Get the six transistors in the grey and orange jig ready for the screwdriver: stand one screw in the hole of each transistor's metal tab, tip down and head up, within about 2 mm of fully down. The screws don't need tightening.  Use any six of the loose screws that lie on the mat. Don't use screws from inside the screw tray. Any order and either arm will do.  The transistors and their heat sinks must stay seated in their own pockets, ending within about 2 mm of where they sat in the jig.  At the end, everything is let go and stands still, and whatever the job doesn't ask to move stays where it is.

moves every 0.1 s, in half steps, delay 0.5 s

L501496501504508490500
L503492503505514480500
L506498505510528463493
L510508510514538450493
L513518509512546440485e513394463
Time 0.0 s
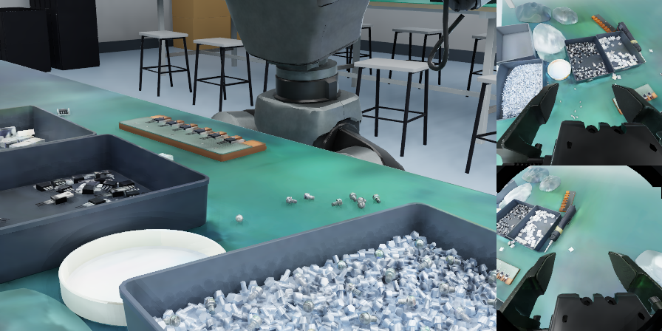C517 R405500457471560426409506541082e449492503 L506501366425560472463497593082e555497403

L515524511509548440488e503398470
L513530512505550445481
L513532509499552448487
L516536506492556449481
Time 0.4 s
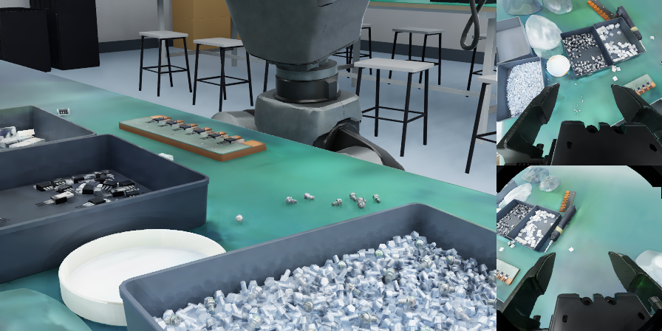C517 R405500457471560426409506541082e449492503 L506500366436575484477501597076e556487399

L517538505490558452486
L519544506486560457481e479434497
L519548506483562460487e472422501
L516552509482566467484
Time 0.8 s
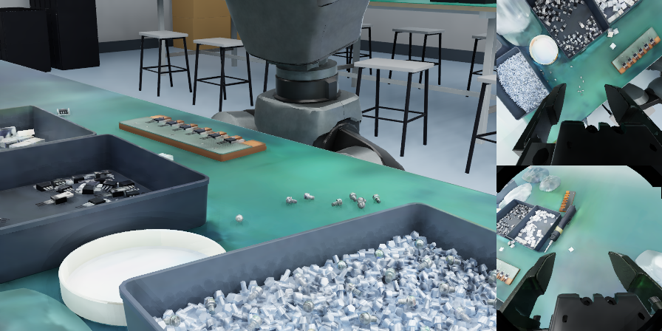C517 R405500457471560426409506541082e449492503 L509505369466594502508501600053e556471393

L505550507481570479489
L503552503480574487493
L510556498478578488500e501506499
L511562497484580494500
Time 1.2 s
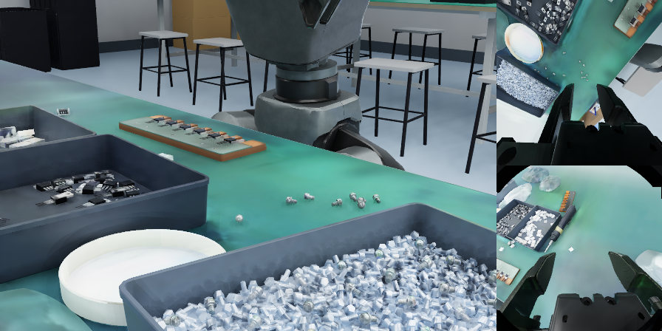C517 R405500457471560426409506541082e449492503 L514514370501600499548500588026e552460392

L513568498489582498500
L514564499496570499500
L510552495499556501500e528550505
L504538493499532501500e527556506
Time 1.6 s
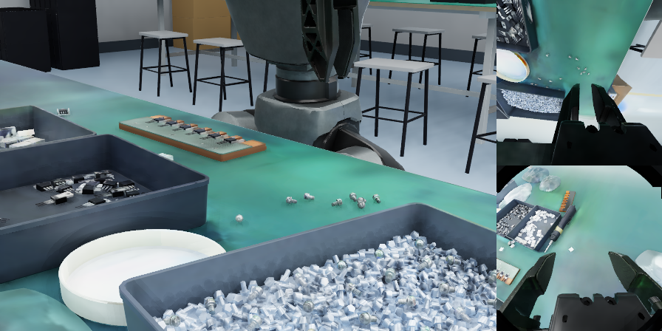C517 R405500457471560426409506541082e449492503 L516523373507599489577501564017e550456392

L507528490497518497500
L515516492497506492500
L508506494
L504500496
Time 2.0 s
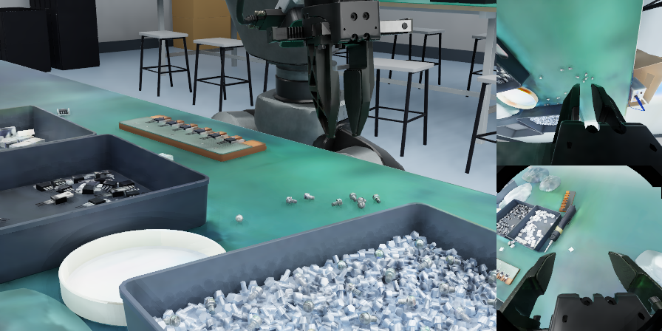C517 R405500457471560426409506541082e449492503 L517535374498599485597506525017e553461392

L503498494
L500498494
L500498494
L500498494
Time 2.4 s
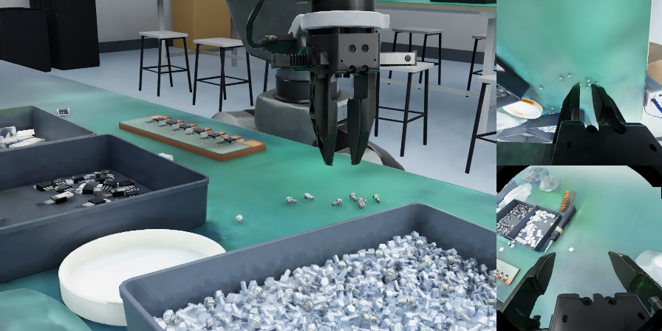C517 R405500457471560426409506541082e449492503 L518538373499599485598504521017e555467393

hold
hold
hold
L502504504499504501500
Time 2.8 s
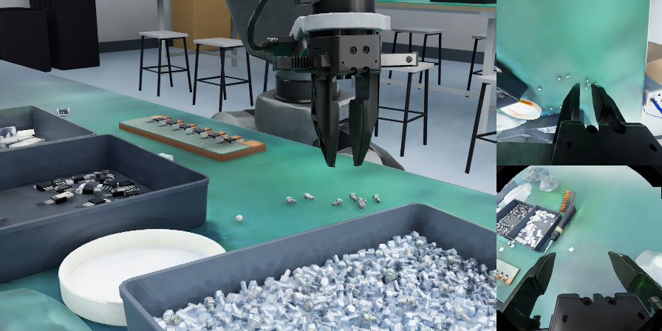C517 R405500457471560426409506541082e449492503 L518538373500599484598503520017e555467393

L503508511
L500512511499508501500
L497512509499508501500
L500514506
L502514504
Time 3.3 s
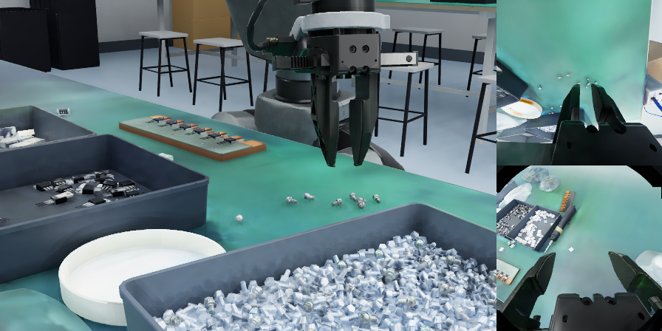C517 R405500457471560426409506541082e449492503 L520539374501599484598502520017e555467393

L500508500
L503504500
hold
hold
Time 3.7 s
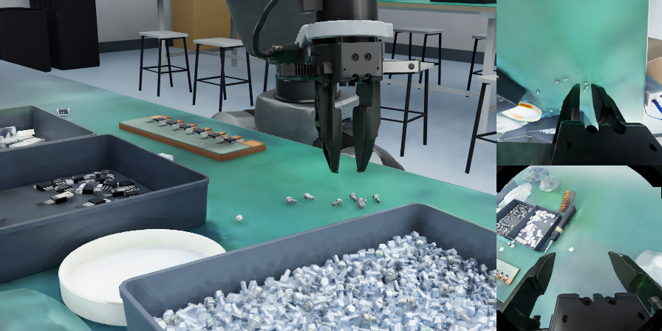C517 R405500457471560426409506541082e449492503 L520540374500599483599503517017e556468393

hold
hold
L500504500
L501508499
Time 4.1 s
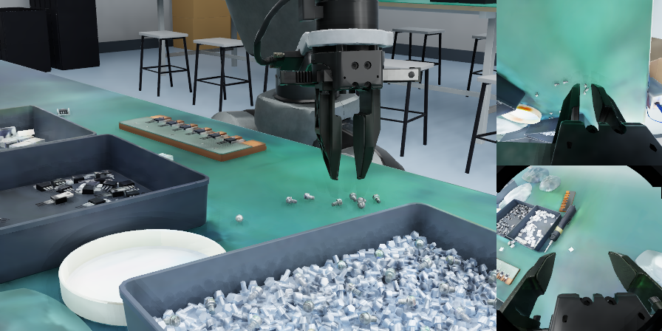C517 R405500457471560426409506541082e449492503 L520541374500599483599503516017e556469393

L501508496
L503506497
L501504499
L500504497
L499504499
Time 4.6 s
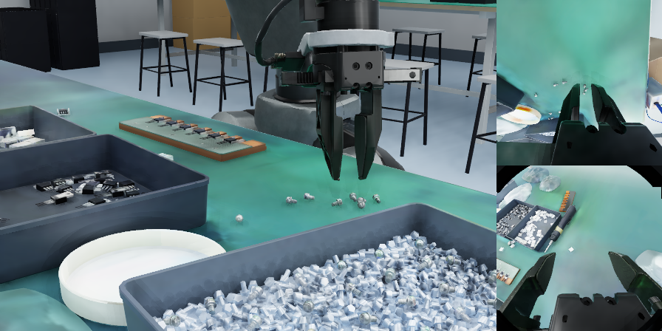C517 R405500457471560426409506541082e449492503 L520542374499599483599503516017e556469393

L500504497
L500504497
L500504497
L499504499
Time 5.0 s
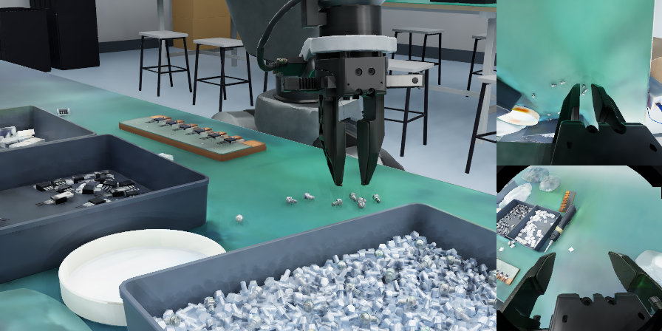C517 R405500457471560426409506541082e449492503 L520543374500599483599503516017e556470393

L499504499
L499504499
L499504499
L499504499
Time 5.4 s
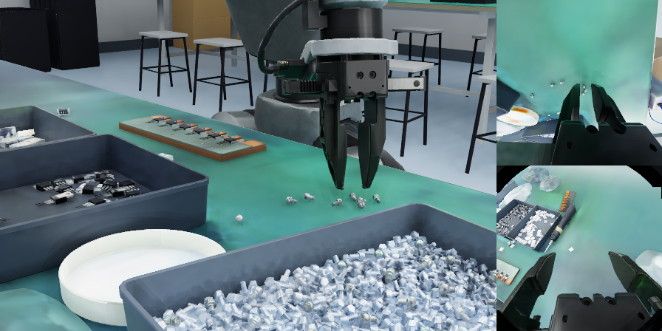C517 R405500457471560426409506541082e449492503 L521543373500599483599503516017e556471393

L500504497
L500504497
L499504499
L499504499
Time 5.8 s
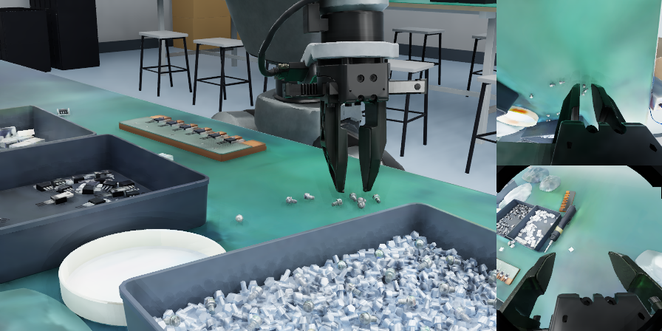C517 R405500457471560426409506541082e449492503 L521544373500599483599503516017e556471393

L500504497
L499504499
L499504499
L500500500
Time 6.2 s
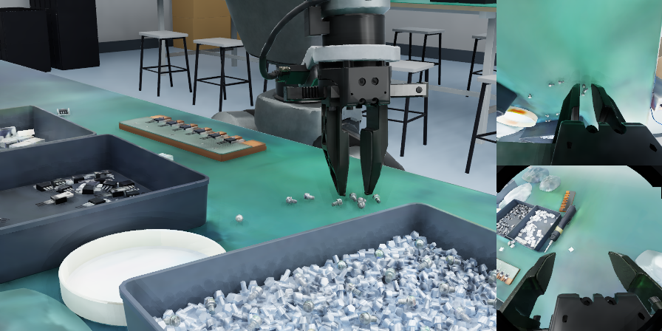C517 R405500457471560426409506541082e449492503 L521544372500599483599503516017e556472393

hold
hold
hold
hold
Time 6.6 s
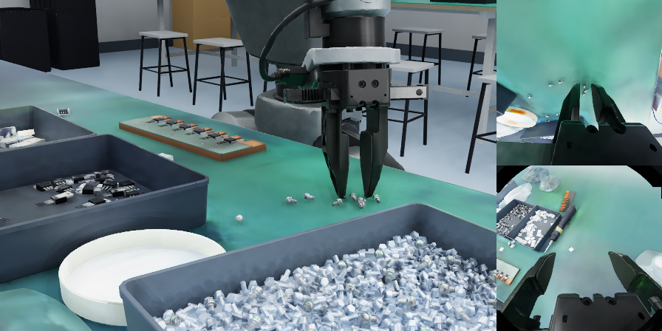C517 R405500457471560426409506541082e449492503 L521544372500599483599503516017e556472393

L500498500
L499498501
hold
L496500502
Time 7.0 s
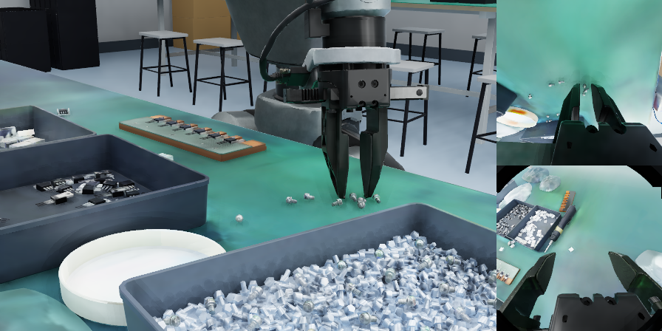C517 R405500457471560426409506541082e449492503 L521544372500599483599503515016e556472393

L496502502
L496504502
L501504501
hold
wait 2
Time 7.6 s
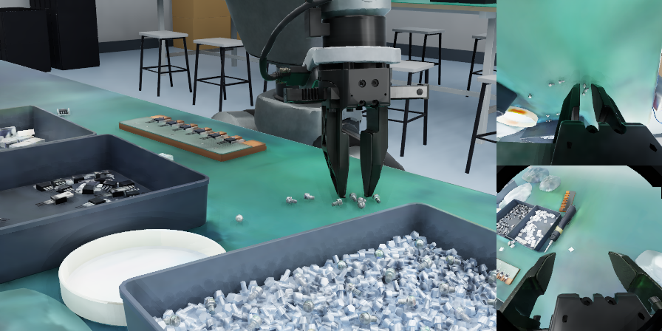C517 R405500457471560426409506541082e449492503 L520544372499599483599504515016e556472393

L501502501501500499494
L501502501501500499494
L501502501501500499492
L504502501500498497493
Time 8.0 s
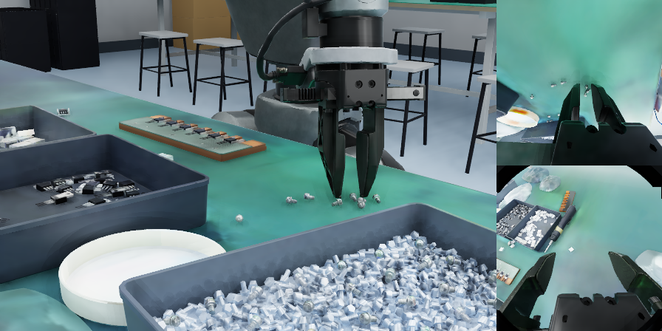C517 R405500457471560426409506541082e449492503 L520544372499599483599504516016e556473393

L503502500500500500495
hold
hold
hold
L503500500499498499504
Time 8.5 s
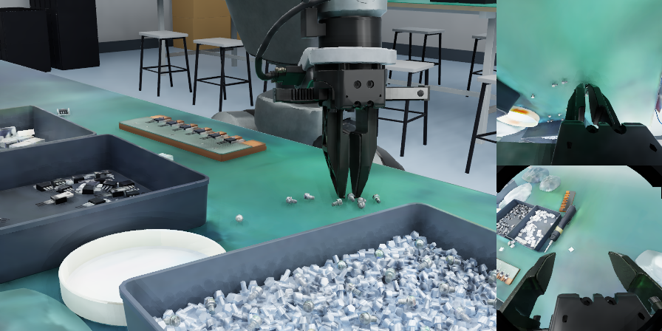C517 R405500457471560426409506541082e449492503 L519544372498599483599504516004e556473393

hold
hold
hold
hold
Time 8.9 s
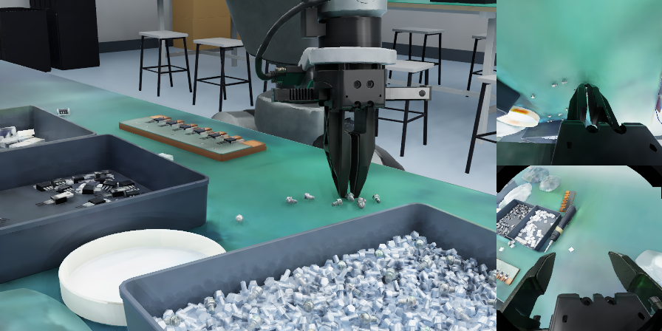C517 R405500457471560426409506541082e449492503 L519544372498599483599504516004e556473393

hold
L501498501
L501492501
L501486501
L492478509509492503500
L478470515517484508500
L463466537532470513500
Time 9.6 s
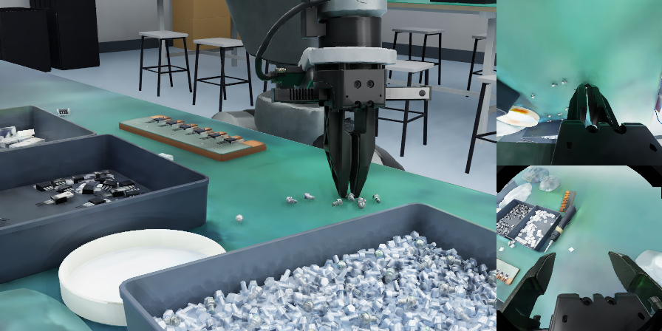C517 R405500457471560426409506541082e449492503 L520544372498598483599504516004e556472393

L451466556543460518500
L439470572546452524500
L436474580548450528500
L434476583545450531500
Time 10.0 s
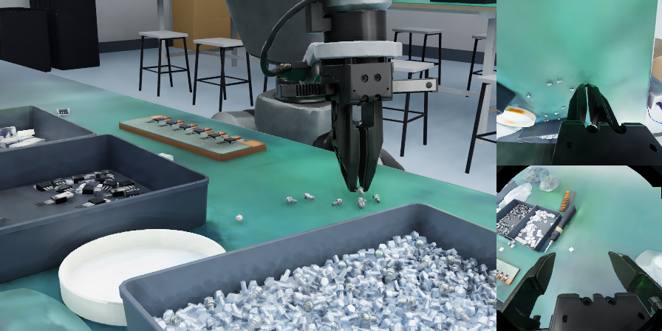C517 R405500457471560426409506541082e449492503 L521542373501599487598502521004e556471393

L431476583544450532500
L425478583540450537500
L427480585538450538500
L427482585534450540500e524564542
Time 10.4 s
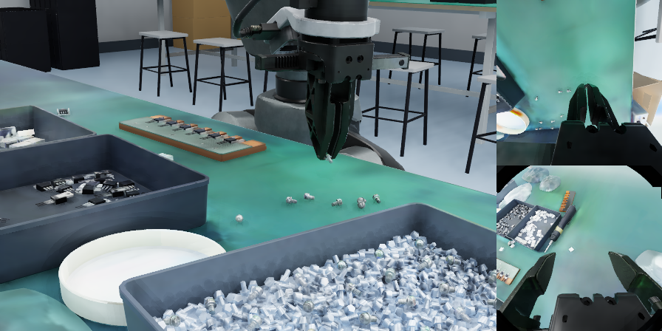C517 R405500457471560426409506541082e449492503 L513538384491599512589503546004e556472393

L427482582531452543500e523570554
L428484581526452546500
L429488582523454546500
L427490585520454549500
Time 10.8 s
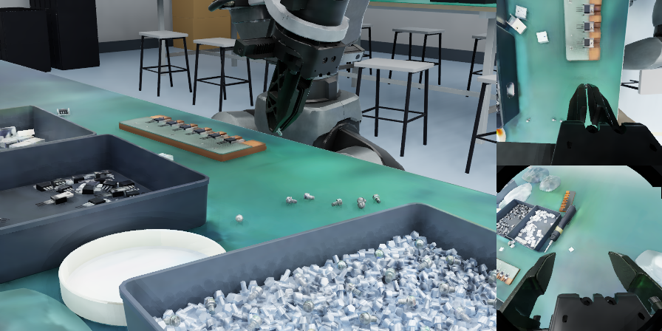C517 R405500457471560426409506541082e449492503 L503536399466589530570502572004e559479398

L428494583516454550500
L436496572510462545500
L446500559506470538500
L456504544502484524500
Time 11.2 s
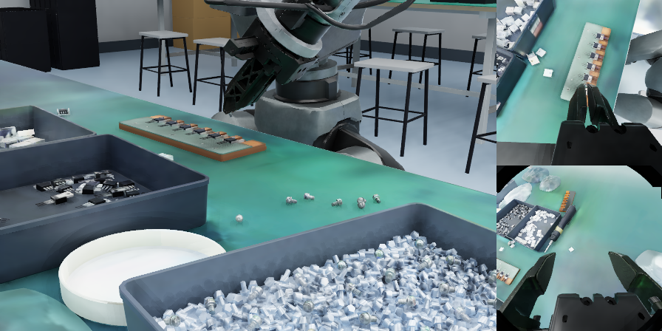C517 R405500457471560426409506541082e449492503 L490534413435570530543502590004e563490409

L465508535502492515500
L480502522500498508500
L489496515
L493490507
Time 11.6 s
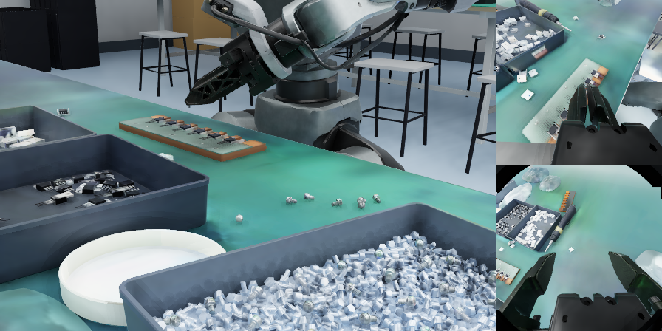C517 R405500457471560426409506541082e449492503 L479535426413547514516501599004e563500424

L493490507
L493490507
L493488507
L493490505
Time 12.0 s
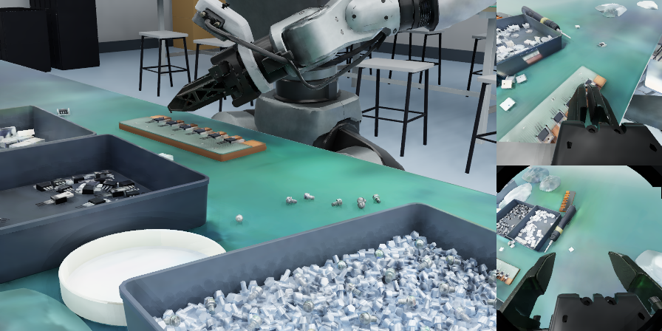C517 R405500457471560426409506541082e449492503 L476537428411544511514502599004e562502428

L496492502
L497496500
hold
hold
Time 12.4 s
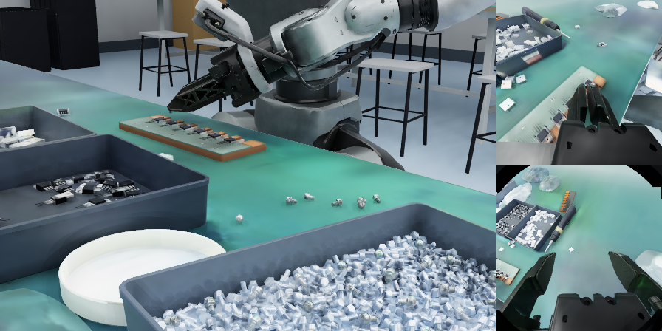C517 R405500457471560426409506541082e449492503 L476537429411544511514502599004e562502428

hold
hold
L497504506
L497508509
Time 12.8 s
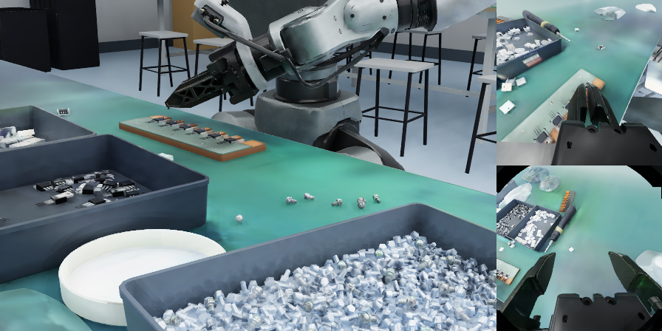C517 R405500457471560426409506541082e449492503 L476536429410543511514502599004e561503428

L496512510
L497514509
L499512507
L499512507
L497512509
L499510507
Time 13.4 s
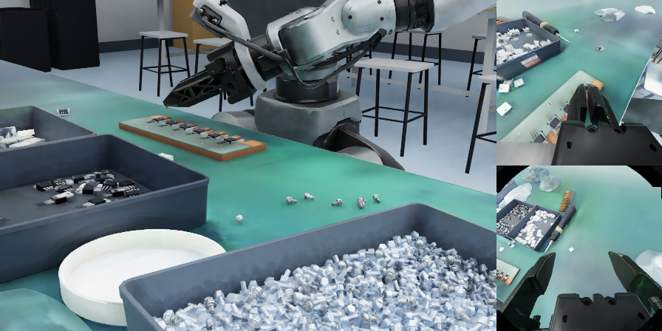C517 R405500457471560426409506541082e449492503 L475536430410542511513502599004e561503428

L500508506
L501504501
hold
hold
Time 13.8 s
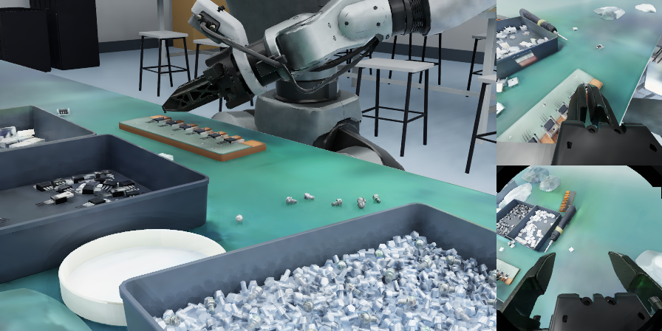C517 R405500457471560426409506541082e449492503 L474538431410542511513502599004e560504429

hold
hold
hold
hold
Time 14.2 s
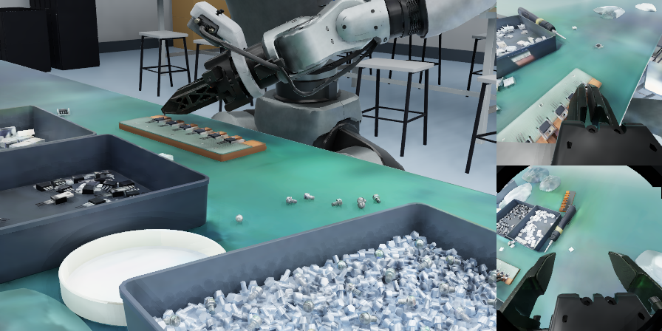C517 R405500457471560426409506541082e449492503 L474539432410543511513502599004e560504429

hold
L501506501
L501508501
L500508503
L499504501
L499504501
L499504501
L499504501
L500504500
L500500500
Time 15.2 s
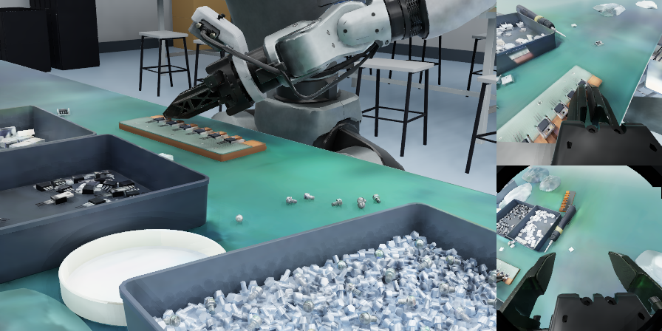C517 R405500457471560426409506541082e449492503 L475540432410543511514502599004e560504429

hold
hold
hold
hold
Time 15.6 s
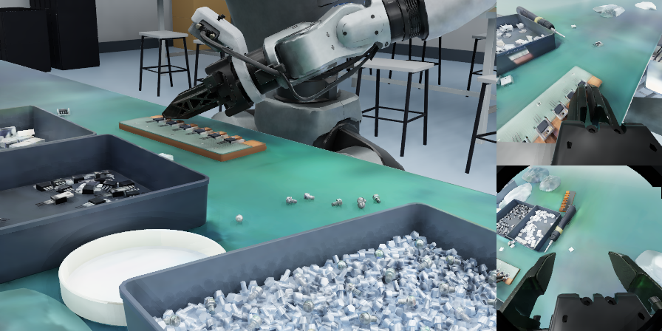C517 R405500457471560426409506541082e449492503 L474540432410542512514502599004e560504429

L499500499
L497500500
hold
hold
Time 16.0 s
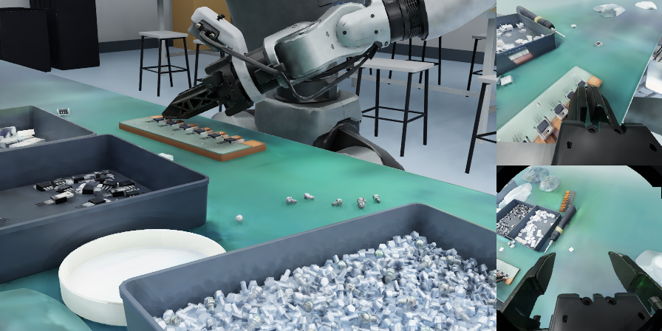C517 R405500457471560426409506541082e449492503 L474540432410542511514502599004e560504429

hold
hold
hold
hold
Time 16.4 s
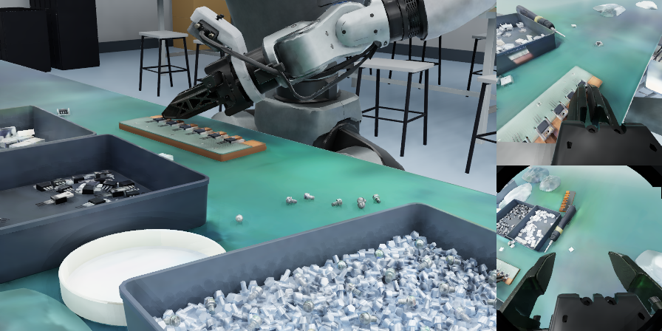C517 R405500457471560426409506541082e449492503 L474540432410543511514502599004e559504429

L500500500500500503514
L500500500501500501513
L500500500500500500508
hold
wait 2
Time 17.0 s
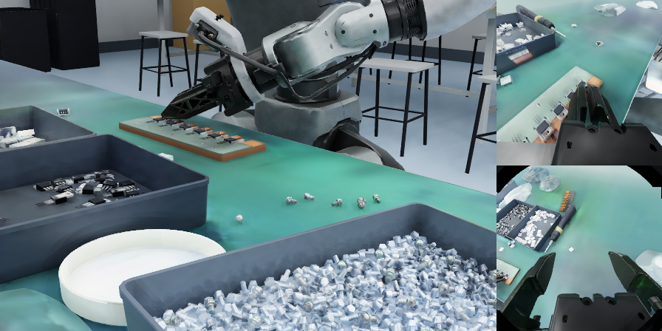C517 R405500457471560426409506541082e449492503 L474540432410543511514502599008e559504429

hold
hold
hold
hold
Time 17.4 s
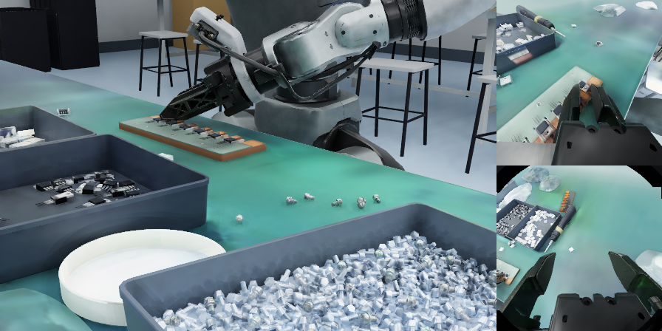C517 R405500457471560426409506541082e449492503 L474540432410543511514502599016e559504429

L500494500
L500488500
L509476481500494500500
L520468461500490500500
L538468418500480489500
L551470383498474479500
L558480373499472466500
L558486376500474459500
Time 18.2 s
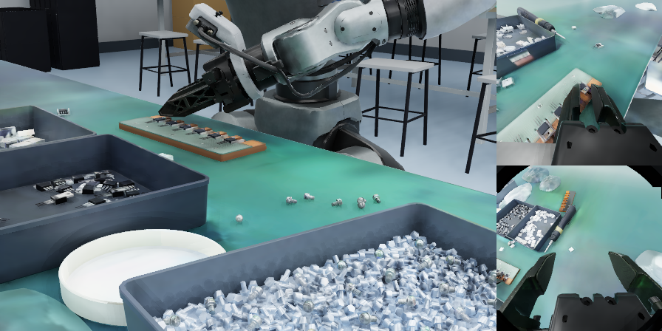C517 R405500457471560426409506541082e449492503 L474538432410542511513502599016e561503429

L553494393503478456500
L549498406504480455500
L546504418507482452500
L549508423507482449500
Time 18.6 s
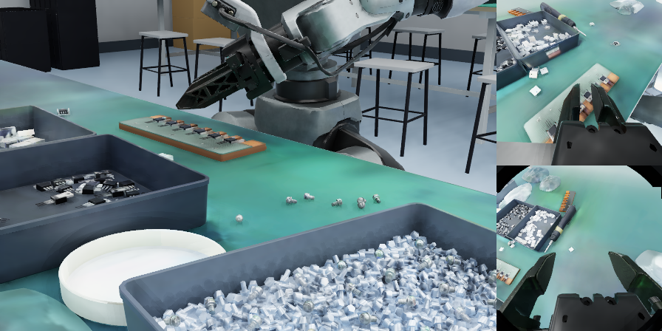C517 R405500457471560426409506541082e449492503 L483534412417555496498504600016e564499424

L553510429509482449500
L554514433511480447500
L547512440510484452500
L542512452511486456500
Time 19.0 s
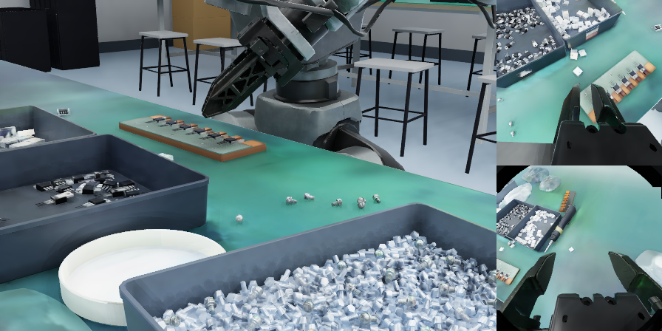C517 R405500457471560426409506541082e449492503 L489533397432573490490504599016e561498415

L539512455515486454500
L536510452518484451500
L535510453517484450500
L538516462517484453500
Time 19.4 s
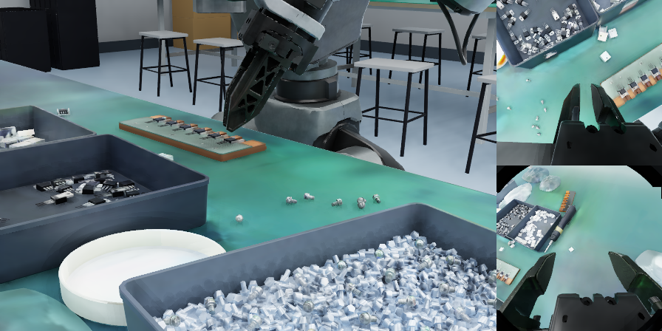C517 R405500457471560426409506541082e449492503 L497534384460591487482506598016e551495400

L538518467514486456500
L538514465513486457500
L535512462507486463500
L533510465504488469500
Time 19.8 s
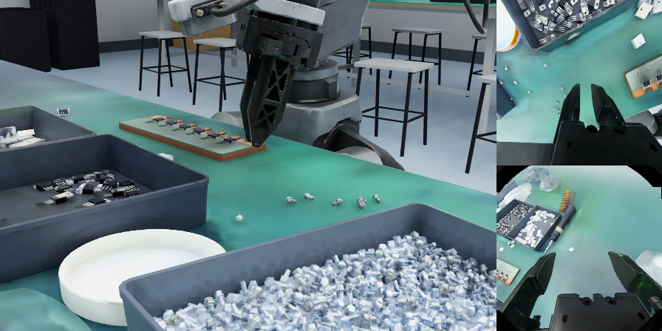C517 R405500457471560426409506541082e449492503 L500535376484598491479505598016e544486390

L526512472502490480500
L517508470498492490500
L508502477497494497500e493484496
L496494480494496503500e496484496
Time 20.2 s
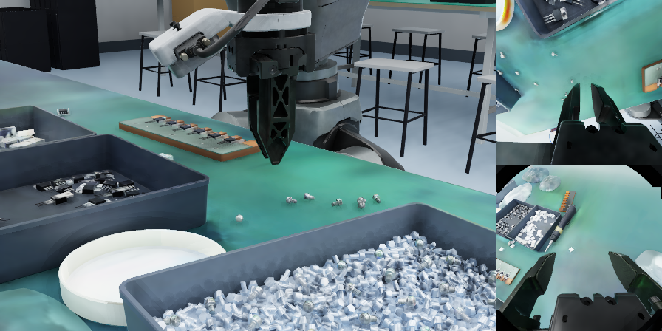C517 R405500457471560426409506541082e449492503 L505538372508600500475502597016e534479384

L492492488497496506500
L493492490497496506500
L491490489497496506500
L490490488497494506500
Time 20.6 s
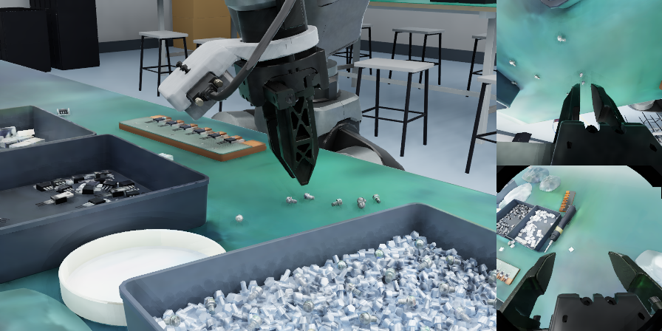C517 R405500457471560426409506541082e449492503 L509541369519598502473503596016e529477383

L490492490497496506500
L494494495
L496496499
L499498499
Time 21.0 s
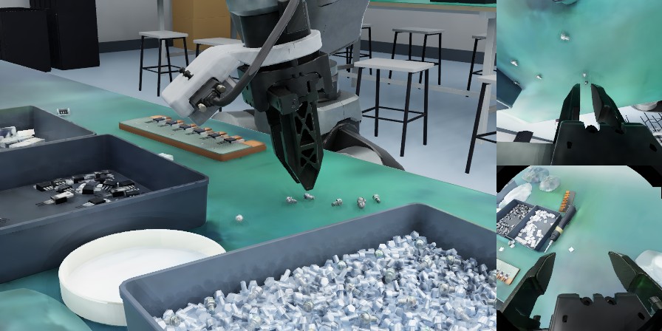C517 R405500457471560426409506541082e449492503 L509541369519598502473503596016e529476383

hold
hold
hold
hold
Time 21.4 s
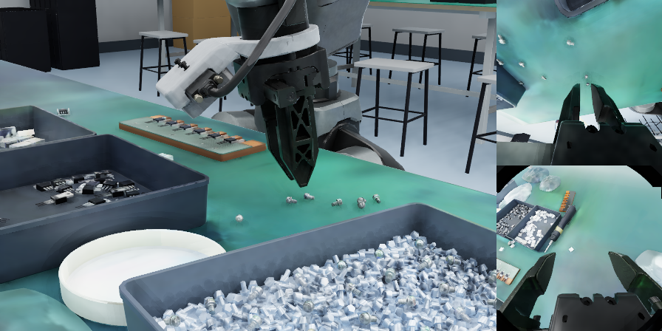C517 R405500457471560426409506541082e449492503 L508540368516599502471503596016e529475383

L502506504499508499500
L500510508499518499500
L500514511500524500500
L503516508499526499500
L503516506499518499500
L504516504499508499500
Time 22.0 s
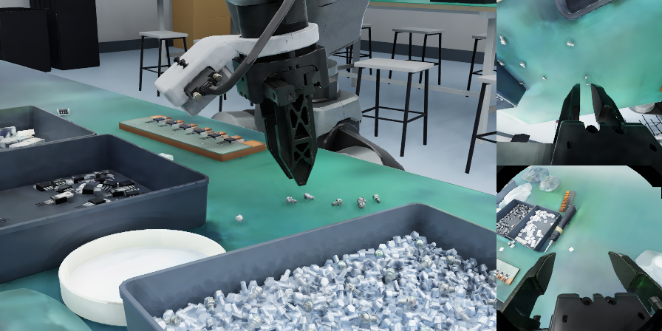C517 R405500457471560426409506541082e449492503 L508540368516599502472503596016e529475383

L504510501
L500506500e496492499
L496502502e494490497
L500504506
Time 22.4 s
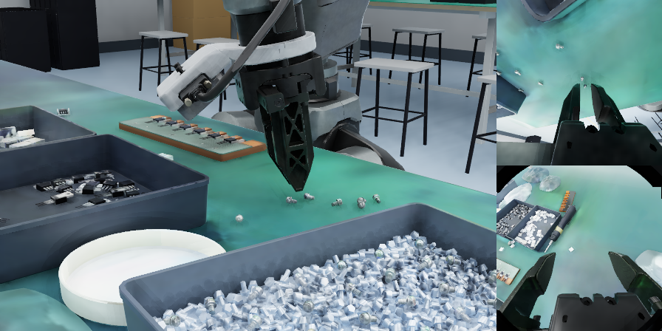C517 R405500457471560426409506541082e449492503 L508542370517599499485504599016e530476383

L506504505
L503502503
hold
hold
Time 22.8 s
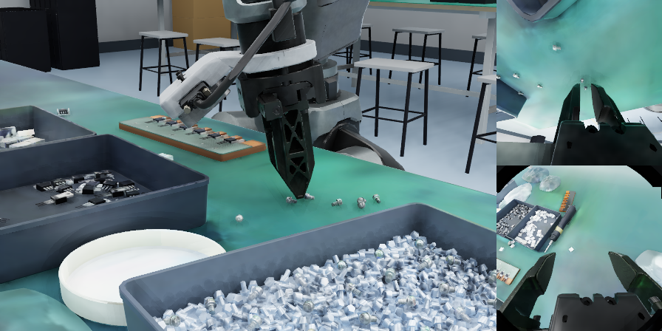C517 R405500457471560426409506541082e449492503 L507543369516599498487505599016e530476383

L504502501
L509502503
L509502503
L506502503
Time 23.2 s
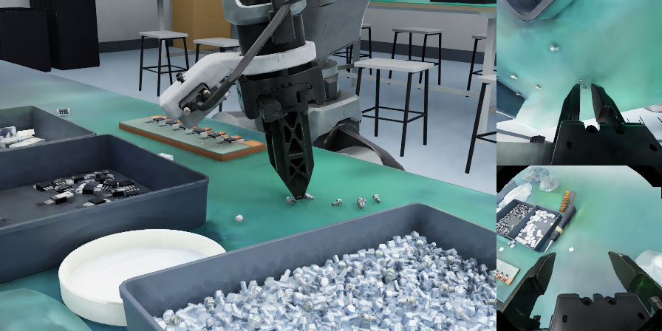C517 R405500457471560426409506541082e449492503 L508544370517599498486504599016e530475383

hold
L501502501
L501504501
L501504501
L501502501e497488497
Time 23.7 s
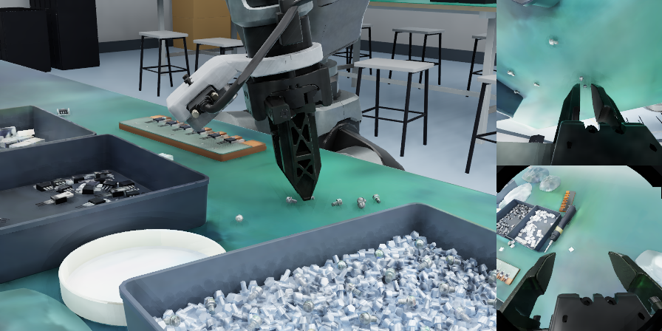C517 R405500457471560426409506541082e449492503 L510544370517598499486504599016e531475383

L500500500
L500500500
L504502501
hold
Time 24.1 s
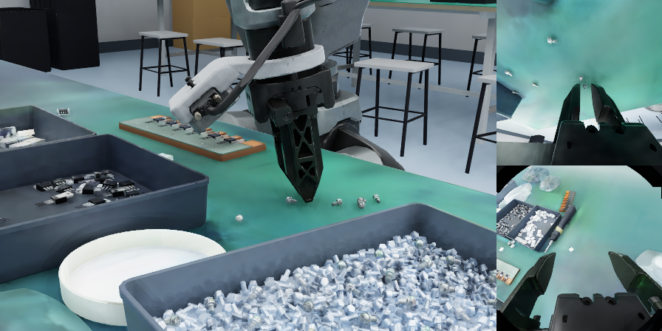C517 R405500457471560426409506541082e449492503 L510544370517599498486504599016e531474383

hold
L497500500500502500494
L497500500500502500494
L499500499500502500492
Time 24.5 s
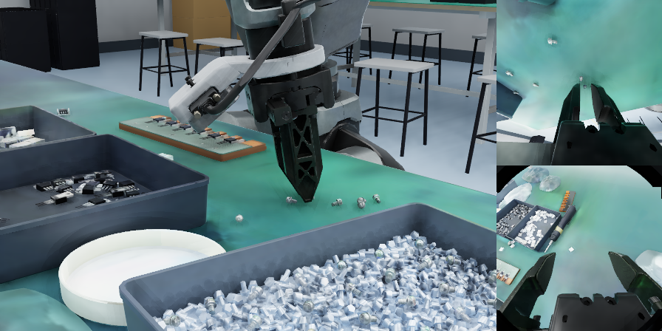C517 R405500457471560426409506541082e449492503 L510544370517598498486504599016e530473383

L499500499500502500494
L499500499500502500495
hold
hold
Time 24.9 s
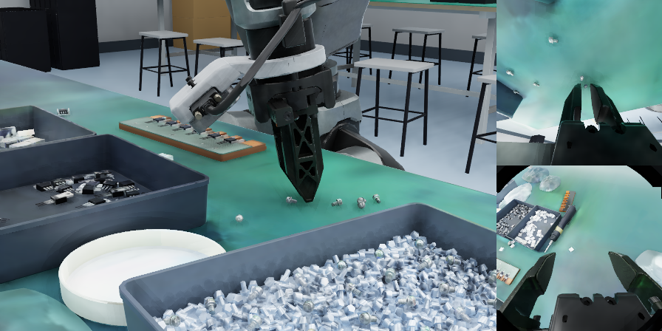C517 R405500457471560426409506541082e449492503 L510544370517598498486504599010e530473383

hold
L500500500500500500504
L500498500
L500492500
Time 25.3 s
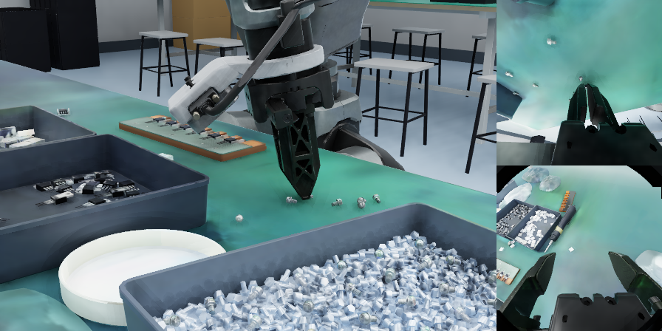C517 R405500457471560426409506541082e449492503 L510544370517598499487504599004e530473383

L500488500
L497482506498500511500
L496476513497498521500
L483474536496500543500
L464474557497506560500
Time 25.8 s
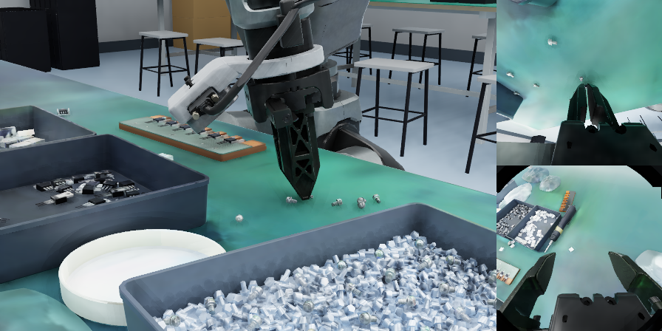C517 R405500457471560426409506541082e449492503 L509544370517599498487504599004e531473383

L451476577495512567500
L437476589495516567500
L436480593498516564500
L441484593499516559500
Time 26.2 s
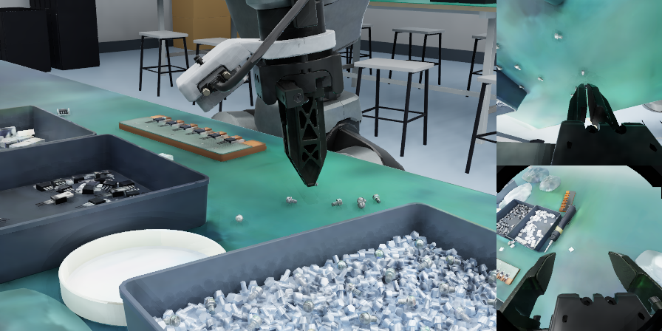C517 R405500457471560426409506541082e449492503 L510540371507600495486506599004e538469385

L445486591499516559500
L450486592499516559500
L446488603501518561500
L442490613502520562500
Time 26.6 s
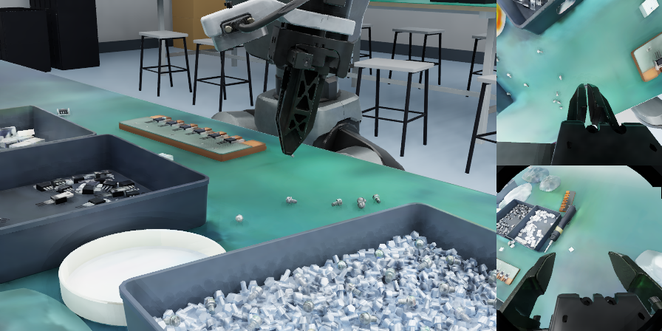C517 R405500457471560426409506541082e449492503 L504537384471595492490505599004e549462389

L438496623505522559500
L441500623504522558500
L453506595503518549500
L467510568502514542500
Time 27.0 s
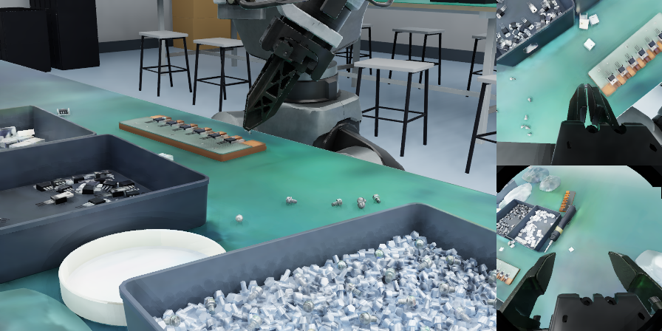C517 R405500457471560426409506541082e449492503 L496535399440580496499504600004e551465391

L480516539501508525500
L486518530502504513500e501544523
L495512517e506522517
L500506508
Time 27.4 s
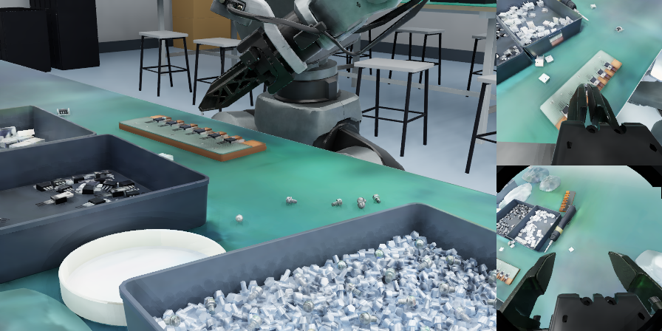C517 R405500457471560426409506541082e449492503 L484535421415553509511502599004e549480391

L503500503
L506502508
L507502510
L507502510
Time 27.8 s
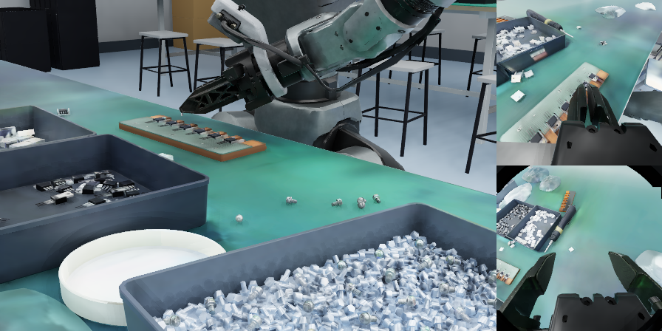C517 R405500457471560426409506541082e449492503 L480538426410542511514503599004e548490394

L505500507
L503498506
L502500504
hold
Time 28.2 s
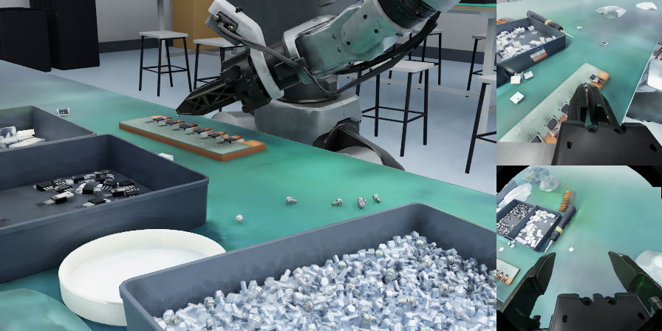C517 R405500457471560426409506541082e449492503 L480538426410542511514504599004e548491394

hold
hold
hold
L499504501
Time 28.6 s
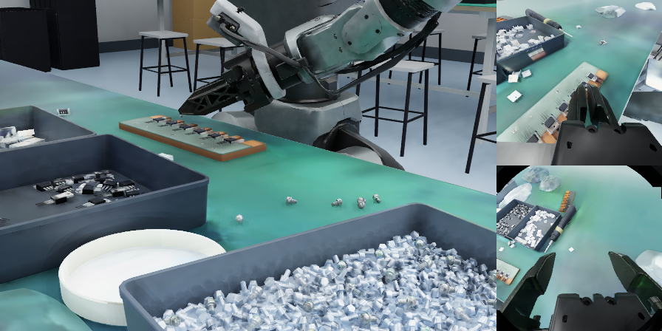C517 R405500457471560426409506541082e449492503 L480538427410542512514503599004e548491395

L494506503
L493510502
L494510500
L496508499
L497504497
L498502496
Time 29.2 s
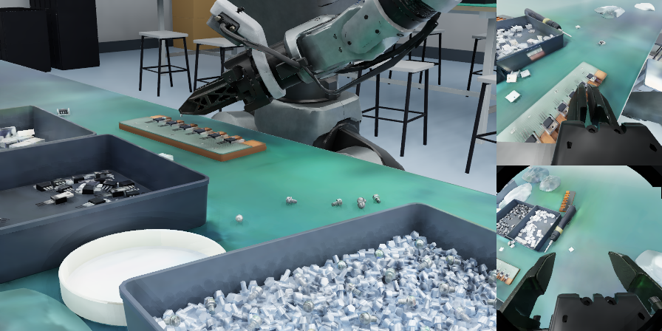C517 R405500457471560426409506541082e449492503 L480538427410542512514502599004e548492395

L498502496
L497500494
L497500494
hold
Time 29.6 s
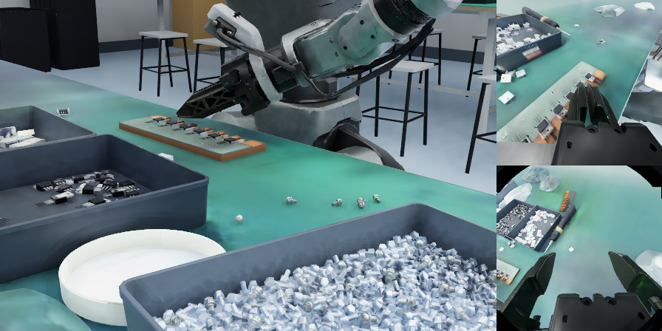C517 R405500457471560426409506541082e449492503 L479539428410542512515502599004e548493395

hold
hold
hold
hold
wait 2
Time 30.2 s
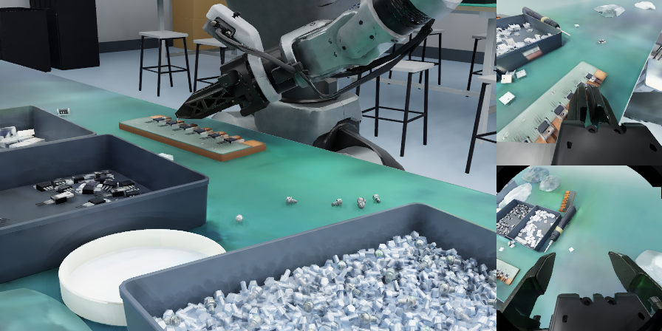C517 R405500457471560426409506541082e449492503 L479539428410542512514503599004e548493395

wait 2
L500502500
L500504500
L500506500
L499504501
L499502504
L499504504
L500504503
L500504503
L503504503
L501504501
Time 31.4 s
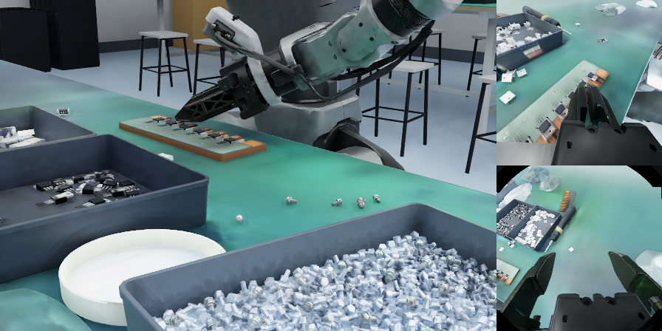C517 R405500457471560426409506541082e449492503 L479540427410542512514503599004e547493395

L503504503
L503504503
hold
hold
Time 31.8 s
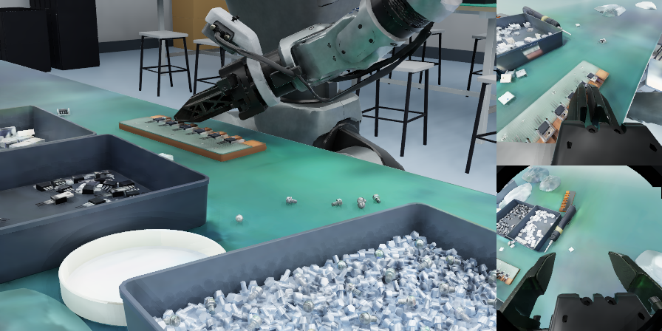C517 R405500457471560426409506541082e449492503 L478540427410542512514503599004e547494395

hold
hold
hold
hold
hold
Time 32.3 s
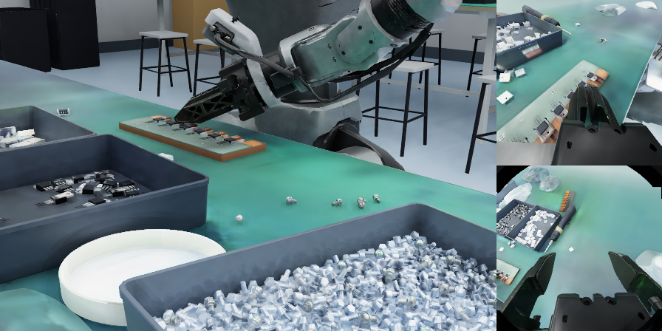C517 R405500457471560426409506541082e449492503 L478540428410542512514503599004e547494396

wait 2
L500500500500500500514
L500500500500500500513
L500500497500500500508
L498500493
L498500493
L500500494
L500500494
L498500496
hold
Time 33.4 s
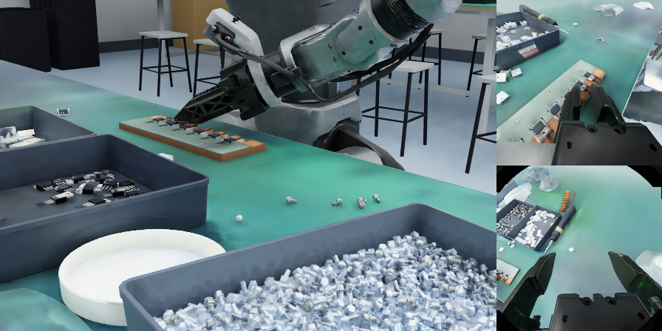C517 R405500457471560426409506541082e449492503 L479540429410542513515502599016e547494396

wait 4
L500494500
L500488500
L503480494498498493500
L504470493501496487500
L513468468500488467500
L522468447501480452500
L530476435504478446500
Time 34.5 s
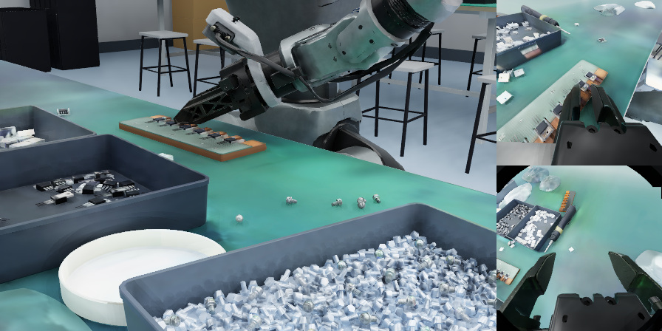C517 R405500457471560426409506541082e449492503 L479540427411544511514504599016e548492394

L535484442508480447500
L536492438509480449500
L537494436511480447500
L540498428511478444500
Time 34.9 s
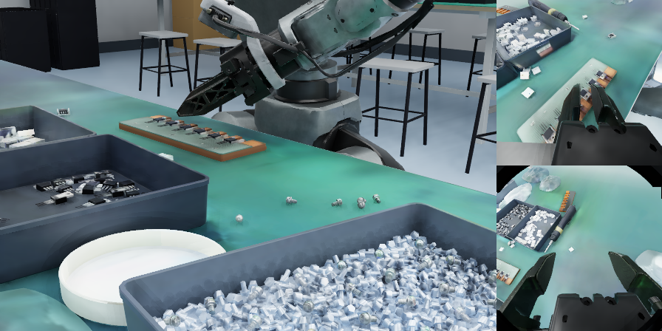C517 R405500457471560426409506541082e449492503 L481536418419558502508508599016e548484391

L544502418513476441500
L548506413515476440500
L549506412516476441500
L544508418516476444500
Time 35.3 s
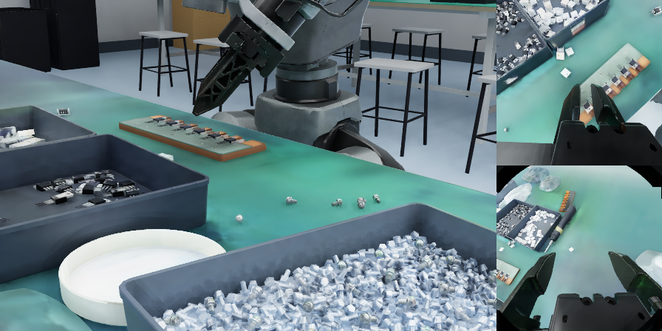C517 R405500457471560426409506541082e449492503 L487534402445583490495508600016e546470387

L542508416515476448500e443528482
L538508424515478451500e437530485
L537508422513478457500
L527504432506482467500
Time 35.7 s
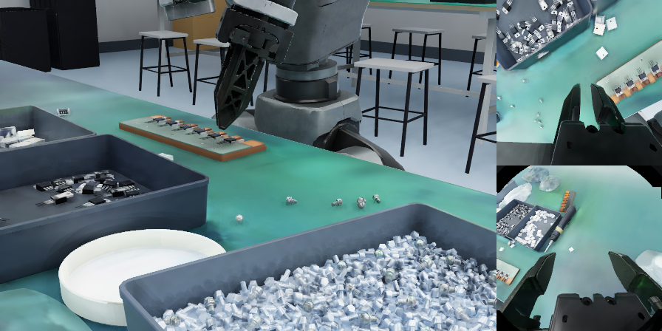C517 R405500457471560426409506541082e449492503 L495535385479597490485507599016e541468385

L526506448505484474500
L517508467502492486500
L509510473500496494500
L498508485
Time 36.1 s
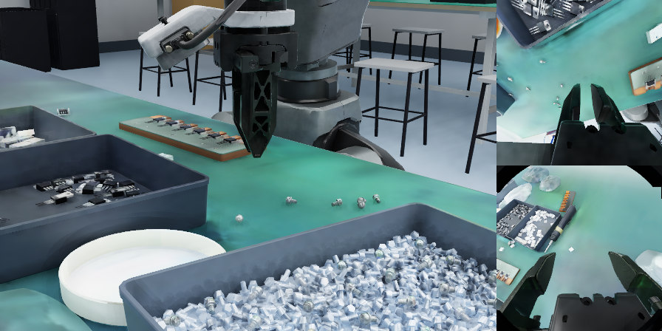C517 R405500457471560426409506541082e449492503 L500538375505600498477503597016e532471383

L490502490
L486498495e493488499
L486496498e494488500
L486498501
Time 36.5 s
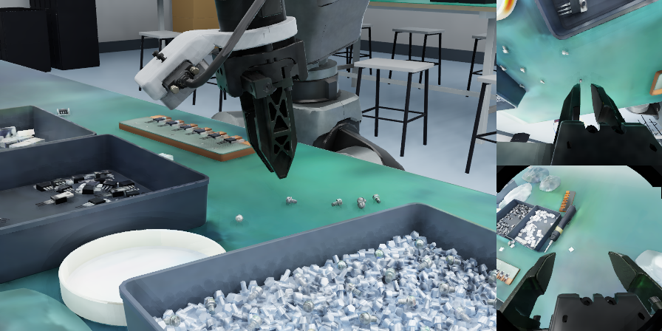C517 R405500457471560426409506541082e449492503 L506540368519598502470504595016e525473383

L490500502
L487498499
L490498499
L494498500
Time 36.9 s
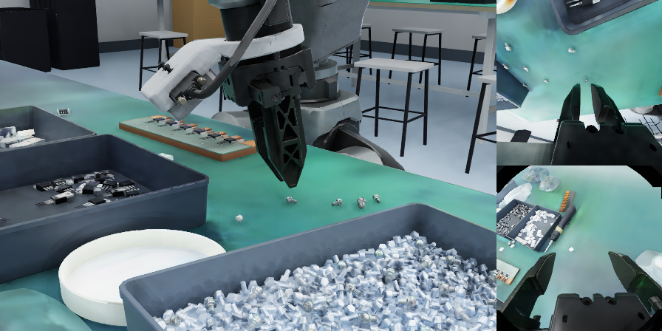C517 R405500457471560426409506541082e449492503 L506540367519598501471505596016e525473383

hold
hold
hold
hold
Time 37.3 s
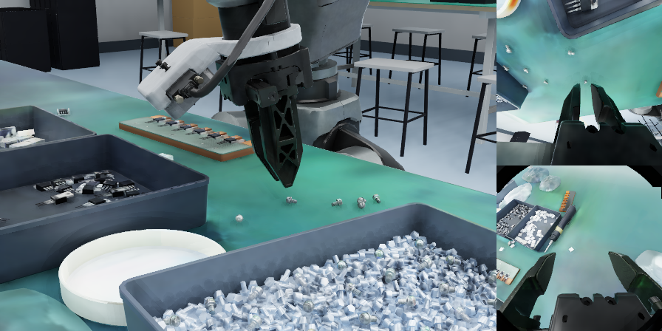C517 R405500457471560426409506541082e449492503 L505540367518598501471505595016e524472383

L499504501500514500500
L497508503500530500500
L497514500497540500500
L501516499496542499500
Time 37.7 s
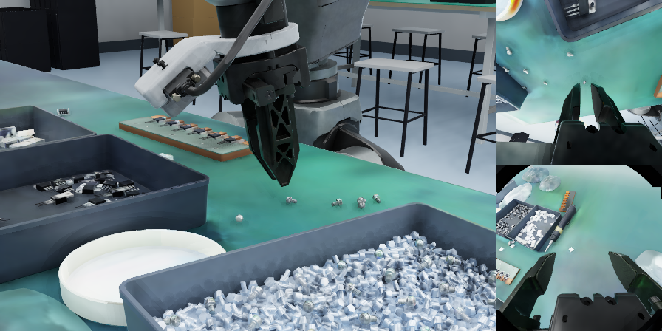C517 R405500457471560426409506541082e449492503 L505540367517599502471503596016e524472383

L503514497496528499500
L504512496499514499500
L504508496
L506504497
L504502496
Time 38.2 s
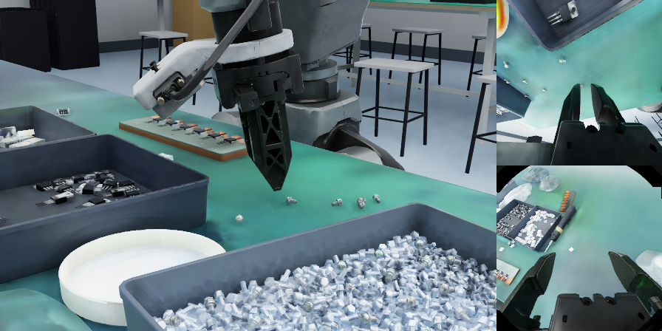C517 R405500457471560426409506541082e449492503 L504542369517599498492503600016e524472382

L504502496
L504502496
L503502497
hold
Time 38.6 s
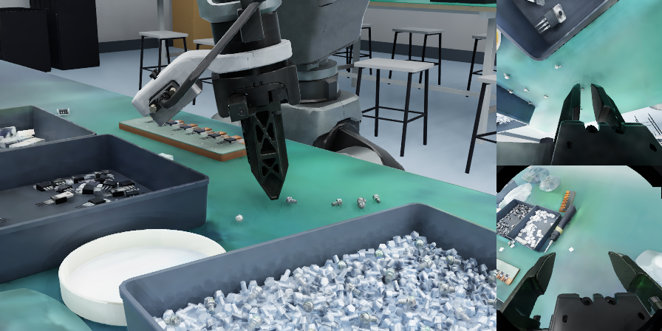C517 R405500457471560426409506541082e449492503 L503543369516599498495503600016e524472383

hold
hold
hold
L504500498
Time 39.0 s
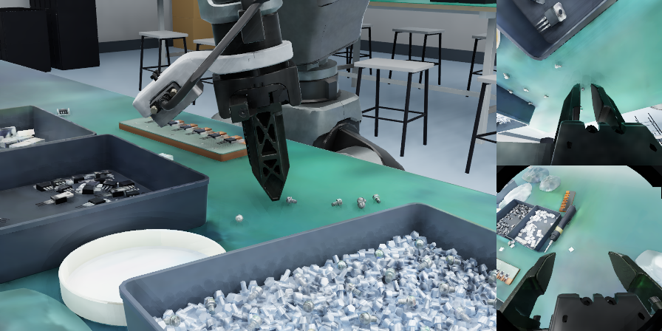C517 R405500457471560426409506541082e449492503 L504544369517599498495503600016e524472383

L508502497
L513502495
L511502497
L507502498
L506504500
L507504501
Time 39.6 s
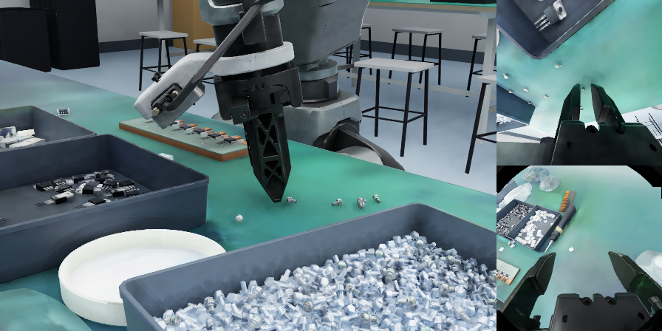C517 R405500457471560426409506541082e449492503 L505544368517599497495504600016e525472383

L507504501
L506502500
L500500500
hold
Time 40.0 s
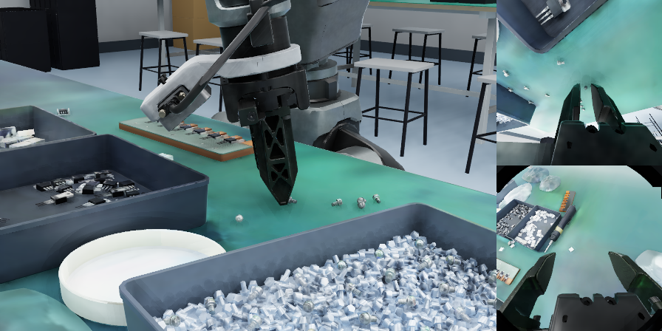C517 R405500457471560426409506541082e449492503 L505544368517599497496504600016e526472383

hold
hold
hold
L501498499
L503496500
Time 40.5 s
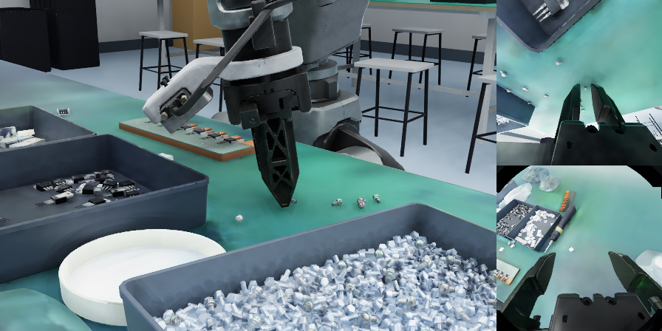C517 R405500457471560426409506541082e449492503 L505544368517599497496503600016e526472383

L503498500
L503500500
hold
L503502500
L503502500
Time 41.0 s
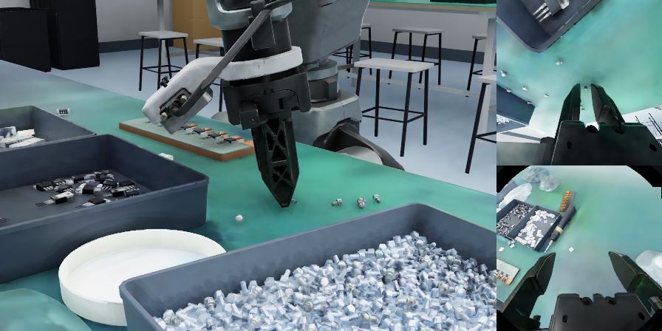C517 R405500457471560426409506541082e449492503 L506544368517598497496504600016e526472383

L503502500
hold
hold
L504502501
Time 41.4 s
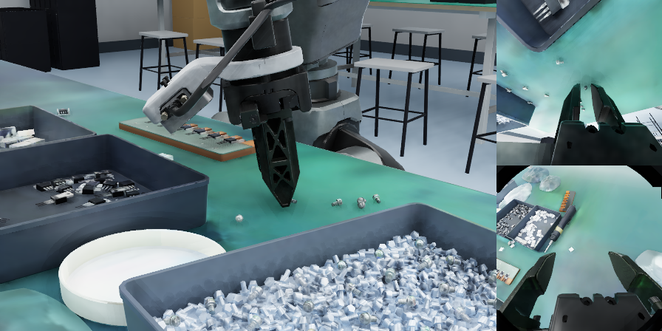C517 R405500457471560426409506541082e449492503 L506544368517599497496504600016e526472383

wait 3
L504500501
L504498501
L504498501
L504500501
hold
L503502500
hold
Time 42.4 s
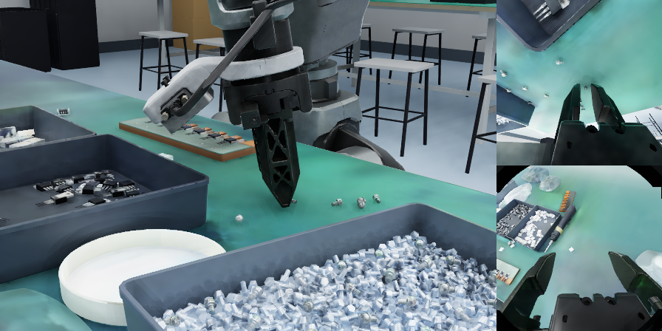C517 R405500457471560426409506541082e449492503 L506544368516599497496503600016e526472383

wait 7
L503500503
L503498503
L503498503
hold
L500500500
L500502500
hold
hold
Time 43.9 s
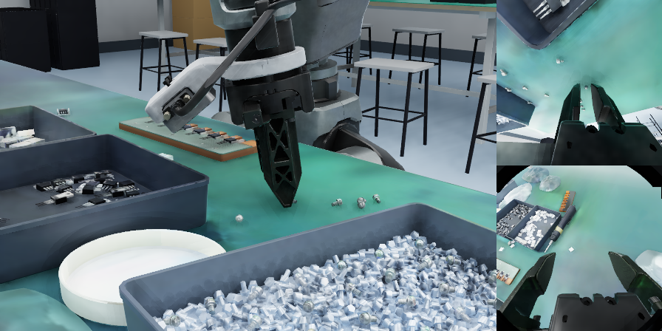C517 R405500457471560426409506541082e449492503 L506544368517599497496504600016e526472383

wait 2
L500500503
L501498501
L500498500500500500494
L499500501500500500494
L497500500500500500492
L499498501500500500494
L497498503501500501495
L497498503
L497498503
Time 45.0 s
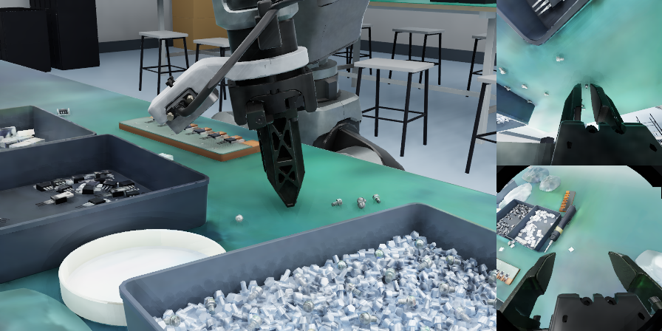C517 R405500457471560426409506541082e449492503 L507544367517598496496505600008e527472383

L496500502
L497500500500500500504
hold
hold
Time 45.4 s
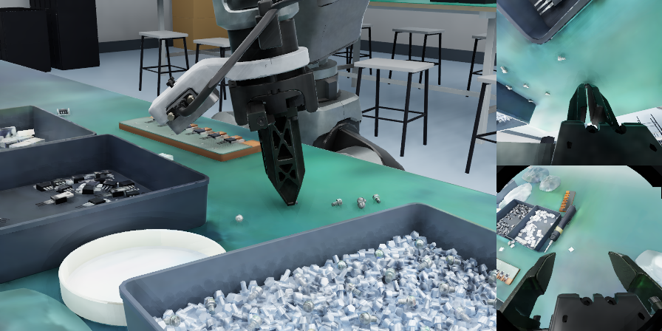C517 R405500457471560426409506541082e449492503 L507544367517598496496505600004e527472383

hold
L497500500499502501514
L497500500499500501513
L499500499499500501508
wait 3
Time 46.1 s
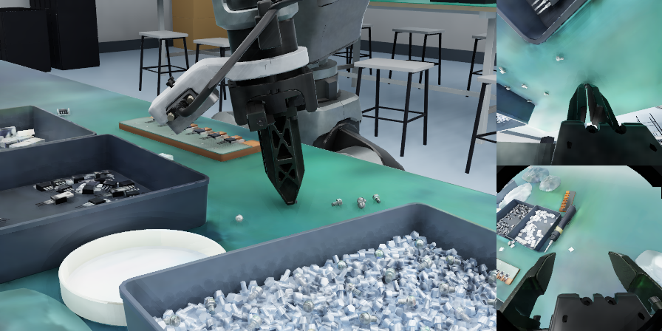C517 R405500457471560426409506541082e449492503 L507544368517598497496504600012e526472383

hold
hold
hold
hold
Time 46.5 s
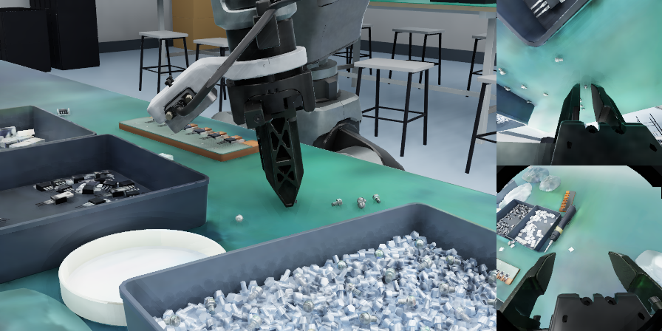C517 R405500457471560426409506541082e449492503 L507544368517599497495504600016e526472383

L500498500
L499496499
L497496500
L496498502
L496500502
L497502500
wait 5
L499498501
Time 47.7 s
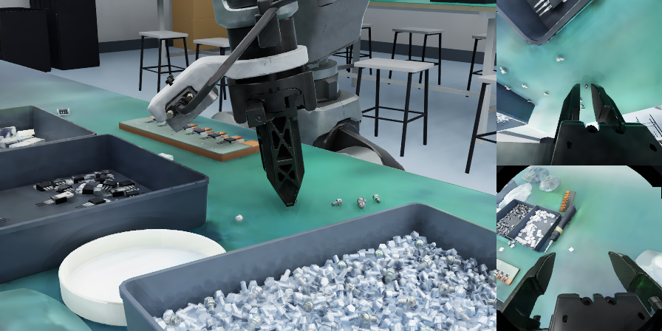C517 R405500457471560426409506541082e449492503 L506544368516599497495504600016e527472383

hold
L497498500
L496500502
hold
L497502500
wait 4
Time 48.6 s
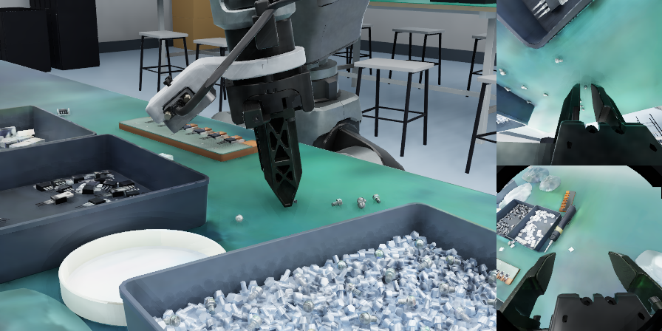C517 R405500457471560426409506541082e449492503 L506544368517599497496504600016e526472383

L500500500
L500498500
L500498500500500500494
L500498500500502500494
L500498500500500500492
L499498499500500500494
L499498499500500500495
hold
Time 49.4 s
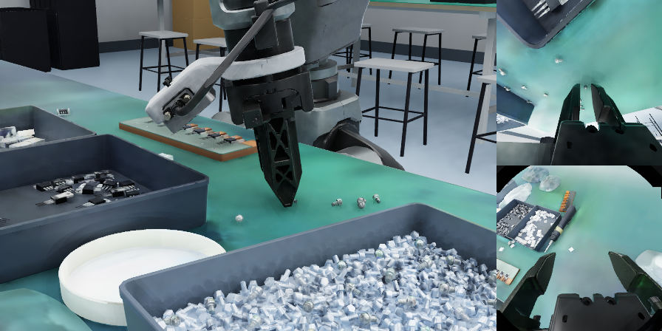C517 R405500457471560426409506541082e449492503 L506544368517599497495504600012e526472383

hold
hold
L500500500500500500504
hold
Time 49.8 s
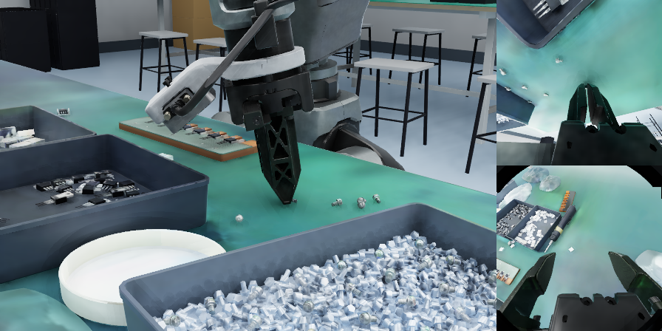C517 R405500457471560426409506541082e449492503 L506544368517599497496504600004e526472383

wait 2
L500498500
hold
L500492500
L500486500
L500480506500500511500
L499478510499500521500
L486476533499502543500
L472476553499506559500
L462476576500510568500
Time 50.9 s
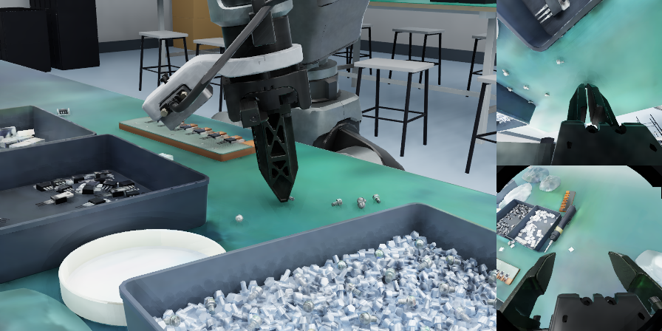C517 R405500457471560426409506541082e449492503 L505543368516599496496504600004e528471383

L445476588500514571500
L444480593501516566500
L450482590502514562500
L456486585502514557500
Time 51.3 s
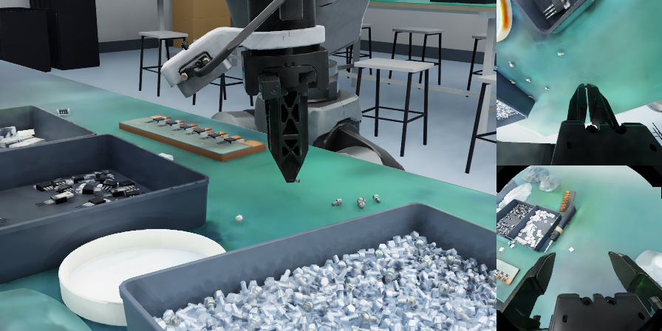C517 R405500457471560426409506541082e449492503 L507539371498600495494505600004e538466385

L461488581501512555500
L462490588502514557500
L463492596504514558500
L455496616507518561500
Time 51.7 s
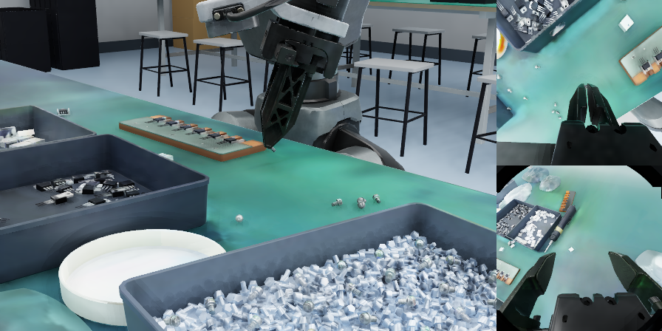C517 R405500457471560426409506541082e449492503 L501536385461592496499504600004e550461390

L452500625507518561500
L461504601506514552500
L474504569503510544500e499588518
L484510537501506528500e504560520
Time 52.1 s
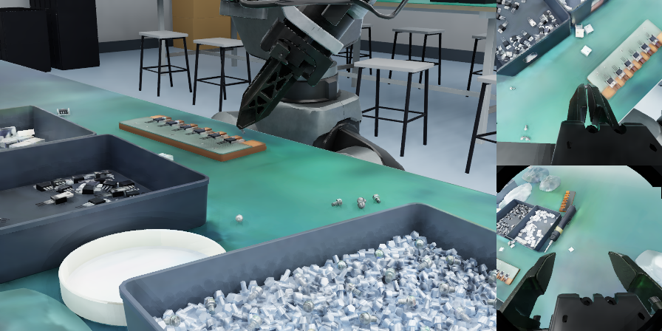C517 R405500457471560426409506541082e449492503 L494535400433574501505503600004e551465391

L483512525499504518500
L486506509497502509500
L500504508
L506500505
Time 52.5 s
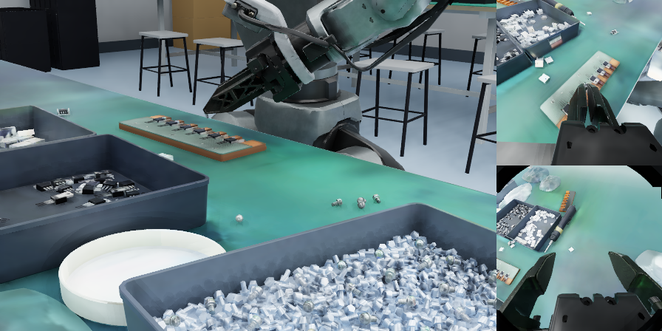C517 R405500457471560426409506541082e449492503 L487536419414549511513501599004e548480390

L506500508
L506500508
L506500508
L506500508
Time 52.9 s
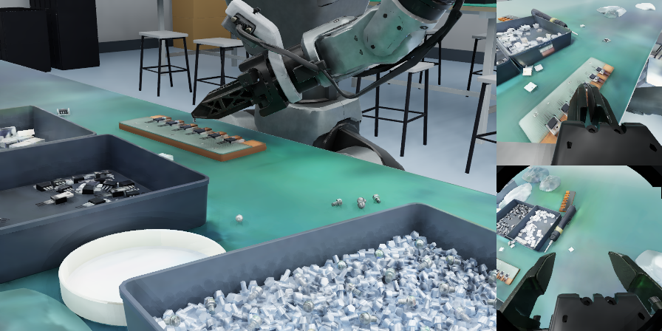C517 R405500457471560426409506541082e449492503 L484537421410542512515503599004e548487392

L506502505
L503502503
hold
hold
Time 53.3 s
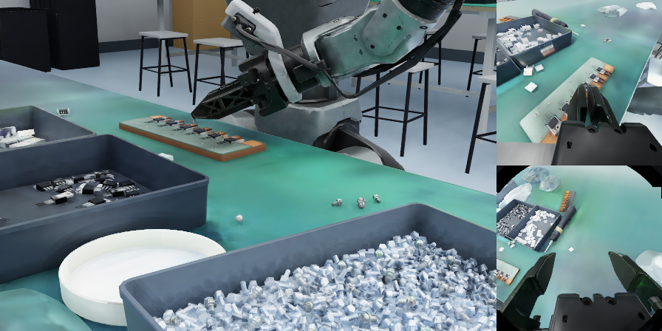C517 R405500457471560426409506541082e449492503 L484537421410542512515503599004e548487392

hold
L499502501
L494506503
L490506505
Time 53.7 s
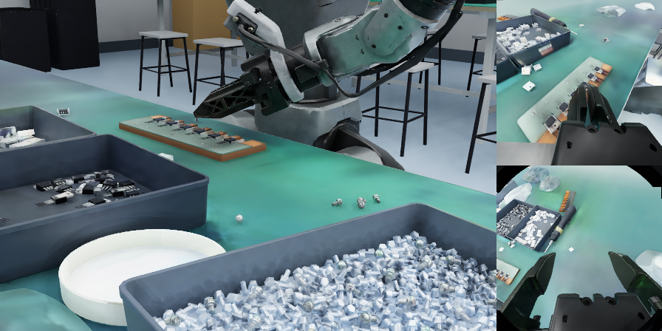C517 R405500457471560426409506541082e449492503 L484537422410542512515503599004e548487392

L492508503
L492506500
L493504499
L494502497
L496500496
L496500496
L497500497
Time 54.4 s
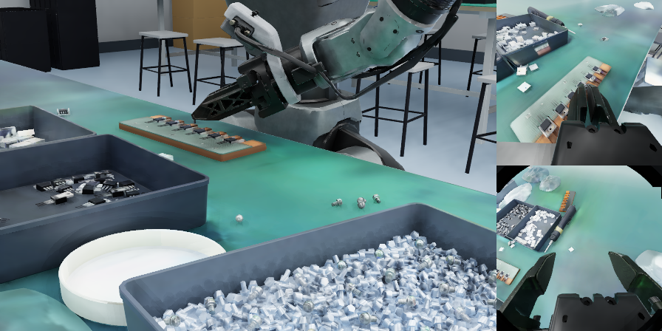C517 R405500457471560426409506541082e449492503 L484539423410542513516503599004e548488392

L497500497
L497500497
hold
hold
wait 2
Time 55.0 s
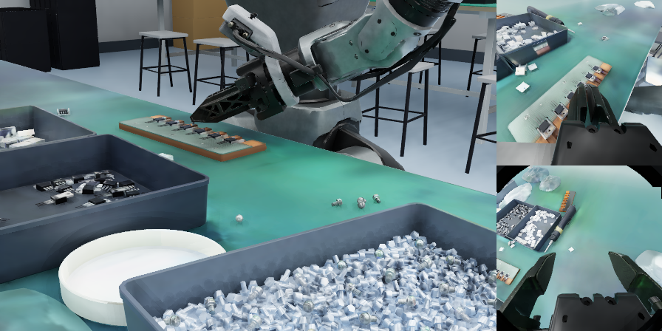C517 R405500457471560426409506541082e449492503 L483539423410542513516503599004e547488392

hold
hold
hold
hold
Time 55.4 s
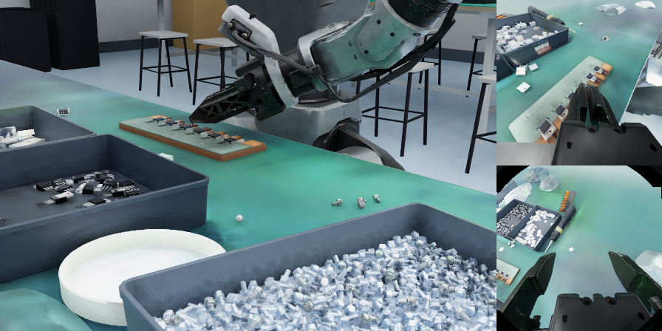C517 R405500457471560426409506541082e449492503 L483539423410542513515503599004e547489392

hold
L499502501
hold
hold
L500506500
L500508500
L500506500
L501504499
L500500500
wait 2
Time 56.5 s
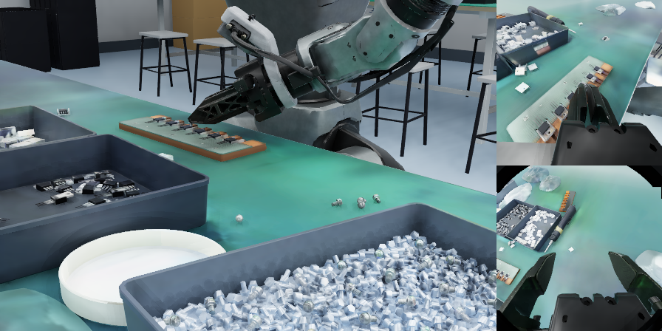C517 R405500457471560426409506541082e449492503 L483539423410542513515503599004e547489393

hold
hold
L501500499
L503500497
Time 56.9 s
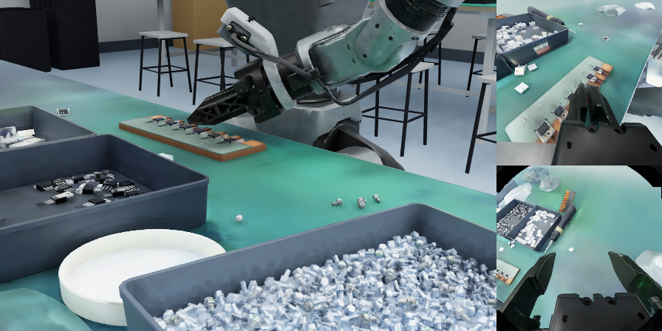C517 R405500457471560426409506541082e449492503 L483539423410542513515503599004e547489393

L501502499
hold
hold
hold
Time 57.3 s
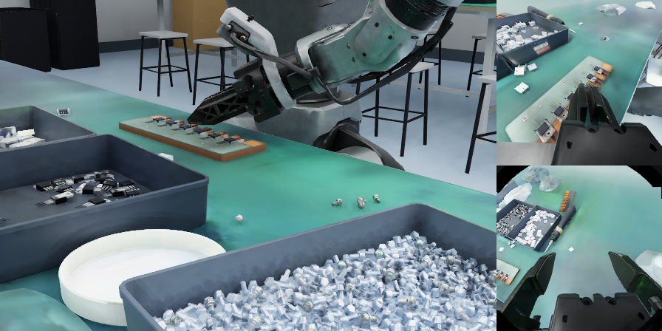C517 R405500457471560426409506541082e449492503 L483539423410542513515503599004e547489393

hold
hold
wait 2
L500502500
L500504503
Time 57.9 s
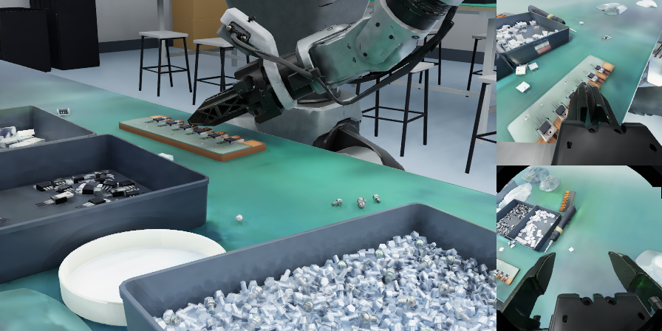C517 R405500457471560426409506541082e449492503 L483540423410542512515503599004e547489393

L501504501
L500502500
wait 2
L500500500500498500514
L500500500500498500513
L500500500500500500508
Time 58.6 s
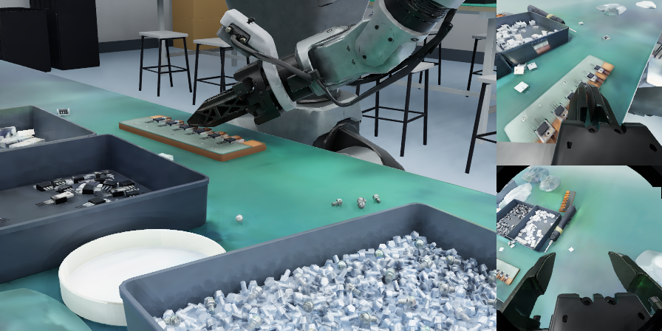C517 R405500457471560426409506541082e449492503 L483540423410542512515503599004e547490393

hold
hold
hold
hold
hold
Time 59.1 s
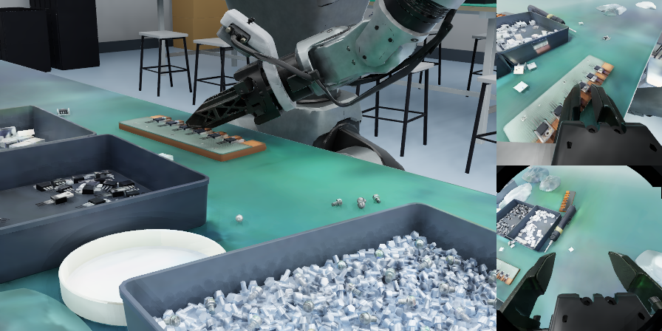C517 R405500457471560426409506541082e449492503 L482540423410542512514502599016e547490393

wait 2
L501494499
L501488499
L503482497500500492500
L505478491498500482500
L517478461497494459500
L529480439498488443500
L541484418500474438500
L546490409505464442500
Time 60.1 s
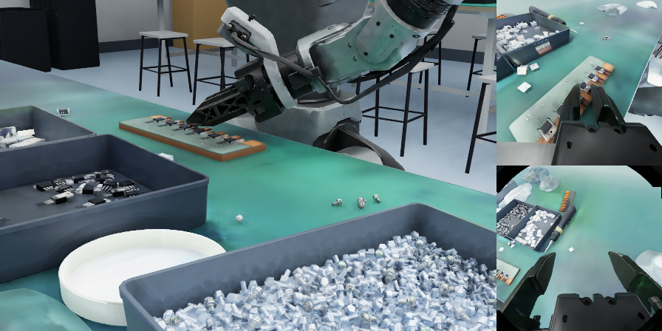C517 R405500457471560426409506541082e449492503 L483538422410543512515504599016e547486392

L551498398509458443500
L551500392511456444500
L551504389513456444500
L552506388515456446500
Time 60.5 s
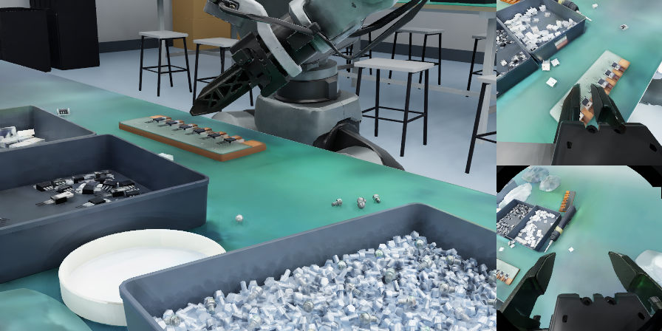C517 R405500457471560426409506541082e449492503 L486534409425566501508507599016e549473389

L552508385517454453500
L552506385515452460500
L548506389514454467500
L543504395513458471500
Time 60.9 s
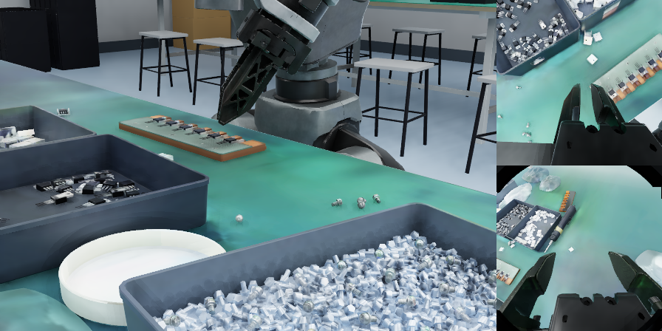C517 R405500457471560426409506541082e449492503 L494534389452587488485506599016e549463389

L536504408513462474500
L535502415512466473500e436538481
L534502431512472473500e432536486
L533500438512474475500
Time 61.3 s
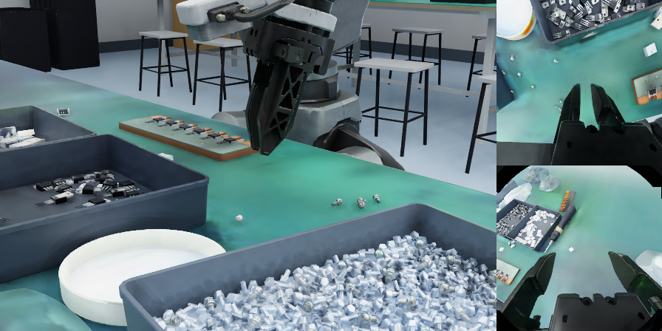C517 R405500457471560426409506541082e449492503 L503536370480597488462504592016e544464387

L529496448506478481500
L531500458502482483500
L527504471500488489500
L519504474497494494500
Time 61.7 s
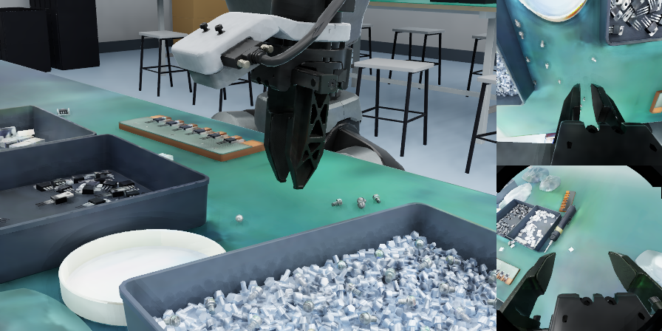C517 R405500457471560426409506541082e449492503 L507539357499600498446501584016e532470383

L511500480
L505498486
L501496490
L500496492
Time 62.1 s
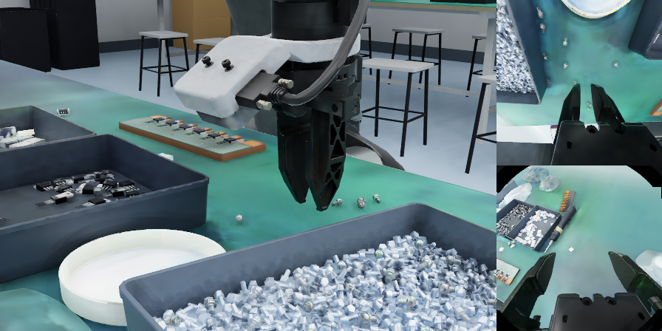C517 R405500457471560426409506541082e449492503 L511540352507600503439502579016e523474383

L501496493
L500496492
L497496494
L500496494
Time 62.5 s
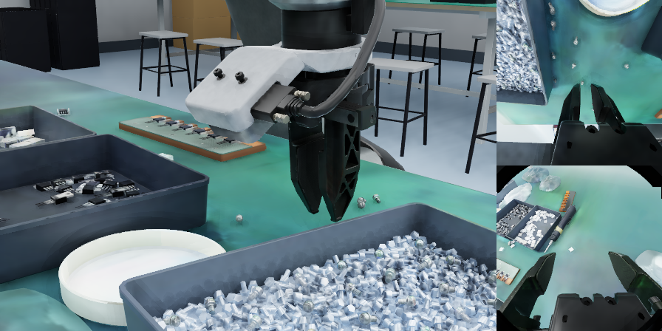C517 R405500457471560426409506541082e449492503 L512541350507600502439503579016e521475383

hold
hold
hold
L499504499500506500500
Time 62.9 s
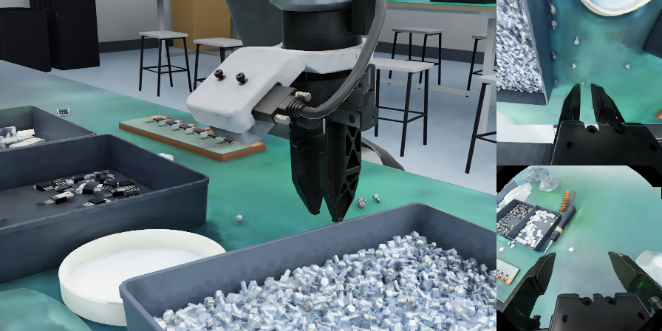C517 R405500457471560426409506541082e449492503 L512540350508600501438504579016e521475383

L500508497500512500500
L500514497500516500500
L500520500500516500500
L501518501501510499500
L500516503
L503510503
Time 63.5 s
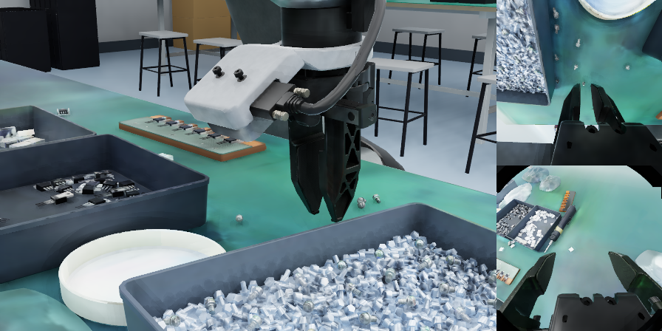C517 R405500457471560426409506541082e449492503 L512540349507600500440504580016e521475383

L506506503
L503504503
L503504503
L503502503
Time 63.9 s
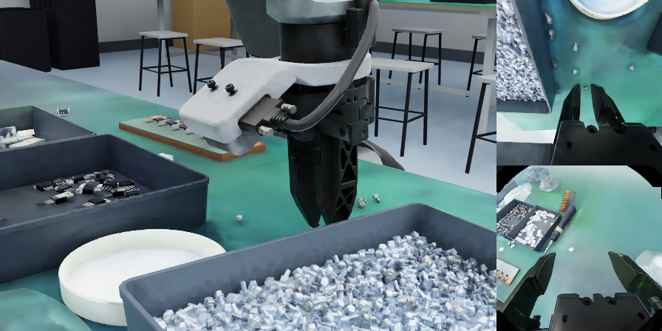C517 R405500457471560426409506541082e449492503 L511543349507600500446504584016e521476383

hold
hold
hold
hold
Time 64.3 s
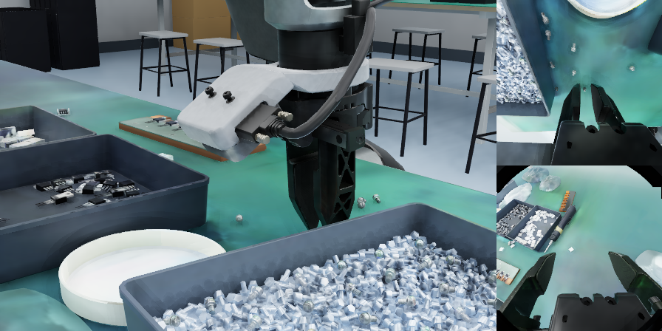C517 R405500457471560426409506541082e449492503 L512544349507600501446503584016e520477384

L504502501
L507504504
L504504504
L500504506
L499504504
L500502503
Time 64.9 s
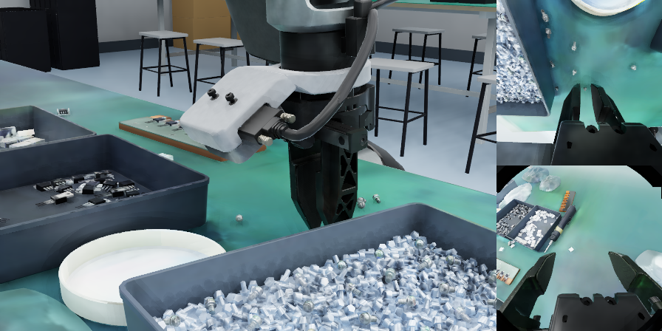C517 R405500457471560426409506541082e449492503 L512544349508600500446504584016e521477383

L500504503
L502504504
L500500500
hold
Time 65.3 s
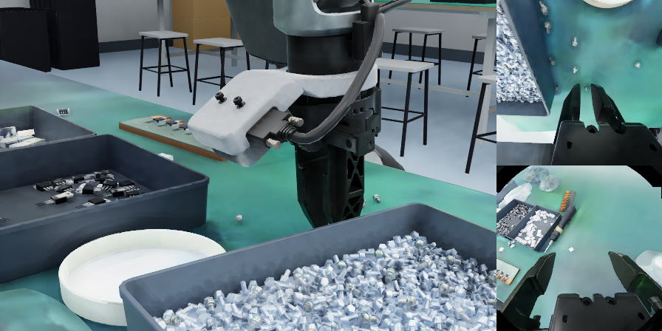C517 R405500457471560426409506541082e449492503 L513544350508600500447504584016e522477383

hold
hold
hold
L499500499499502499494
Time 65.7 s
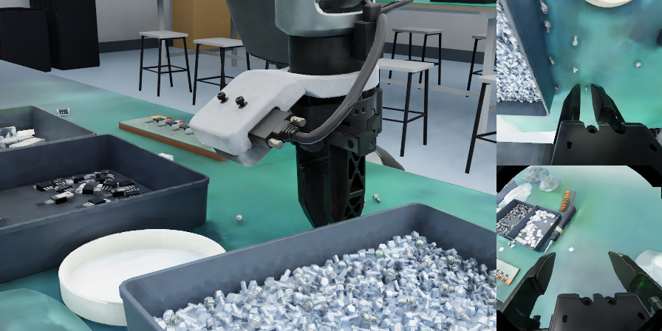C517 R405500457471560426409506541082e449492503 L513544350507600500446504584016e522477383

L500502500499502499494
L499502501499502499492
L497502503500502500494
L497502503501500501495
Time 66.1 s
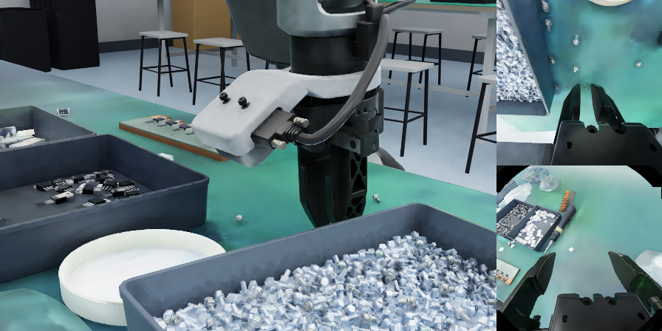C517 R405500457471560426409506541082e449492503 L513544350508600500446504584014e522477383

hold
L497500503
hold
L499500501500500500504
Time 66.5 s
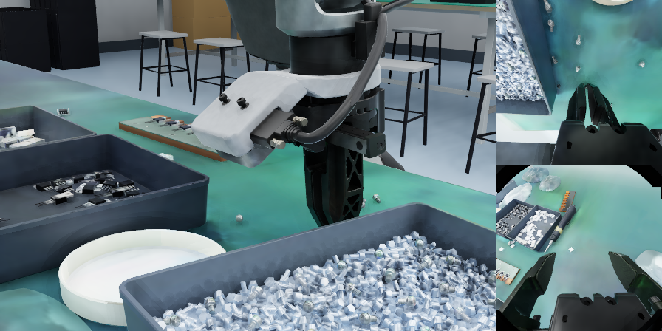C517 R405500457471560426409506541082e449492503 L514544349509600499447506584004e522477383

hold
L500498500
L500492500
L500486500
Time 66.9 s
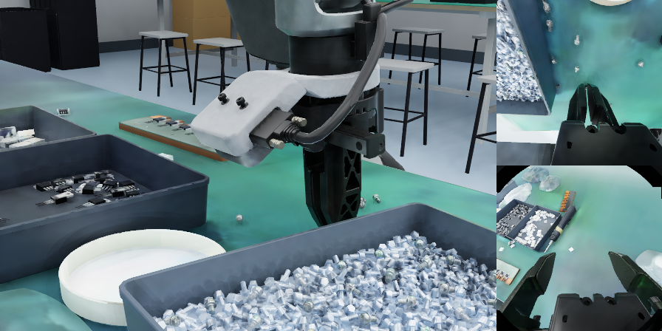C517 R405500457471560426409506541082e449492503 L513544349509600499447505584004e522477383

L499482501497502503500
L500480500495502506500
L493480510489510515500
L488482522488514522500
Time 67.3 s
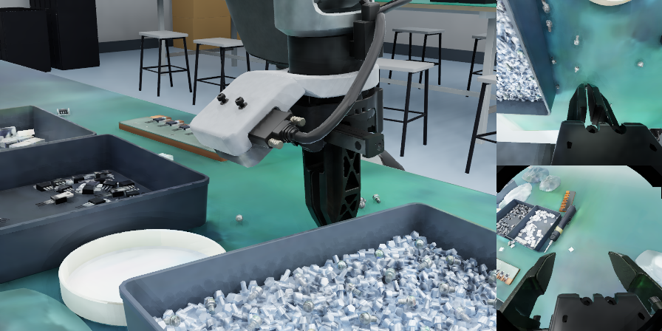C517 R405500457471560426409506541082e449492503 L513544350509600500447505585004e523476383

L476480541487522529500
L461478551486528533500
L454478570486534536500
L449478581487536537500
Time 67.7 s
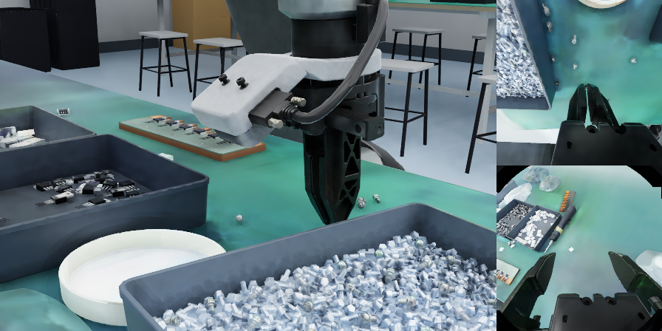C517 R405500457471560426409506541082e449492503 L515541351504600496449505586004e531472383

L447482593489538539500
L447482595489538541500
L451486594492536544500
L454488591492534547500
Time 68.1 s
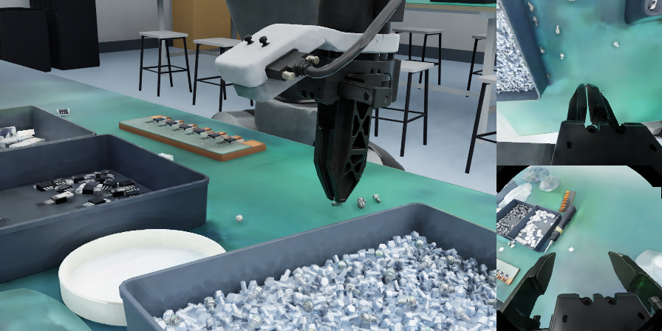C517 R405500457471560426409506541082e449492503 L513539359490599490460505591004e542467386

L455490592492534550500
L456490598493536551500
L453492609496538554500
L453494618498538555500
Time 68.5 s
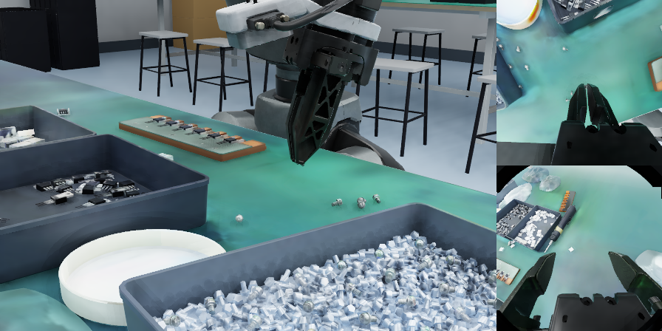C517 R405500457471560426409506541082e449492503 L506536377463592490481503598004e551460391

L454498621502534559500
L455500613504528561500
L468502582502516554500
L478502556502506545500e511582521
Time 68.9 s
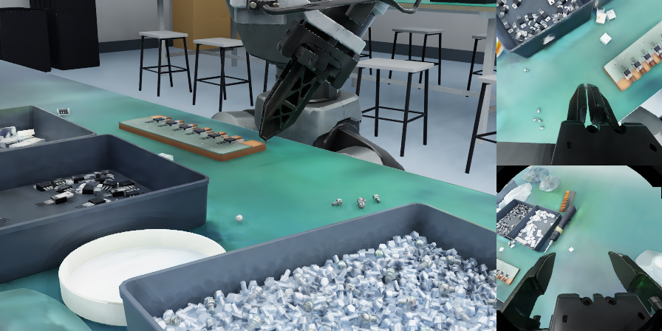C517 R405500457471560426409506541082e449492503 L500536392440580497498503600004e552461392

L486508533501502528500e512558522
L479508519498500517500
L483500503495502509500
L496502504
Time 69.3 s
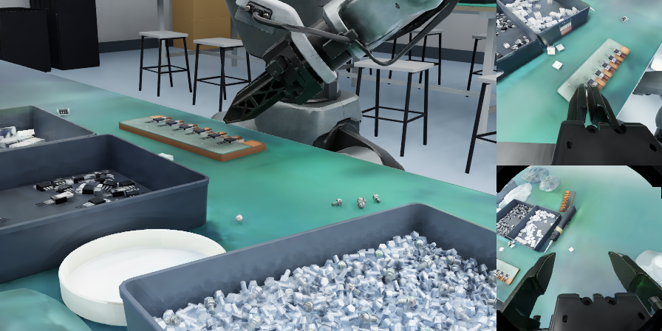C517 R405500457471560426409506541082e449492503 L491536413417554511514501599004e552474391

hold
L503500503
L504500504
L504500504
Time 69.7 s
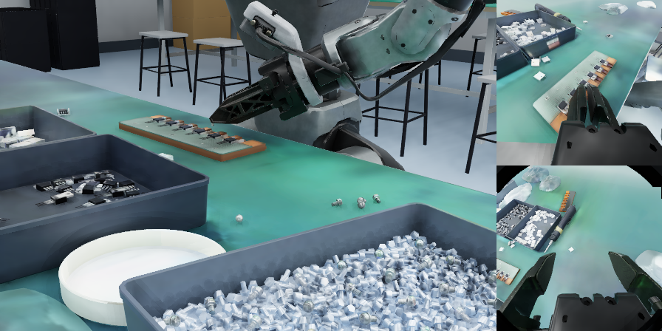C517 R405500457471560426409506541082e449492503 L488538418410543512515502599004e552484393

L504500504
hold
hold
hold
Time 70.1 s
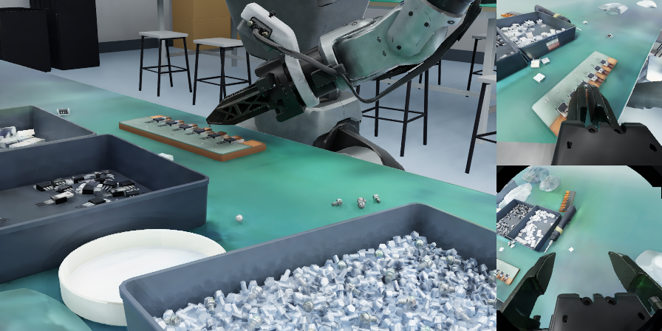C517 R405500457471560426409506541082e449492503 L488538418410543512515503599004e552484393

hold
L496502502
L493504502
L489506503
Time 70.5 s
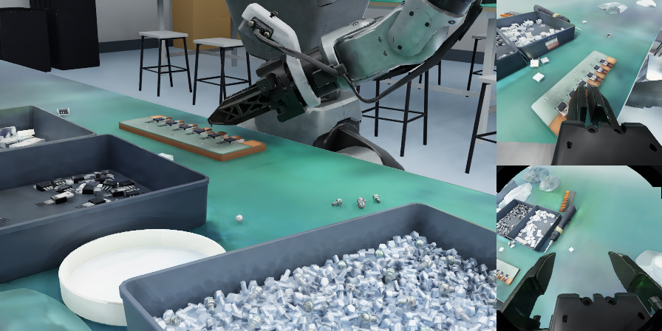C517 R405500457471560426409506541082e449492503 L489538418411543513515503599004e552485394

L490506502
L493506499
L496504496
L497504497
L497502497
L497502497
L497502497
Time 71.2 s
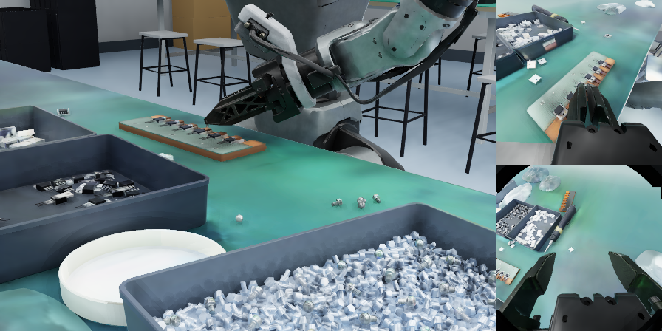C517 R405500457471560426409506541082e449492503 L487539419411543513516503599004e552485394

hold
hold
hold
hold
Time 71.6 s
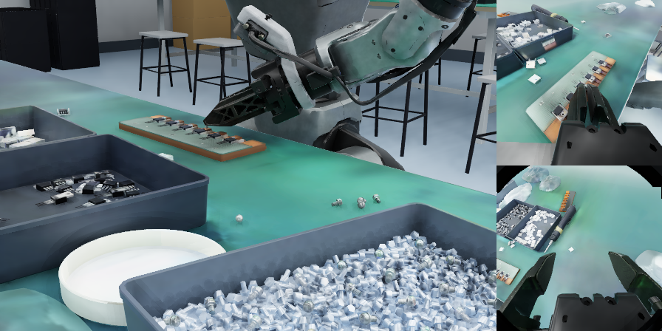C517 R405500457471560426409506541082e449492503 L487539419411543513516503599004e552486394

hold
hold
hold
hold
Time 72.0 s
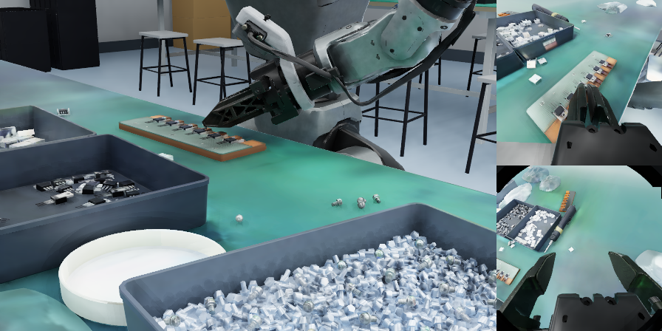C517 R405500457471560426409506541082e449492503 L487539419411543513515503599004e552486394

hold
L500502500
L500502500
L500504497
hold
L499502499
L500504500
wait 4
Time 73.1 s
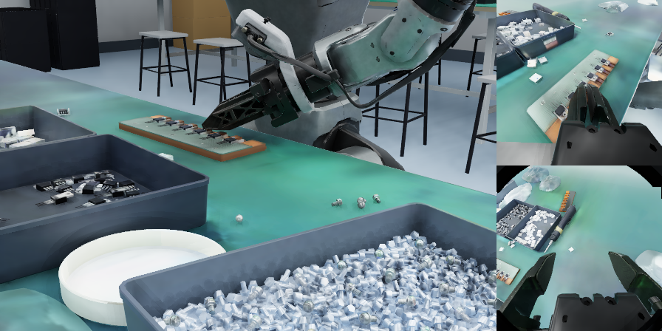C517 R405500457471560426409506541082e449492503 L487540418411543512515503599004e551486394

L500500503
hold
hold
hold
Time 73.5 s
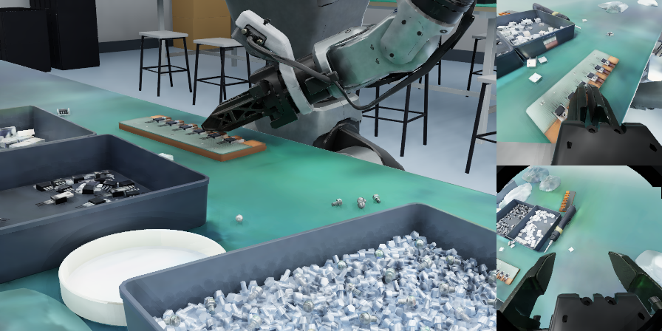C517 R405500457471560426409506541082e449492503 L487540418410543512515503599004e551487394

hold
hold
hold
hold
L500500500500500500514
L500500500500500500513
L501500499500500500508
L501500496
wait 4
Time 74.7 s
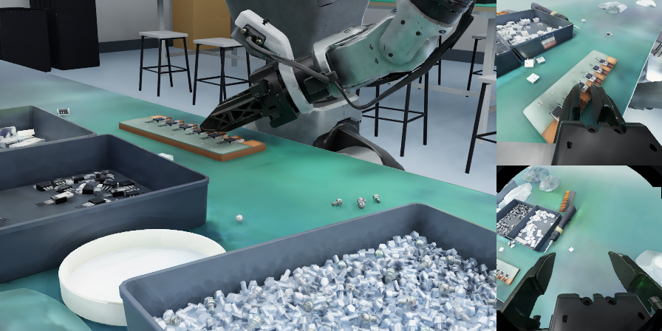C517 R405500457471560426409506541082e449492503 L487540419411543513516502599016e551487394

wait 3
L500494500
L500488500
L501482499498512496500
L503478497498524490500
L512478490496544480500
L518480487495558473500
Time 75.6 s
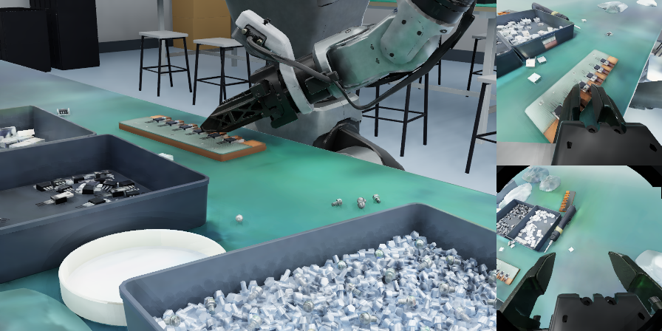C517 R405500457471560426409506541082e449492503 L487540418411543513515503599016e551485393

L523486478490566469500
L527490474488568469500
L533494465482570470500
L534496458478570471500
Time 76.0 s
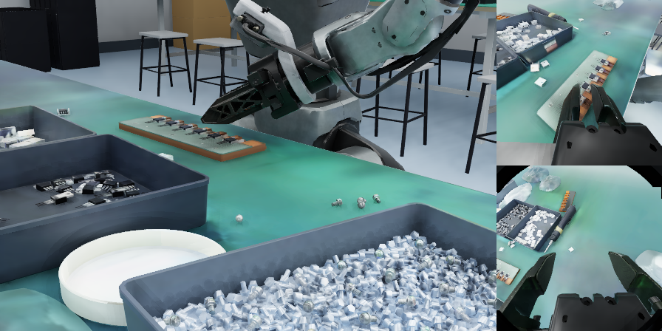C517 R405500457471560426409506541082e449492503 L488536415418550526533506594016e551478391

L535496451471572476500
L536498446468574479500
L533500446465574484500
L532500445464574489500
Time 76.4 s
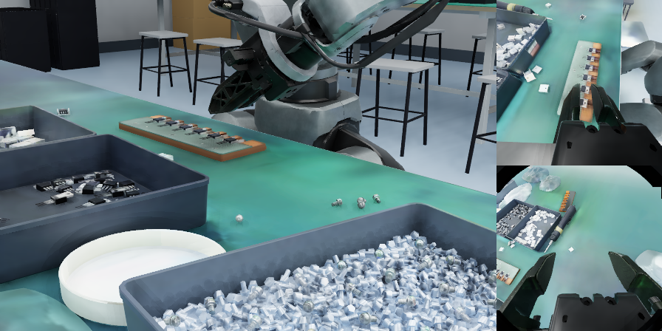C517 R405500457471560426409506541082e449492503 L493534411445566551570504571016e548470388

L532498442462576494500
L532498439462576497500
L530498438462576503500e491512497
L527498438462576506500e497510500
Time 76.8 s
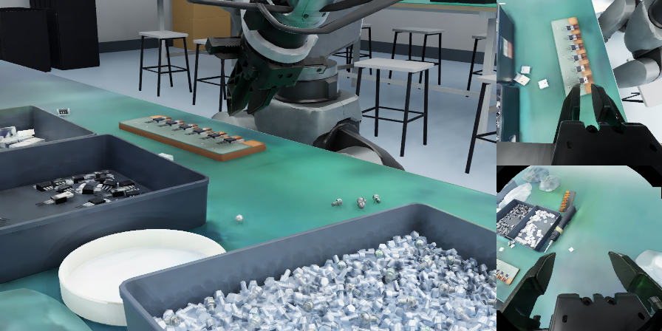C517 R405500457471560426409506541082e449492503 L499534404478581555594503533016e545469387

L522498436462576514500
L516496433461578518500
L519498438465574520500
L520498440468572520500
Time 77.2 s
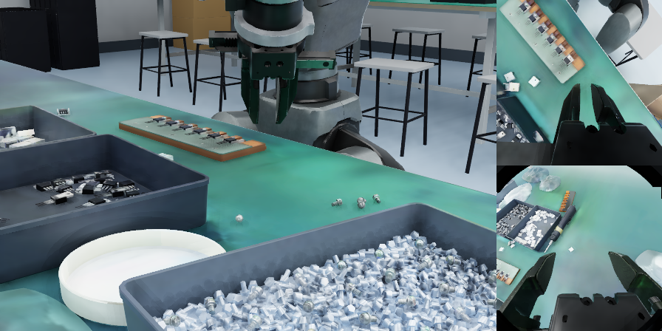C517 R405500457471560426409506541082e449492503 L507535396503591541599502487016e543470386

L518500446475564521500
L515500451478558521500
L512500454481552521500
L508498456481550521500
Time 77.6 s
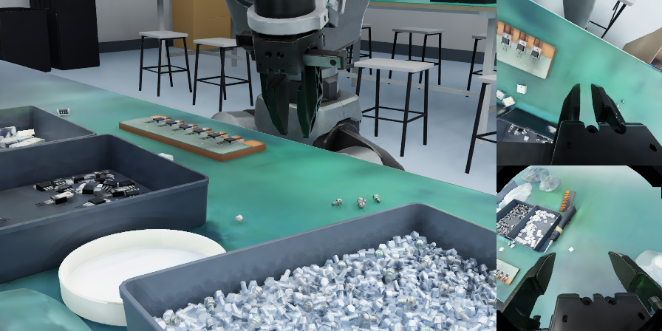C517 R405500457471560426409506541082e449492503 L512536387508597521586504449016e543470386

L505500456482552522500
L502500453483552525500
L498502458485548525500
L496504463487544523500
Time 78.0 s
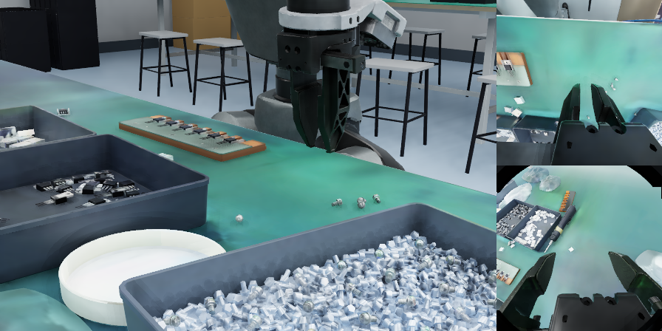C517 R405500457471560426409506541082e449492503 L517537380502600508562505422016e546467387

L495508470491532516500
L493510472492520512500
L493506478495508506500
L495500485496504504500
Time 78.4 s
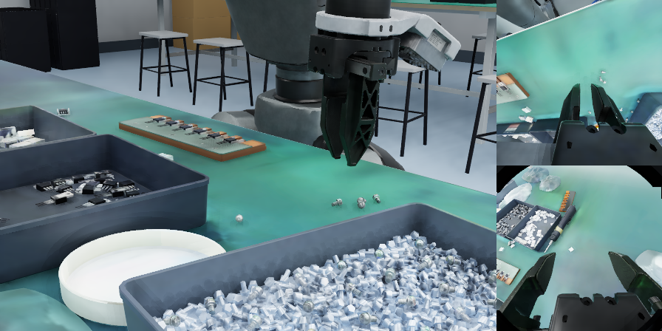C517 R405500457471560426409506541082e449492503 L521539373490599502535505406016e550463389

L495496490
L495496490
L497496489
L497496489
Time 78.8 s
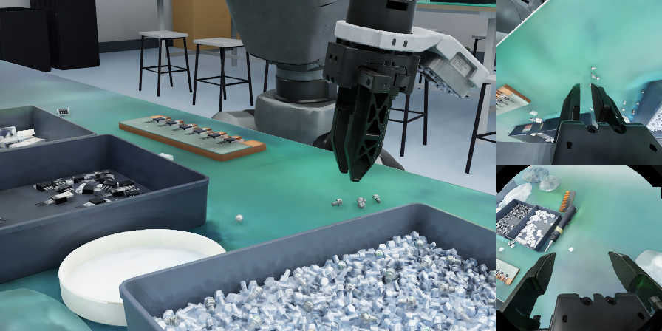C517 R405500457471560426409506541082e449492503 L521540371485599501524505403016e551462390

L497496492
L494496495
L496498496
L497498497
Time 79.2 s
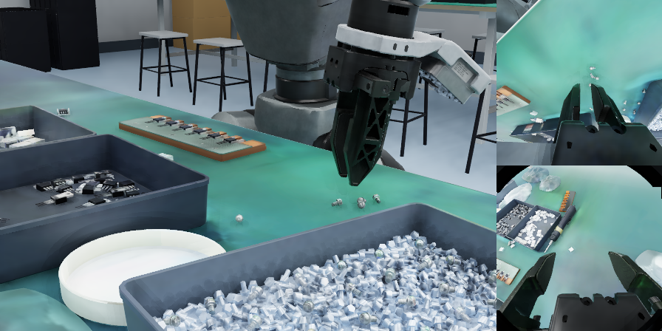C517 R405500457471560426409506541082e449492503 L521541371484599501523505403016e551462390

hold
hold
hold
L501504499
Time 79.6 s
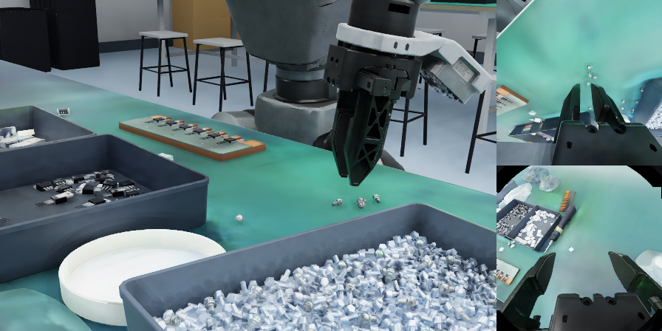C517 R405500457471560426409506541082e449492503 L520540370484599500523504403016e551463390

L503510494500498500500
L503516491
L503518494501496499500
L503518497
L503516500
L503510500
L503506500
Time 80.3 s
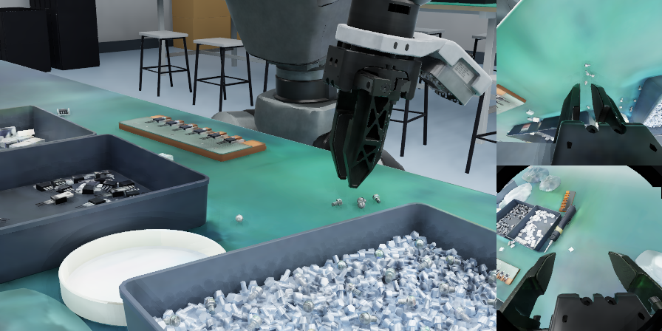C517 R405500457471560426409506541082e449492503 L520541368483599499523503403016e550463390

L503502500
hold
hold
hold
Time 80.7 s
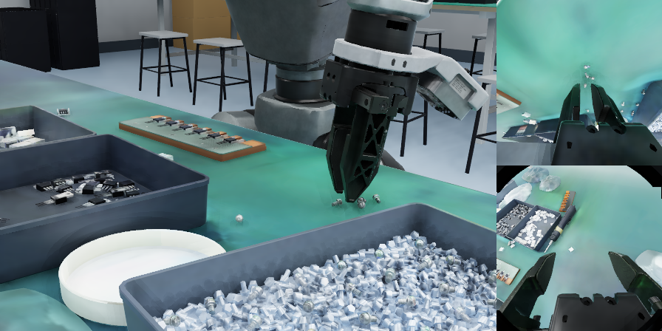C517 R405500457471560426409506541082e449492503 L520543368483599500524504403016e550465389

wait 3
L499502501
L499504504
L497504503
L497504503
L497504503
L497504500
L497504500
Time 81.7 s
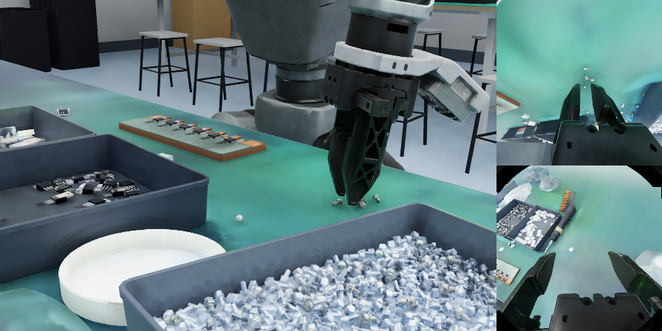C517 R405500457470560426409506541082e449492503 L520544368484599499524504403016e550466389

L497504497
L500500500
hold
hold
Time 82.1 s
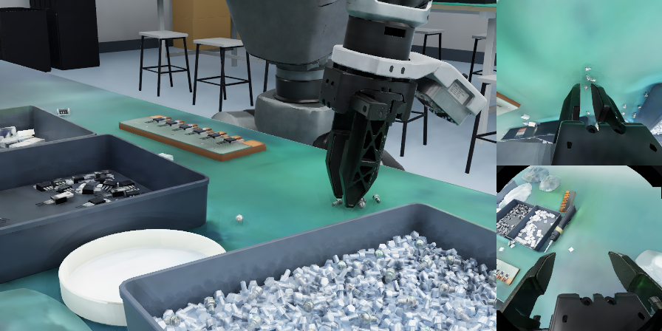C517 R405500457470560426409506541082e449492503 L519544368483599500524504403016e550466389

hold
L500498500
L500496500501498501500
L500498500
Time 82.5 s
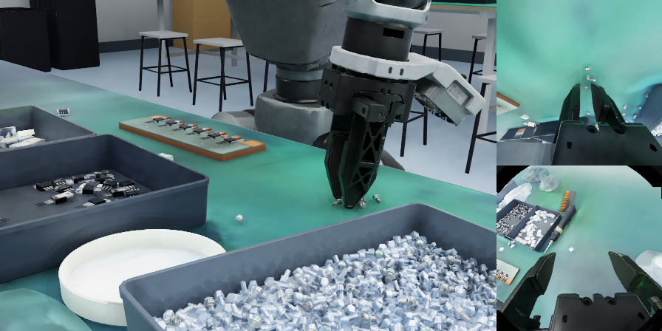C517 R405500457470560426409506541082e449492503 L519544368484599500525504403016e549467389

L497500500
L496502499
L496502499
L497502500
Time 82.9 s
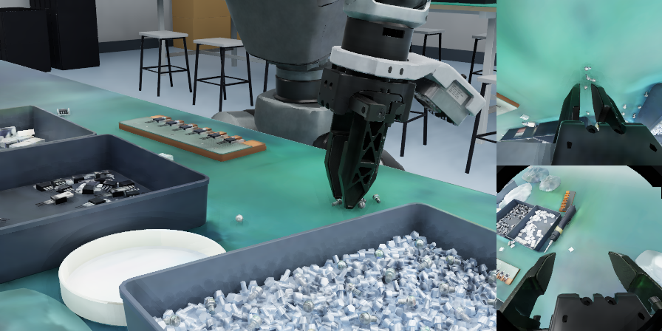C517 R405500457470560426409506541082e449492503 L520544368484599499525503403016e549467389

L496502502
L494502503
L496502502
L494502503
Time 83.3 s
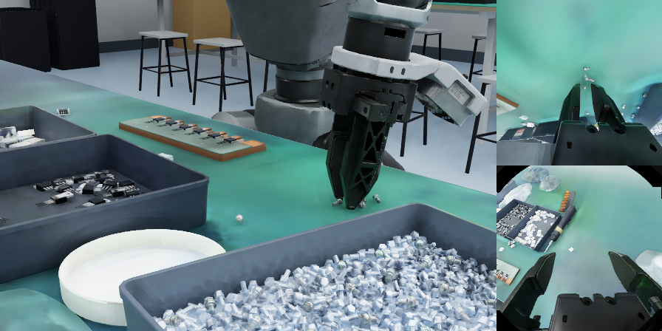C517 R405500457470560426409506541082e449492503 L520544368484599500525504403016e549467389

L494502503
L496502502
L494502503
L494498503
L494496503
L493496505
L493498502
L494500500
L496502502
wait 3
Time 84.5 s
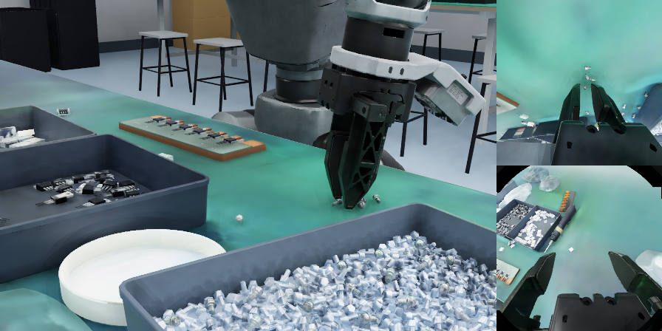C517 R405500457470560426409506541082e449492503 L519544368484599500525504403016e549467389

hold
L499502501501500501494
L499502501501500501494
L499502499500500500492
L500502497499500499493
L501502496499500499495
L503502497
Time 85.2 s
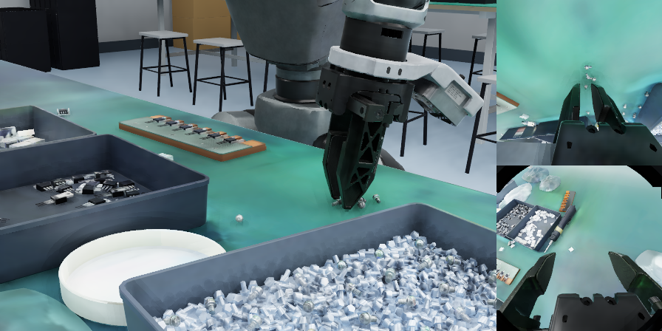C517 R405500457470560426409506541082e449492503 L519544368483599501525505403013e549467389

hold
hold
L501502499499500499504
hold
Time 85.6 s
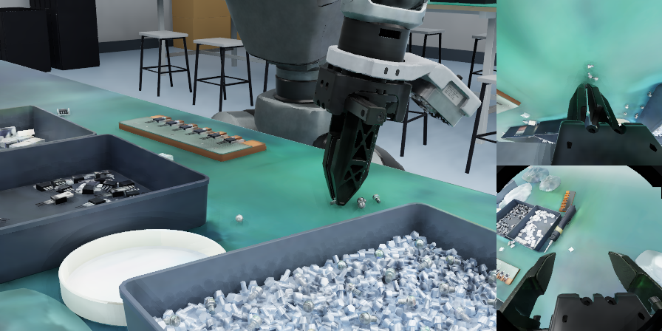C517 R405500457470560426409506541082e449492503 L518544369483599501525506403004e549467389

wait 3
L501500499
L501498499
L503494497
L503488497
L500480500497490506500
L497476503496480510500
L490476510494460519500
L484478518491448524500
L481482523490438526500
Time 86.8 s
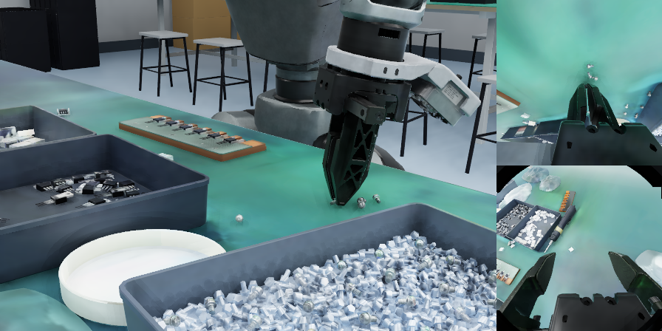C517 R405500457470560426409506541082e449492503 L519544368484599500525504403004e549466389

L480484528490436526500
L483486528487434523500
L485488527487432517500
L486490530488430513500
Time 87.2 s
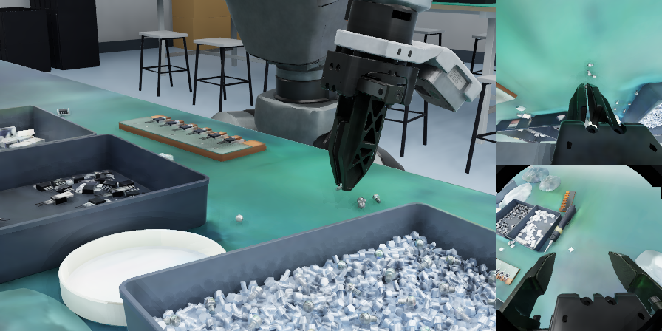C517 R405500457470560426409506541082e449492503 L519541369478597492543502410004e551461391

L490490532488430510500
L493492534492430506500
L493490534494430503500
L493492534503430500500
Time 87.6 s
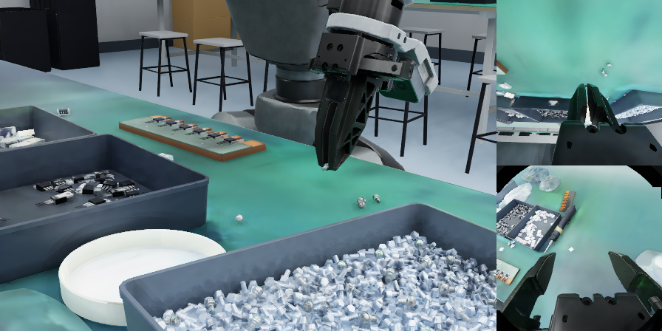C517 R405500457470560426409506541082e449492503 L515538374472592473573503432004e552458392

L491490533508432500500
L491488530518434501500
L494492533526436502500
L493494534531438504500
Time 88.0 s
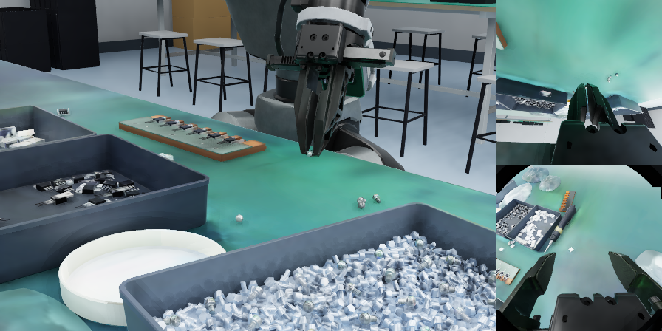C517 R405500457470560426409506541082e449492503 L512538380483589458595503468004e552465391

L490496537533440509500
L489496536534442513500
L486496536536444514500
L484496535538446521500
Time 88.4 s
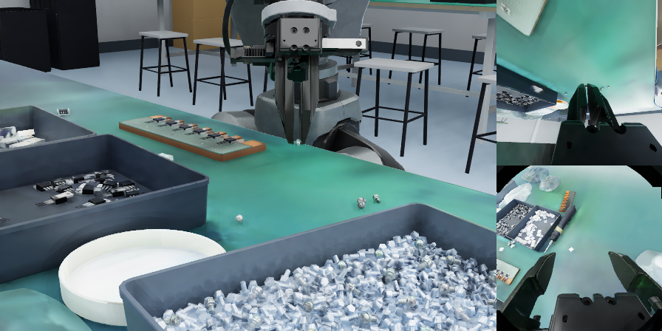C517 R405500457470560426409506541082e449492503 L509537386501594465599504513004e548477389

L480496533536448526500
L478494529535448533500
L470490527533450538500
L470488524530452541500e547524544
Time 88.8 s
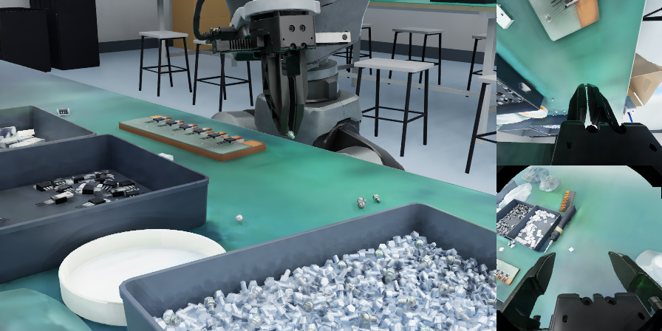C517 R405500457470560426409506541082e449492503 L508536392504599487588502547004e548482390

L464486518526454546500
L467486518523458549500
L467486515520458552500
L469486512516460553500
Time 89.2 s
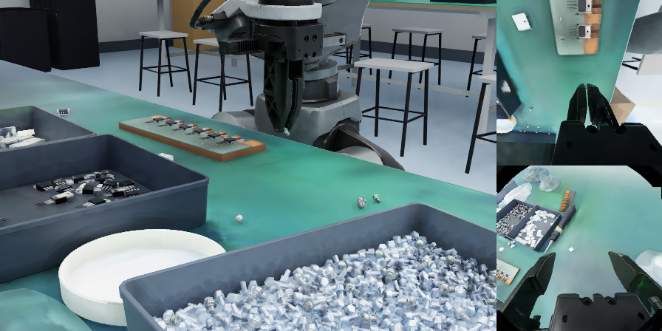C517 R405500457470560426409506541082e449492503 L507537398492599509570499571004e552485394

L472488512513462553500
L474490514511464556500
L474492517509466558500
L472494521508474556500
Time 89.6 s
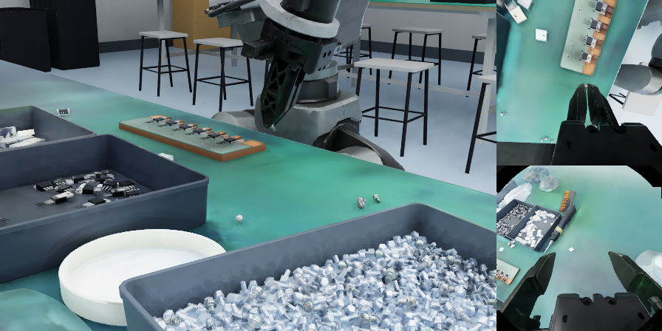C517 R405500457470560426409506541082e449492503 L503536404463591520547499588004e561492407

L471494525505484556500
L473496529505494548500
L477500531506500541500
L478504526502502527500
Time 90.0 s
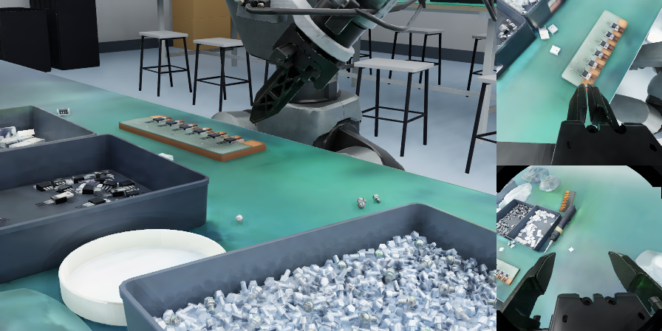C517 R405500457470560426409506541082e449492503 L499536407428568514520501598004e565497427

L478508523502500518500
L484504518500500508500
L492502512
L496498507
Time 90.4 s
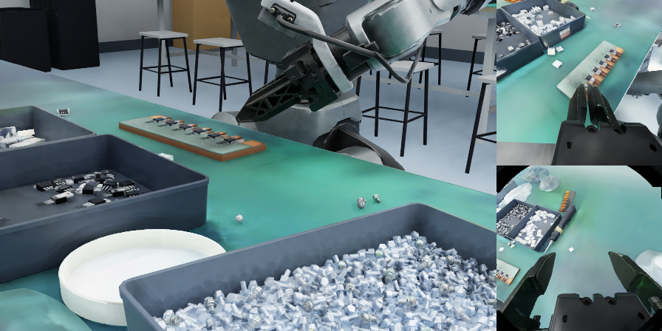C517 R405500457470560426409506541082e449492503 L495536410413549511514502599004e564499437

L497496506
L497496506
L497496506
L497496506
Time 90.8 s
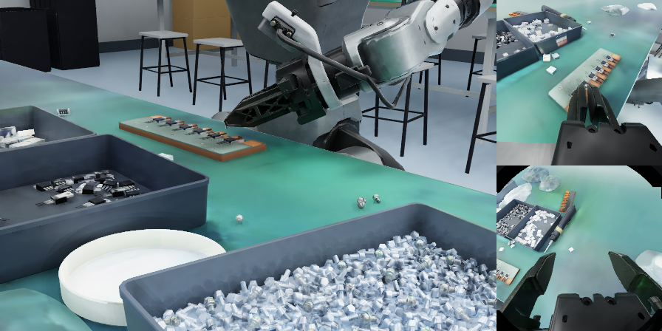C517 R405500457470560426409506541082e449492503 L493538412410542512514502599004e563501439

L499496504
hold
hold
hold
hold
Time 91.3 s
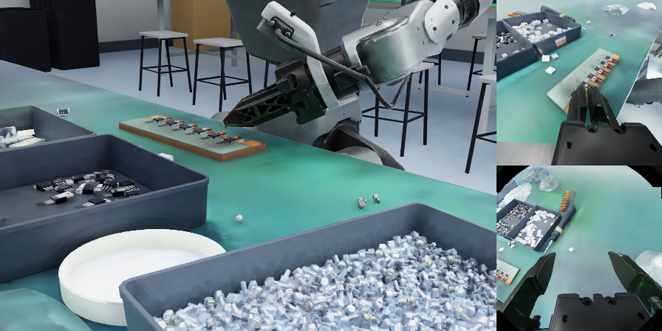C517 R405500457470560426409506541082e449492503 L493537413410542512514502599004e563500439

L497504500
L496508502
L494512503
L496510502
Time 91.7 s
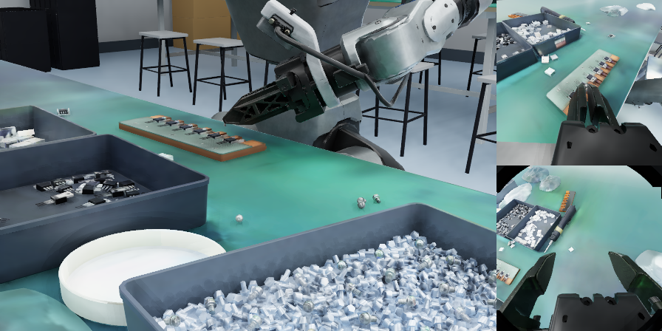C517 R405500457470560426409506541082e449492503 L493537413410542512514502599004e563500439

L496510502
L496510502
L497508500
L497504500
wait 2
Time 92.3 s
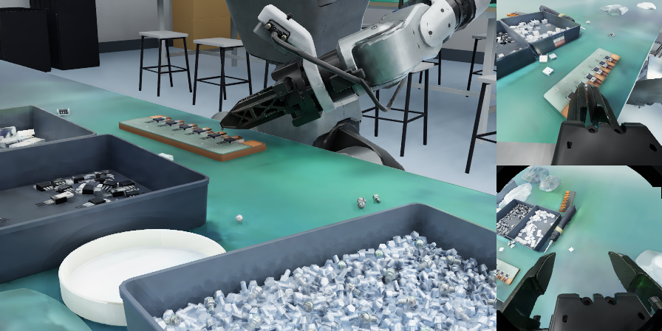C517 R405500457470560426409506541082e449492503 L492538414410542512514502599004e562501439

hold
L499502499
L500504500
L500506500
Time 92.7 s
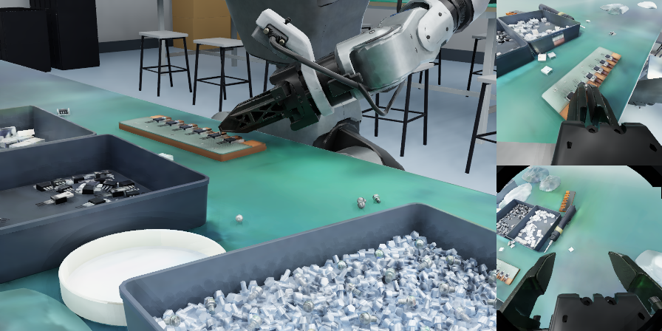C517 R405500457470560426409506541082e449492503 L491539414410542512514502599004e562502439

L500504500
L500504500
hold
hold
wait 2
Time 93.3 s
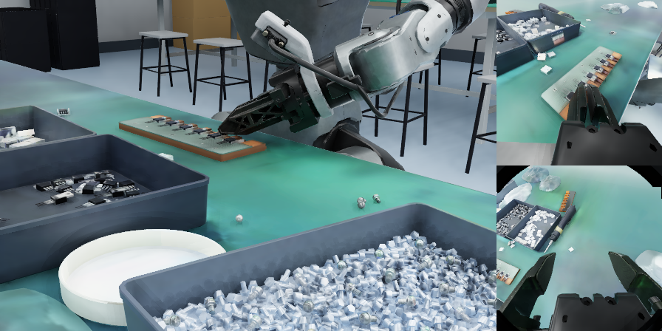C517 R405500457470560426409506541082e449492503 L491540414410542512514502599004e561502439

L500502500501500499514
L500502500501500499513
L501502499500500500508
L501502496
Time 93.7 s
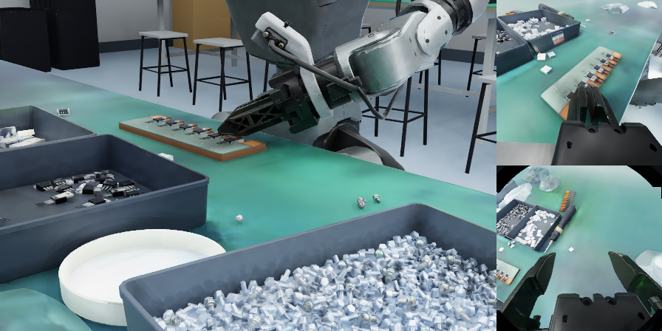C517 R405500457470560426409506541082e449492503 L491540414410541512514502599006e561502439

L501502496
L501502496
L501502496
hold
hold
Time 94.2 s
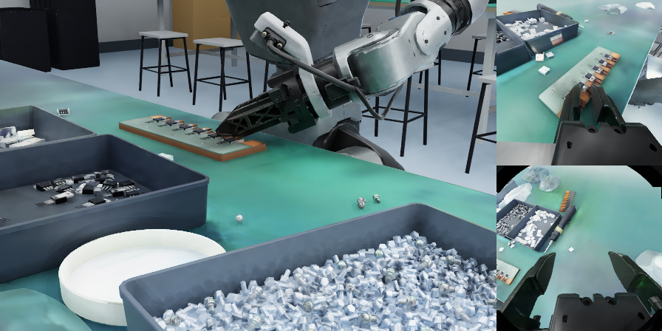C517 R405500457470560426409506541082e449492503 L491540414410541513515502599015e561502439

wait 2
L503494497
L503488497
L505482494500506492500
L507474493497514486500
L518468481492532471500
L529466469489544459500
L539472455483552451500
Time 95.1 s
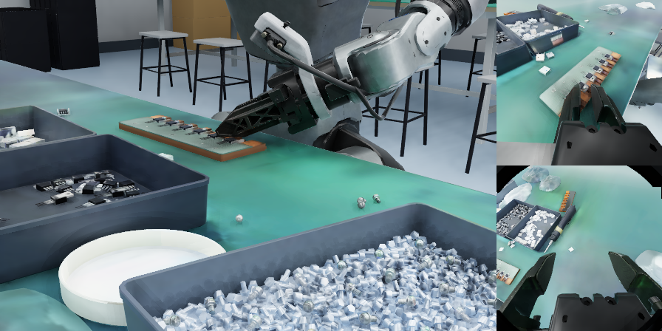C517 R405500457470560426409506541082e449492503 L492540413411543512514502599015e562501437

L546480450481552450500
L552486444475552450500
L554490441471552452500
L557498436464550456500
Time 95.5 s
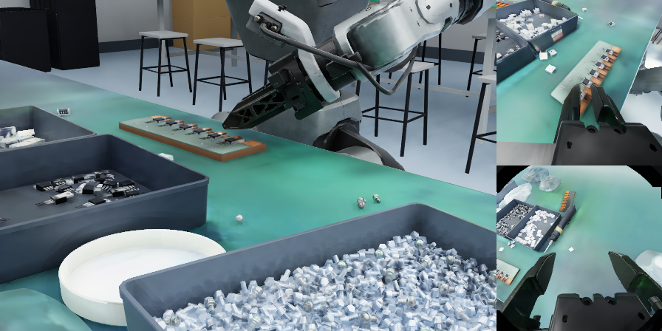C517 R405500457470560426409506541082e449492503 L495536408425562524534505594015e564498426

L557500433460552458500
L558502431456554462500e488430448
L557504427452556464500e488428457
L554508427451556468500
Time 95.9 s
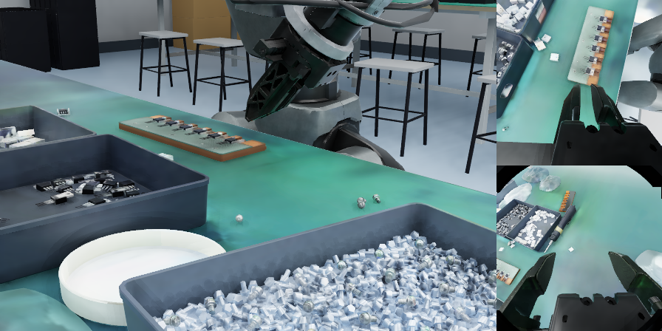C517 R405500457470560426409506541082e449492503 L503534400453583531560504580015e563492410

L550508426448556474500
L544510435453550481500
L533508441458544486500
L518508451471530493500
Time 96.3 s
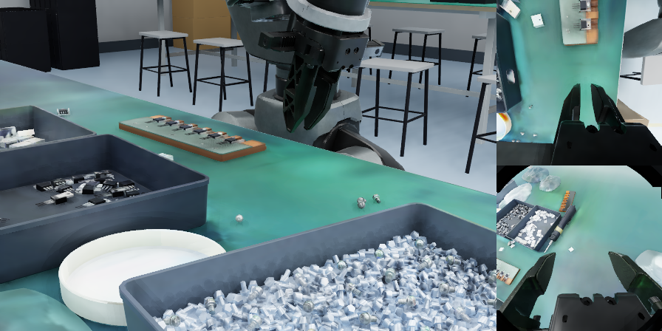C517 R405500457470560426409506541082e449492503 L514536387487598514585504552015e562481400

L514510461480518495500
L509508478490508496500
L505500486494504497500
L501496493
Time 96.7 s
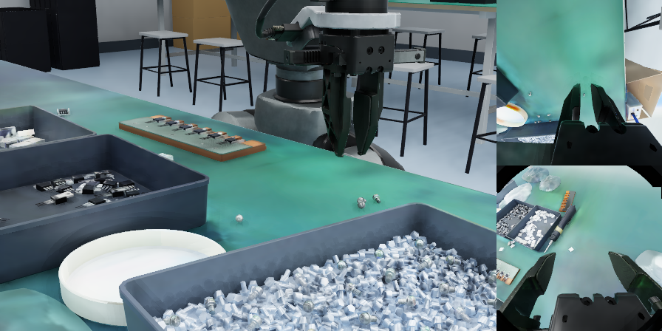C517 R405500457470560426409506541082e449492503 L522539378499600492596504528015e561475398

L501496493
L501496493
L500496494
L500496494
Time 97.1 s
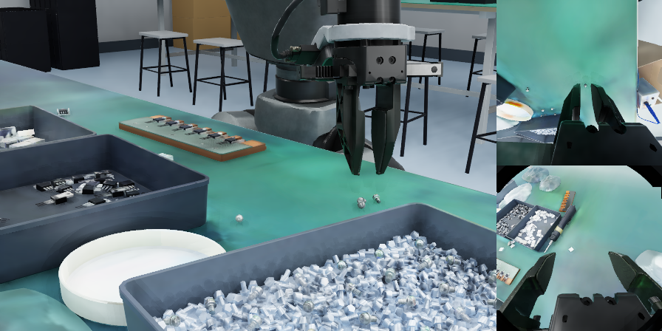C517 R405500457470560426409506541082e449492503 L524540374499599484598504521015e562474398

L498496496
hold
hold
hold
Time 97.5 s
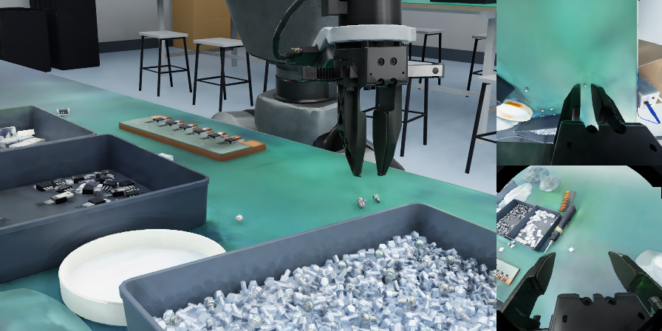C517 R405500457470560426409506541082e449492503 L524540374499599484598504521015e562474398

hold
L501504499500502500500
L504508498
L506514497500504500500
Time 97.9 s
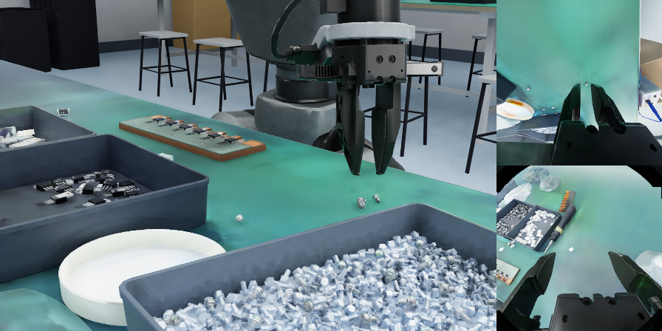C517 R405500457470560426409506541082e449492503 L523540373499599483598504521015e561474398

L506518497
L504518498
L504518501
L503512503
L503508503
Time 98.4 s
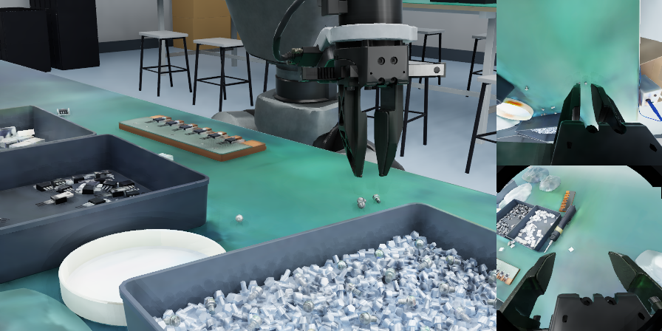C517 R405500457470560426409506541082e449492503 L524541372500599483598504519015e561474398

L502504504
L502504504
L500504503
L499502504
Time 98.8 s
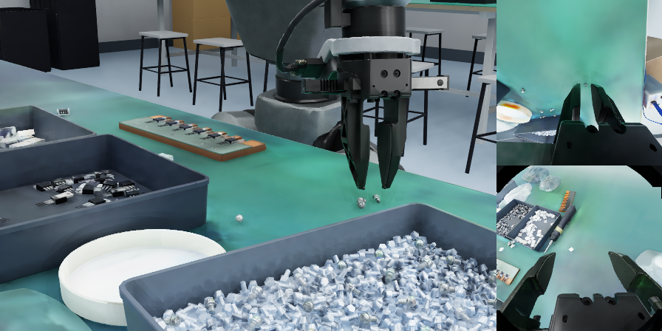C517 R405500457470560426409506541082e449492503 L525543372500599483598504518015e561475398

L500502503
hold
hold
hold
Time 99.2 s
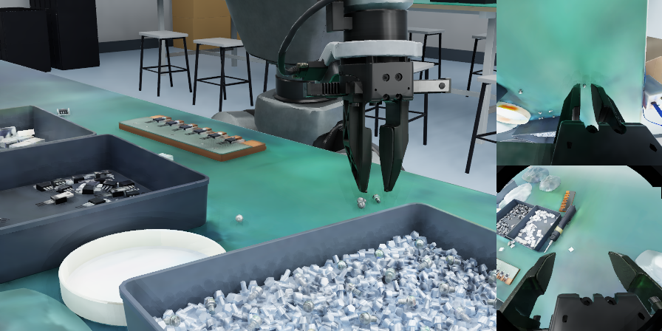C517 R405500457470560426409506541082e449492503 L525543372500599483598504519015e561475398

L500502500
L500504500
L499504499
L500504497
L501504496
L501504496
L501504496
L501502496
L500500500
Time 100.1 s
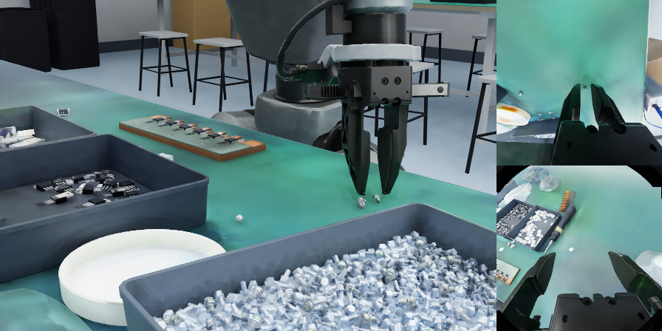C517 R405500457470560426409506541082e449492503 L524544372499599484598504519015e561476398

L500500500
hold
hold
L500498500
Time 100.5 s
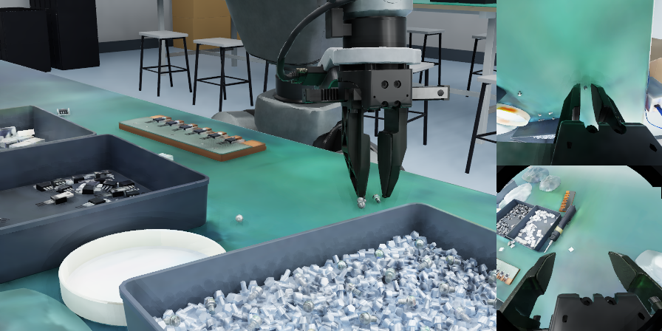C517 R405500457470560426409506541082e449492503 L524544372499599483598504518015e561476398

L501498499
hold
L500500497
L501500496
L501502496
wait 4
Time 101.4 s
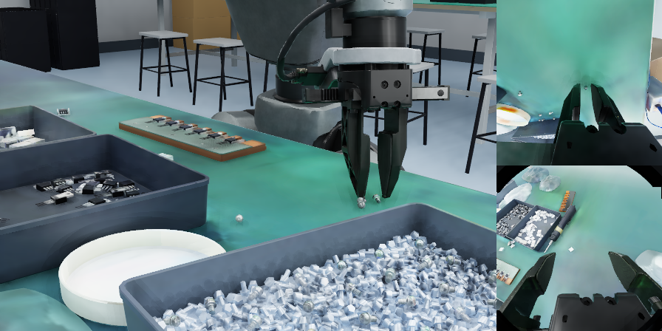C517 R405500457470560426409506541082e449492503 L524544371499599483598504518016e560476397

L500500503
L500498503
L500498500500502500494
L499498499500502500494
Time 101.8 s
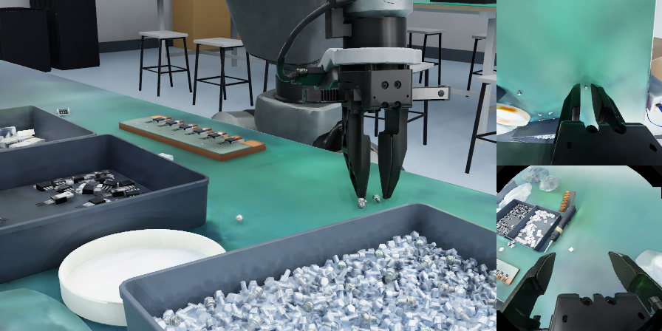C517 R405500457470560426409506541082e449492503 L525544371499599483598504518016e560476397

L500500500500502500492
L499500499500500500494
hold
hold
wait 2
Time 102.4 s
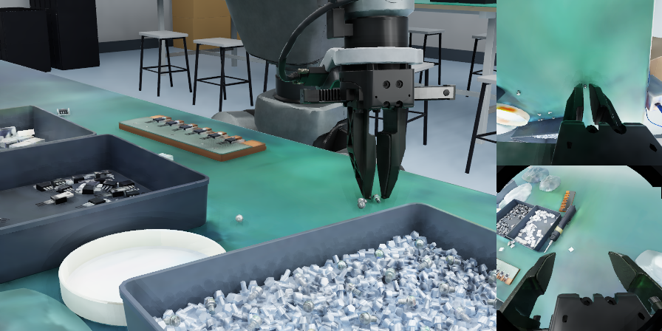C517 R405500457470560426409506541082e449492503 L525544371500599483598503518005e560476397

L500500500500500500504
hold
hold
hold
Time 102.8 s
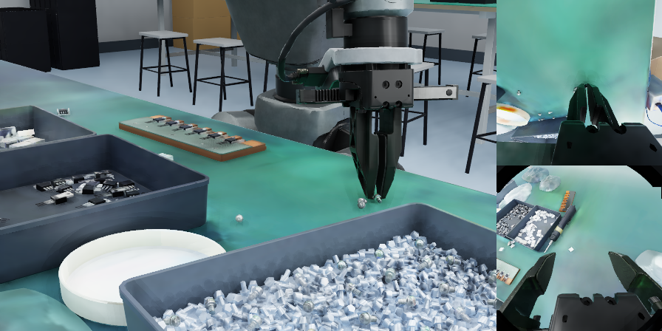C517 R405500457470560426409506541082e449492503 L525544371500599483598503518004e560476397

L500498500
hold
L500492500
L499486501
L496478507509494503500
L491474513516486504500
L483472528532470510500
L479474538542458514500
L472476548549452521500
L469482554549450524500
L467486556548450528500
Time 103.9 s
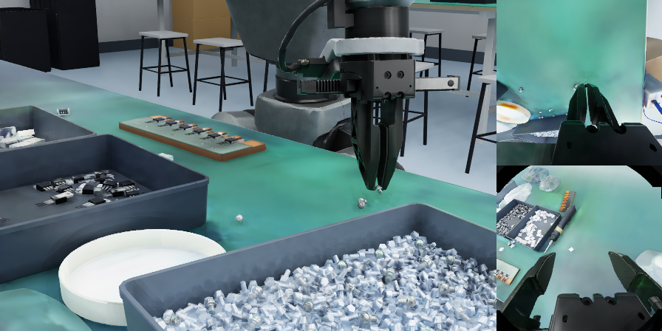C517 R405500457470560426409506541082e449492503 L524541372499599487598504521004e561475397

L464488557545450528500
L463488558542452534500
L461488557540452537500
L460490555535452538500
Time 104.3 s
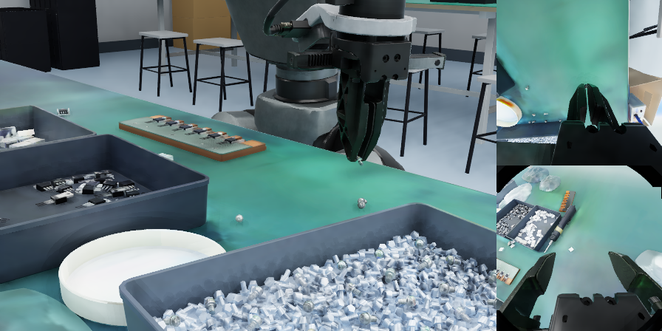C517 R405500457470560426409506541082e449492503 L520537379489599511589504546004e561476398

L457490553533452541500
L455492554528454543500
L455494554526454546500
L455498554522454547500
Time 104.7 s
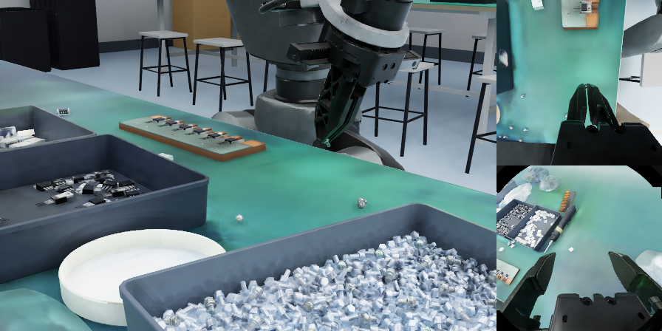C517 R405500457470560426409506541082e449492503 L513536390462587531567503574004e565482405

L454500556519456550500
L458504548514462543500
L465506541510470536500
L473514532505482521500
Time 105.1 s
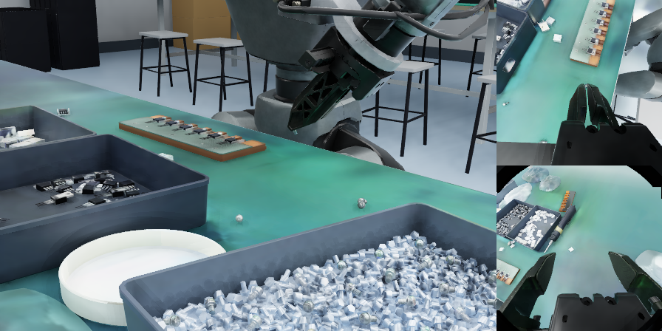C517 R405500457470560426409506541082e449492503 L506535399432567528541503591004e568489417

L477518528503492511500
L487514520
L494508516
L498502511
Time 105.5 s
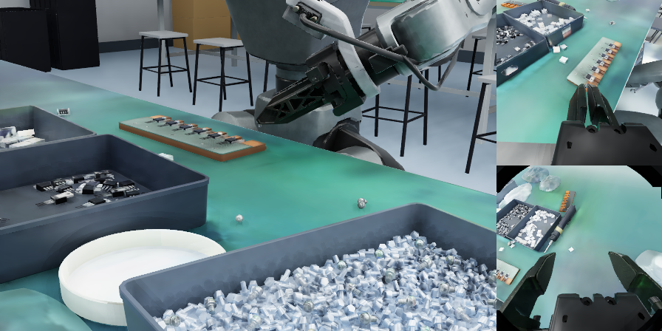C517 R405500457470560426409506541082e449492503 L500536405412545514517502599004e568495429

L499500510
L499500510
L499500510
L499500507
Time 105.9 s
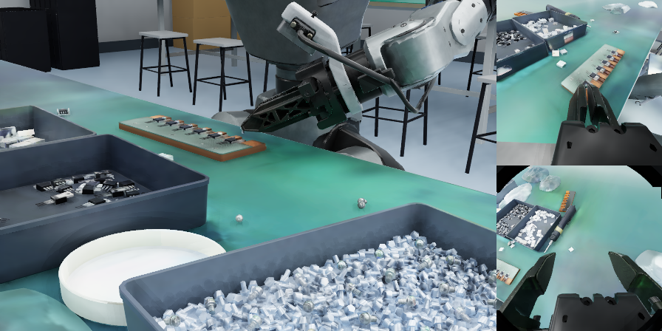C517 R405500457470560426409506541082e449492503 L498538407410542512514502599004e566497432

L499498504
hold
hold
hold
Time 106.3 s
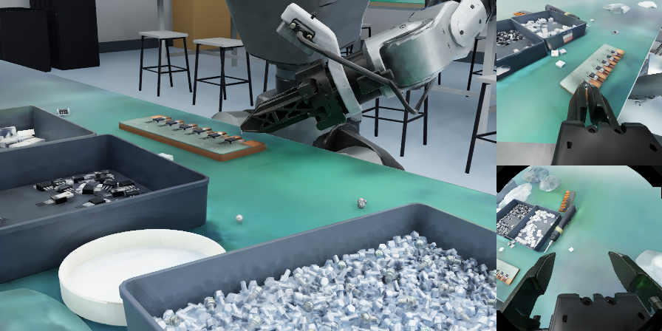C517 R405500457470560426409506541082e449492503 L497538408410542512515502599004e566497432

hold
L497504503
L494508503
L492510503
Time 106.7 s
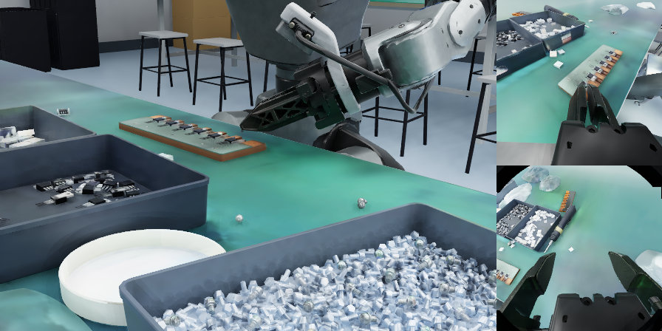C517 R405500457470560426409506541082e449492503 L497537408410542513515502599004e566497432

L494508500
L496508502
L496508502
L496506502
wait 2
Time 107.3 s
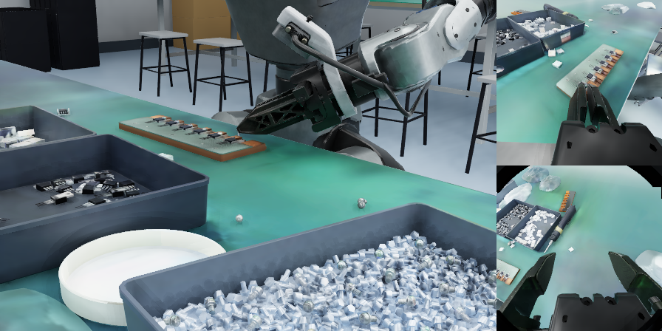C517 R405500457470560426409506541082e449492503 L496539409410542513515502599004e566498433

hold
hold
hold
L497502500
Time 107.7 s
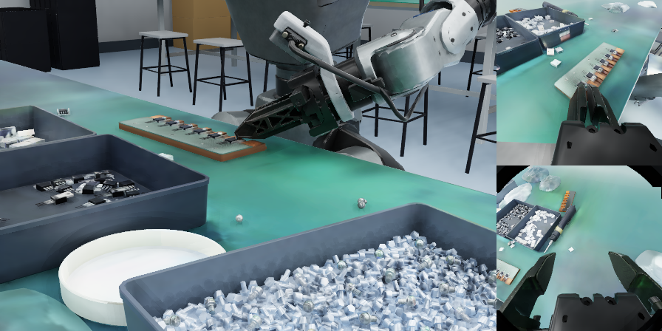C517 R405500457470560426409506541082e449492503 L496540409410542513515501599004e565499433

hold
L499504499
L500506500
L500506500
L500500500
L500500500500500500500
hold
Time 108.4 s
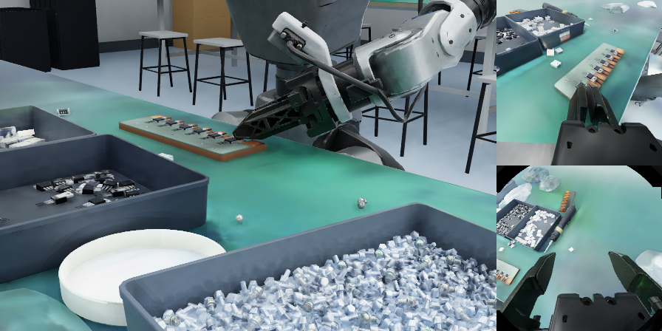C517 R405500457470560426409506541082e449492503 L495540409410542513515502599004e565499433

hold
hold
hold
L503500500
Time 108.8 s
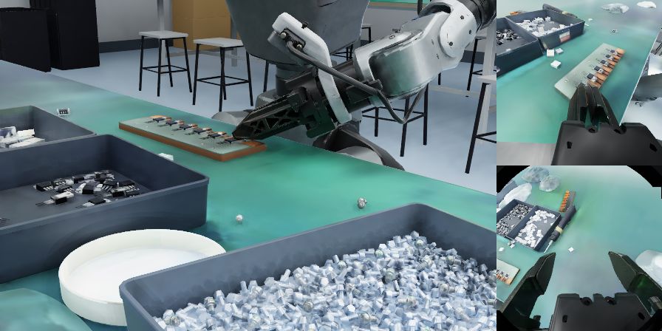C517 R405500457470560426409506541082e449492503 L495540409410541513515502599004e565499433

L504500498
L504502498
L503502497
L501504499
L501504499
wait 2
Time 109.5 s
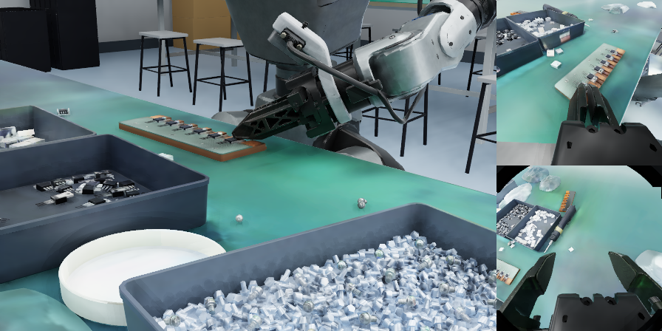C517 R405500457470560426409506541082e449492503 L495540409410541513515503599004e565499433

hold
hold
hold
hold
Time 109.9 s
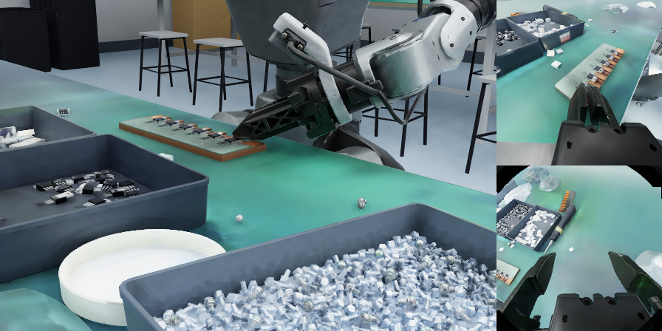C517 R405500457470560426409506541082e449492503 L495540409410541513515503599004e565499432

hold
hold
L503500500
L503498500
hold
L504498501
L503500500
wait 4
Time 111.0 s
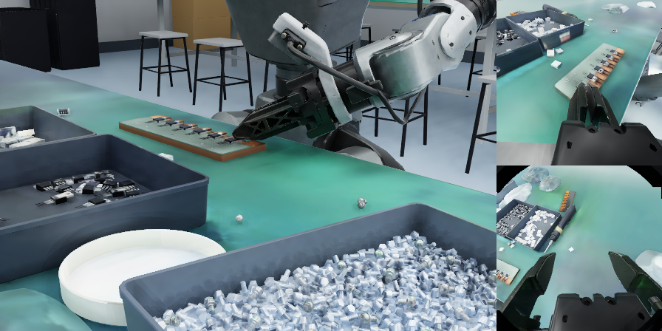C517 R405500457470560426409506541082e449492503 L495540409410541513515503599004e565499432

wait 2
L499500501
L500500500
L500500497
L501500499
L504500498
L503500500
L501500501
L499500501
L497500503
L496500502
L493498502
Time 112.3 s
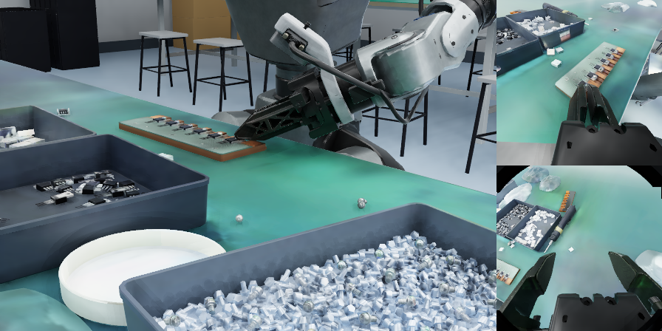C517 R405500457470560426409506541082e449492503 L496540409410542513515503599004e565499433

L496498502
L497500500
hold
hold
hold
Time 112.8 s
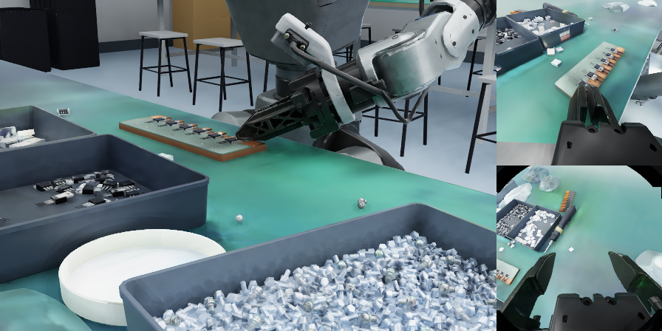C517 R405500457470560426409506541082e449492503 L496540409410542512515503599004e565499433

hold
L497498500
L497496500
L496496502
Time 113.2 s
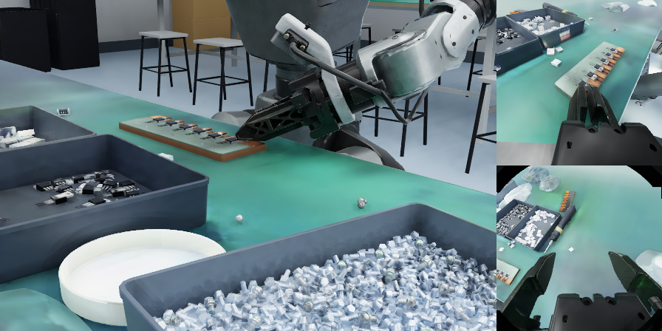C517 R405500457470560426409506541082e449492503 L496540409410542513515503599004e565499433

L496498502
L496498502
L497498500
L497498500
L497498500
L499498501
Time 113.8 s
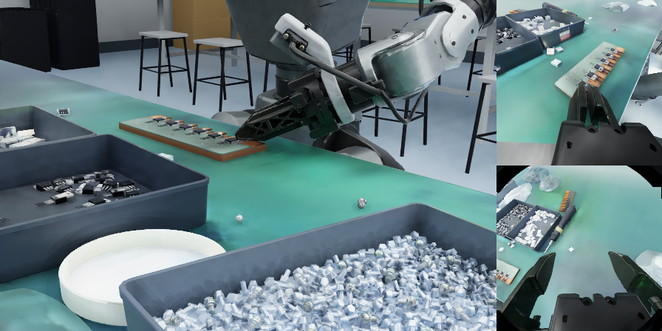C517 R405500457470560426409506541082e449492503 L496540409410542513515502599004e565499433

hold
hold
L499498501500500500514
L499498501500500500513
L501500499500500500508
L501500499
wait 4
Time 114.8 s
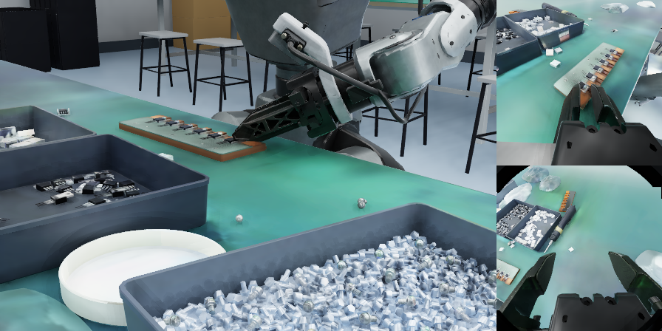C517 R405500457470560426409506541082e449492503 L496540409410542513515502599016e565499433

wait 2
L500494500
L499486499
L503464494500500500508
L507442490500500500508
L515434478501500501505
L521434468
L520454470
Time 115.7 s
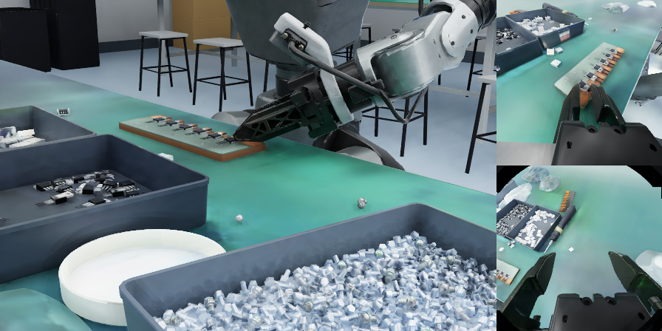C517 R405500457470560426409506541082e449492503 L496539409410542513515502599018e566497432

L513472480
L508486486
L508492488
L510492490
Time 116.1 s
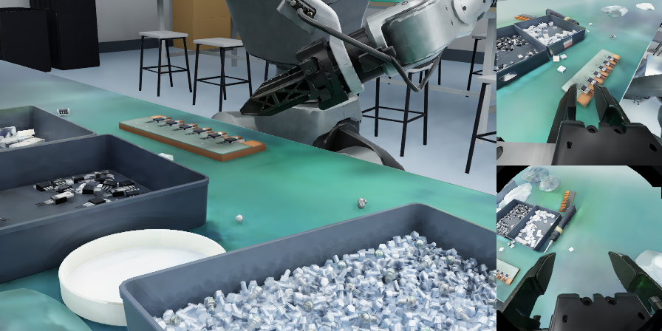C517 R405500457470560426409506541082e449492503 L499530406411543513515502599024e569494432

L510492490
L507492493
L503496494
L500496497
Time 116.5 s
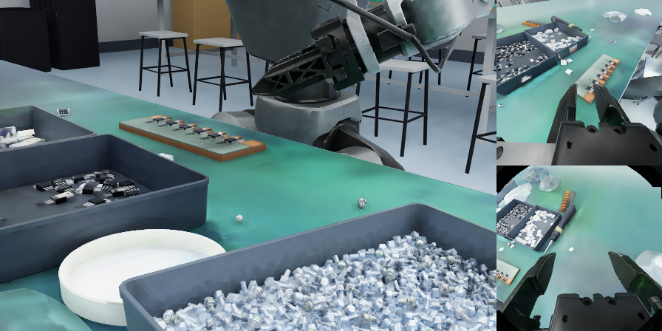C517 R405500457470560426409506541082e449492503 L501527403410542513515502599024e570492430

hold
hold
hold
hold
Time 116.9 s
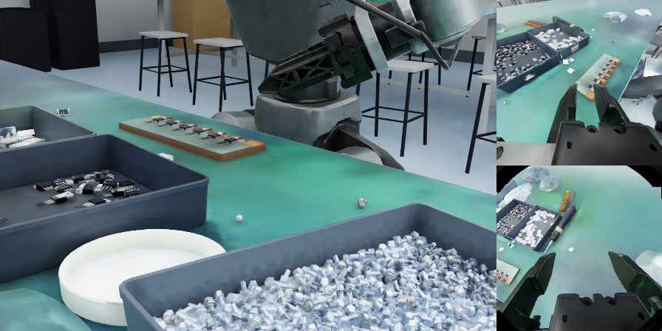C517 R405500457470560426409506541082e449492503 L502526402410542513515502599024e570491430

hold
hold
hold
hold
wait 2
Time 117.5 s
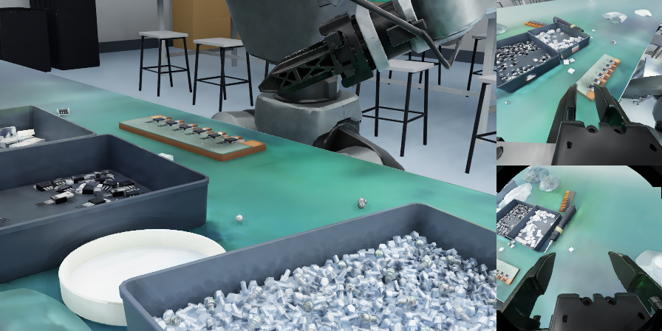C517 R405500457470560426409506541082e449492503 L502526401410542513515502599024e571491430

hold
hold
hold
hold
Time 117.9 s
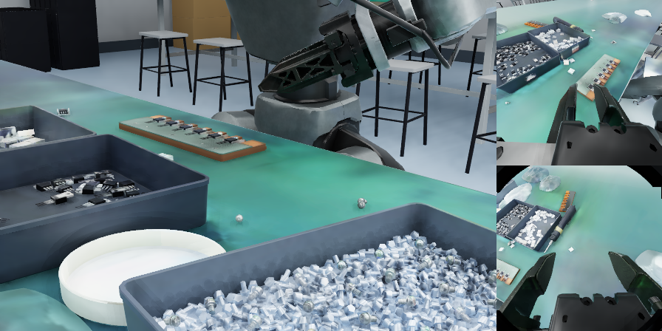C517 R405500457470560426409506541082e449492503 L502526401410542513515502599024e571491430

hold
hold
hold
hold
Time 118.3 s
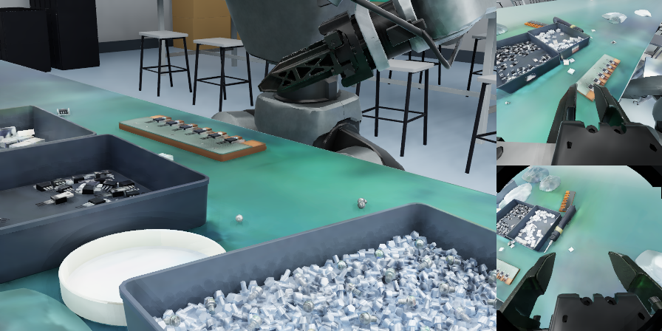C517 R405500457470560426409506541082e449492503 L502526401410542513515502599024e571491430

done
